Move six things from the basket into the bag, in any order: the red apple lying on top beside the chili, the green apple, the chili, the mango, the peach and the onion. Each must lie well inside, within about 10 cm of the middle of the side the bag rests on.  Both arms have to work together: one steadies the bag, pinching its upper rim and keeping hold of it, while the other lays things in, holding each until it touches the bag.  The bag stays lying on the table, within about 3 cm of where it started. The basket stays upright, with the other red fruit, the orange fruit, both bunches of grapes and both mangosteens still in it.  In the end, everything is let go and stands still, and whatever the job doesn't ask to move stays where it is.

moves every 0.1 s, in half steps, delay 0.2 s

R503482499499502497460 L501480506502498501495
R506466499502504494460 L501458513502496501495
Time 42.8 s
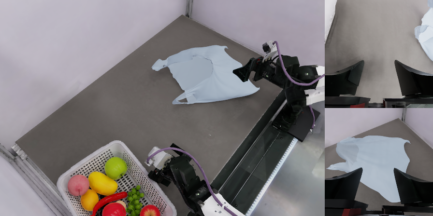C556 R582704441440518578579525556088 L504729347455547576561454565087

R507436497501506491466 L505434518
R506402495503506495493 L505406525502496504500
R509380494505508493500 L495386518496498509500
R515378496506510487500 L490388508488500511500
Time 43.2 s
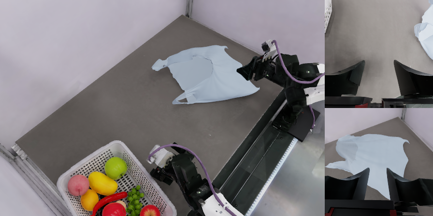C556 R582702440440521577580521556046 L506727348456549576561455565083

R517382497506512480500 L472398491476506510500
R517386500508514474500 L464408482469512510500
R513394502510514471500 L441424469462518513500
R511400505512514469500 L431436462460522516500
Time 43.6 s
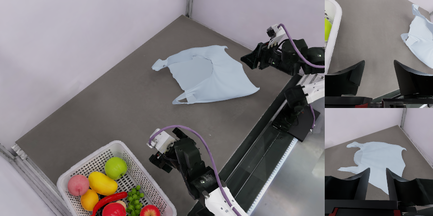C556 R581683438441522578581517557044 L503708351455547576564459564083

R504416508514514469500 L431448459463528515500
R500428507514514469500 L436454463467532516500
R500444507514512473500 L450462470473532515500
R492454509515512471500 L449462472477532516500
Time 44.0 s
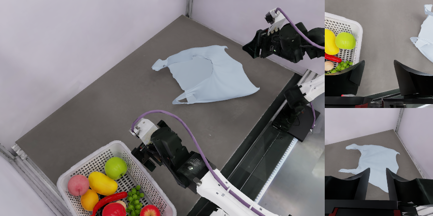C556 R579668437447527580584503554044 L490699345454558567567474569083

R482460512518512471500 L444464471479532517500
R479460512518510474500 L443464473483528515500
R465470512520510475500 L437466471483530515500
R455480515520510475500 L437468471484532516500
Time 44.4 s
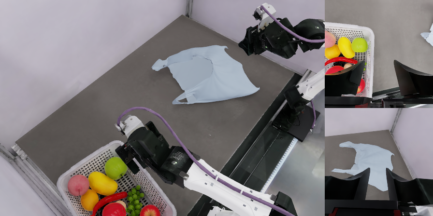C556 R573664437454531583584487552044 L480696340456564563574486565083

R453484516520510478500 L437468471484530516500
R446498518520510478500 L434472469484532516500
R445506520521510480500 L434474469484532516500
R444506522520512485500 L436476470484532516500
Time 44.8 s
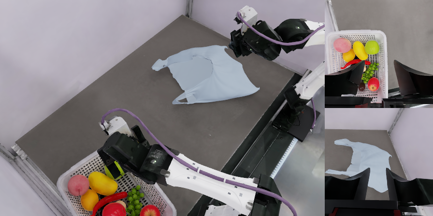C556 R564666437459533585582471550044 L468693334458568561580495560083

R441512522522512486500 L435482467484532516500
R442516521521510488500 L440484468485534514500
R442518521522510489500 L437484468487534515500
R446522518520508489500 L433490466487536515500
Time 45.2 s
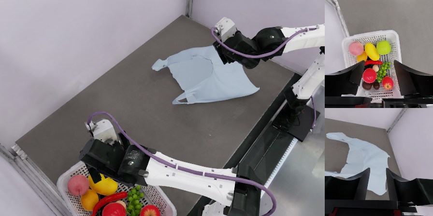C556 R555674438465533588576456547044 L457693328461571558586505551083

R447526517520508489500 L432496465484538516500
R456518514517506493500 L443496473486536513500
R465512512516506494500 L443504473485540514500
R472508512515506496500 L445510474485544514500
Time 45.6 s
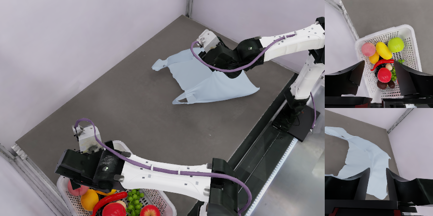C556 R546684438468531590571445544044 L445694321464574556591514540083

R482498512513506499500 L459506482489538512500
R491488513512508504500 L466514486489538509500
R498478513511508505500 L476518493489538509500
R504474512511508505500 L477514498492536509500
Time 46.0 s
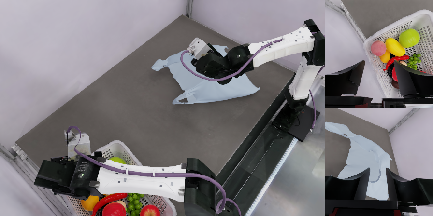C556 R541689438469531590567440544044 L435698316468578555595521525083

R504476512509508504500 L481518499492534509500
R504476512509508504500 L489516502494530505500
R504476512509508504500 L492510504494526505500
R504476512509508504500 L494506505495522504500
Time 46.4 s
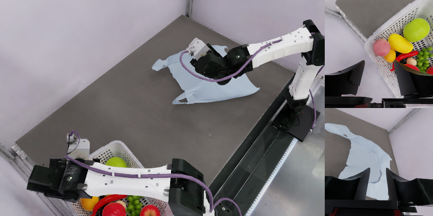C556 R541689438469530590568440543044 L431703315474580553596525509083

R504476512509508504500 L497502505497518505500
R504476512509508504500 L498502506495518504500
R503478509508506503500 L500504507496518502500
R502482508505504503500 L500510507496518502500
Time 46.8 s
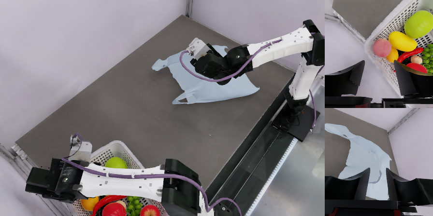C556 R541688438470529591568440542044 L430705315477582553596527500083

R499486504 L501506506497514501500
R496490502 L502500504497510501500
R496490502 L504494505500506500500
R497490501 L504494505
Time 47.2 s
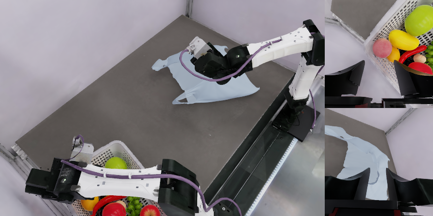C556 R542687439471527592569439539044 L429707314478582553596529494083

R497490501 L504494505
R497492501 L504494505
R497492501 L504494505
R497492501 L504494505
R497492501 L504494505
R497492501 L504494505
R497492501 L504494505
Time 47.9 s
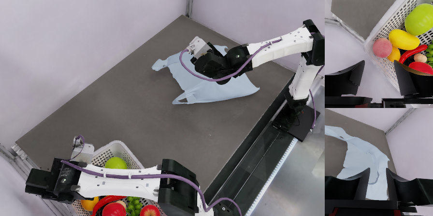C556 R542687439472526592569439539044 L429707314479582552595529493083

R497492501 L504496505
R499494502 L504498505
R499494502 L502498504
R499494502 L502498504
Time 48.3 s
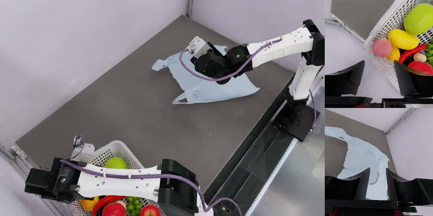C556 R541687439471526592569439539044 L430707314479583552595529492083

R499494502 L501498506
R500494500 L501498506
R500494500 L501498506
R500494500 L502498504
R500494500 L501498506
R498494499 L501498506
R498494499 L501496506
R500496500 L501496506
L501496506
L501498506
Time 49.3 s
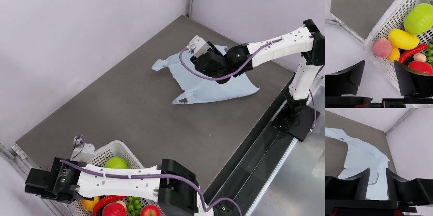C556 R541686440471526592570440539044 L430707314479583552595529492083

L501498506
R510508502 L501504513506500502500
R518518505499498497500 L501512520512500508500
R522526508497496498500 L501524527515500510500
R525530510495494497500 L502532533518498513500
R522528510494492501500 L496522534519498518500
R517528507492490504500 L488510535521496522500
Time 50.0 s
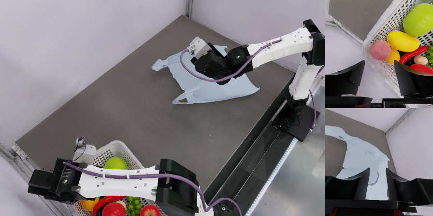C556 R542688440472526592569439538044 L430712316480582554596528492083

R514530505493490503500 L485508529518496520500
R509528501493490503500 L485508526514496515500
R506524499493492503500 L486508520511496512500
R506520499494492501500 L491502516509498508500
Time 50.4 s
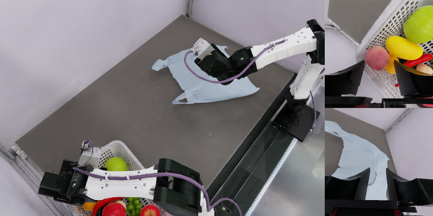C556 R546691443471526592569439539044 L430719319477578558594533493083

R506516499494494501500 L498508510507498505500
R504514501494496501500 L497510508506496502500
R506514499494496501500 L500516507
R507516500 L501522506
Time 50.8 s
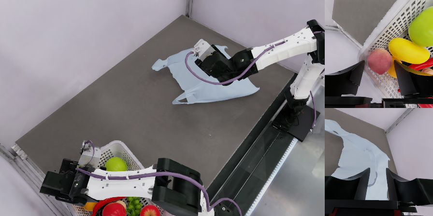C556 R546693443470526592569439539044 L428720321473576559593537494083

R506516499497496501500 L504526505502496497500
R506516502 L502526501
R506514502500498500500 L500526500499496497500
R506512502 L501524498
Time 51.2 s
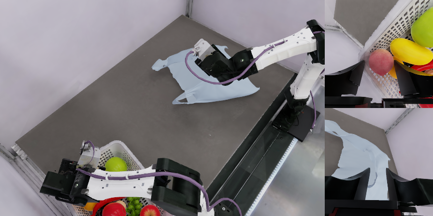C556 R546693444470525592570440539044 L427720321472576559592538494083

R507510500 L501518498
R508512498 L502518497
R510512500 L502518497
R510512500 L502518497
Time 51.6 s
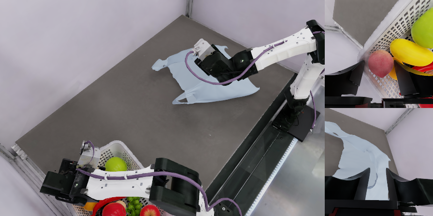C556 R545693444470525592570441539044 L427721321473576559592538494083

R510512500 L502516497
R510514500498500496494 L502518497499496497494
R510514500498500496494 L502514497499496497494
R510512500498500496488 L502514497499496497488
R510512500498498496488 L502510497499496497488
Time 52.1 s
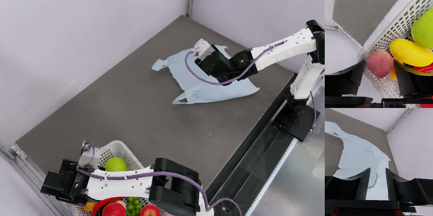C556 R545693444470525592570441539041 L427722321473576559592538494080

R510512500498498496488 L502510497499496497488
R510512500498498496488 L501508496500496500488
R510510500499500497488 L501508496500496500488
R508510498498500499488 L501508496500496500488
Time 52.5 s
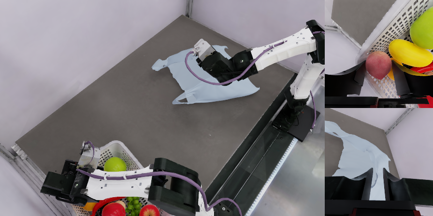C556 R546693444470525592570440539026 L427722322473576559593537494068

R507508500498500499490 L501508496500496500494
R506504499498498499491 L501508496500496500494
R506504499498498499493 L499506497500498500494
R506506499498498499495 L499502497500498500504
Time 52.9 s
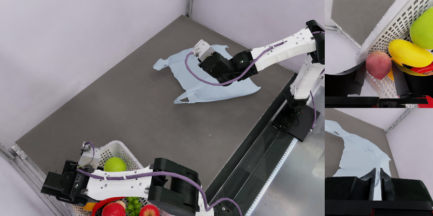C556 R546694444470525592570440539010 L427723321473576559593537494067

R504506498498498499495
R504506498498498499495
R504506498497498501495
R504506498497498501504
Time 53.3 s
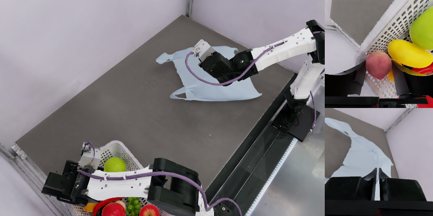C556 R546694444470525592570440539006 L428724321473576559593537495067

R504506498
R504506498
R504506498
R503506499
R501506498
R498506499
R497506498
R497506498
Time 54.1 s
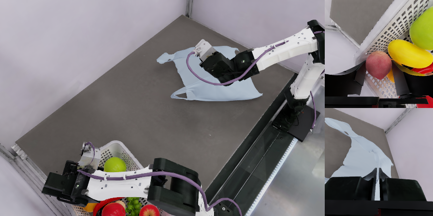C556 R547694444470525592570440539006 L428724321473576559593537495067

R497506498
R497506498
R497506498
R497506498
R497506498498500499538
R497506498498500499538
R498504499498500499531
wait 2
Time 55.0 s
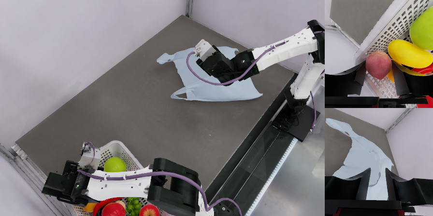C556 R547694444470525592570440539042 L428724321473576559593537495067

hold
hold
R502502501
R502504501
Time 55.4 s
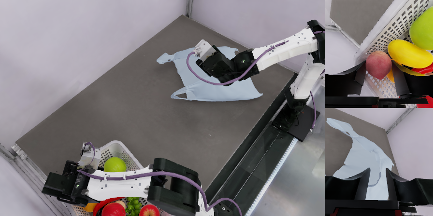C556 R547694444469526592570441540043 L428724321473576559593537495067

R502504501
R502506501
R502504501
R502506501
R502506501501500498494
R502506501501500498494
R502504501503500499488
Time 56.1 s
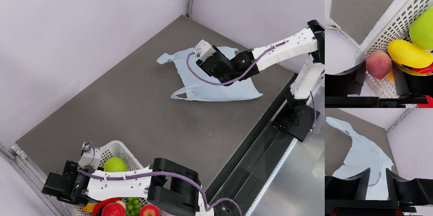C556 R547695444470526592569440540043 L428724321473576559593537495067

R502502501502500501488
R500502500502500501488
R499498502502500501488
R497496501501500503488
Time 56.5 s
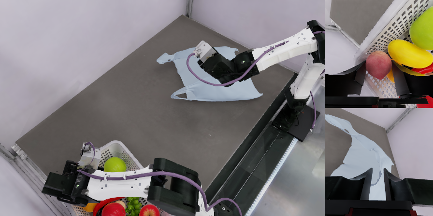C556 R548696444470526592569439540028 L428724321473576559593537495067

R497496501501500503488
R497496501502500501490
R497496501502500501491
R497498501501500503492
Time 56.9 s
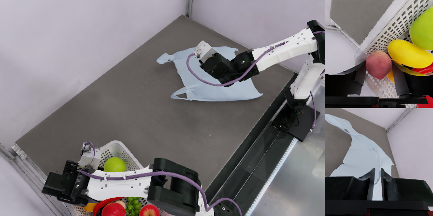C556 R548696444470526592569439540015 L428724321473576559593537495067

R497498501501500503494
R497498501501500503495
R497498501501500503495
R497498501501500503504
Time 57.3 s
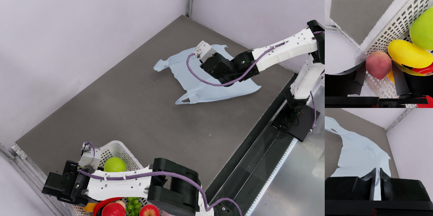C556 R548695444470526592569439539010 L428724321473576559593537495067

hold
hold
hold
hold
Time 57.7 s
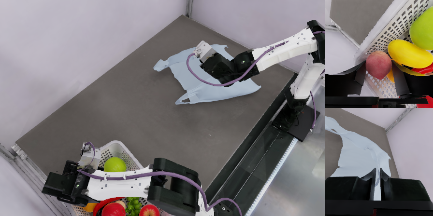C556 R548695444470526592569439539010 L428724321473576559593537495067

R498500499 L499472497
R500502500500500500500 L497446493502500504500
L500418486501502506500
L503392482502502508500
L508376481503504509500
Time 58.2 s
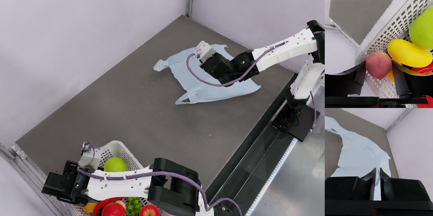C556 R548695444470526592569439539010 L428723321473577558593536495067

L517376485504504505500
L531396514505508496500
L541412543507512490500
L541440550506512487500
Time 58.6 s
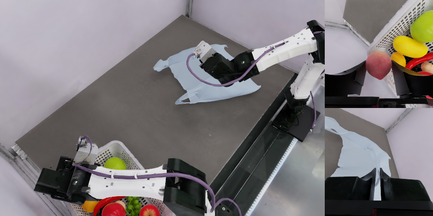C556 R548695444470526592569439539010 L427707318469575558591541496067

L546460571507514483500
L544476584509514480500
L540484586510512478500
L538488592510512478500
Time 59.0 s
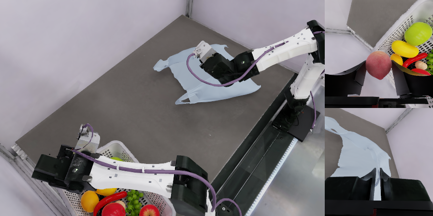C556 R548695444470526592569439539010 L431699324473576559592539492067

L538496592509510477500
L541498596509512477500
L533498576509508480500
L532496573508508481500
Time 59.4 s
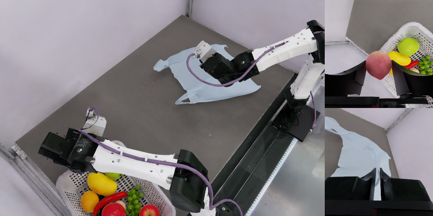C556 R548695444470526592569439539010 L436696337481576562593534486067

L535498576508508481500
L541498589509512480500
L535500576510510482500
L537502579510512482500
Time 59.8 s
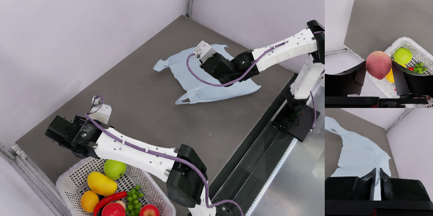C556 R548695444470526592569439539010 L440695347487576564594530483067

L537502579510510482500
L540502593511512484500
L535500580511512484500
L537502584513514485500
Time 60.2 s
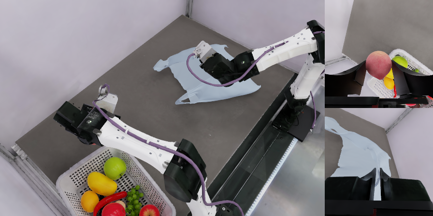C556 R548695444470526592569439539010 L445696358494576565594527478067

L532500583515512486500
L539502595516514487500
L532500583515512489500
L539500588515514489500
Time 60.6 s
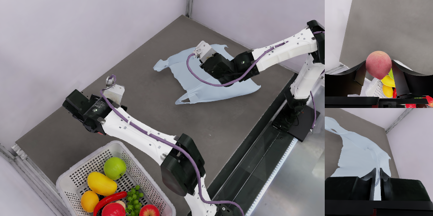C556 R548695444470526592569439539010 L450697368501575566594523474067

L540502586514514487500
L546506595515516486500
L539506581514514487500
L545508582513516485500
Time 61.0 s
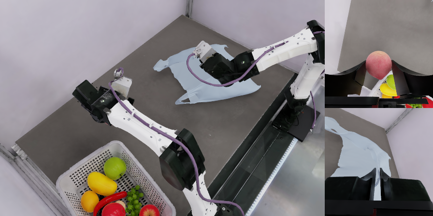C556 R548695444470526592569439539010 L456699378507573568593521469067

L547506579513514485500
L555508589514516483500
L549508577513514485500
L552510580513516485500
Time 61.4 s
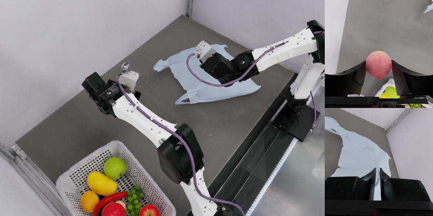C556 R548695444470526592569439539010 L463701388514572568591517464067

L552508580513516485500
L557510586513516485500
L551508574512514486500
L557510576511516484500
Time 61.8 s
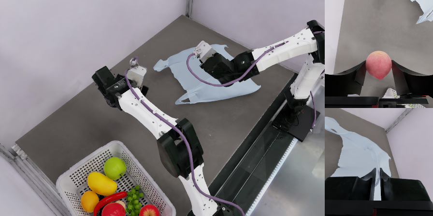C556 R548695444470526592569439539010 L470704397521570569590514458067

L557510576511514484500
L561512584513516482500
L556510570511514484500
L560510571511516484500
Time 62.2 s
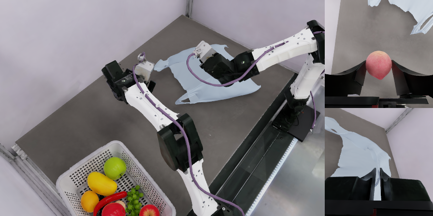C556 R548695444470526592569439539010 L477707406527568568588511454067

L560510571511514484500
L566510580513516482500
L560510568511514484500
L565512567513514482500
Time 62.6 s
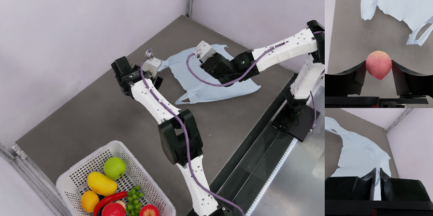C556 R548695444470526592569439539010 L485711414534566567586508449067

L567512565513512482500
L571512573513512482500
L562514565511512484500
L567514565510512482500
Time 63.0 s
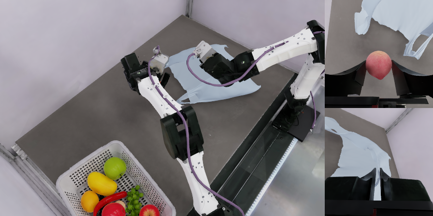C556 R548695444470526592569439539010 L493713422539563567584506446067

L567512565513510482500
L573508574515510481500
L560506561514510483500
L567508561513510482500
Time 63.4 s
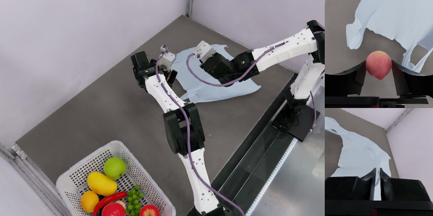C556 R548695444470526592569439539010 L502718430544560567582503443067

L566508563514508480500
L568506567515508481500
L578518563514506480500
L583530560512506479500
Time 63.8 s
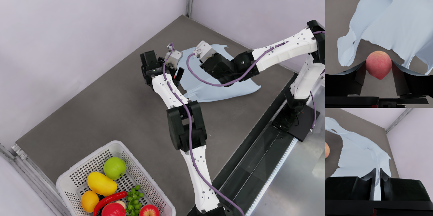C556 R548695444470526592569439539010 L511721437548556568581500442067

L577532551509504480500
L575540547508500478500
L576548545506496477500
L579544545509494477500
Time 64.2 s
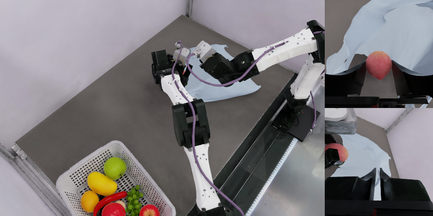C556 R548695444470526592569439539010 L521723445552549570581499441067

L577534543512492476500
L554522535511492481500
L546514532513492482500
L537510528513492485500
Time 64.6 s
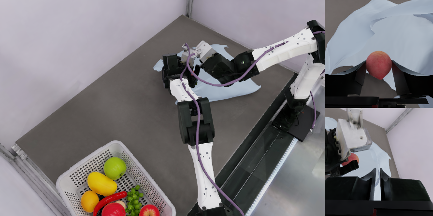C556 R548695444470526592569439539010 L533728449554543572582492443067

L537514523510494485500
L538516519510496485500
L537512516509500487500
L533516513508500488500
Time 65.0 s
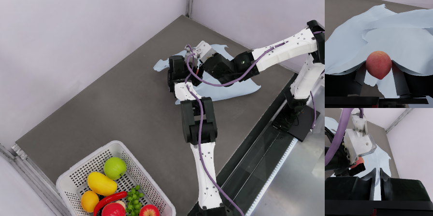C556 R548695444470526592569439539010 L538729452553536577584490446067

L528518509505502489500
L523520506504502491500
L524522504503502492500
L528526502503504492500
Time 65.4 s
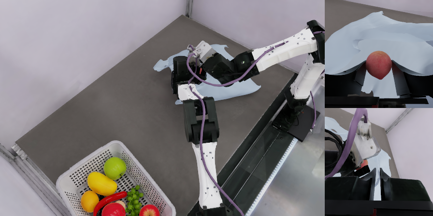C556 R548695444470526592569439539010 L541728454554531578584488447067

L528526502502506494500
L523524502502506494500
L517524500501504496500
L513522499
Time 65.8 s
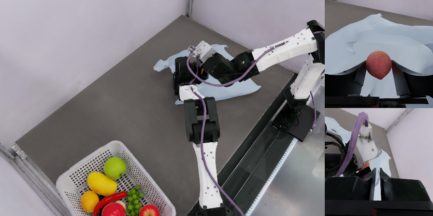C556 R548695444470526592569439539010 L544728454555528579583487447067

L510522500
L512522501
L512520501
L512520501
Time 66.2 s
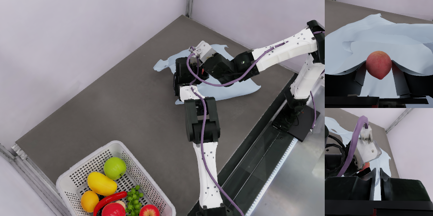C556 R548695444470526592569439539010 L544728454555528579583487447067

L510522500
L510522500
L512522501
L510522500
L510522500
L510522500
L504508501500502500500
L497492501500498500500
L497492501
L497494501
L498492499
L498492499
L499492497
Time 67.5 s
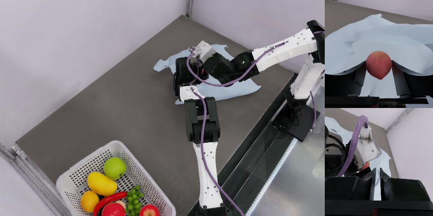C556 R548695444470526592569439539010 L544728454554528579584487447067

L501492498
L501492498
L501492498
L501492498
L501492498
L501492498
L501492498
L501492498
L500494500
L500496500
L500500500
L500506500
L500510500
L499514502
L499514502
L499516504
L498516503
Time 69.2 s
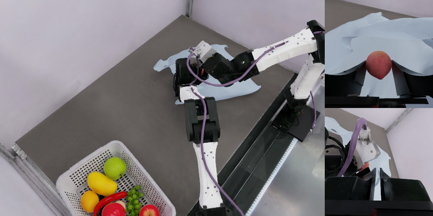C556 R548696444470526592569439539010 L544729454554529579584486448067

L498514503
L499516502
L499516502
L499516502
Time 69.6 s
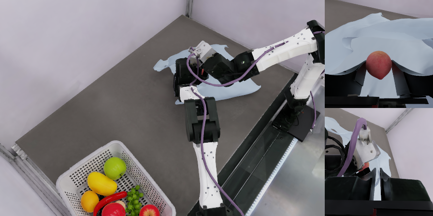C556 R548696444470526592569439539010 L544729454554528579584486448067

L498516503
L498516503
L498514503
L501516503
L501516503
L498516503
L498514503
L499516502
L499506502
L498496499
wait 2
L500496500
L499494502
L500494500
L500494500
L499494502
L499494502
L499494502
L499494502
L499494502
L499494502
L500494500
L502506494493500500500
L503518485485500497500
L504526481481500496500
L503528478478500497500
L503520482484500499500
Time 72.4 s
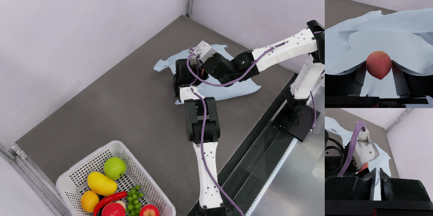C556 R548696444470526592569439539010 L544731453554530578584484448067

L501518484487500498500
L500518486487500498500
L502518487487500498500
L503510492493500500514
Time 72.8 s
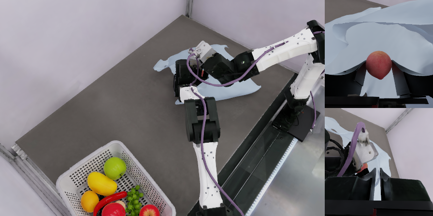C556 R548696444470526592569439539010 L544732452554532578584483448067

L501502498497500501511
L499502497497500501509
hold
L493494493499504494500
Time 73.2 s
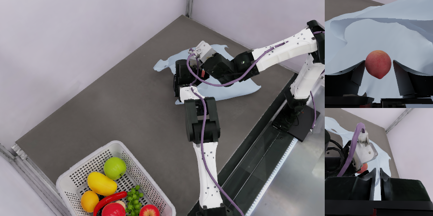C556 R548696444470526592569439539010 L544732452554533577584482449079

L490490486497508491500
L481490475493512483500
L471492465488512479500
L464492458484512474494
L466492454482512473494
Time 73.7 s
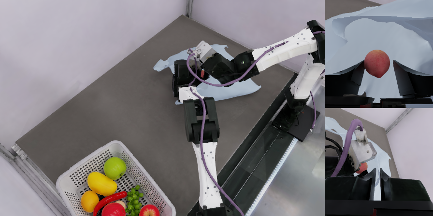C556 R548696444470526592569439539010 L544732450558531575582478446078

L481490458483512476488
L494488459483512479488
L504490469489510485488
L508488478492508490488
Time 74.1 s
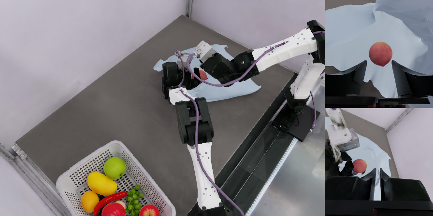C556 R548696444470526592569439539010 L537731446563530572578467446068

L509480497499506494488
L507472515502502497488
L513472526503500499488
L517474536503500502488
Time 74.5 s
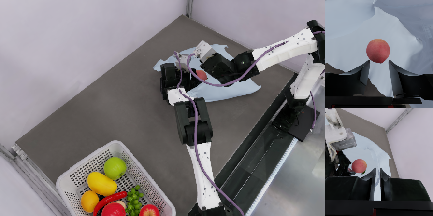C556 R548696444470526592569439539010 L537732444566529570575461446051

L514486532502498501488
L519512525496498502492
L520538516490498500500
L517548517488498499500
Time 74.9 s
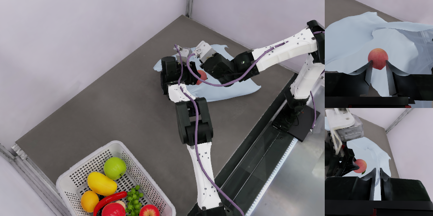C556 R548696444470526592569439539010 L538724448565526571575465444035

L513546516488498499500
L513546514488498499500
L515552510488498499500
L514554507487498498500
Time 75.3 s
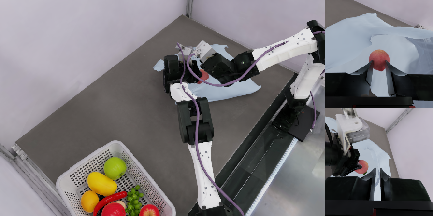C556 R548696444470526592569439539010 L540725450565526571575465444032

L512554504488498499500
L510554502487498501500
L509554501487498501500
L509554501487498501500
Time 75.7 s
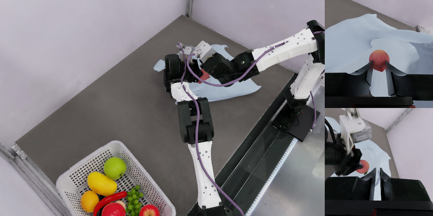C556 R548696444470526592569439539010 L540724451565526571575464445033

L509554501487498501500
L507554500487500501500
L507554500487500501500
L507554500488500499500
L508554498488500499500
L508554498488500499500
L508554498488500499500
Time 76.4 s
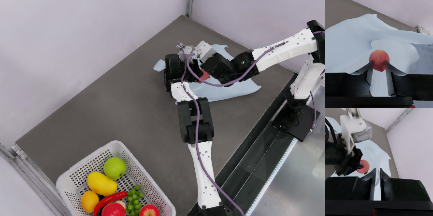C556 R548696444470526592569439539010 L540725452565526571575464445032

L508554498488500499500
L508554498488500499500
L500500500500500500500
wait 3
L491498499504500508500
L481496499506502516500
L460486494511502527500
L441478491513500538500
L423478478509500547500
L398478471507498553500
L414474477506500543500
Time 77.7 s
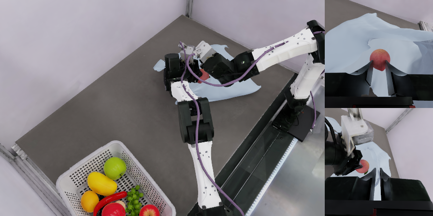C556 R548696444470526592569439539010 L539725451564529571577472442033

L416456474509502540500
L420440471510504538500
L420432469509504536500
L413424464509502536500
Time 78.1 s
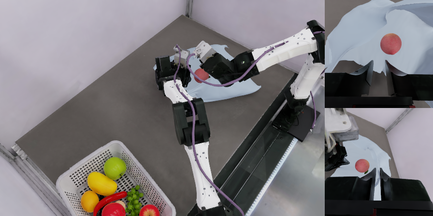C556 R548696444470526592569439539010 L526729446557542570581484443033

L406424457507502532500
L406428450504500532500
L431436462505502525500
L434438459504502522540
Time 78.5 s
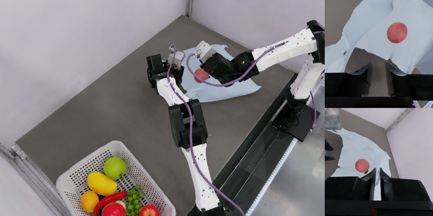C556 R548696444470526592569439539010 L515726441552550570582495443033

L436436456504502522540
L425434446503500524540
L436434456505500521517
L433436449504498519513
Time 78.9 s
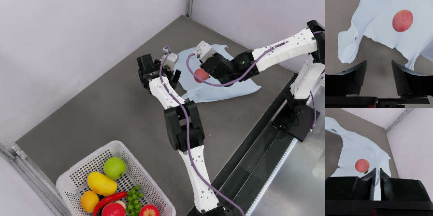C556 R548696444470526592569439539010 L505724435547555569583500443072

L438448442499498519500
L436456431495498518500
L448462442497498515500
L446466434495498514500
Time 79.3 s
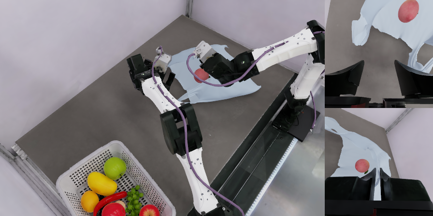C556 R548696444470526592569439539010 L496719429541559569584506445087

L448470428494496513500
L445472418491496513500
L455472432492498512500
L453466431494498513500
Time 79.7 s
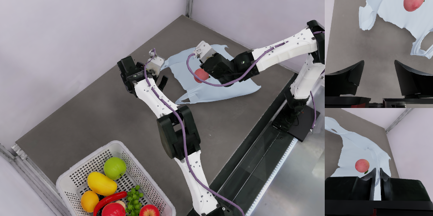C556 R548696444470526592569439539010 L487716421536563569585509448087

L457466429493498514500
L449460419494496515500
L460460431495496514500
L459462426495496514500
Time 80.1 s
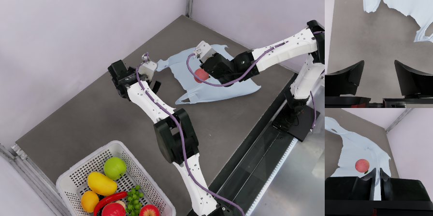C556 R548696444470526592569439539010 L479715413531567567586511450087

L460466424493496514500
L457470412489496512500
L466472426490496510500
L465470420492496512500
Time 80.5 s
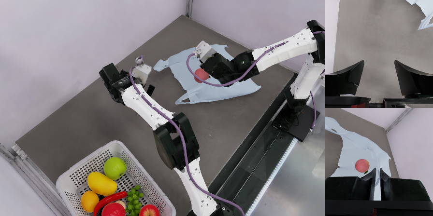C556 R548696444470526592569439539010 L472711404524570567587515453087

L469470418489496512500
L469468408488496514500
L475470424490498510500
L476474418490496510500
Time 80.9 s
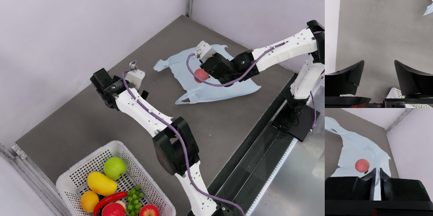C556 R548696444470526592569439539010 L465708394518574565588517456087

L480476413489496509500
L478476402486496510500
L482474417489498509500
L483474415489498509500
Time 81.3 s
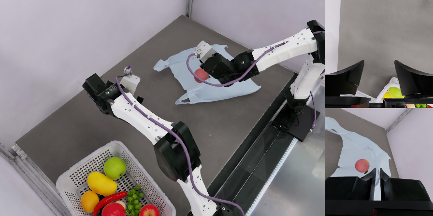C556 R548696444470526592569439539010 L460706384512577562589520459087

L491478411487498508500
L490478398484496509500
L493480415488496506500
L494478413487496508500
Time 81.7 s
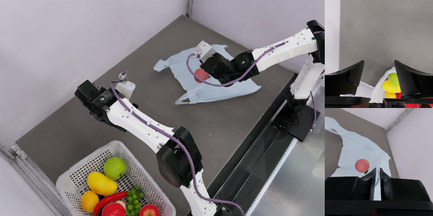C556 R548696444470526592569439539010 L455703373506580559590522461087

L498482411485498507500
L498484397484496506500
L500486412485498504500
L504486410485498504500
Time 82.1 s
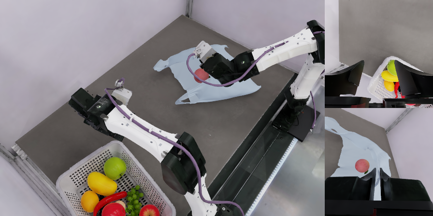C556 R548696444470526592569439539010 L452700362500583556590524464087

L511486410485498504500
L511488396483498503500
L511488413486498503500
L513486411486498503500
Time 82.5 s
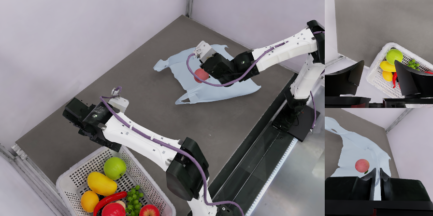C556 R548696444470526592569439539010 L450699350496586551591525466087

L520492412484500501500
L523496397483498500500
L521494413484498501500
L524494412484498501500
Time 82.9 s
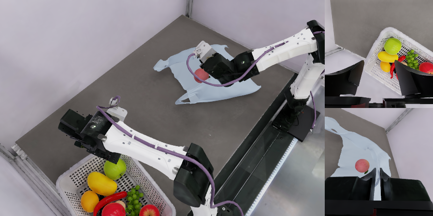C556 R548696444470526592569439539010 L449697339492588546591525468087

L530496414484500499500
L532500401482498497500
L528500417485498497500
L535502417483500496500
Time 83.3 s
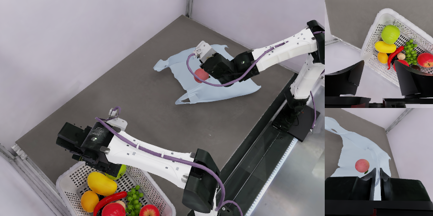C556 R548696444470526592569439539010 L449696327488591541592526470087

L541506419483502493500
L546512405481502492500
L547516401481502489500
L549520412482504487500
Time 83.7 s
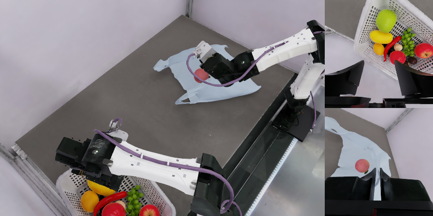C556 R548696444470526592569439539010 L451696315486593535592525471087

L548522431483506486500
L544520447486506485500
L537522460489506485500
L530524470491506484500
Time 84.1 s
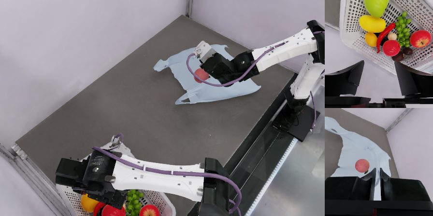C556 R548696444470526592569439539010 L455698303488595528594520471087

L530528474491506484500
L529528479493506483500
L528530481491506482500
L524526483493504483500
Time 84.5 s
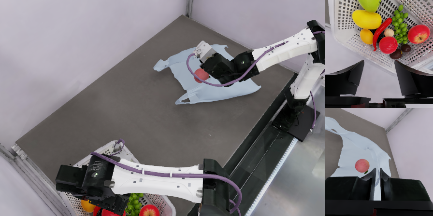C556 R548696444470526592569439539010 L456700300491597524594517469087

L523532484494504481500
L521536488494504481500
L522534489494504481500
L521530490495504482500
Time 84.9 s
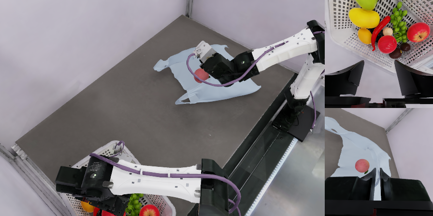C556 R548696444470526592569439539010 L456701299492597522594515468087

L521522490496504485500
L522520493496504485500
L522518493496504488500
L522518493496504488500
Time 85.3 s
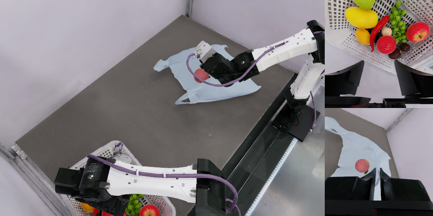C556 R548696444470526592569439539010 L456703298495598521594512468087

L522518493497504486500
L522516493496504488500
L522516493496504488500
L522516493496504488500
L521516495497504486500
L521516495497504486500
L521516495499504487500
L518512495498502489500
L518510495500502490500
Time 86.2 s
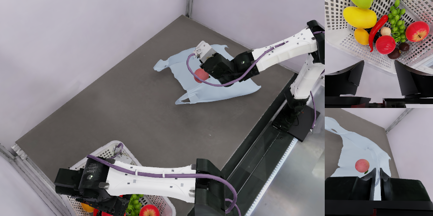C556 R548696444470526592569439539010 L456704298496598521594511467087

L518510495500502490500
L518510495500502490500
L518510495498502489500
L518510495500502490500
L518510495500502490500
L518510495500502490500
L518510495500502490500
L518510495500502490500
L518510495498502492500
L512508496498500492500
L508506498
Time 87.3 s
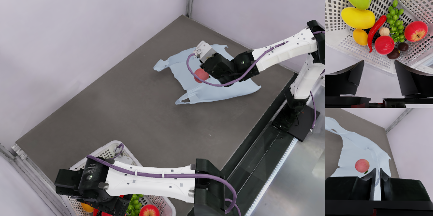C556 R548696444470526592569439539010 L458705297498598520594509466087

hold
hold
hold
hold
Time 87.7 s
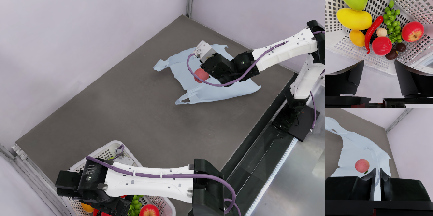C556 R548696444470526592569439539010 L459706297501598520594506466087

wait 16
L499510502502500501500
L499522502504498501500
L501538503506496499500
L502552504509496497500
L502562504509494497500
L499566504511492498500
L497552508508494498500
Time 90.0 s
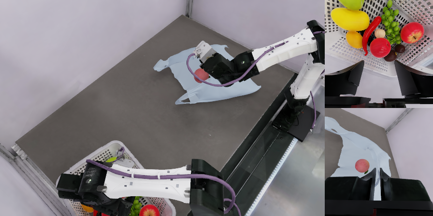C556 R548696444470526592569439539010 L460710297503598520594504467087

L496550509508494498500
L496544509508494498500
L500546510508496498500
L503544509508496498500
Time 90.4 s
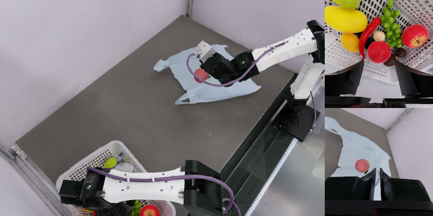C556 R548696444470526592569439539010 L460716296504598521595503468087

L500540510507496500500
L500536510507496500500
L500532510507496500500
L500532510506498502500
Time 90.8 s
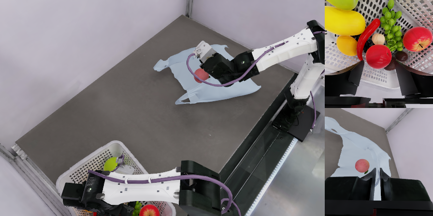C556 R548696444470526592569439539010 L460721297505597522595502469087

L502532508
L502528508503500502500
L500522507
L500516507
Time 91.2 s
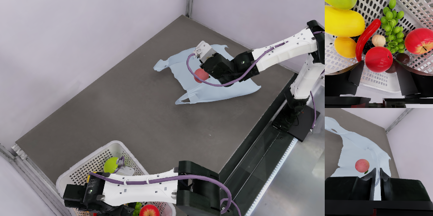C556 R548696444470526592569439539010 L460724297504597522595503469087

L501516506
L504516505503500499494
L505516506503500499494
L505516506503500499488
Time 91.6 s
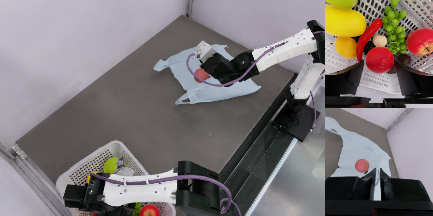C556 R548696444470526592569439539010 L459724297503597522595504469086

L507516507503500499488
L505514506503500499488
L505514506503500499488
L507514505503500499488
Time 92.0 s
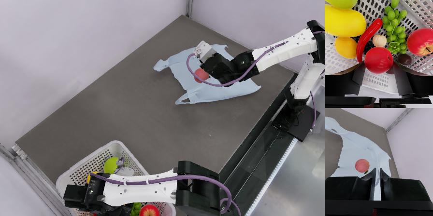C556 R548696444470526592569439539010 L459725297503597522595504469074

L507514505503500499488
L507514505503500499488
L507514505503500499494
L505514506503500499494
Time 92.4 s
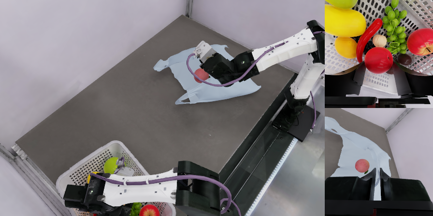C556 R548696444470526592569439539010 L459725297503597522595504469071

L507512505501500498494
L508510506502500497504
L508508506
L508508506
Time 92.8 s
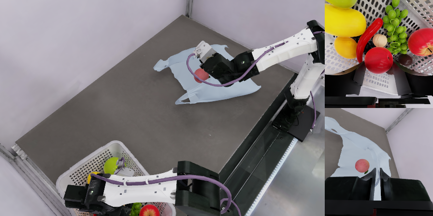C556 R548696444470526592569439539010 L459725297502598522595505469071

L508508506
L508508503
L508508503
L508508503
L508506506
L508506506
L507506505
L508506503
L508506503
L506484502503498499500
L503462502
L503438499
L501412498503500502500
L501390503504500505500
L503380507505500506500
L510384531509502508500
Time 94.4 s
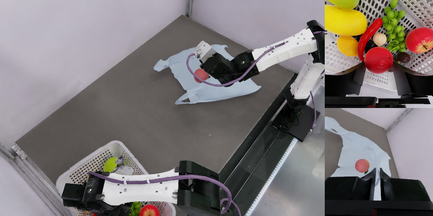C556 R548696444470526592569439539010 L459721297503597522595504469071

L513390555513504509500
L510412580516504511500
L503428594521504512500
L493440598521500515500
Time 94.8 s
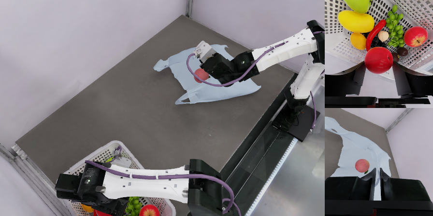C556 R548696444470526592569439539010 L458708301501597525595508468071

L492446596523498513500
L488448601524498512500
L488452606526500511500
L486458580522498510500
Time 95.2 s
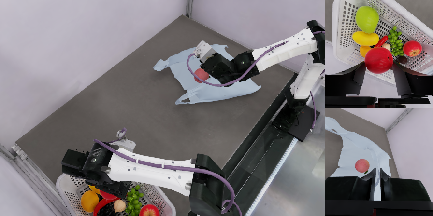C556 R548696444470526592569439539010 L460705314501595532593510466071

L488462581521498505500
L489464587521500505500
L490460602524502504500
L493464588521502505500
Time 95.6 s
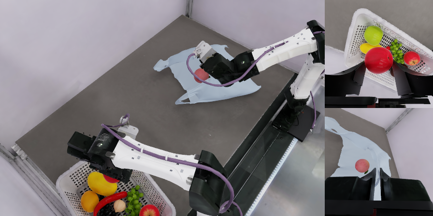C556 R548696444470526592569439539010 L461702326501592538593513466071

L494460586522502503500
L496458587523502502500
L500456602525504503500
L500460588522504503500
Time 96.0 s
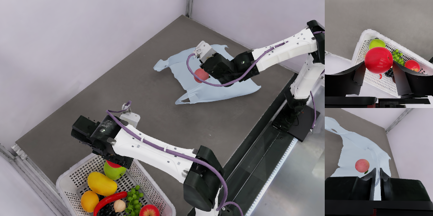C556 R548696444470526592569439539010 L462700337504590544592513464071

L503462590523504502500
L502464592523504499500
L505464605526506498500
L503466590523504499500
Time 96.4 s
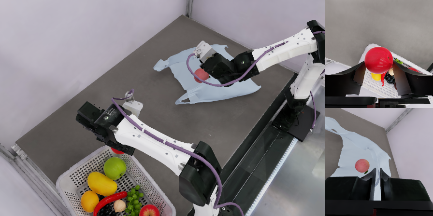C556 R548696444470526592569439539010 L465699349508587549592513462071

L508468591523506499500
L510468592526504498500
L512470606527508497500
L512470591526506498500
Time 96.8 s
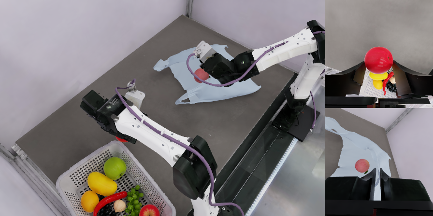C556 R548696444470526592569439539010 L467699360514584553591511460071

L513472594526508498500
L514474592527508497500
L519476606528510495500
L514474592524508497500
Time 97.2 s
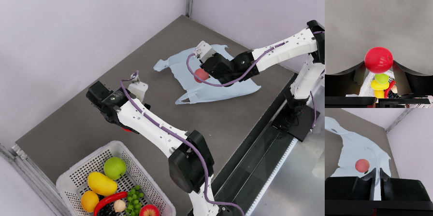C556 R548696444470526592569439539010 L471700371519580557590509457071

L518476593525510495500
L520474594528510495500
L525476605531512494500
L521474590528510495500
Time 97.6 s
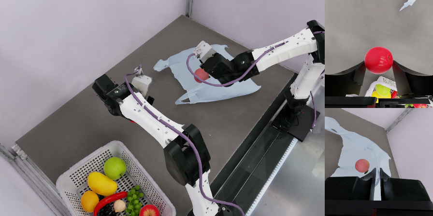C556 R548696444470526592569439539010 L475703381526576560588506454071

L524476592528510495500
L526474593529512493500
L530476604532514493500
L527476591529512493500
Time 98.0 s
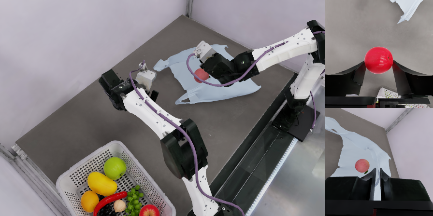C556 R548696444470526592569439539010 L480706392533570563587504450071

L531478589527514492500
L531478589528514491500
L537480598532516488500
L534478584528514491500
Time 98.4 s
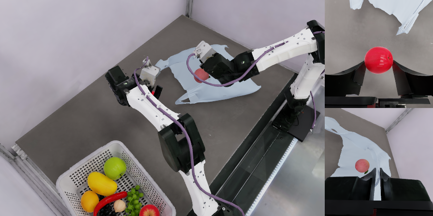C556 R548696444470526592569439539010 L486709402541565565584502446071

L541480582530514489500
L542476583531516487500
L548478592532518486500
L540478579528516488500
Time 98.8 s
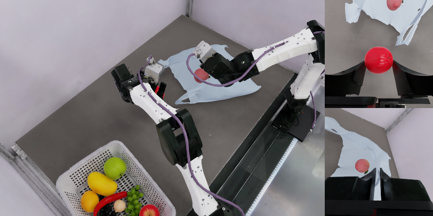C556 R548696444470526592569439539010 L492714411549558565581499441071

L547480576527516485500
L552476572529516483500
L558476581530518482500
L547474569526514487500
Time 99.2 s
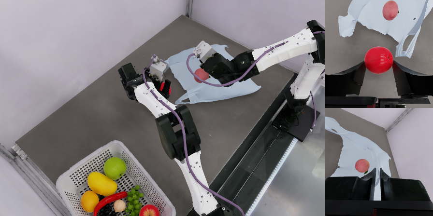C556 R548696444470526592569439539010 L499718419558550565576495436071

L555476565523516484500
L558474560521514480500
L563476563520516478500
L576484562517516475500
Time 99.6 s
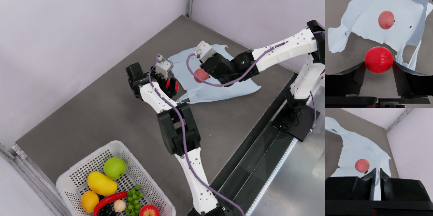C556 R548696444470526592569439539010 L508722426565542563572491431071

L584486558514516473500
L575476550513514477500
L576476545510512475500
L576482541504510473500
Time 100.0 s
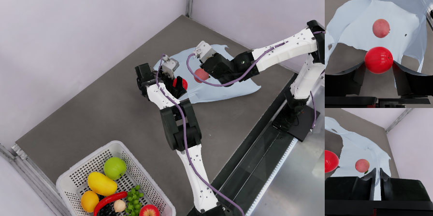C556 R548696444470526592569439539010 L519727433573534559567482427071

L559482534505508479500
L561486535500506478500
L563484539499504480500
L563484546498498479500
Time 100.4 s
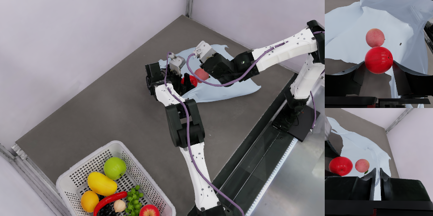C556 R548696444470526592569439539010 L530728437579526556562474426071

L564484552496494481500
L545476543502494487500
L535472544504492488500
L526470543505490489500
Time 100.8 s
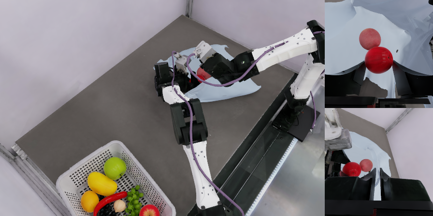C556 R548696444470526592569439539010 L540731440581522554558461428071

L523472540504490491500
L522480535504492491500
L526480530506494492500
L521480526507496493500
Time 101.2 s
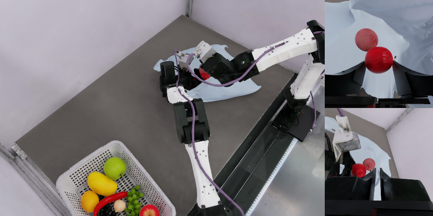C556 R548696444470526592569439539010 L544731443581519555557454432071

L516480523506496495500
L512484518507498497500
L511488515507498497500
L511492512507500497500
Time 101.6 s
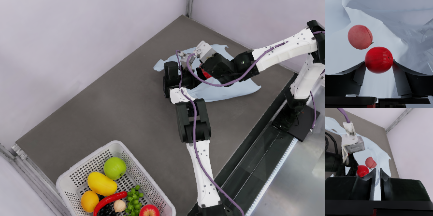C556 R548696444470526592569439539010 L548731444582517555555449434071

L508490513508500498500
L506490512509500501500
L504486512509500501500
L504482512510500502500
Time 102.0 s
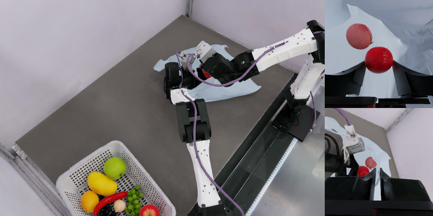C556 R548696444470526592569439539010 L549732444582516555554447435071

L504482512510500502500
L504482512510500502500
L504482512510500502500
L504482512510500502500
L504482512510500502500
L502484511510500502500
L500486510509498501500
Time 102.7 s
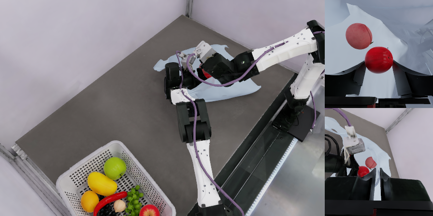C556 R548696444470526592569439539010 L549732445582516555554447435071

L496488509506498502500
L495492507
L497494505
L497494505
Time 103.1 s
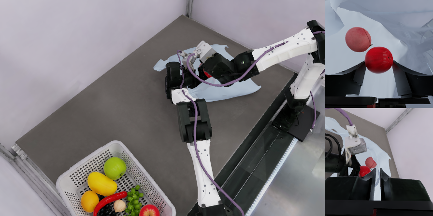C556 R548696444470526592569439539010 L550731445582514555554449433071

L497494505
L497494505
L497494505
L497494505
L497494505
L498494503
L497494505
L497494505
L498504496491500499500
L501514488482500497500
L501520484476500496500
L501524481473500493500
L500518486479500495500
L500512490485500497500
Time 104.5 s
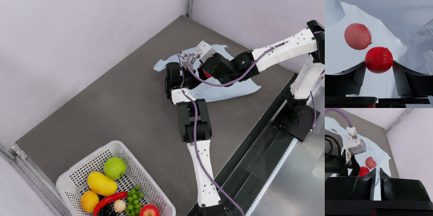C556 R548696444470526592569439539010 L550732444582517555554445436071

L500512490487500498500
L498512492488500499500
L498504499496500499514
L497496505504500501511
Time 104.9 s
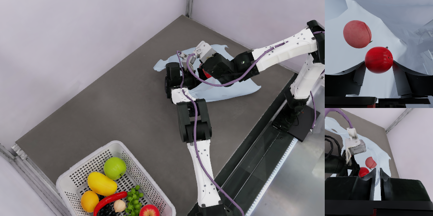C556 R548696444470526592569439539010 L550733444582518554553443438071

L497496505504500501509
L497496505
L489494502506500502500
L480490501508502503500
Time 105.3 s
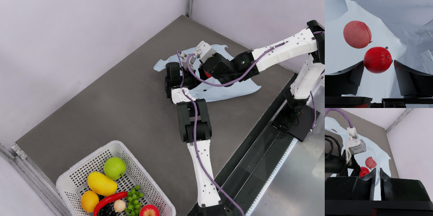C556 R548696444470526592569439539010 L550733444582518554553443437083

L467488492503504499500
L456486482497506498500
L451486476491508496494
L447488471486506495494
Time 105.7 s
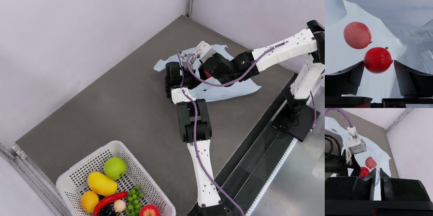C556 R548696444470526592569439539010 L550732444582517554553444437083

L457492470486506495488
L470500470485506494488
L485500475488508496488
L491496482492508497488
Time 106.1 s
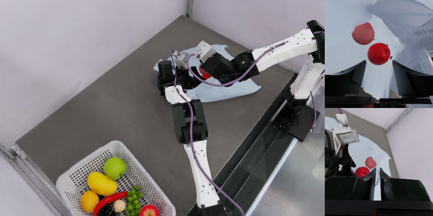C556 R548696444470526592569439539010 L543730442583519553552441439072

L498498492497506498488
L507504497497504498488
L519508508497500501488
L527506521499498502488
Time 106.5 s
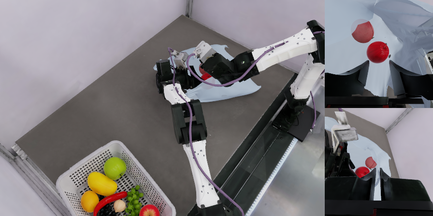C556 R548696444470526592569439539010 L542729441583520551552439440055

L532500527501498503488
L536494529503498502489
L529494525502498501492
L519496518
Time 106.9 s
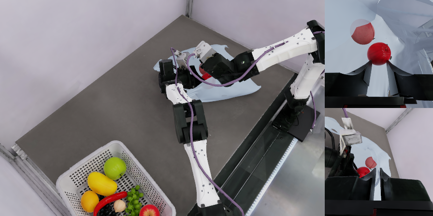C556 R548696444470526592569439539010 L546731444583521551552439440039

L510498517
L510500514
L511500512
L515500513498498499500
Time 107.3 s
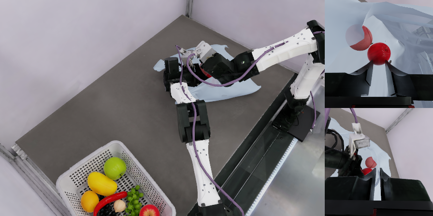C556 R548696444470526592569439539010 L550730446583521551552439440033

L516500511
L510500510
L505498506
L498498506
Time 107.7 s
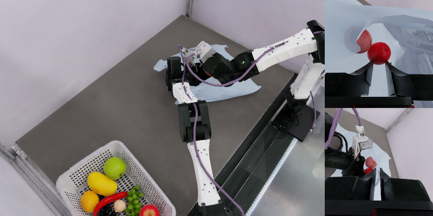C556 R548696444470526592569439539010 L552731447583521552552438441033

L497498505
L497496505
L497498505
L497498505
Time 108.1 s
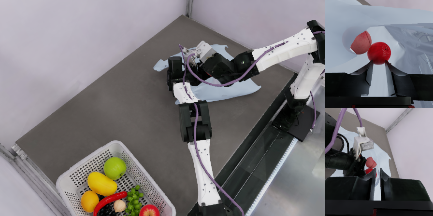C556 R548696444470526592569439539010 L553731448583521552552438441033

L497498505
L498498503
L495498504
L496498502
L498498503
L498498503
L496498502
L496498502
L484492489503502502500
L470486477507506505500
L453484463514508507500
L442482450519512511500
L422468441526512515500
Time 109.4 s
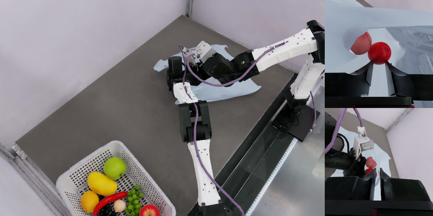C556 R548696444470526592569439539010 L553731447583521551552440440033

L411442446537510521500
L409426445542510524500
L413424442543508525500
L435436450536508522500
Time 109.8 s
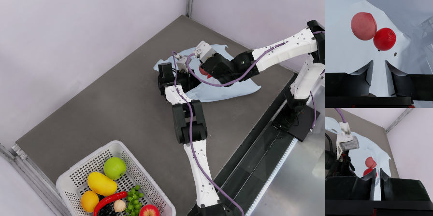C556 R548696444470526592569439539010 L541734441582523552555448435033

L436450448528506522500
L433458449522502525500
L433462446517500524500
L424458440513496526500
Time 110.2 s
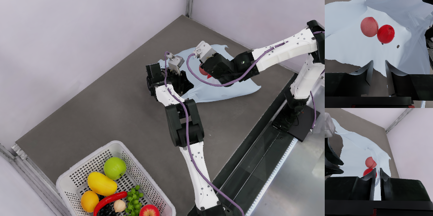C556 R548696444470526592569439539010 L529729437579525555561466428033

L417452440511492530500
L417454438510492531500
L419454431506492531509
L421458428504492529509
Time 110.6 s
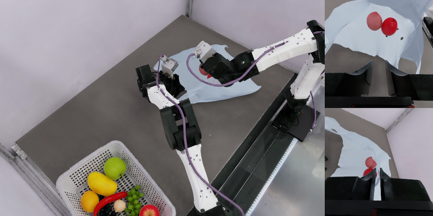C556 R548696444470526592569439539010 L518726431574530559566478428033

L421462424500490529507
L447468436498494520500
L449468433495494521500
L448466430494494520500
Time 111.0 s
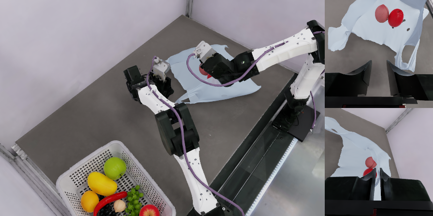C556 R548696444470526592569439539010 L505722425566538565573490432042

L440462422491492523500
L450462431493494517500
L450460429492492519500
L452458425492492519500
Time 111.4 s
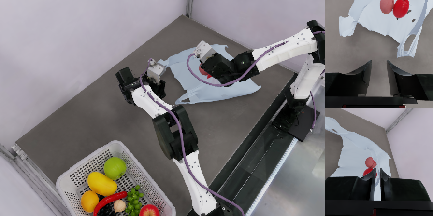C556 R548696444470526592569439539010 L496720418559546566576496435042

L445454418491490520500
L457454429493494517500
L456456423491492516500
L458460420489494516500
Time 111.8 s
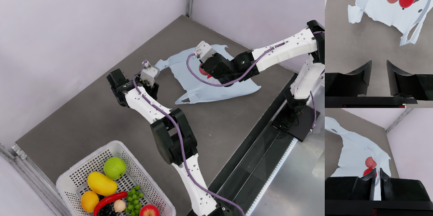C556 R548696444470526592569439539010 L487716411551553568580502439042

L452456411487492518500
L462454425491494516500
L460448421493492517500
L464446419490494518500
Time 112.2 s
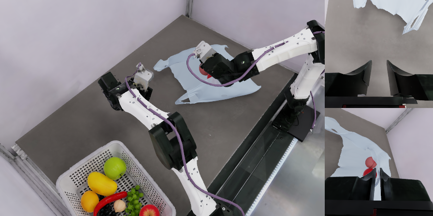C556 R548696444470526592569439539010 L479715403543560567582504443042

L459446408489492519500
L470452421490494515500
L469454415490494515500
L474456411488494514500
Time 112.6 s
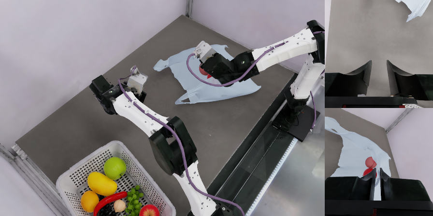C556 R548696444470526592569439539010 L472711394535566566584508447042

L471456402485494514500
L479458415489496512500
L484464411486496510500
L489468407486496510500
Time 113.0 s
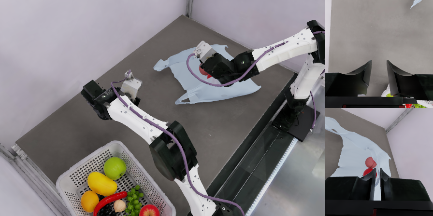C556 R548696444470526592569439539010 L465709384528572564586511451042

L488472394483496507500
L493472408487496505500
L498478401485496504500
L502482399482498505500
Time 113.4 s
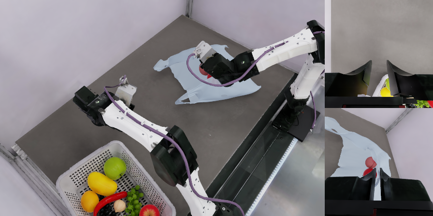C556 R548696444470526592569439539010 L459706374521576561588514454042

L502484387481498506500
L507484405483498503500
L509488402483498503500
L512490401482500502500
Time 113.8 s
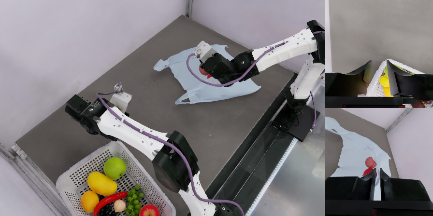C556 R548696444470526592569439539010 L455705362515581557589515456042

L511494389482500502500
L514492405483500500500
L518494403483500500500
L523496404481502499500
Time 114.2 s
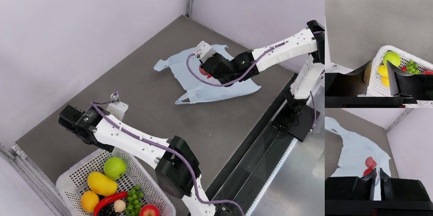C556 R548696444470526592569439539010 L451704351510585552589516458042

L525500391481502499500
L525496408484502499500
L527500404482502497500
L530504407481504496500
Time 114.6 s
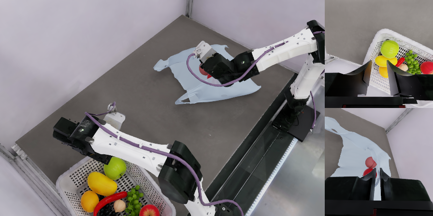C556 R548696444470526592569439539010 L449705339506588547590516459042

L533510396476504496500
L535520390473506493500
L536522396472508491500
L539524412474510489500
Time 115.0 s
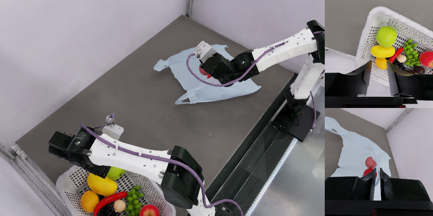C556 R548696444470526592569439539010 L448706327504592540590514459042

L540516435481510489500
L536522452484510489500
L533524462484508489500
L530526467485508487500
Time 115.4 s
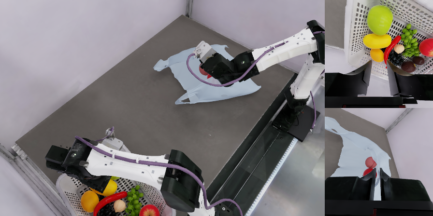C556 R548696444470526592569439539010 L447709317504595530589510456042

L526528469486506488500
L523530474489506488500
L523532477489506488500
L521534480489506488500
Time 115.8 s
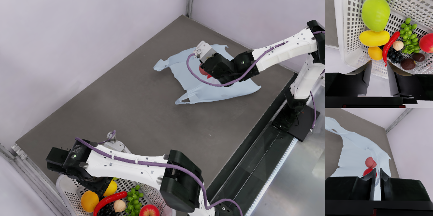C556 R548696444470526592569439539010 L447711315504597525588508453042

L519534484488506489500
L518532488488506489500
L521528488491506489500
L525524488492506487500
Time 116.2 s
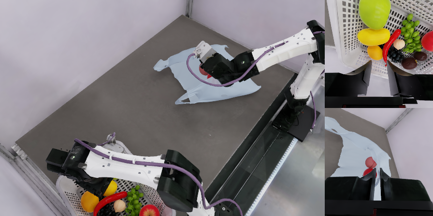C556 R548696444470526592569439539010 L446713313504598522588507453042

L528518491495504487500
L530516489495504487500
L531516490496504488500
L531516490496504488500
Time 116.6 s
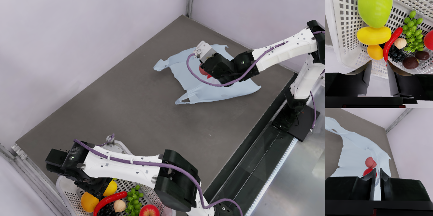C556 R548696444470526592569439539010 L445714313503598520588507452042

L531516490496504488500
L531514490496504488500
L530514492496504488500
L527510492496504488500
L522504493497504491500
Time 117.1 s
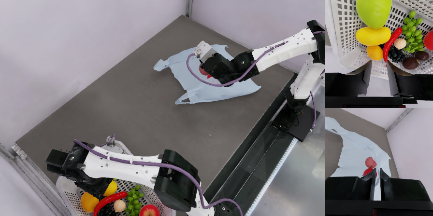C556 R548696444470526592569439539010 L446715313505598520588506452042

L519502494498502492500
L519502494498502492500
L519502494498502492500
L519502494498502492500
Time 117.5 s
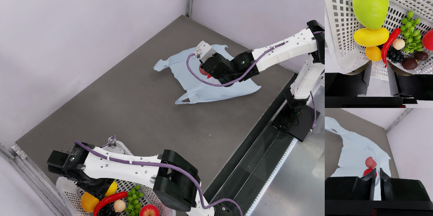C556 R548696444470526592569439539010 L447716312506598519587505451042

L519502494498502492500
L519502494498502492500
L519502494498502492500
L518502495497500493500
L515502496497500493500
L515502496497500493500
L515502496497500493500
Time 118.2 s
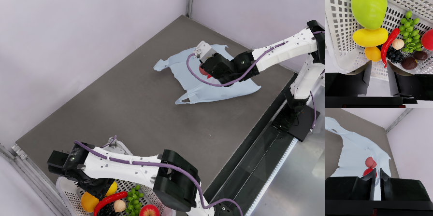C556 R548696444470526592569439539010 L447716312507598519587504450042

L515502496497500493500
L513502495499500494500
L513502495
L512502496
L509502497
L509502497
L509500497
L509500497
L509500497
L509500497
L509500497
L507500497
L507500497
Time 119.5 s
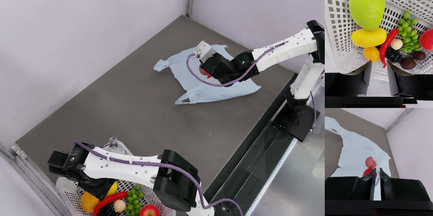C556 R548696444470526592569439539010 L448716312508598518587502450042

L507500497
L507500497
L507500497
L506500499
L507500497
L507502500503500499500
L509504501507498500500
L509510504513498502500
L506510509519500508500
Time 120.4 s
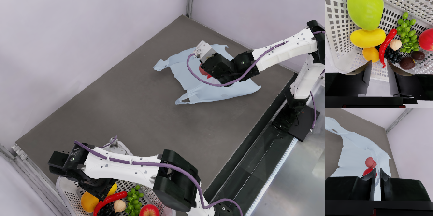C556 R548696444470526592569439539010 L449717312510598518587501450042

L500516510521500512500
L494518508521498515500
L486520510520498516500
L482522512519498515500
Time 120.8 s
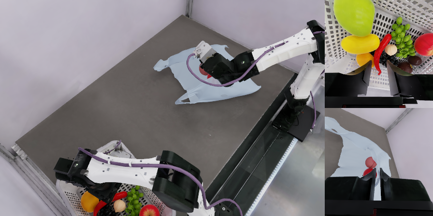C556 R548696444470526592569439539010 L454723311514597521587499450042

L480524515514500515500
L480520515513500514500
L478510514511500512500
L479510512509500511500
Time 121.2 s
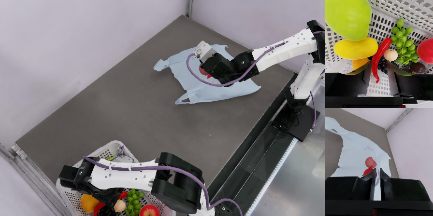C556 R548696444470526592569439539010 L455729311513596525587501451042

L480510511508500510500
L485514507505500506500
L488514506504500505500
L487512508504500505500
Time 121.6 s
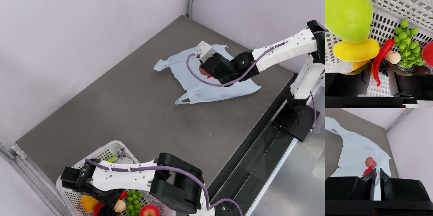C556 R548696444470526592569439539010 L454732311511596526587504451042

L489516505502500504500
L490520500499500504500
L488518499
L488514499
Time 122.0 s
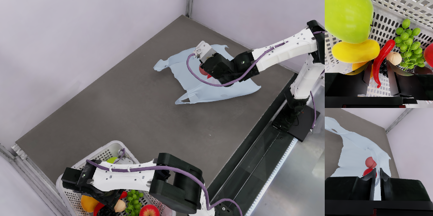C556 R548696444470526592569439539010 L453733312510596526587505451042

L488510499
L490508500
L492508502
L492506502
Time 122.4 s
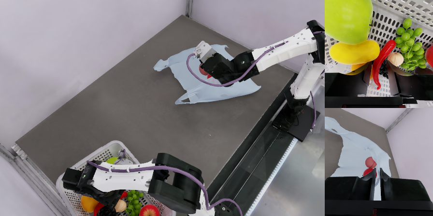C556 R548696444470526592569439539010 L453734311509596526587505451042

L490506500
L490506500
L490506500
L492506502
L492506502
L492504502
L494504501
L494504501
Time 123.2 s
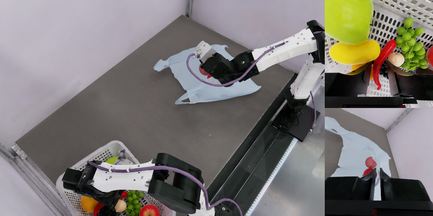C556 R548696444470526592569439539010 L453734311509596526587505451042

L494504501
L494504501
L494504501
L494504501
L496502499
L497502501
hold
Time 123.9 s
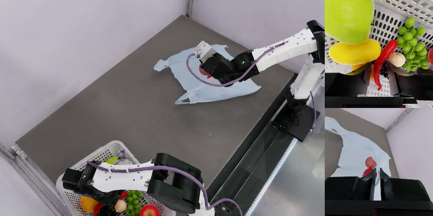C556 R548696444470526592569439539010 L452735311508596526587506451042

hold
L500500500500500500494
L500500500500500500494
L500500500498500499488
L500500500498500499488
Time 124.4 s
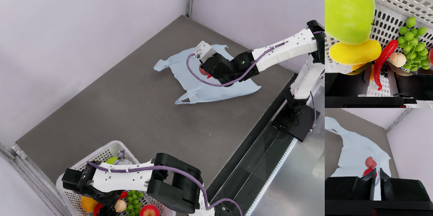C556 R548696444470526592569439539010 L452735311508596526587506451039

L500500500500500500488
L500498500500500500488
L499498502501500498488
L501498503503500499488
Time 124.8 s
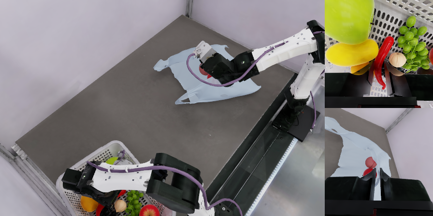C556 R548696444470526592569439539010 L452735311508597525587505451027

L499498502503500499488
L499496502503500499488
L499496504503500499494
L499496504503500499494
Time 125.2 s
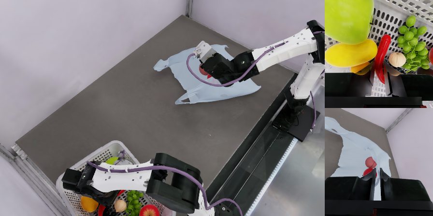C556 R548696444470526592569439539010 L452735311508597525587505451022

L499496504503500499494
L499496504503500499504
L499496504
L499496504
L499496504
L499496504
L499496504
L499496504
L499498504
L498496503
L499496502
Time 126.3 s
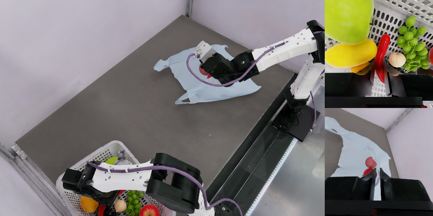C556 R548696444470526592569439539010 L452735311509596525587505451022

L497496501
L497496501
L497496501
L493474500
L490450498499500504500
L489424495
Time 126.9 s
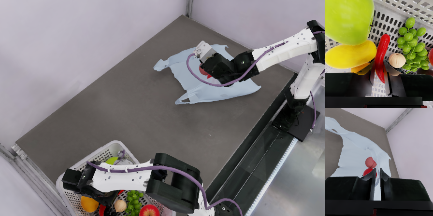C556 R548696444470526592569439539010 L453735312509596526587505451022

L491410492500500507500
L495394494502500508500
L503384495503500507500
L517380517508500503500
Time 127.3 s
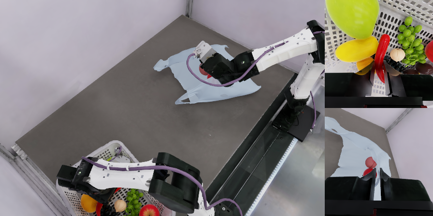C556 R548696444470526592569439539010 L451728312509596526587505450022

L528384541512500501500
L539406563515500496500
L545424580519498494500
L544440581520496492500
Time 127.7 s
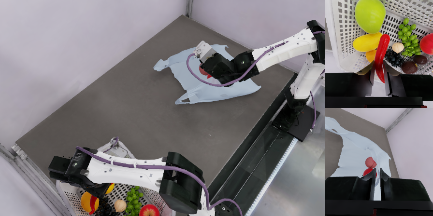C556 R548696444470526592569439539010 L449714315507595530586510450022

L538448582520494492500
L530452584520494492500
L528456590522494493500
L521470565517494493500
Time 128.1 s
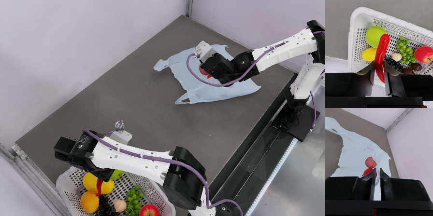C556 R548696444470526592569439539010 L454708328512592538585510448022

L518478566516494491500
L510480573516494494500
L508478591521496495500
L507480581517496497500
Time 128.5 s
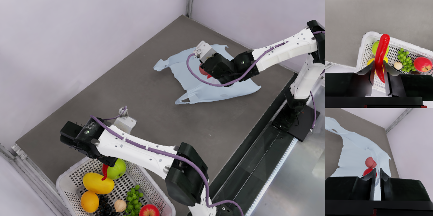C556 R548696444470526592569439539010 L458704339515588546585512449022

L508480583519496496500
L507480585519496494500
L512480596522498493500
L509482582518498495500
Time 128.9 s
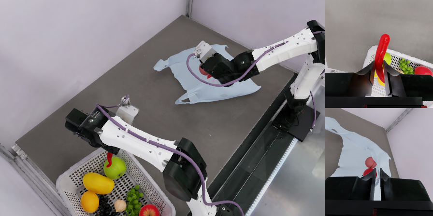C556 R548696444470526592569439539010 L461702350519584551585512448022

L513486580516498494500
L514484582517498493500
L516484596520498492500
L515486581516498494500
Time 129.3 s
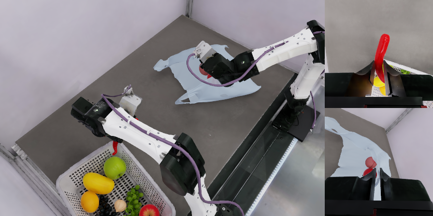C556 R548696444470526592569439539010 L464702361524580555584511447022

L516490582517498493500
L515488583517498493500
L521490597520500492500
L516490582516500494500
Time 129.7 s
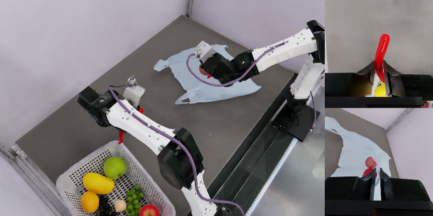C556 R548696444470526592569439539010 L469702372530575559584509446022

L521492585517500493500
L520492584517500493500
L525494598520502492500
L519494581516502494500
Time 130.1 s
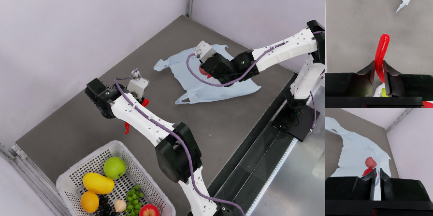C556 R548696444470526592569439539010 L473704383535571561583508444022

L525496583517502493500
L525494583517502493500
L531498592518502491500
L525494580516502494500
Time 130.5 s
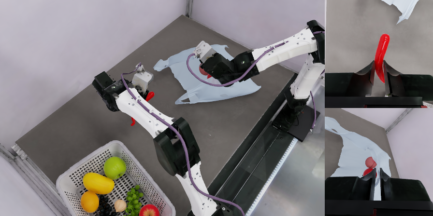C556 R548696444470526592569439539010 L478707393540566563581506442022

L529498581517502493500
L529496581517502493500
L535498590518504491500
L529496578516504494500
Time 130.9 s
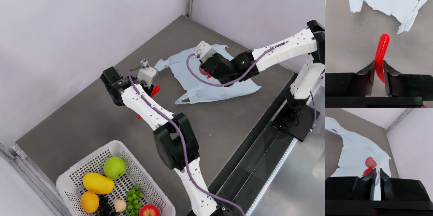C556 R548696444470526592569439539010 L484710403545562564580504440022

L536498578517504493500
L537498577517504493500
L543500586518506491500
L535498573516506494500
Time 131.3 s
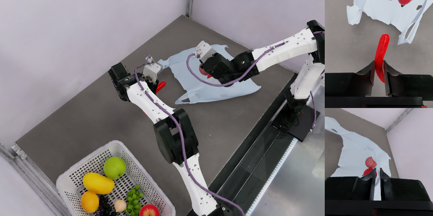C556 R548696444470526592569439539010 L490714412550558564578502437022

L542502573517506493500
L544500570517506493500
L550500579518508491500
L541498567517506493500
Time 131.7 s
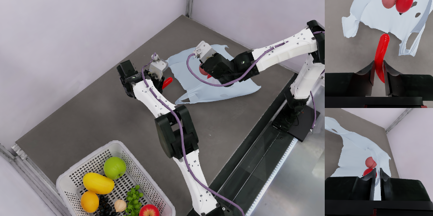C556 R548696444470526592569439539010 L497718421556553564575500434022

L547502566517506493500
L550498564517506493500
L558500571517508493500
L569514572516512491500
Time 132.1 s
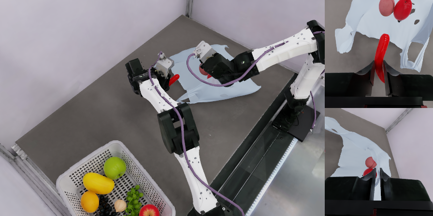C556 R548696444470526592569439539010 L504721429560548563572500431022

L576516572517512490500
L568506564517510493500
L566496563520510492500
L566494563522510493500
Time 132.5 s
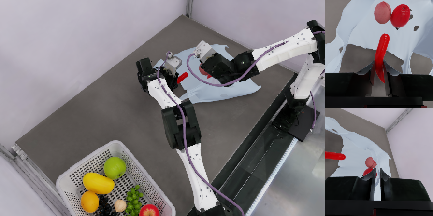C556 R548696444470526592569439539010 L515728436567544560568498426022

L553490556521508495500
L560492554521508495500
L564492552523510494500
L567490554526510494500
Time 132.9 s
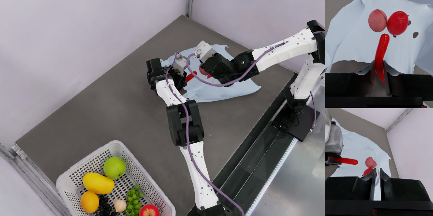C556 R548696444470526592569439539010 L525732442572539558563499423022

L570496551525512493500
L552494541521508495500
L545490536519506496500
L538488533518504498500
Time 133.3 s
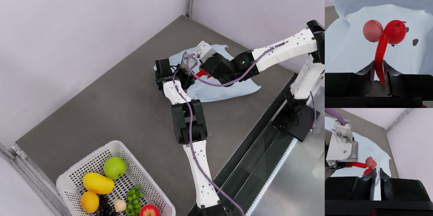C556 R548696444470526592569439539010 L535734447576533556559502419022

L536486532518504498500
L528486527516504499500
L526490523514504497500
L525494520511504498500
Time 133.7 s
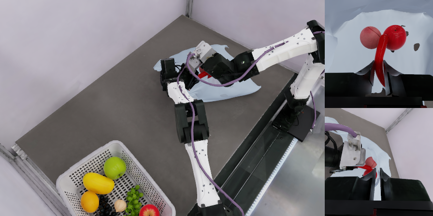C556 R548696444470526592569439539010 L540735450578529555556505417022

L526496518511502498500
L524496519511502498500
L521500515508502498500
L519506511508500498500
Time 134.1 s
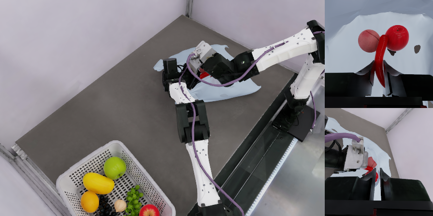C556 R548696444470526592569439539010 L543735451580527554554507416022

L515508510
L512506508
L510508507
L507508505
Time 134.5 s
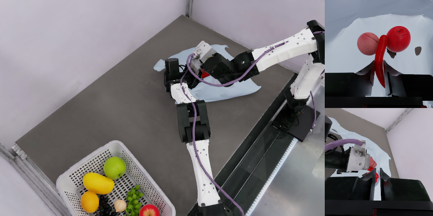C556 R548696444470526592569439539010 L545735452581525554553510416022

L507508505
L507508505
L507508505
L507508505
L505508503
L507508505
L505508503
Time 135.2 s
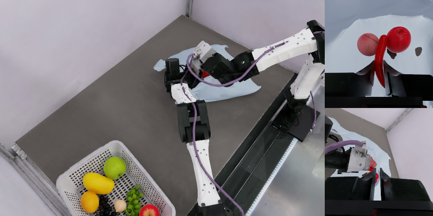C556 R548696444470526592569439539010 L545735453581524554553510416022

L505510503
L503510502
L503508502
L503502499500500500500
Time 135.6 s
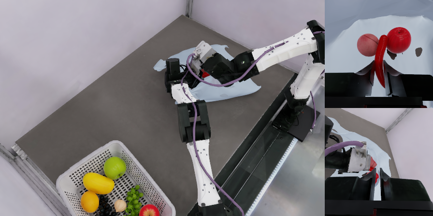C556 R548696444470526592569439539010 L545735453581524554553510416022

L501496498
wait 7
L501506491494500498500
L503512485487500498500
L503516482485500497500
L504516481482500497500
L503510485487500498500
L501506488488500499500
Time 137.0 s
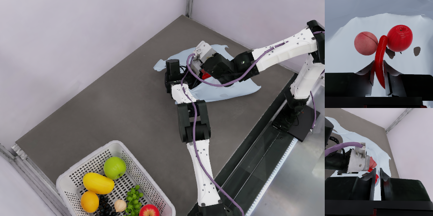C556 R548696444470526592569439539010 L546737451581525553553507416022

L500504493491500499500
L500502493491500499500
L499494502500498500526
L496486509508498503526
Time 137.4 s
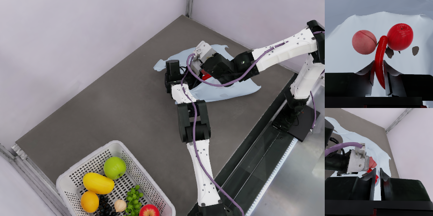C556 R548696444470526592569439539010 L546737451582525552553505415022

L495486511508498503521
L495480514509498504500
L476472513510494507500
L459464510510490510500
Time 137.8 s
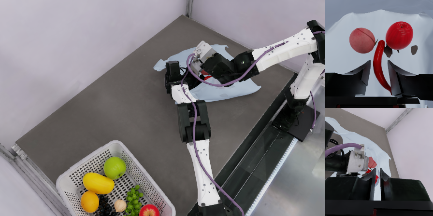C556 R548696444470526592569439539010 L546739450582526551553503415047

L432468499503484514500
L414472487496478517500
L393466472489474519500
L384462464486474520500
L404458470489480519500
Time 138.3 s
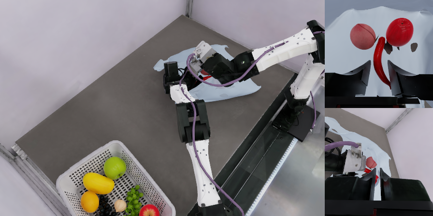C556 R548696444470526592569439539010 L542739448580529553555501417047

L416452464491482520500
L425450453491486520500
L424448445489486519500
L423440442491488520500
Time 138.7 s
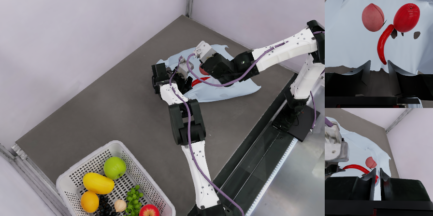C556 R548696444470526592569439539010 L529738441572539557563496423047

L414440438491486523500
L414444431488486524500
L436454448494490520500
L443454446494492520510
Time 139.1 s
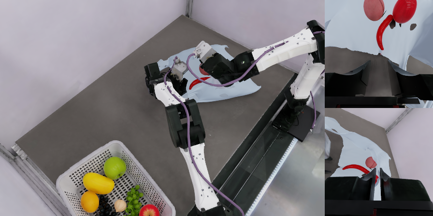C556 R548696444470526592569439539010 L520734432567548557567494426047

L443456439491492520510
L436454427488490521508
L439452443494492520500
L437448440494492520500
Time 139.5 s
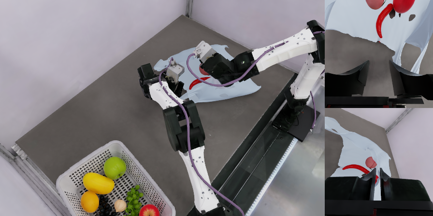C556 R548696444470526592569439539010 L513731424562555556570493429057

L441452435492494522500
L440454422490494522500
L448456435492494519500
L446454434494494520500
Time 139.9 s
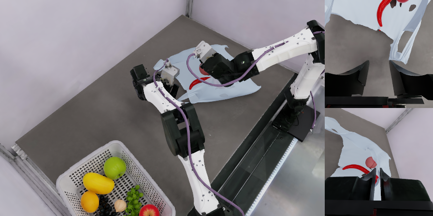C556 R548696444470526592569439539010 L506727415556562555573493432057

L447456429492494519500
L446456416488494521500
L450460431492494519500
L450458429492494519500
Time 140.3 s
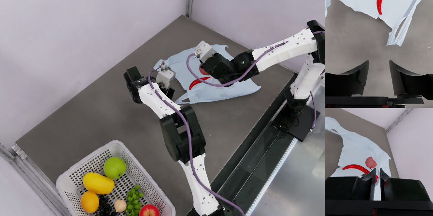C556 R548696444470526592569439539010 L500723406551567553576494435057

L452460425491494520500
L448458413488494521500
L455462428490496518500
L455460425490496518500
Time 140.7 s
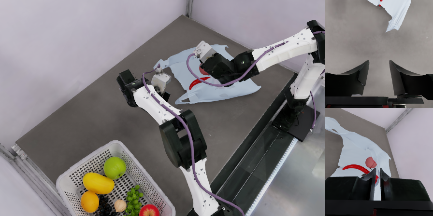C556 R548696444470526592569439539010 L494719397545573552578495438057

L457464422489496519500
L453462409486496520500
L460464424490496518500
L459462423490496518500
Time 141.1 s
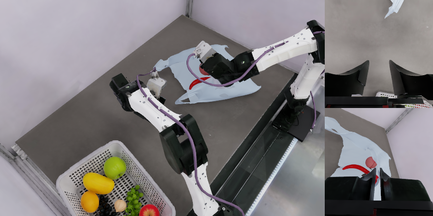C556 R548696444470526592569439539010 L488716387540577549580496440057

L462466418487496518500
L458468406485496519500
L465470420489496516500
L465470417489496516500
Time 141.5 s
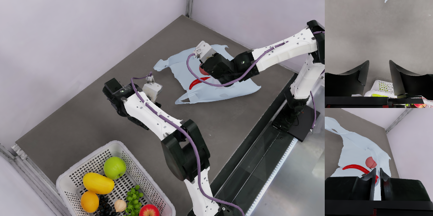C556 R548696444470526592569439539010 L482712377534582547582498443057

L467472414487498518500
L462470403485496519500
L468474420487498515500
L470474416487498515500
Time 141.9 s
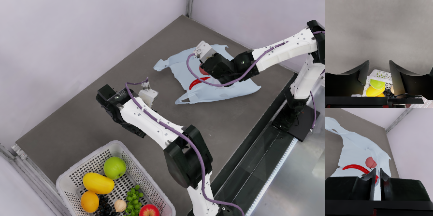C556 R548696444470526592569439539010 L478710367528585544584500446057

L473478413487498515500
L468478398484496516500
L473476416487496515500
L474478414487498515500
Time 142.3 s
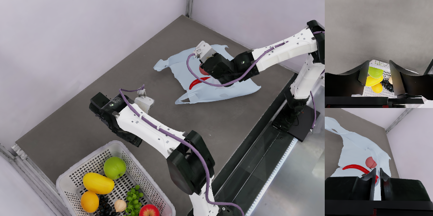C556 R548696444470526592569439539010 L473708356523589540586501448057

L478484412484500516500
L476486398483500515500
L479484415485498514500
L480486413485500514500
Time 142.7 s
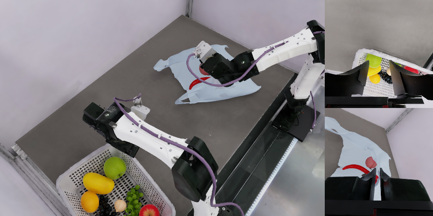C556 R548696444470526592569439539010 L469707345517591537587504451057

L484490411484502513500
L482494395482500512500
L483492415485500511500
L489496414483502507500
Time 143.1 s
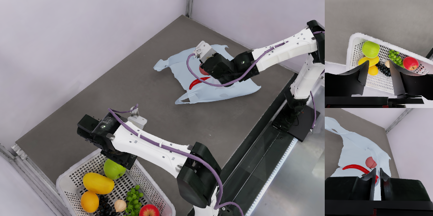C556 R548696444470526592569439539010 L466706334512594533588505453057

L493500412481504506500
L493504401481504504500
L496514397480504498500
L499518410479506495500
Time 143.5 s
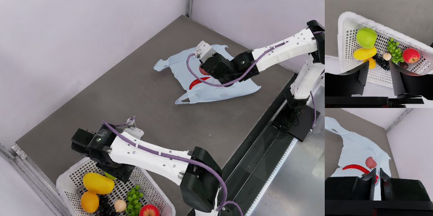C556 R548696444470526592569439539010 L463708323509596528589505454057

L506522429480510491500
L508522440481510489500
L507520451484508489500
L505524457485508487500
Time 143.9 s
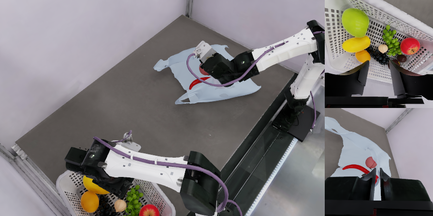C556 R548696444470526592569439539010 L462710312510597522589501454057

L505526465486508485500
L504526469489508485500
L505524472489506485500
L503518478492506487500
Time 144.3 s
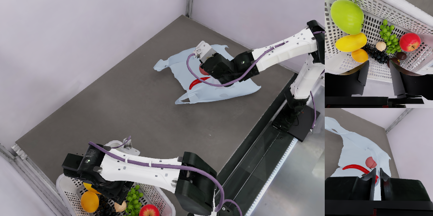C556 R548696444470526592569439539010 L462713309514597518587496452057

L501514484492506490500
L498512489494506491500
L498508489495504494500
L498502489495504494500
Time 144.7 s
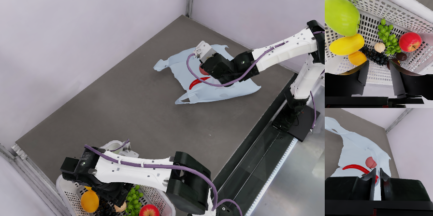C556 R548696444470526592569439539010 L462716308519597517586492450057

L498496489495504497500
L498496489495504497500
L498494489494502498500
L498494489
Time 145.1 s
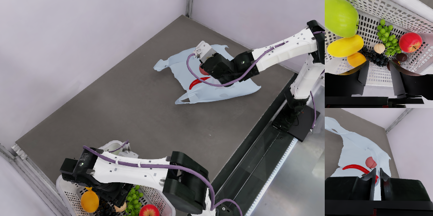C556 R548696444470526592569439539010 L462718308520597516586490450057

L498494489
L498494489
L498494489
L498494489
L497494491
L500496493
L499498494
L499498494
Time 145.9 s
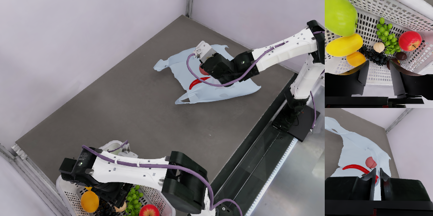C556 R548696444470526592569439539010 L462717307521597514586489450057

L498498496
L498498496
L498498496
L498498496
L498498496
L498498496
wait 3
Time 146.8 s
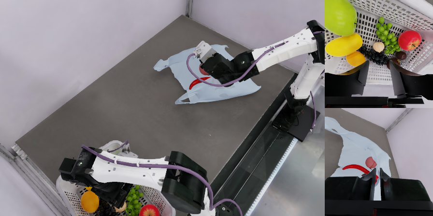C556 R548696444470526592569439539010 L462717307521597514585488449057

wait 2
L492508504502502504500
L483516507504504508500
L484528509504506508500
L488542511504508508500
L496556509502510504500
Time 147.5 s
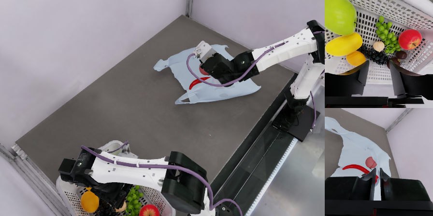C556 R548696444470526592569439539010 L461717306520597514585489448057

L502564511502510501500
L501564513502510504500
L499562512502508504500
L499558512502506504500
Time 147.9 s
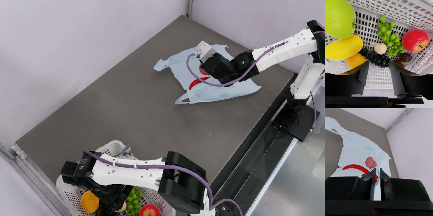C556 R548696444470526592569439539010 L460723307520597514583490446057

L498550513502506504500
L501542513502504504500
L505536511
L509532508502502501500
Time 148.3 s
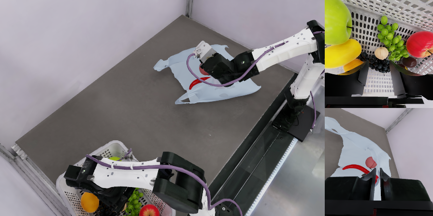C556 R548696444470526592569439539010 L460729307520597514582491444057

L511532505
L511528505501502498500
L514526505499502497500
L515526503499500494500
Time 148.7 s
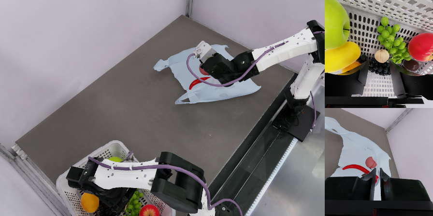C556 R548696444470526592569439539010 L461732307520597514582491444057

L516524501
L515522503
L515518503
L512516504
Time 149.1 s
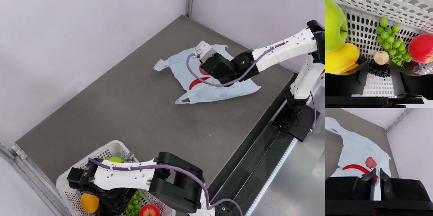C556 R548696444470526592569439539010 L461734307521597513582490444057

L512516504
L512516504
L512516504
L509512504
L504506505
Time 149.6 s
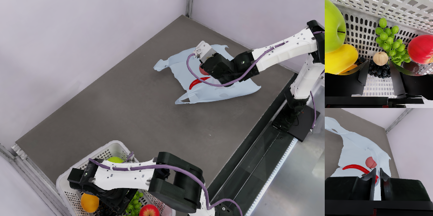C556 R548696444470526592569439539010 L462735307522597513582489444057

L499502504
hold
hold
hold
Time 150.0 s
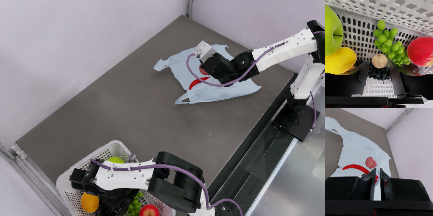C556 R548696444470526592569439539010 L463736307522597513582489444057

L501500503500500500494
L501498503500500500494
L502498501500500500488
L500498500500500500488
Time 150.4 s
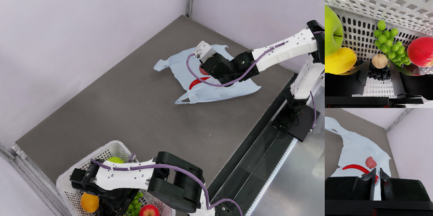C556 R548696444470526592569439539010 L463736307522597513582489443054

L500498500500500500488
L500498500500500500488
L500498500500498500488
L500498500500498500488
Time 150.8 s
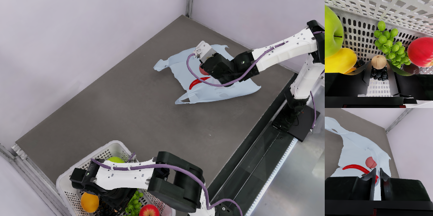C556 R548696444470526592569439539010 L463736307522597513582489443041

L500498500500500500488
L500498500500500500488
L500498500500500500494
L500498500500500500494
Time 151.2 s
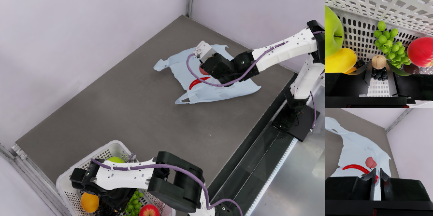C556 R548696444470526592569439539010 L463736307522597513582489443038

L500498500500498500494
L500498500500498500504
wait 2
L496476499501500503500
L491454499
L490426498501500506500
L485400497503500507500
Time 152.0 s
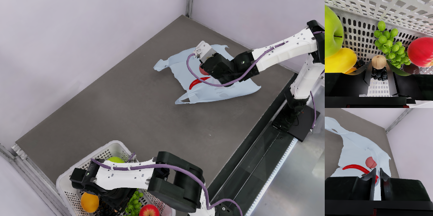C556 R548696444470526592569439539010 L463736307522597513582489443038

L489382505506498509500
L499374512507496507500
L513380538515494510500
L521390561522492510500
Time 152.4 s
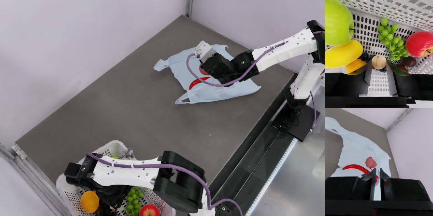C556 R548696444470526592569439539010 L460726308519597514582492443038

L524412585527492514500
L516426596530492516500
L506438597531492519500
L499438597532492520500
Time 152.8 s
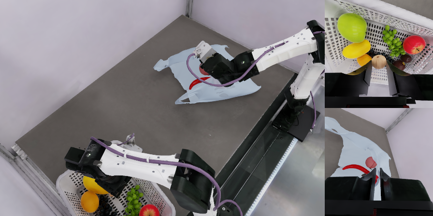C556 R548696444470526592569439539010 L462713316514597520583500444038

L496434597534492518500
L497430600535494517500
L494434583530494516500
L496436587531496512500
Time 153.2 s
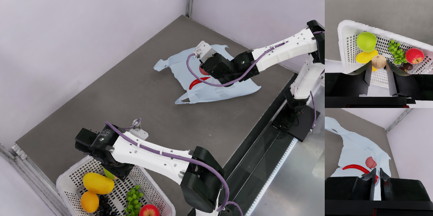C556 R548696444470526592569439539010 L465709328510595530583509445038

L501440590531498507500
L506440604533500506500
L502450584528500505500
L505460588527500499500
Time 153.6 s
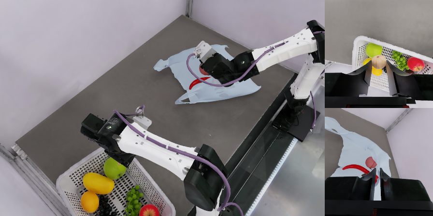C556 R548696444470526592569439539010 L467704339509592538583514446038

L505468591527502497500
L509468606529504493500
L507472592525504495500
L508474593526504494500
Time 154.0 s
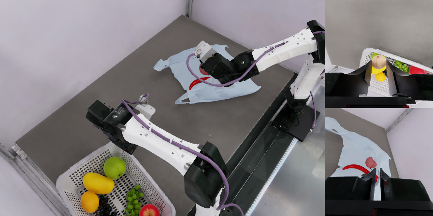C556 R548696444470526592569439539010 L470701350511589545582517446038

L508474593527504492500
L514476607530506492500
L511476593526506494500
L514480595527506492500
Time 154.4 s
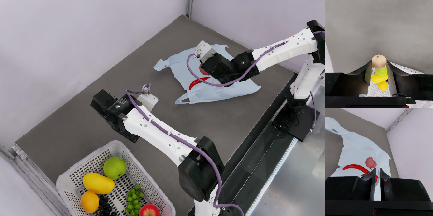C556 R548696444470526592569439539010 L473701361517585550582516445038

L513480597526506491500
L517482609528506488500
L514482595526506491500
L516484593527506489500
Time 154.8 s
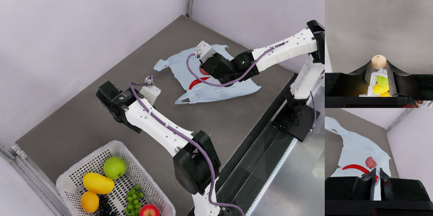C556 R548696444470526592569439539010 L477703372524581554581515443038

L517482595527506489500
L520484609528508488500
L517484595524508490500
L520486594525508488500
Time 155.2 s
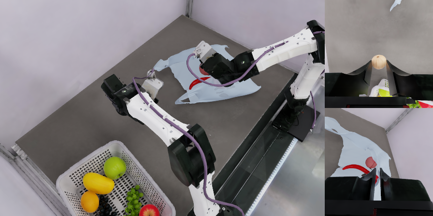C556 R548696444470526592569439539010 L482705383531576557580512441038

L521486592525508488500
L526488606526508487500
L524486592525508488500
L527488591524508487500
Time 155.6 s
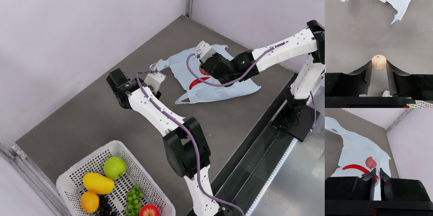C556 R548696444470526592569439539010 L486708394538572559578509439038

L528488590525508485500
L530488604526510487500
L527488587524508487500
L533490586524510487500
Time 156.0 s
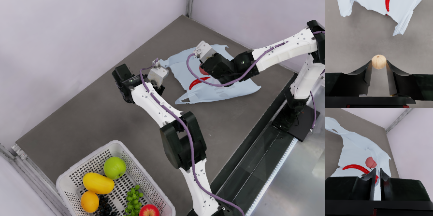C556 R548696444470526592569439539010 L491712404544567560577506436038

L535488587525510485500
L537488598526510487500
L531484585524510487500
L539488581524510487500
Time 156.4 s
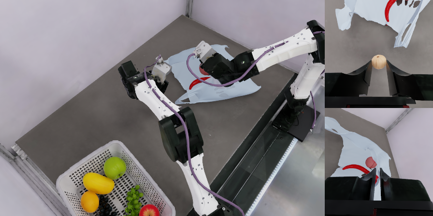C556 R548696444470526592569439539010 L496716414551561561575504434038

L541486582525510485500
L547488591526512484500
L537484577525512488500
L544486574524512487500
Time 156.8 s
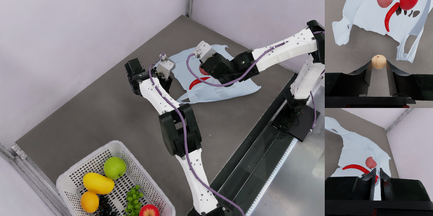C556 R548696444470526592569439539010 L503720423557556560572501431038

L549486570524514487500
L551484577526514487500
L565488582527518485500
L574492576527518485500
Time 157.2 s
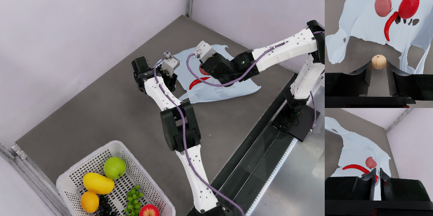C556 R548696444470526592569439539010 L510724432563550560569500428038

L564484566527518485500
L566480560527518485500
L567474561530520484500
L551468550528516488500
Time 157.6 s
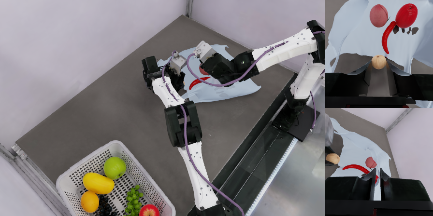C556 R548696444470526592569439539010 L521730440570543557564498423039

L558470543528518488500
L564470537526520487500
L569468538526522487500
L575474535526524487500
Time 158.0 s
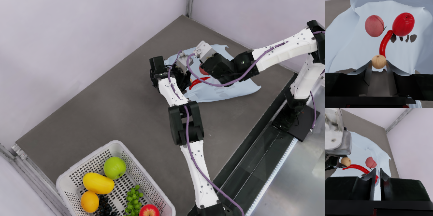C556 R548696444470526592569439539010 L530731445576536554559499419039

L573476531526524487500
L565472526524522487500
L546468522522518489500
L530470520521512490500
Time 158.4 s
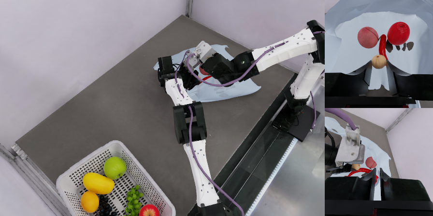C556 R548696444470526592569439539010 L541733448582529549551500414039

L520474516519510494500
L519480515518508495500
L519490511515508496500
L519496511512506496500
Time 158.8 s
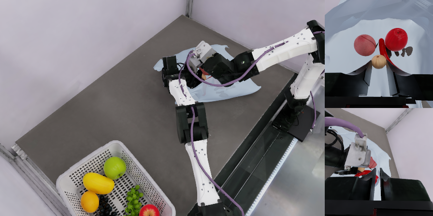C556 R548696444470526592569439539010 L545732450585524546547502412039

L516500509511506498500
L513508506508504498500
L509512504506504499500
L507510505506504499500
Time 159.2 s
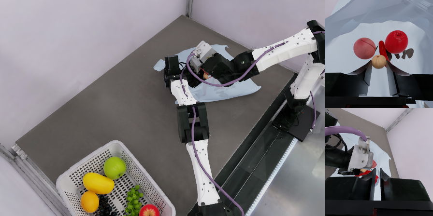C556 R548696444470526592569439539010 L547732451586523546546504411039

L505506503506504499500
L504500505508504498500
L503490507510502500500
L503488507510502500500
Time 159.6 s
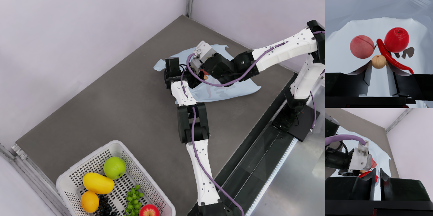C556 R548696444470526592569439539010 L548735450586523545546503411039

L503488507510502500500
L504488505507502500500
L504488505507502500500
L502488504507502500500
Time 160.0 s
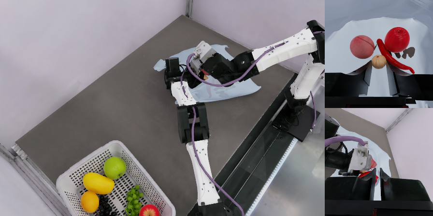C556 R548696444470526592569439539010 L548735451586523545546504411039

L502488504507502500500
L502488504507502500500
L502488504507502500500
L502488504507502500500
L506500492495502497500
L509512477482502495500
L508520467471502492500
L510526458464502492500
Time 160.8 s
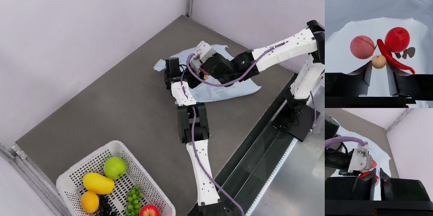C556 R548696444470526592569439539010 L548735451586522545546504411039

L509524462466502493500
L504524469469500496500
L503520478477498498500
L501518484483498500500
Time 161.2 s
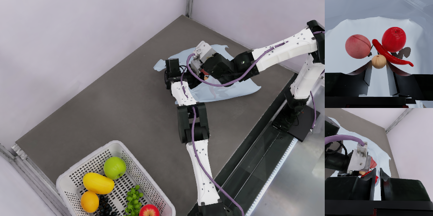C556 R548696444470526592569439540010 L549736448588523542544497410039

L498512496493498503514
L495506507501496503511
L495506507501496503508
L497502508
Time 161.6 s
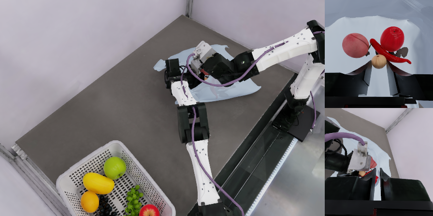C556 R548696444470526592569439540010 L550736447588524541544494410045

L476492513507492507500
L457480516513488514500
L433476512509482518500
L413468506507478522500
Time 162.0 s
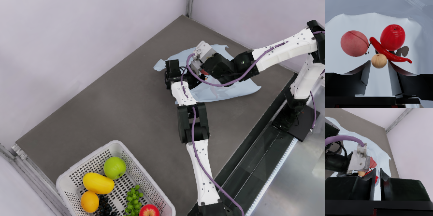C556 R548696444470526592569439540010 L549738447587525542545493411049

L394458495503474524500
L379452485500472524500
L403450486501480520500
L413442479502484518500
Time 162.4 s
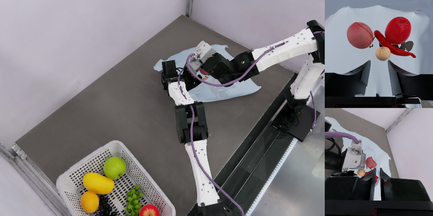C556 R548696444470526592569439540010 L542739446582531548551496414049

L421440470502486518500
L425440465500486517500
L422432458500486517500
L411428456500486517500
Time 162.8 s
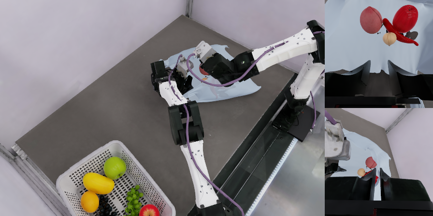C556 R548696444470526592569439540010 L530737442576538553559496419049

L408434446497486518500
L411438436496486517500
L417442430496488517500
L424442428494488515500
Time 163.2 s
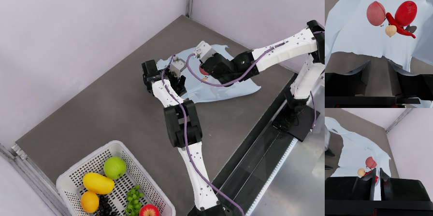C556 R548696444470526592569439540010 L519731436570543557564497423049

L442446447498492513500
L445448442498492513539
L444450437496492512539
L440450425494490513529
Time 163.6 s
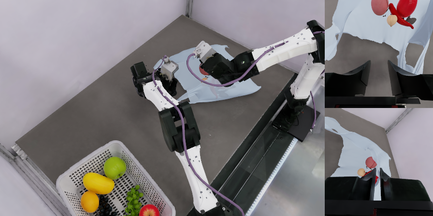C556 R548696444470526592569439540010 L509727427565548559569496428053

L444450440496492512500
L444448437499492512500
L447450432498492510500
L446452419495490511500
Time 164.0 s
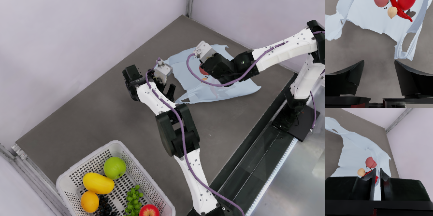C556 R548696444470526592569439540010 L501723419560552560572496431087

L453454434498492510500
L453450431498492510500
L455452428498492510500
L452456415495492511500
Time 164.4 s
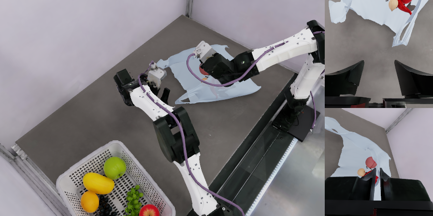C556 R548696444470526592569439540010 L495720410556556561576495435087

L458460430496492509500
L458458427496492509500
L460460424496492509500
L459460411493492510500
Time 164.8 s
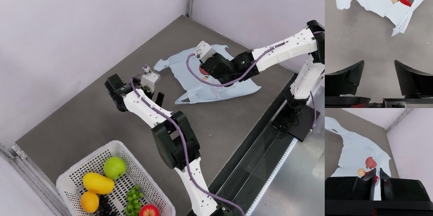C556 R548696444470526592569439540010 L488716401551558563579496439087

L466462426494494508500
L464460422496492509500
L468462420494492508500
L464462407494490508500
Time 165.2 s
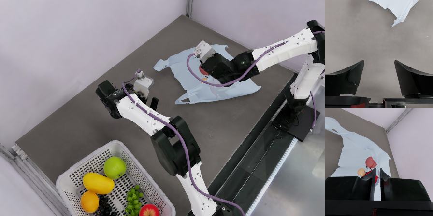C556 R548696444470526592569439540010 L482713391547561564582497443087

L471464426495492507500
L471464422495492507500
L476468418495492507500
L473468406493490507500
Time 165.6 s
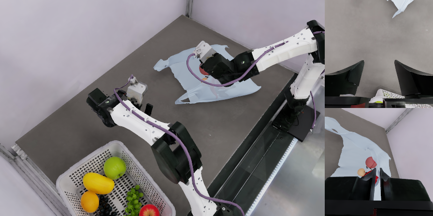C556 R548696444470526592569439540010 L476710381542563565586497448087

L479470422495492507500
L475466420495492507500
L479472418494492505500
L477474404492490504500
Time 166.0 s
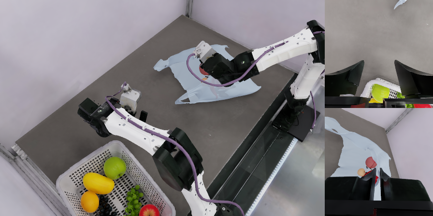C556 R548696444470526592569439540010 L471708371536566566589498454087

L484474421494492505500
L485474417494492505500
L489476417494492505500
L486478405495488504500
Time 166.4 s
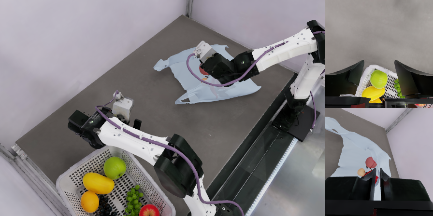C556 R548696444470526592569439540010 L466706360531568567591498459087

L479482393494484505500
L477486392494484505500
L482490403494486505500
L482502417495486507500
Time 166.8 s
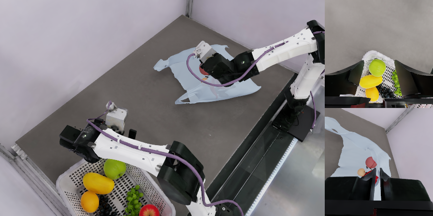C556 R548696444470526592569439540010 L462705348525569568594499467087

L481510429497488508500
L482512441498488510500
L478506458498492513500
L482506473499494512500
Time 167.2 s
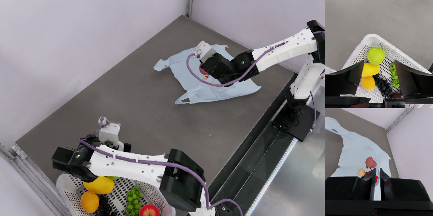C556 R548696444470526592569439540010 L459707336519571568597498476087

L486506485502494508500
L489510488503494507500
L491508489502492504500
L491498489502492504500
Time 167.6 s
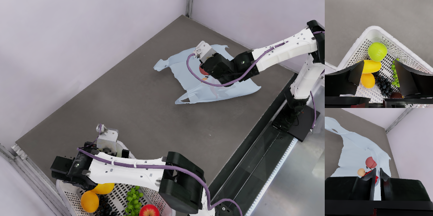C556 R548696444470526592569439540010 L457711333515571569598500479087

L493494495503494502500
L496494499503494502500
L498498503504494501500
L499498504506496499500
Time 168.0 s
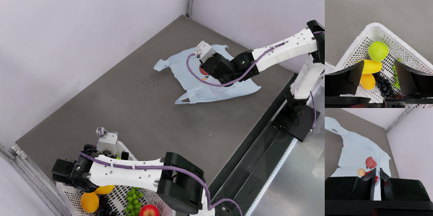C556 R548696444470526592569439540010 L456714333513571569598501480087

L499492504506496499500
L501488503504496501500
L502488504506498499500
L503488502
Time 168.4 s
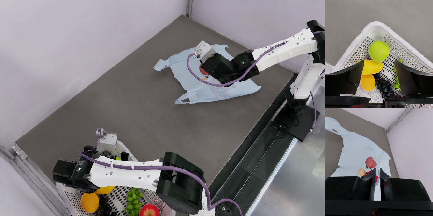C556 R548696444470526592569439540010 L455715333512571569598501482087

L503486502
L503484502
L503484502
L503486502
L503486502
L503484502
L503486502
L503484502
L503486502
L505492511514498497500
L505500518521498495500
L506520523526498491500
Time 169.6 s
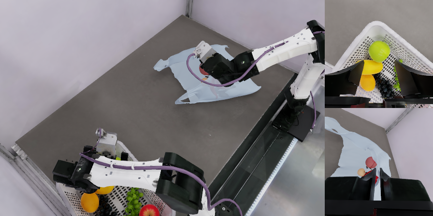C556 R548696444470526592569439540010 L455716333512571569598501482087

L503534524528498491500
L500542524528498491500
L498546520526498491500
L494530515521498495500
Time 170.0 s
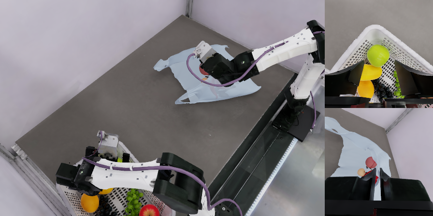C556 R548696444470526592569439540010 L456719336514565575598500482087

L494518515517498497500
L494512515513498499500
L499516516511498498500
L503516514509498494500
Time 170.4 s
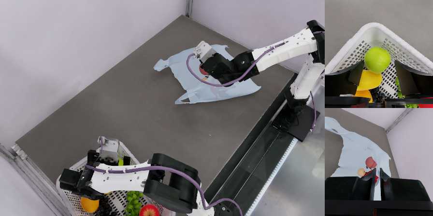C556 R548696444470526592569439540010 L457725338515560579598500482087

L502516511508498496500
L500516510505498496500
L502516511504500498500
L500514507501498498500
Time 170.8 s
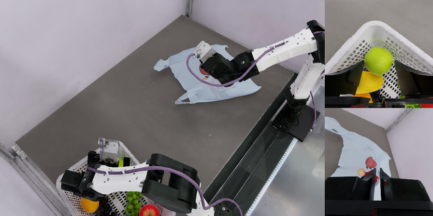C556 R548696444470526592569439539010 L456728339513559580598501483087

L497512505500498500500
L499510502
L500508500
L501506498
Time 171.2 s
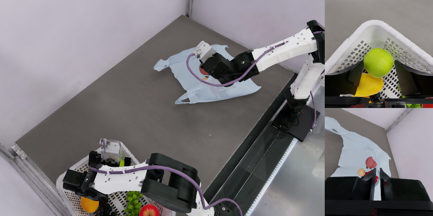C556 R548696444470526592569439539010 L456730340513558580598502483087

L503504499
L503504499
L504504498
L504504498
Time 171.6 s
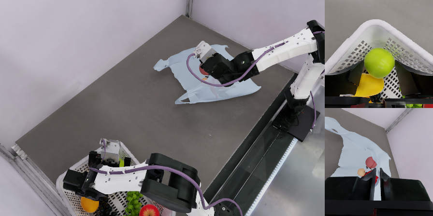C556 R548696444470526592569439539010 L456730340512558580599503483087

L504504498
L504504498
L504504498
L504504498
L504504498
hold
L501504498498500499494
L501504498498500499494
L501504498498500499488
L500502500498500499488
L500502500498500499488
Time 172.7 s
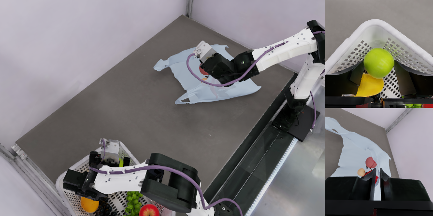C556 R548696444470526592569439539010 L456730340512558580599502484081

L498502499498500499488
L498502499500500500488
L498502499500500500494
L498502499500500500494
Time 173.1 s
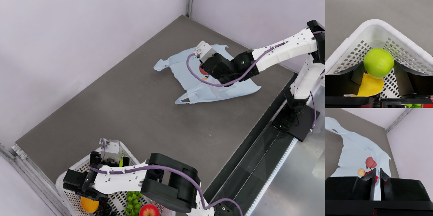C556 R548696444470526592569439539010 L456730340512558580599502484077

L498502499500500500494
L500502500500500500504
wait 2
L495478494501500503500
L488456489501500506500
L485428480500500507500
L484402474500500510500
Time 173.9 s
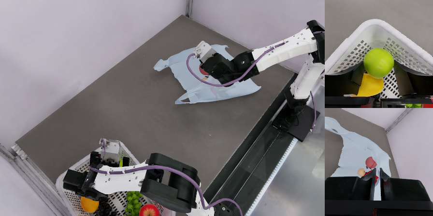C556 R548696444470526592569439539010 L456730340512558580599502484077

L486382468502502511500
L493370468502502511500
L511362495502508508500
L525362520501512506500
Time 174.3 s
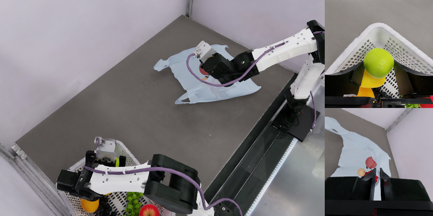C556 R548696444470526592569439539010 L454722337512559580599501484077

L541370553501516503500
L551378577499518502500
L553402588496516499500
L547422586494512498500
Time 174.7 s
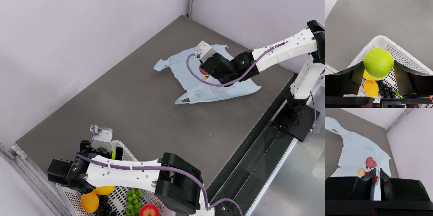C556 R548696444470526592569439539010 L454707340515559579598503480077

L536438571494508498500
L526450571497506501500
L518458576499504502500
L514468582501506503500
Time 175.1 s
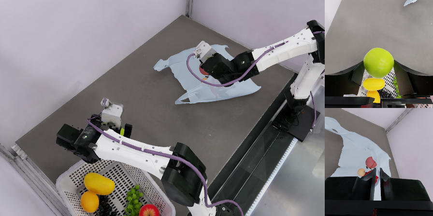C556 R548696444470526592569439539010 L461698355523560576595502470077

L506476565
L504478568501504506500
L507478571504502505500
L513478587505506506500
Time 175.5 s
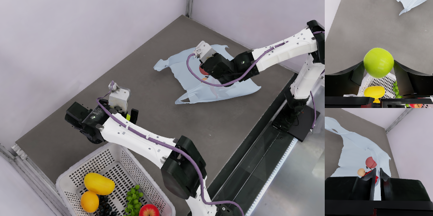C556 R548696444470526592569439539010 L466696366528561574594499465077

L510478573505504506500
L512482574505504506500
L509484575505502506500
L514488585507504507500
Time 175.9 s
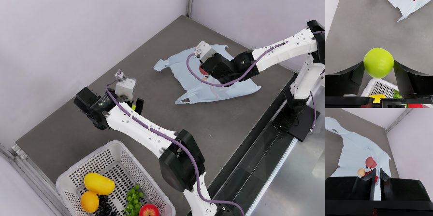C556 R548696444470526592569439539010 L471696377533561572592498460077

L509486575507504507500
L515488576510504507500
L513490577510502507500
L517492587512502508500
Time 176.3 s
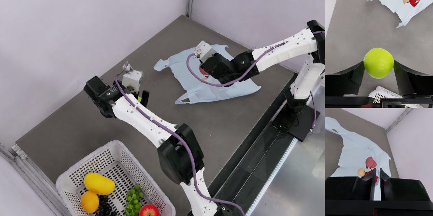C556 R548696444470526592569439539010 L476699387536562570590496457077

L509490575510502507500
L516492579513502506500
L514492578513502506500
L522494588514502507500
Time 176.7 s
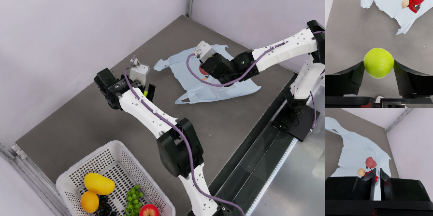C556 R548696444470526592569439539010 L481703397539561569589495454077

L515492573513500506500
L521496578514500507500
L520496577514500507500
L527502584515500506500
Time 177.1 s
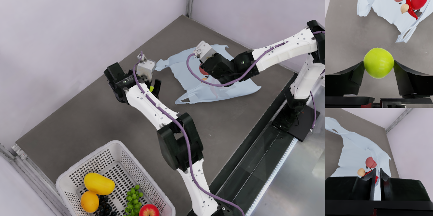C556 R548696444470526592569439539010 L487707406542560568587494452077

L522506571514500505500
L524510568512500504500
L522508564512498504500
L527514563510498502500
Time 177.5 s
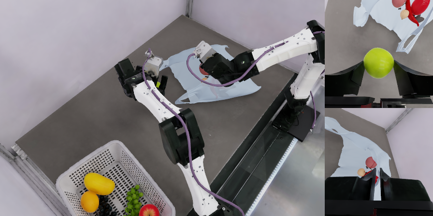C556 R548696444470526592569439539010 L493711415543558569586495450077

L534526563509498501500
L545528565512498501500
L549528570512498501500
L548524575514496500500
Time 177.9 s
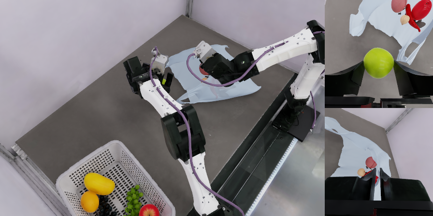C556 R548696444470526592569439539010 L499715422544557569586494449077

L529508564515496503500
L531504560518496503500
L536502561518494503500
L542506566519494501500
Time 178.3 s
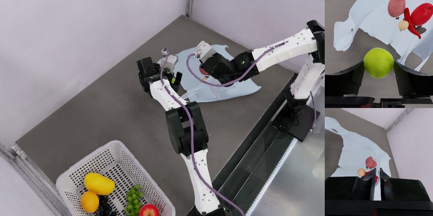C556 R548696444470526592569439539010 L508722430546555569585493448077

L556510570519494501500
L563510570520494499500
L547502562520494499500
L546494563523492499500
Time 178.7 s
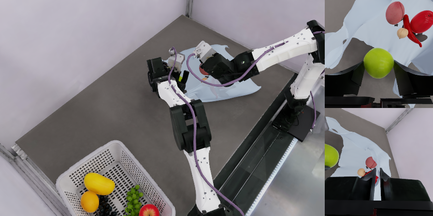C556 R548696444470526592569439539010 L517726437547552571585494448077

L547490566524490497500
L550490569527488497500
L555488568526490494500
L538484553524490497500
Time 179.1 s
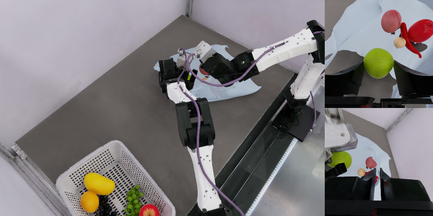C556 R548696444470526592569439539010 L526730443547548574586494449077

L527482548522490496500
L519484542519488496500
L516484540519490496500
L521486536518492495500
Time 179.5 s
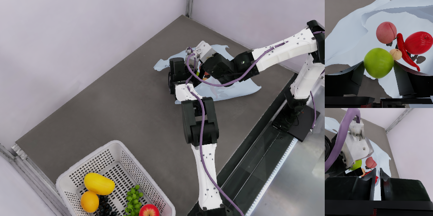C556 R548696444470526592569439539010 L535731449547541578587495451078

L522486532517494497500
L518486527514496497500
L516486523514496497500
L512486521511498498500
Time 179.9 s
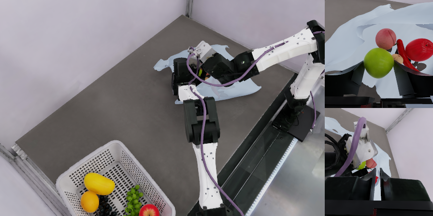C556 R548696444470526592569439539010 L538731453546536581588495452078

L512490518511498498500
L513492516510500500500
L517492514508500498500
L515492513508500498500
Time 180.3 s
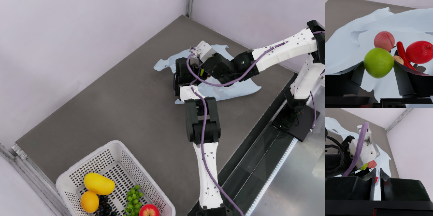C556 R548696444470526592569439539010 L540731454547533582588495452078

L511492512507500500500
L508494510507500500500
L505494511507500500500
L503494509506500502500
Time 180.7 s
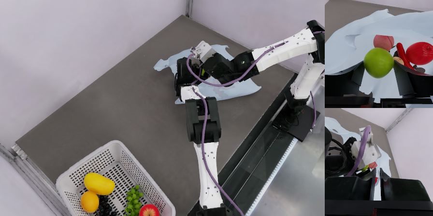C556 R548696444470526592569439539010 L541730455547532582587494452078

L503494509
L504494508
L504492508
L504492508
L504492508
L503494509
L504494508
L503492509
L505504503500500500500
L505514496493500500500
L506520492488500499500
L506526487487500498500
L506526487487500498500
L506526487487500498500
L505526489487500498500
L505526489487500498500
L505518493491500499514
L504508501497500501510
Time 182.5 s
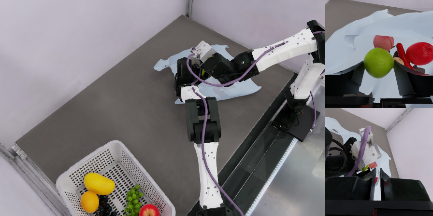C556 R548696444470526592569439539010 L542731455548532582587494452078

L504508501497500501508
L502500504
L498478503505504496500
L492464502508508491500
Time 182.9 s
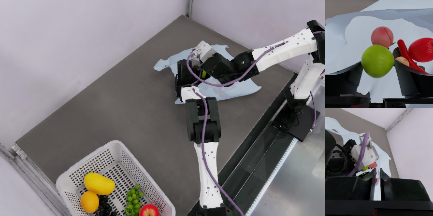C556 R548696444470526592569439539010 L543735453548536580587491452087

L481460496504510483500
L472458491500510478500
L461458485495510472500
L456454482493510468500
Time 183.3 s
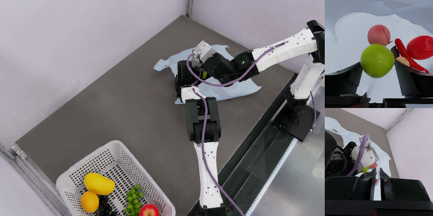C556 R548696444470526592569439539010 L544735452552536577585487449087

L462450481493510468494
L470450480493512468494
L481454482494510474488
L485456487498510479488
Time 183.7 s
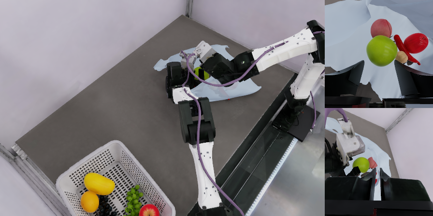C556 R548696444470526592569439539010 L538734447559534573581470449084

L488458496502508487488
L489458505507506493488
L490458522513498502488
L488462535517490507488
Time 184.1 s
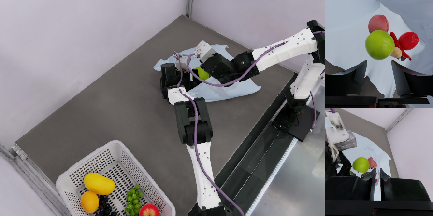C556 R548696444470526592569439539010 L537733444565533569575458449068

L497460549519486511488
L500458560524482514488
L511456566526482515488
L514454568527482514488
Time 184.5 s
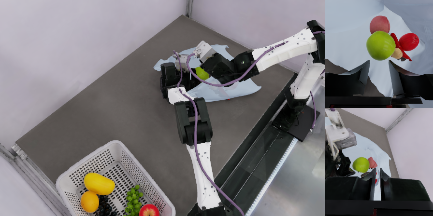C556 R548696444470526592569439539010 L537734445563534570577459451051

L504450564527482514490
L495450560525482513494
L488452552524482512500
L487452550523484509500
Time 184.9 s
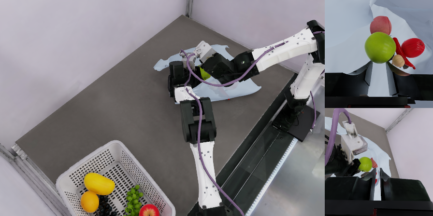C556 R548696444470526592569439539010 L542735449558535574581463454036

L491454545522486508500
L495458543520486506500
L497460539520488506500
L495458538520488506500
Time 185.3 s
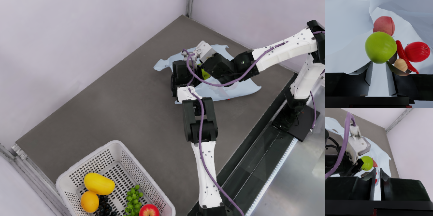C556 R548696444470526592569439539010 L543736452553536577584466458035

L491454535520492506500
L487454533520492506500
L487452530519494504500
L487452530519494504500
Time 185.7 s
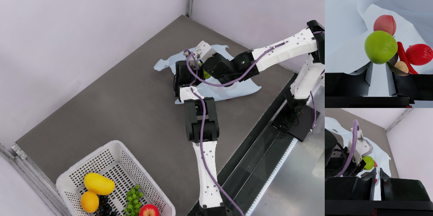C556 R548696444470526592569439539010 L544737453550537578586467461035

L488452528519496504500
L488452528519496504500
L488452528519496504500
L488452528519496504500
L488452528519496504500
L488452528519496504500
L489454526519496504500
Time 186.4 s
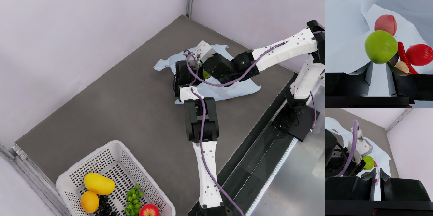C556 R548696444470526592569439539010 L544737453549537579586467462035

L491460523517498504500
L493472514510498502500
L494482508506500502500
L497486505
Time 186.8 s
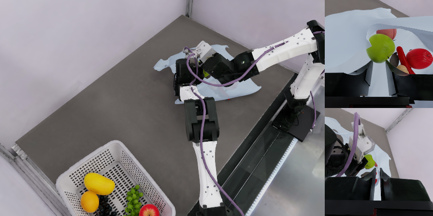C556 R548696444470526592569439539010 L543733456548533582587471461035

L497486505
L497488505
L497488505
L498490503
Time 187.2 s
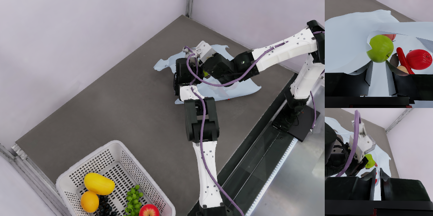C556 R548696444470526592569439539010 L543732456547532582587471461035

L496492502
L496492502
L496492502
L496492502
L496494502
L496494502
L496494502
L496492502
L497492501
L497494501
L497494501
L486490485499504504500
L477486470498508510500
L461484451496514519500
L451480434496518527500
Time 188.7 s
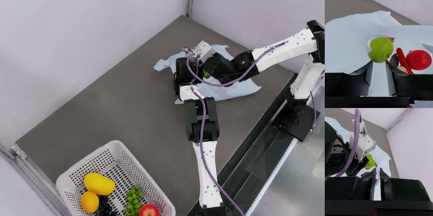C556 R548696444470526592569439539010 L542732456548532582587472460035

L435464421496518531500
L430448418499516533500
L450446429500516529500
L452454425498510528500
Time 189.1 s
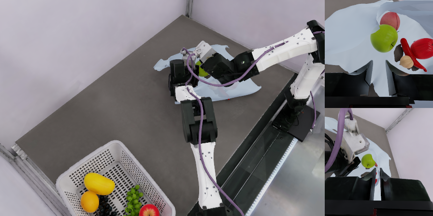C556 R548696444470526592569439539009 L535733450547539579588480457035

L451466423493506527500
L442478411486500527500
L451480430490498522500
L448474428488494521500
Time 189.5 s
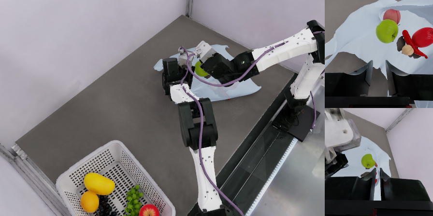C556 R548696444470526592569439539009 L527727442544544578589491455035

L452472418487492518500
L449472404485492519500
L458472420487492515500
L454468419487490515500
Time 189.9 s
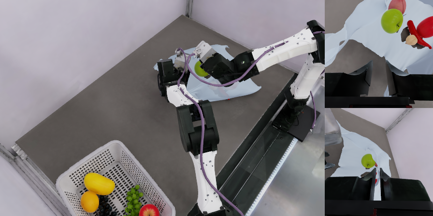C556 R548696444470526592569439539009 L519724435537551577591497458035

L457474414485488514500
L457480397481486514500
L462482411483488510500
L459478411486484510540
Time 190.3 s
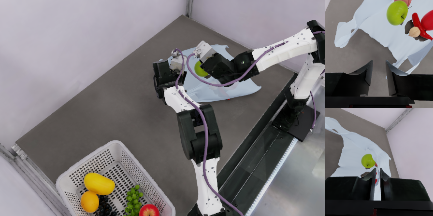C556 R548696444470526592569439539009 L512719426529556577593502463035

L460480407484482509540
L459486394482478509535
L465486410483482507508
L465484410485480507505
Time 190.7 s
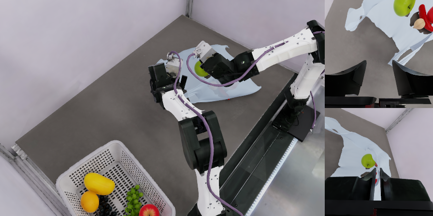C556 R548696444470526592569439539009 L506715416520560577596505472075

L467486404485478504500
L465492388482472502500
L472494407483478500500
L472490407484474501500
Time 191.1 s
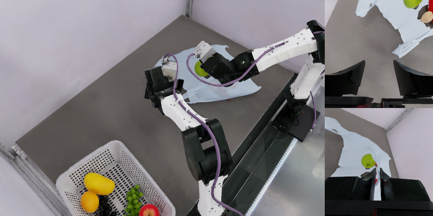C556 R548696444470526592569439539009 L500711407510564576598508481081

L473494406484472501500
L470498389481468499500
L464492380484464499500
L463490382486462500500
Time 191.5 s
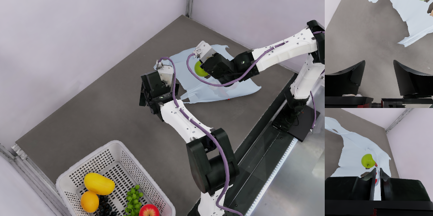C556 R548696444470526592569439539009 L494708397499567575599510492081

L468498385486462500500
L472502386485462497500
L472506386485460497500
L474508390486462495500
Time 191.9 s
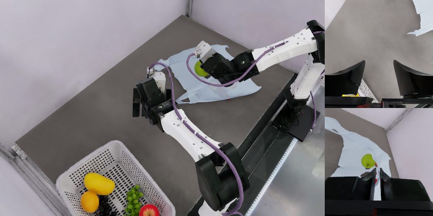C556 R548696444470526592569439539009 L487704384484568572599513509081

L475508388488460496500
L475508388490460498500
L481512397491464496500
L480512396492460497500
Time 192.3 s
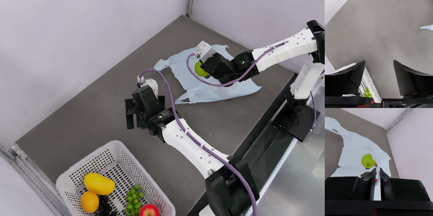C556 R548696444470526592569439539009 L480701372471569566595515526081

L478512395492458497500
L484516407492464497500
L479514403494460498500
L475512402497458501500
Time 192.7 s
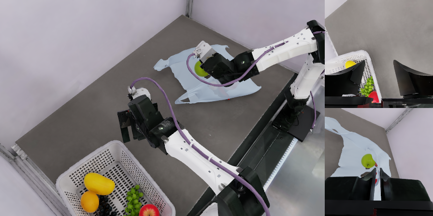C556 R548696444470526592569439539009 L475699360458568560589516543081

L482516417498464499500
L474512414502460501500
L470510416504456505500
L463516409507450507500
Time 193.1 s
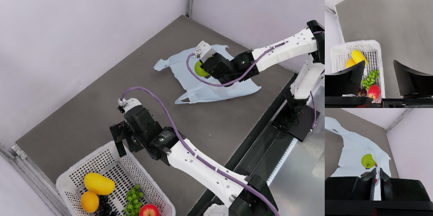C556 R548696444470526592569439539009 L470698349447567552579518558081

L459518404508446510500
L458524413508446510500
L458528420509446511500
L461542437509450508500
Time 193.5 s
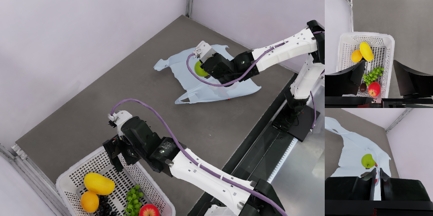C556 R548696444470526592569439539009 L464699337434563541564518575081

L466548450505456506500
L473546462504464505500
L477544470502470504500
L479544474502472504500
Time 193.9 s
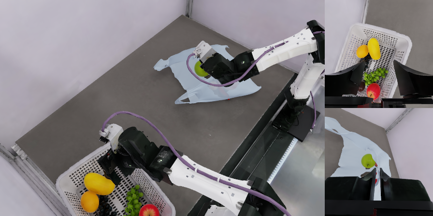C556 R548696444470526592569439539009 L458703330425560528546517587081

L482538477504474505500
L482534480505476506500
L485532483505478506500
L493528483502482504500
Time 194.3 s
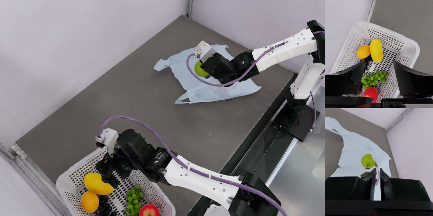C556 R548696444470526592569439539009 L454707328421557521537517592081

L493526485502482504500
L492524490502482504500
L492526490502484504500
L498528489502486501500
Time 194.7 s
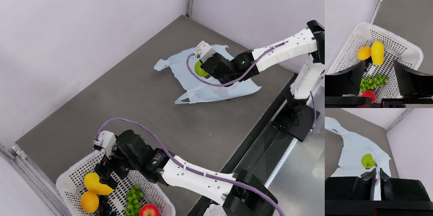C556 R548696444470526592569439539009 L452708328417553517530515594081

L504526488500490500500
L509522487498492499500
L511524488497494498500
L514526487495496497500
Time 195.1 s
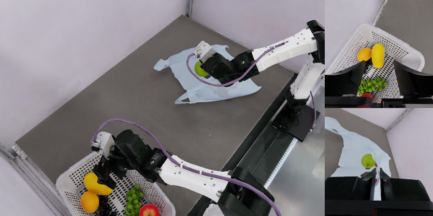C556 R548696444470526592569439539009 L449708328415551515525513596081

L514528487496496495500
L514528487496496495500
L514528487496496495500
L512528486496496495500
L514528487496496495500
L514528487496496495500
L514528487496496495500
L514528487496496495500
L511536491496502495500
L508542496496510495500
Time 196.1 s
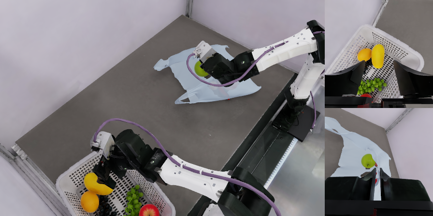C556 R548696444470526592569439539009 L449708328415550514524513596081

L498542499498514499500
L489542502499516504500
L482546497500518507500
L480550498500520510500
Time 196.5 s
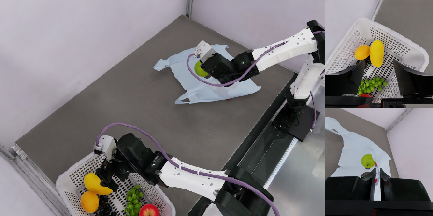C556 R548696444470526592569439539009 L451714328416553516526513596081

L476544500501522513500
L474540506503522514500
L473532511503520514500
L473526511503518514500
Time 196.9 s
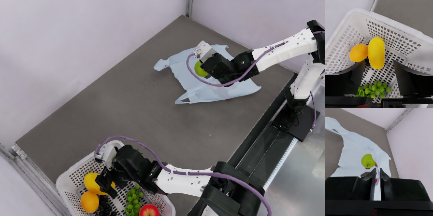C556 R548696444470526592569439539009 L449724326417552521532513594081

L479510510501514513500
L482506509501512513500
L484506509500508510500
L485512507500508507500
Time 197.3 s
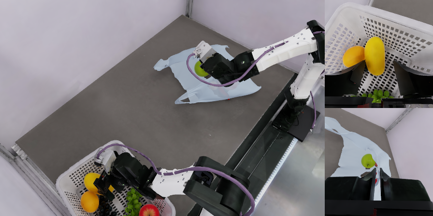C556 R548696444470526592569439539009 L447730327417550525536513592081

L489516502498504503500
L490514500
L490514500498500503500
L493510500
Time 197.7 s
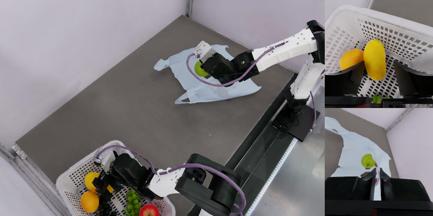C556 R548696444470526592569439539009 L444732328416547527537513592081

L493510500
L494506498499498504500
L494504498
L497504498
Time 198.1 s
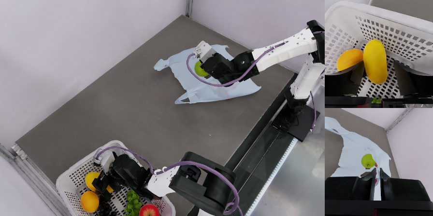C556 R548696444470526592569439539009 L444734328416547526536513592081

L498500496
hold
L501502496
L502504497
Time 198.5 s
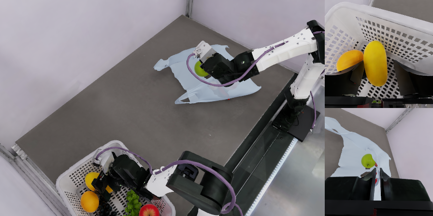C556 R548696444470526592569439539009 L443734328415546525535514593081

L502504497
L502504497
L503504495
L502504497
L502504497
L502502497
L502502497
L502502497498500499494
L502502497498500499494
L502502497498500499488
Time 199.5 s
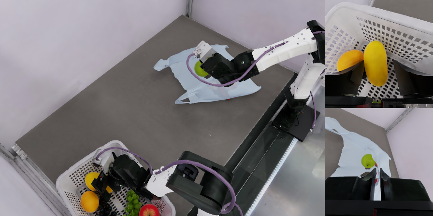C556 R548696444470526592569439539009 L443734328415546525535514593080

L501502498498502499488
L503502499498502499488
L503502499498502499488
L502502501498502499488
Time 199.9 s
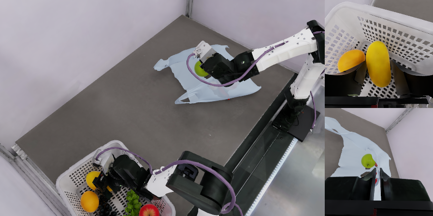C556 R548696444470526592569439539009 L443734327414546524534514593066

L502502501498502499488
L502502501498504499488
L502502501498504499488
L502502501498504499494
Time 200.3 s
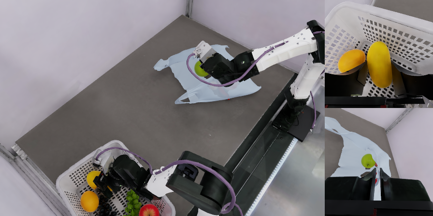C556 R548696444470526592569439539009 L443734327414546524534514593059

L503502502498502499494
L503502502498502499494
L502502501498502499504
L502502501
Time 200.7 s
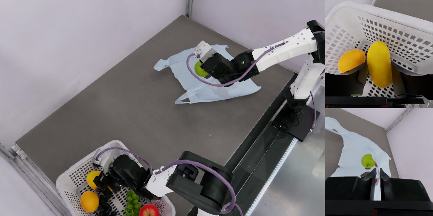C556 R548696444470526592569439539009 L443734327414546524534514593058

L503502502
L503502502
L502502501
L502502501
L503502502
hold
L503502502
L502502501
L502502501
L502502501
L511490498
L518476495
L525452493
L528428495
L528400502501502503500
L530390506501504503500
L529388525498514499500
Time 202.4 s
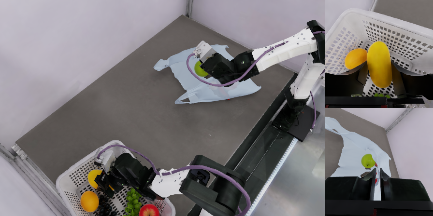C556 R548696444470526592569439539009 L445728327414545525534514593058

L530388540498522496500
L530400562496532492500
L533418576491540489500
L531440585486546485500
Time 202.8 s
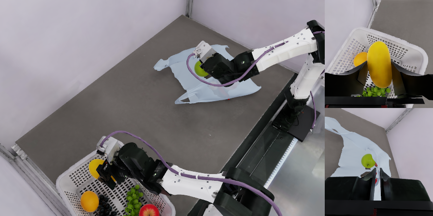C556 R548696444470526592569439539009 L449711330415543530540514591058

L528454590486548485500
L523474572486540485500
L523484572487540486500
L524482575489540488500
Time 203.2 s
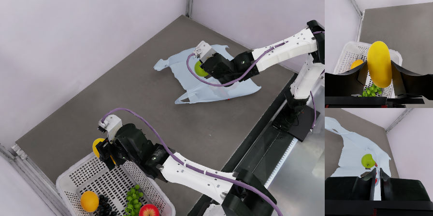C556 R548696444470526592569439539009 L452701343425548545558515580058

L519472571493536493500
L519470581495540494500
L521474585495542494500
L518480573495538494500
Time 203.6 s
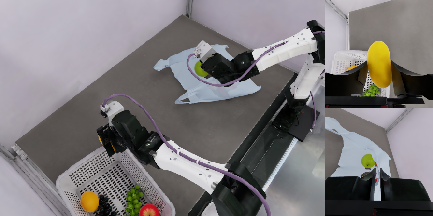C556 R548696444470526592569439539009 L455700354437555554571514569058

L522484581495540494500
L526488581495542494500
L522486574496538495500
L527488580497540493500
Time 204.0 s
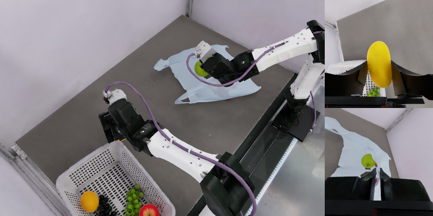C556 R548696444470526592569439539009 L457700365449559562582513555058

L530492579497542493500
L528490573499538494500
L533494579499542494500
L539498578499544494500
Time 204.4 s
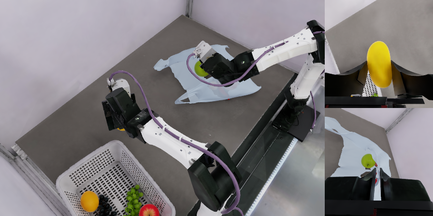C556 R548696444470526592569439539009 L460701376463563569591510540058

L535494573501540496500
L543498576501542496500
L547500576502544494500
L543496568502540494500
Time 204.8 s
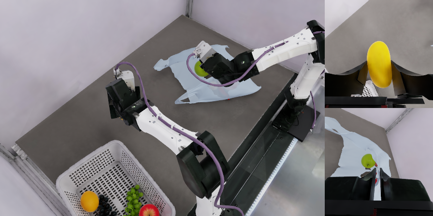C556 R548696444470526592569439539009 L464703387477565573597508523058

L549500573503542495500
L555504572503542492500
L553502568505540493500
L558504571505542493500
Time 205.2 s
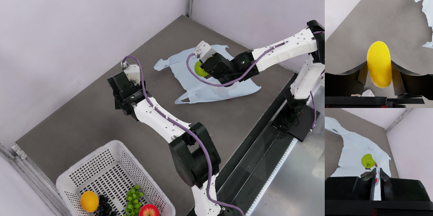C556 R548696444470526592569439539009 L469706397492566575600505507058

L563506568506542492500
L562504565507542493500
L569506565508542491500
L573508563508542491500
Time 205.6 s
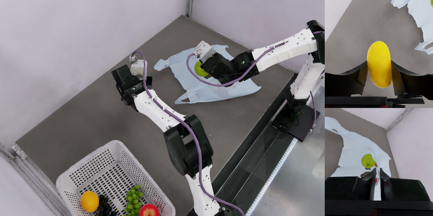C556 R548696444470526592569439539009 L476710408507565576599502490058

L575508564510542492500
L578506566513540492500
L581504566515540493500
L580502567519540494500
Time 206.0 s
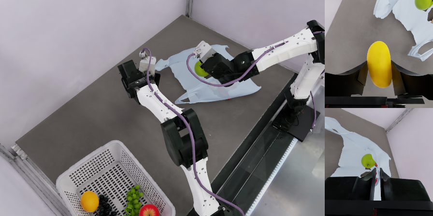C556 R548696444470526592569439539009 L485714417522563575596499473058

L559490555518532495500
L561490552518530495500
L566490553521528495500
L577494558522532493500
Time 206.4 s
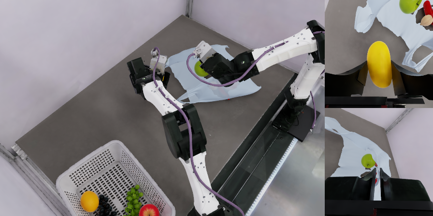C556 R548696444470526592569439539009 L496719425535560572591497459058

L566492548519528494500
L570494546517528493500
L571492545518526491500
L577490546520526492500
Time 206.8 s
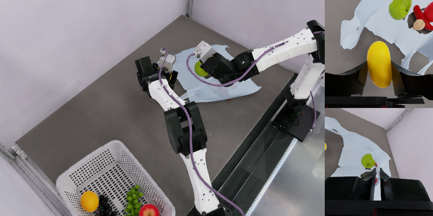C556 R548696444470526592569439539009 L505723431544556570586497449058

L589496547520526489500
L597498546519526486500
L585496539517524485500
L583494538516522484500
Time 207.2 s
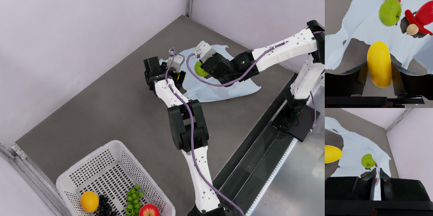C556 R548696444470526592569439539009 L516726436552552568580497441058

L586494538517522483500
L564486530515516486500
L568478535517518485500
L567474534517516485500
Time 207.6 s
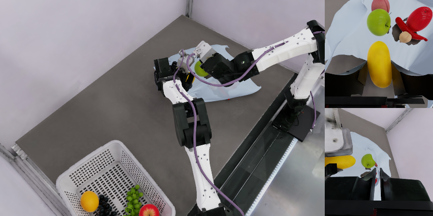C556 R548696444470526592569439539009 L527730441560546565575497433058

L552476531515514486500
L553478529513514485500
L549476527513514485500
L545472526515512486500
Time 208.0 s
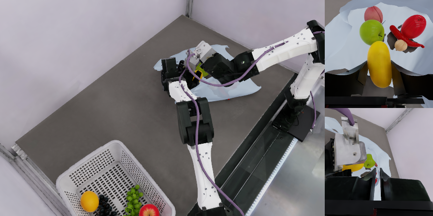C556 R548696444470526592569439539009 L536731444565541564571497429058

L541476521512512486500
L536480518511510488500
L533484516510510490500
L533486516508510491500
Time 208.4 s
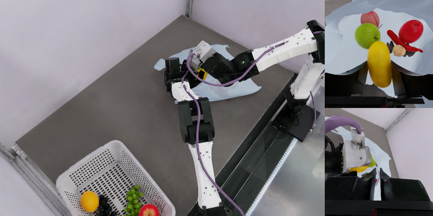C556 R548696444471526592569439539009 L540732447569536563569496427058

L533490513507510493500
L526490511506508495500
L519490508506506495500
L512484508506506495500
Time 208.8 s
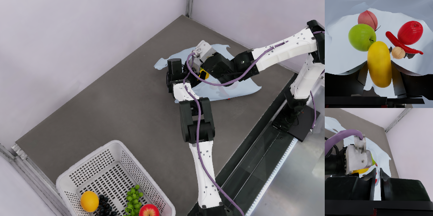C556 R548695445471526592569439539009 L543734448571534562567496426058

L510484507505506493500
L510486502503506495500
L510486502502506494500
L509484504503504495500
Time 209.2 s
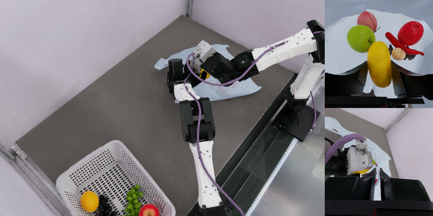C556 R548696445471526592569439539009 L544734449571533562567497426058

L509484504503504495500
L509484504503504495500
L509484501501506496500
L509486501501506496500
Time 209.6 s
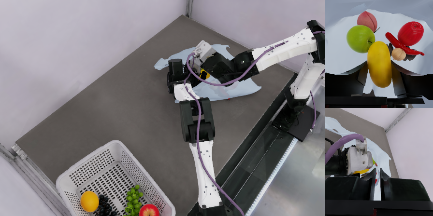C556 R548696445471526592569439539009 L544734449571532562567497426058

L509486501501506496500
L508488498501504496500
L508490498
L508490498
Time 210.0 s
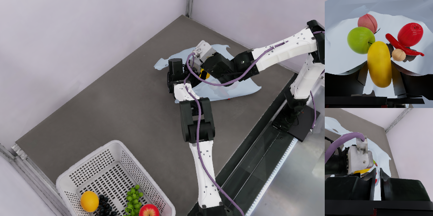C556 R548696445471526592569439539009 L544733449571532562566497425058

L508490498
L508490498
L508490498
L507490500
L506492502
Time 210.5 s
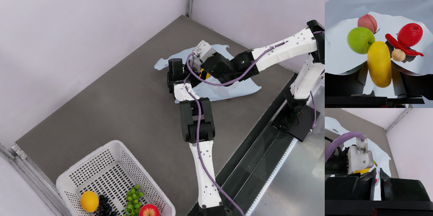C556 R548696445471526592569439539009 L544733449572532562566496425058

L504492501
L503492502
L503492502
L503492502
L503492502
L503492502
L503492502
L502492501
L501494503
L501494503
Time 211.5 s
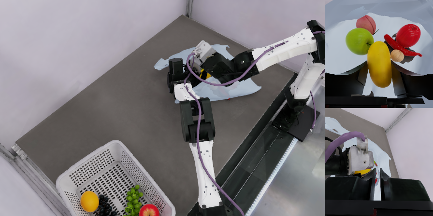C556 R548696445471526592569439539009 L545733449573531561565495425058

L499494502
L499496502
L499496502
hold
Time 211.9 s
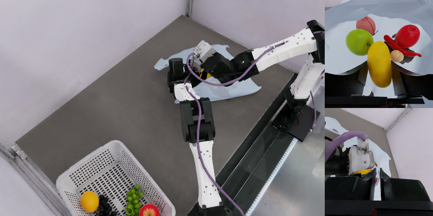C556 R548696445471526592569439539009 L545732449573530561565496424058

hold
L499496502
L499496502
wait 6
L497508501497498501500
L496518499496498502500
L496524499493496503500
L494530498492496502500
L494532498492496502500
L495528497492496502500
L495522497493496503500
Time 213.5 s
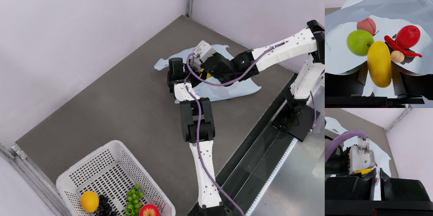C556 R548696445471526592569439539009 L545733449573530561565496424058

L495518497493496503500
L495512497494496501514
L495508497496498502511
L497508498496498502509
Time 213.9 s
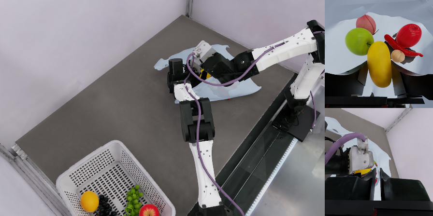C556 R548696445471526592569439539009 L545734449573531561565495424059

L495508497
L487508486493498500500
L478508475488498499500
L465508463487498498500
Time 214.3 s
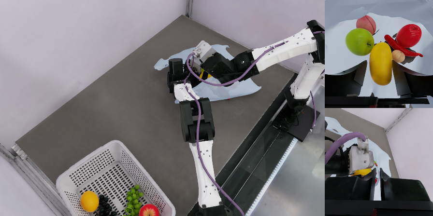C556 R548696445471526592569439539009 L545733449573531561565495424069

L456504450485500497500
L457502456487498498500
L456492455488500499500
L464478458494500498500
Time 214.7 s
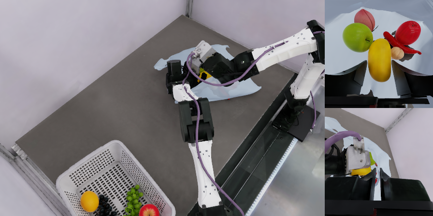C556 R548696445471526592569439539009 L543736447574532559565490425069

L471472458494502498500
L476474461
L475476466497502498500
L477480467
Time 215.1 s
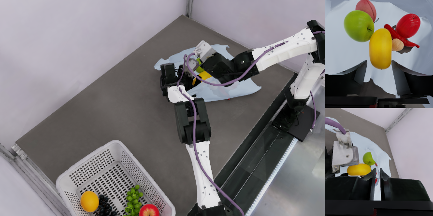C556 R548696445471526592569439539009 L538737443574533559565486426069

L479482466497502498500
L478480468
L480478469497502498494
L479476471499502497494
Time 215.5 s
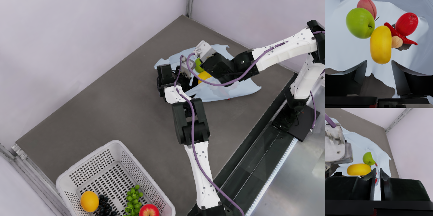C556 R548696445471526592569439539009 L536736441575533558565484426069

L484476474498502499488
L489478478500502500488
L492478480500502500488
L494478481500502500488
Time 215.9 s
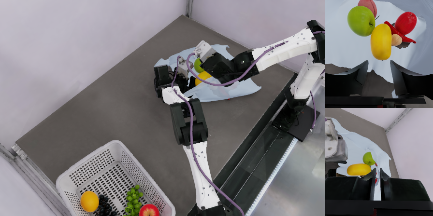C556 R548696445471526592569439539009 L534736440575532558565482426059

L494478481499502502488
L493478483501502503488
L493478483501500503488
L493476485502500501489
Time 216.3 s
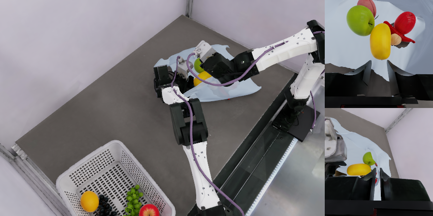C556 R548696445471526592569439539009 L534736439576532557564481425042

L492476487502500501493
L492476487
L492476487
L492476487
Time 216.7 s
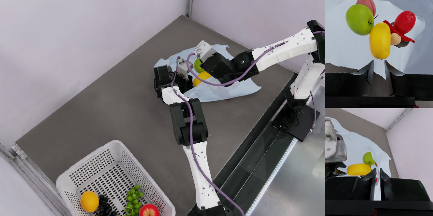C556 R548696445471526592569439539009 L534736439576532557564481425029

L492476487
L492478487
L494486488
L497498491
L501510491
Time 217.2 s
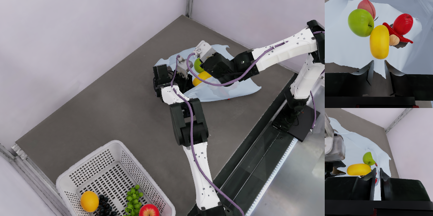C556 R548696445471526592569439539009 L533733438576531557564483425029

L503514492
L502512494
L502510494
L502510494
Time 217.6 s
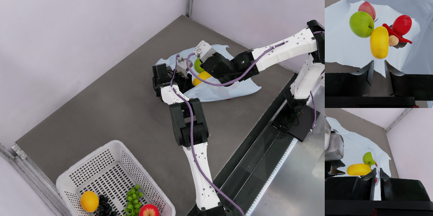C556 R548696445471526592569439539009 L533732438576531558564483425029

L502510494
L502510494
L502510494
L502510494
L502506497
L501504498
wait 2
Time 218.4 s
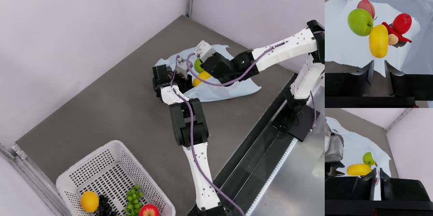C556 R548696445471526592569439539009 L533733437576532557564482425029

L506504509502500501500
L510504517504498501500
L517512521504498498500
L519518525
L523526523
L525534520
L527532521496498495500
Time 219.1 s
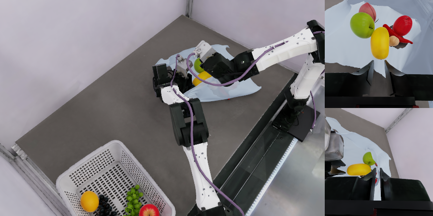C556 R548696445471526592569439539009 L533731439575530558564485425029

L523532523496496495500
L518530520497496493500
L515528517497496493500
L511532515496496495500
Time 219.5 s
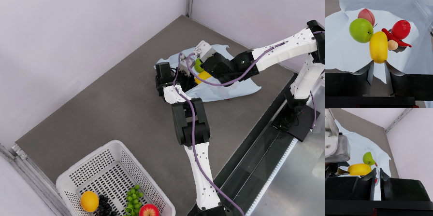C556 R548696445471526592569439539009 L536730440576528558564485424029

L512538511493498495500
L512540508492498497500
L512542508492498497500
L512542508492498497500
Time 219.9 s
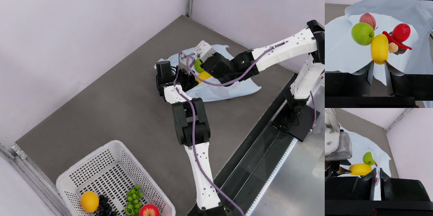C556 R548696445471526592569439539009 L536728442576526559564486424029

L512542508492498497500
L512542508492498497500
L512542508494498498500
L510538507494498498500
L505524506
L499508509
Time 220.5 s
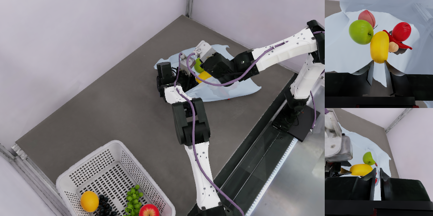C556 R548696445471526592569439539009 L537732441577527559564483425029

L496504509
L494504508
L494504508
L494504508
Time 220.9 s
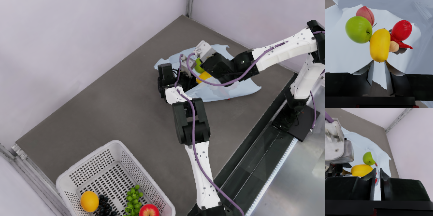C556 R548696445471526592569439539009 L538733441577527558563482425029

L494504508
L494504508
L494504508
L494504508
L495504507
L497502505
L497498505
L499496504
L499496504
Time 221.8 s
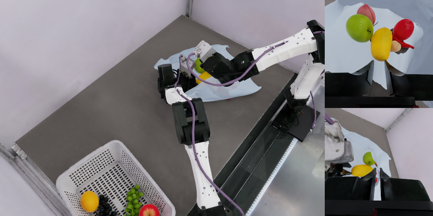C556 R548696445471526592569439539009 L538734442576528559564482426029

L499496504
L501496503
L498496503
L499494504
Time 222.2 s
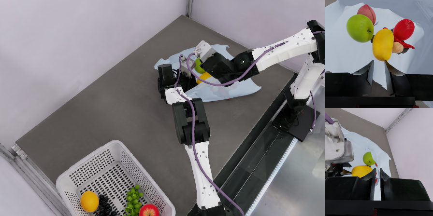C556 R548696445471526592569439539009 L538734442576528559564482426029

L501494503
L501494503
L488488496496500495500
L475482490490500490500
L462478481480498484500
L453480470473496476500
L443486456463494469494
L443490446456494465494
L448486445454494461488
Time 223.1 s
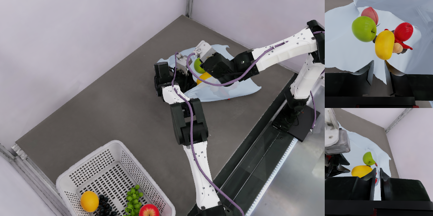C556 R548696445471526592569439539009 L533731442576527560565475429029

L455484445452494460488
L464486443452492457488
L465490444452492457491
L470492445450490456493
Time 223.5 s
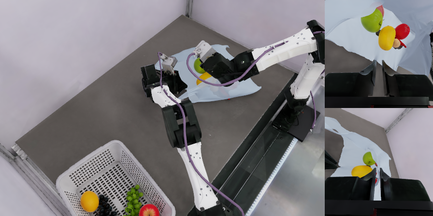C556 R548696445471526592569439539009 L523730436575528560565454440014

L470492448452490457495
L476492454451490459500
L479492456452490460500
L486496464451488461500
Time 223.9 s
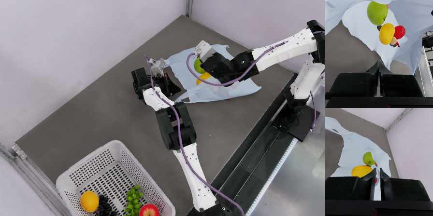C556 R548696445471526592569439539009 L517730431575528560560433456000

L491500464449486462500
L498504472447486464500
L499508480447484468500
L515510489447486471500
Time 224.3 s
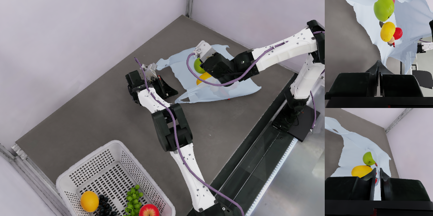C556 R548696445471526592569439539009 L514731427575530559552418477000

L529510493444486471500
L546508500445488474500
L557506505444490476500
L570502512449494479500
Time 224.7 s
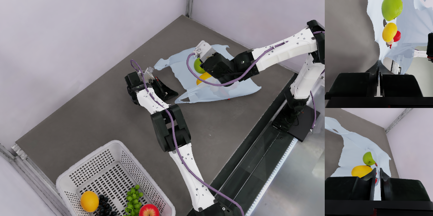C556 R548696445471526592569439539009 L515732427574534558542409500000

L570500512455496484500
L555500504463496487500
L542500500469496488500
L531500497477496491500
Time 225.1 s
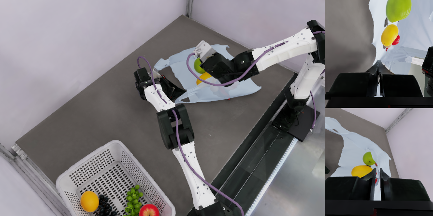C556 R548696445471526592569439539009 L525733430576539552535408519000

L526500498480498494500
L526498498485500494500
L524498497488500496500
L523498494489502495500
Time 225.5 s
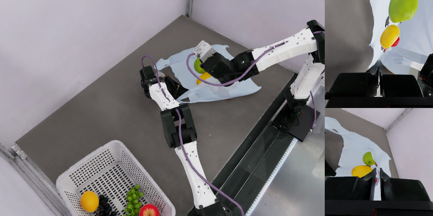C556 R548696445471526592569439539009 L529733431576542550532409528000

L523498494491502496500
L523498494491502496500
L521500495492502497500
L515500496494502498500
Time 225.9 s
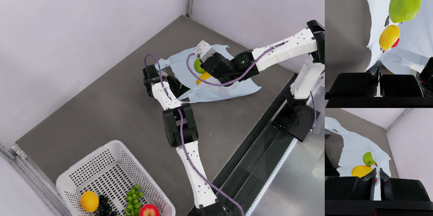C556 R548696445471526592569439539009 L532734432577542548531410530000

L509498494
L505498493
L503498492
L505496493
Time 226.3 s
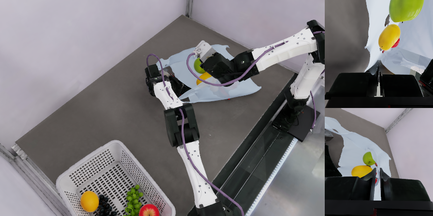C556 R548696445471526592569439539009 L534734432577543547531410531000

L505496493
L505496493
L503496492
L505496493
L505496493
L505496493
L505496493
L505496493
L512498494497504498500
L521500495497506501500
L536502498499510504500
L547506499500514507500
L557510498502516508500
L561512496502516508500
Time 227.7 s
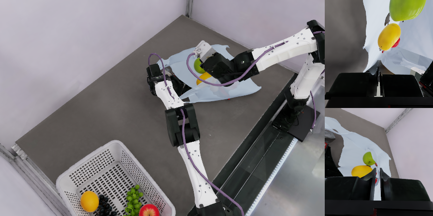C556 R548696445471526592569439539009 L536734432577544546532411532000

L557516495504514508500
L549516500509512508500
L530514502508508506500
L523514502508508506500
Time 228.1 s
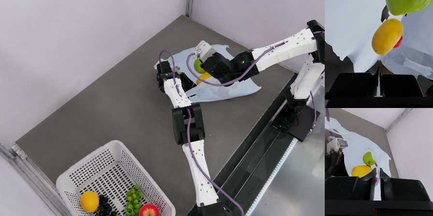C556 R548696445471526592569439539009 L546734433579546540537412529000

L519510501508506503500
L519510501508506503500
L522508500505506503500
L523508499
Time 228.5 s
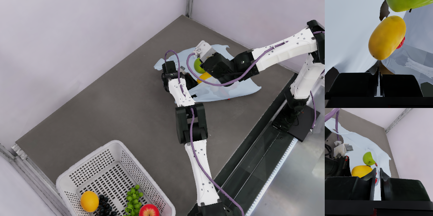C556 R548696445471526592569439539009 L550736433580546539538412527000

L523506499
L516504499
L513502499
L511498498498502499500
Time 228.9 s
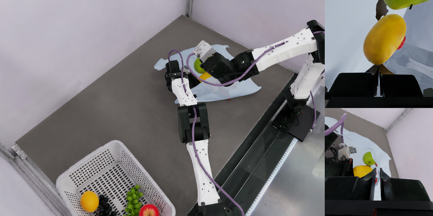C556 R548696445471526592569439539009 L554736433580547537540412525000

L508494498
L506492499
L504492498
L504494498
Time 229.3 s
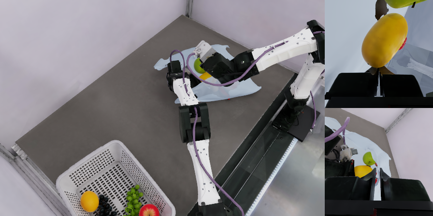C556 R548696445471526592569439539009 L555737433580547537540412525000

L502496497
L501496498
L501496498
L502496497
L502496497
L502498497
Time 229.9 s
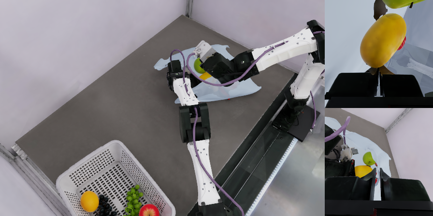C556 R548696445471526592569439539009 L555737433580547537540412525000

L502498497
L502498497
L502498497
L504496498498500499500
L506494499499498502500
L507492505499496502500
L509490508498494503500
L505484513497490505500
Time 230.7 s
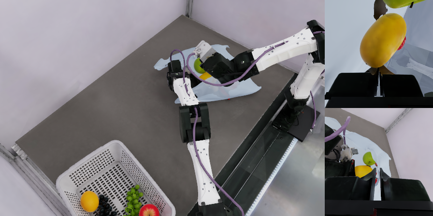C556 R548696445471526592569439539009 L555737433580547537540412526000

L502482518498488506500
L499484519497486505500
L498484520497484505500
L497486518498486503500
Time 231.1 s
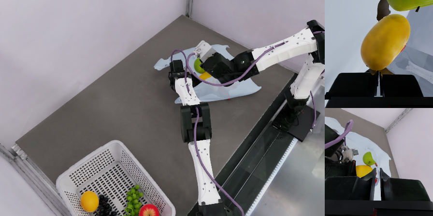C556 R548696445471526592569439539009 L556738434578550538540414531000

L499488516499488504500
L498478513502492504500
L498474513505494503500
L499472509508496503500
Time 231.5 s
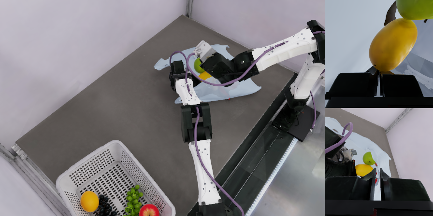C556 R548696445471526592569439539009 L556740436575552540539416537000

L499472509508498503500
L498472506508500503500
L499466509510500502500
L499466509510500502500
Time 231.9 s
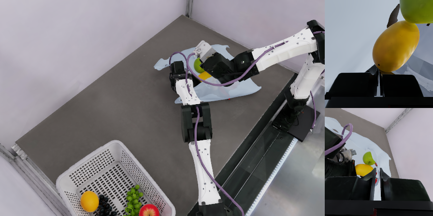C556 R548696445471526592569439539009 L556741436575553540539416539000

L499466509510500502500
L499466509510500502500
L499466509510500502500
L500468507509500501500
L498468506508500503500
L499474504
L500486500
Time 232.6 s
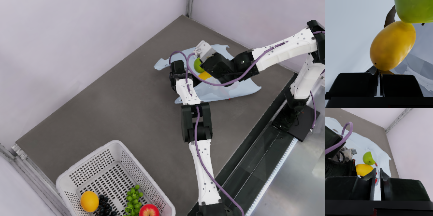C556 R548696445471526592569439539009 L556739437574553541539416537000

L500492500
L500492500
L500492500
L500492500
L500492500
L500492500
L500490500
L500492500
L500492500
L501492498
L501490503502498501500
L501490503
L500490507499494502500
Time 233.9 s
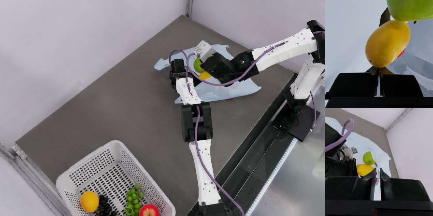C556 R548696445471526592569439539009 L556738437574553542539416537000

L500490510497492501500
L499492512497492501500
L500492510497492501500
L499492509499494502500
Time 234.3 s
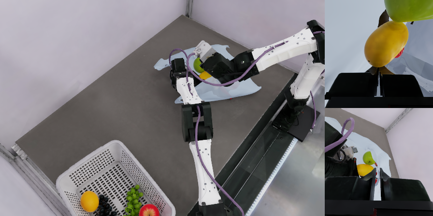C556 R548696445471526592569439539009 L556737438573553543539416538000

L498492506
L499490504
L499490504
L498490499501500498500
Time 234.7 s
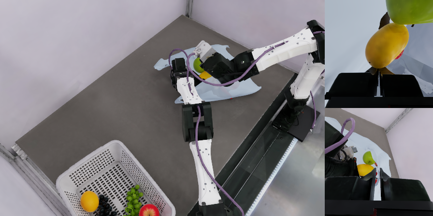C556 R548696445471526592569439539009 L556737439571554544539417540000

L498488496502504497500
L494488488505508496500
L490486483506510495500
L484486477507514493500
L482486473506514492500
L479488474505512493500
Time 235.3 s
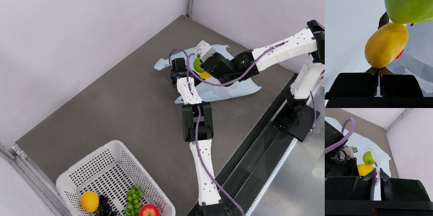C556 R548696445471526592569439539009 L556737439572554544539416538000

L477488477505510493500
L477488477505510493500
L480488476505510493500
L483490479502508494500
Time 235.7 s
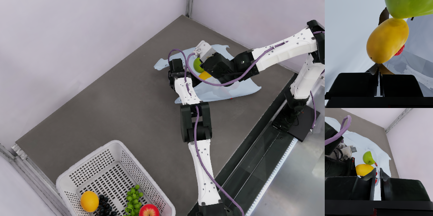C556 R548696445471526592569439539009 L554737437574552542540415535000

L482490480503508495500
L484490481503508495500
L487488484503506495500
L487488486502506494500
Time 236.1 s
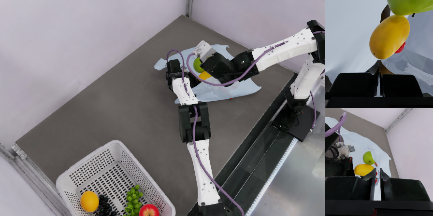C556 R548696445471526592569439539009 L552737435576551541540414533000

L491488489502504494500
L492488490502504494500
L493488493502504494500
L493488493502504494500
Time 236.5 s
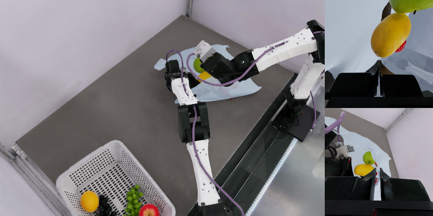C556 R548696445471526592569439539009 L552737434576551540540414532000

L493488493502504494500
L493488493503504495500
L492488494503504495500
L492488494503502495500
L492488494503502495500
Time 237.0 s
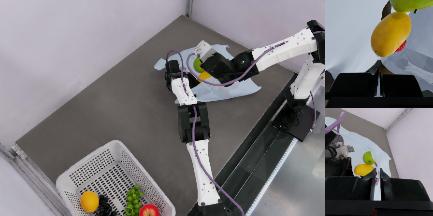C556 R548696445471526592569439539009 L552737434576551540540414532000

L492488494503502495500
L492488494503502495500
L482486495502500494500
L473482493500498493500
L455480491498496492500
L442476489497494491500
L427478483497490491500
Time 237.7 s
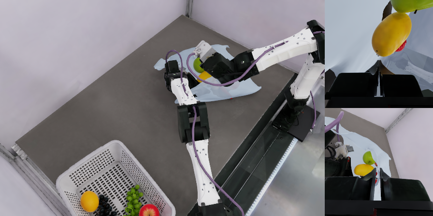C556 R548696445471526592569439539009 L551737434576551540540414532000

L419480480498490489500
L413484479507492490500
L408484478515494493500
L412486473526500498500
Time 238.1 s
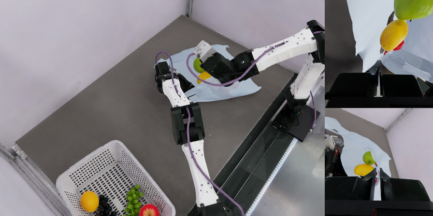C556 R548696445471526592569439539009 L540736433574550545536414537000

L412486476537504503500
L421482477546510510500
L429480480553514515500
L441476483557518520500
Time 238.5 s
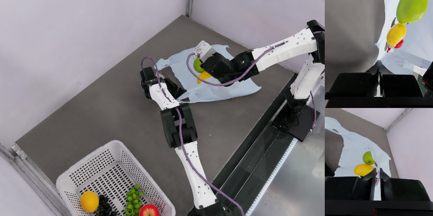C556 R548696445471526592569439539009 L526736430572547551535412532000

L451474486557520523500
L459472489555520526500
L462470488554520528500
L464470489554520528500
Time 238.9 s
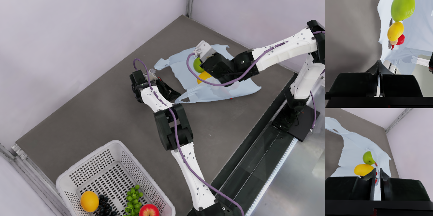C556 R548696445471526592569439539009 L517735428570543557545411511000

L464470489553520529500
L465472488553518529500
L466474489552518531500
L471472490552518531500
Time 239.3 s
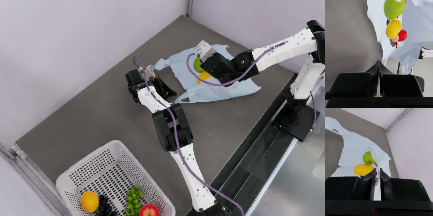C556 R548696445471526592569439539009 L512732427569540560557419489000

L470470494552520531500
L474470492550520532500
L474472492550520532500
L475474487548518533500
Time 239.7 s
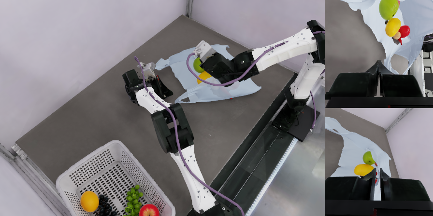C556 R548696445471526592569439539009 L508729426567538564567433469000

L474472489548518533500
L475472490546516532540
L477474491543516530540
L482478490536514522540
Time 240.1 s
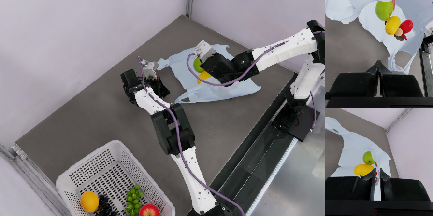C556 R548696445471526592569439539009 L505726425566536566574452453004

L484482491531514519532
L490490490522510510528
L491494492514508505516
L494496491509506501500
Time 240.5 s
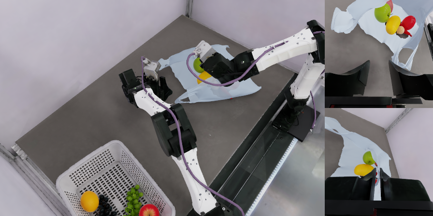C556 R548696445471526592569439539009 L503723425565534568576469443061

L496496492506504499500
L497494491505504496500
L497496491505504496500
L497496491505504496500
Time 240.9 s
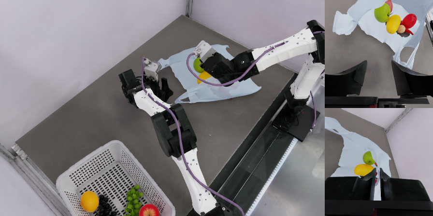C556 R548696445471526592569439539009 L503723425565534568576473441069

L497496491505504496500
L497496491505504496500
L497496491503504495500
L498496492
L499498494
L502498497
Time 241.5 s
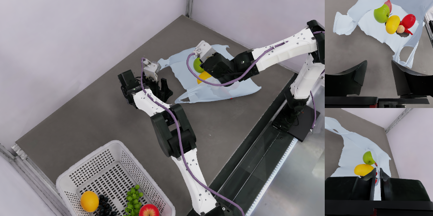C556 R548696445471526592569439539009 L502723424566533568575473440069

L502500497
L502500497
L502500497
L502500497
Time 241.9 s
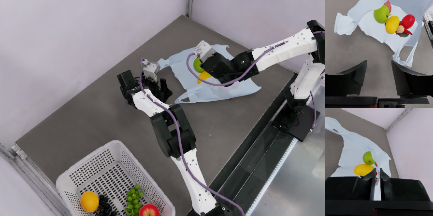C556 R548696445471526592569439539009 L502722424566532568575473439069

L502502497
L502500497
L502500497
hold
hold
R500500500500500500530
R500500500500500500530
R500500500500500500525
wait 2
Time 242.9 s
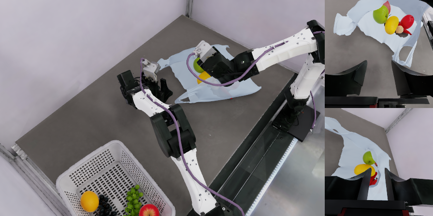C556 R548696445471526592569439539038 L502722424567531568575473439069

hold
hold
hold
hold
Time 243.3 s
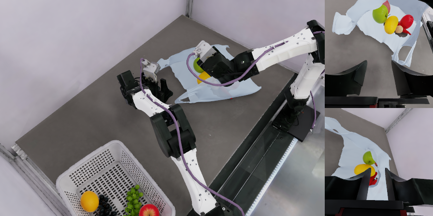C556 R548696444471526592569439539039 L502722423567531567574472439069

R494490498
R489478495
R482472490501502498500
R475470483502502497500
R477466477506504495500
R487462474507504493500
R491454472507504493500
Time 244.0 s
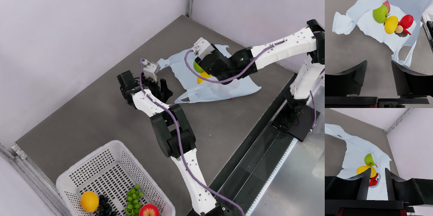C556 R544692443470526592571441539039 L502722423567531567574472439069

R494448469506504495500
R497454469505504493500
R503464471503502492500
R510478478501502491500
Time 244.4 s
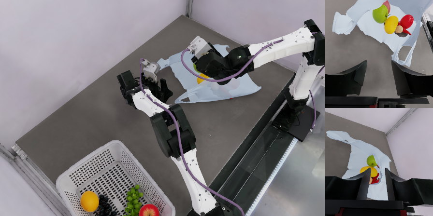C556 R541686438470525592571442539039 L502722423567531567574472439069

R513484485501502491500
R512490494503502492500
R509492497503502492500
R508496498505500493500
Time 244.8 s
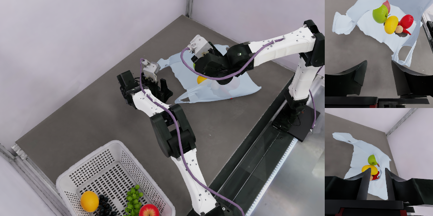C556 R540682435470527592571442540039 L502722423567531567574472439069

R506494499505500493500
R504494498503500495500
R504494498503500495500
R504494498503500495500
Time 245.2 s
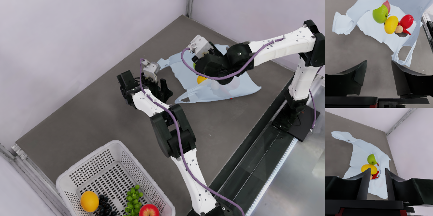C556 R541682435470527592570441540039 L502722423567531567574472439069

R503494499503500495500
R502494497503500495500
R501494498
R501492498
R500492500
R500492500
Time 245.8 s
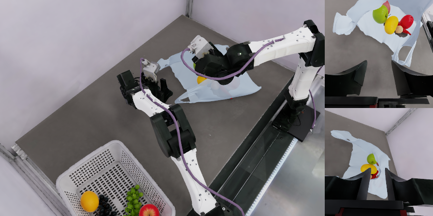C556 R541682435470527592570440540039 L502722423567531567574472439069

R500492500
R500492500
R500492500
R500494500
R500496500
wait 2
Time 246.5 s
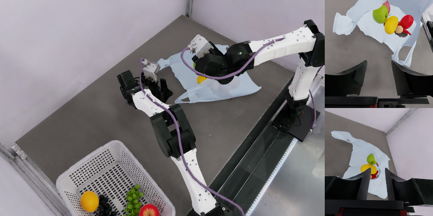C556 R541682434470527592570441540039 L502722423567531567574472439069

hold
hold
hold
hold
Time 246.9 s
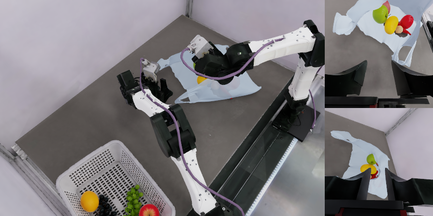C556 R541682434471527592569440540039 L502722423567531567574472439069

done
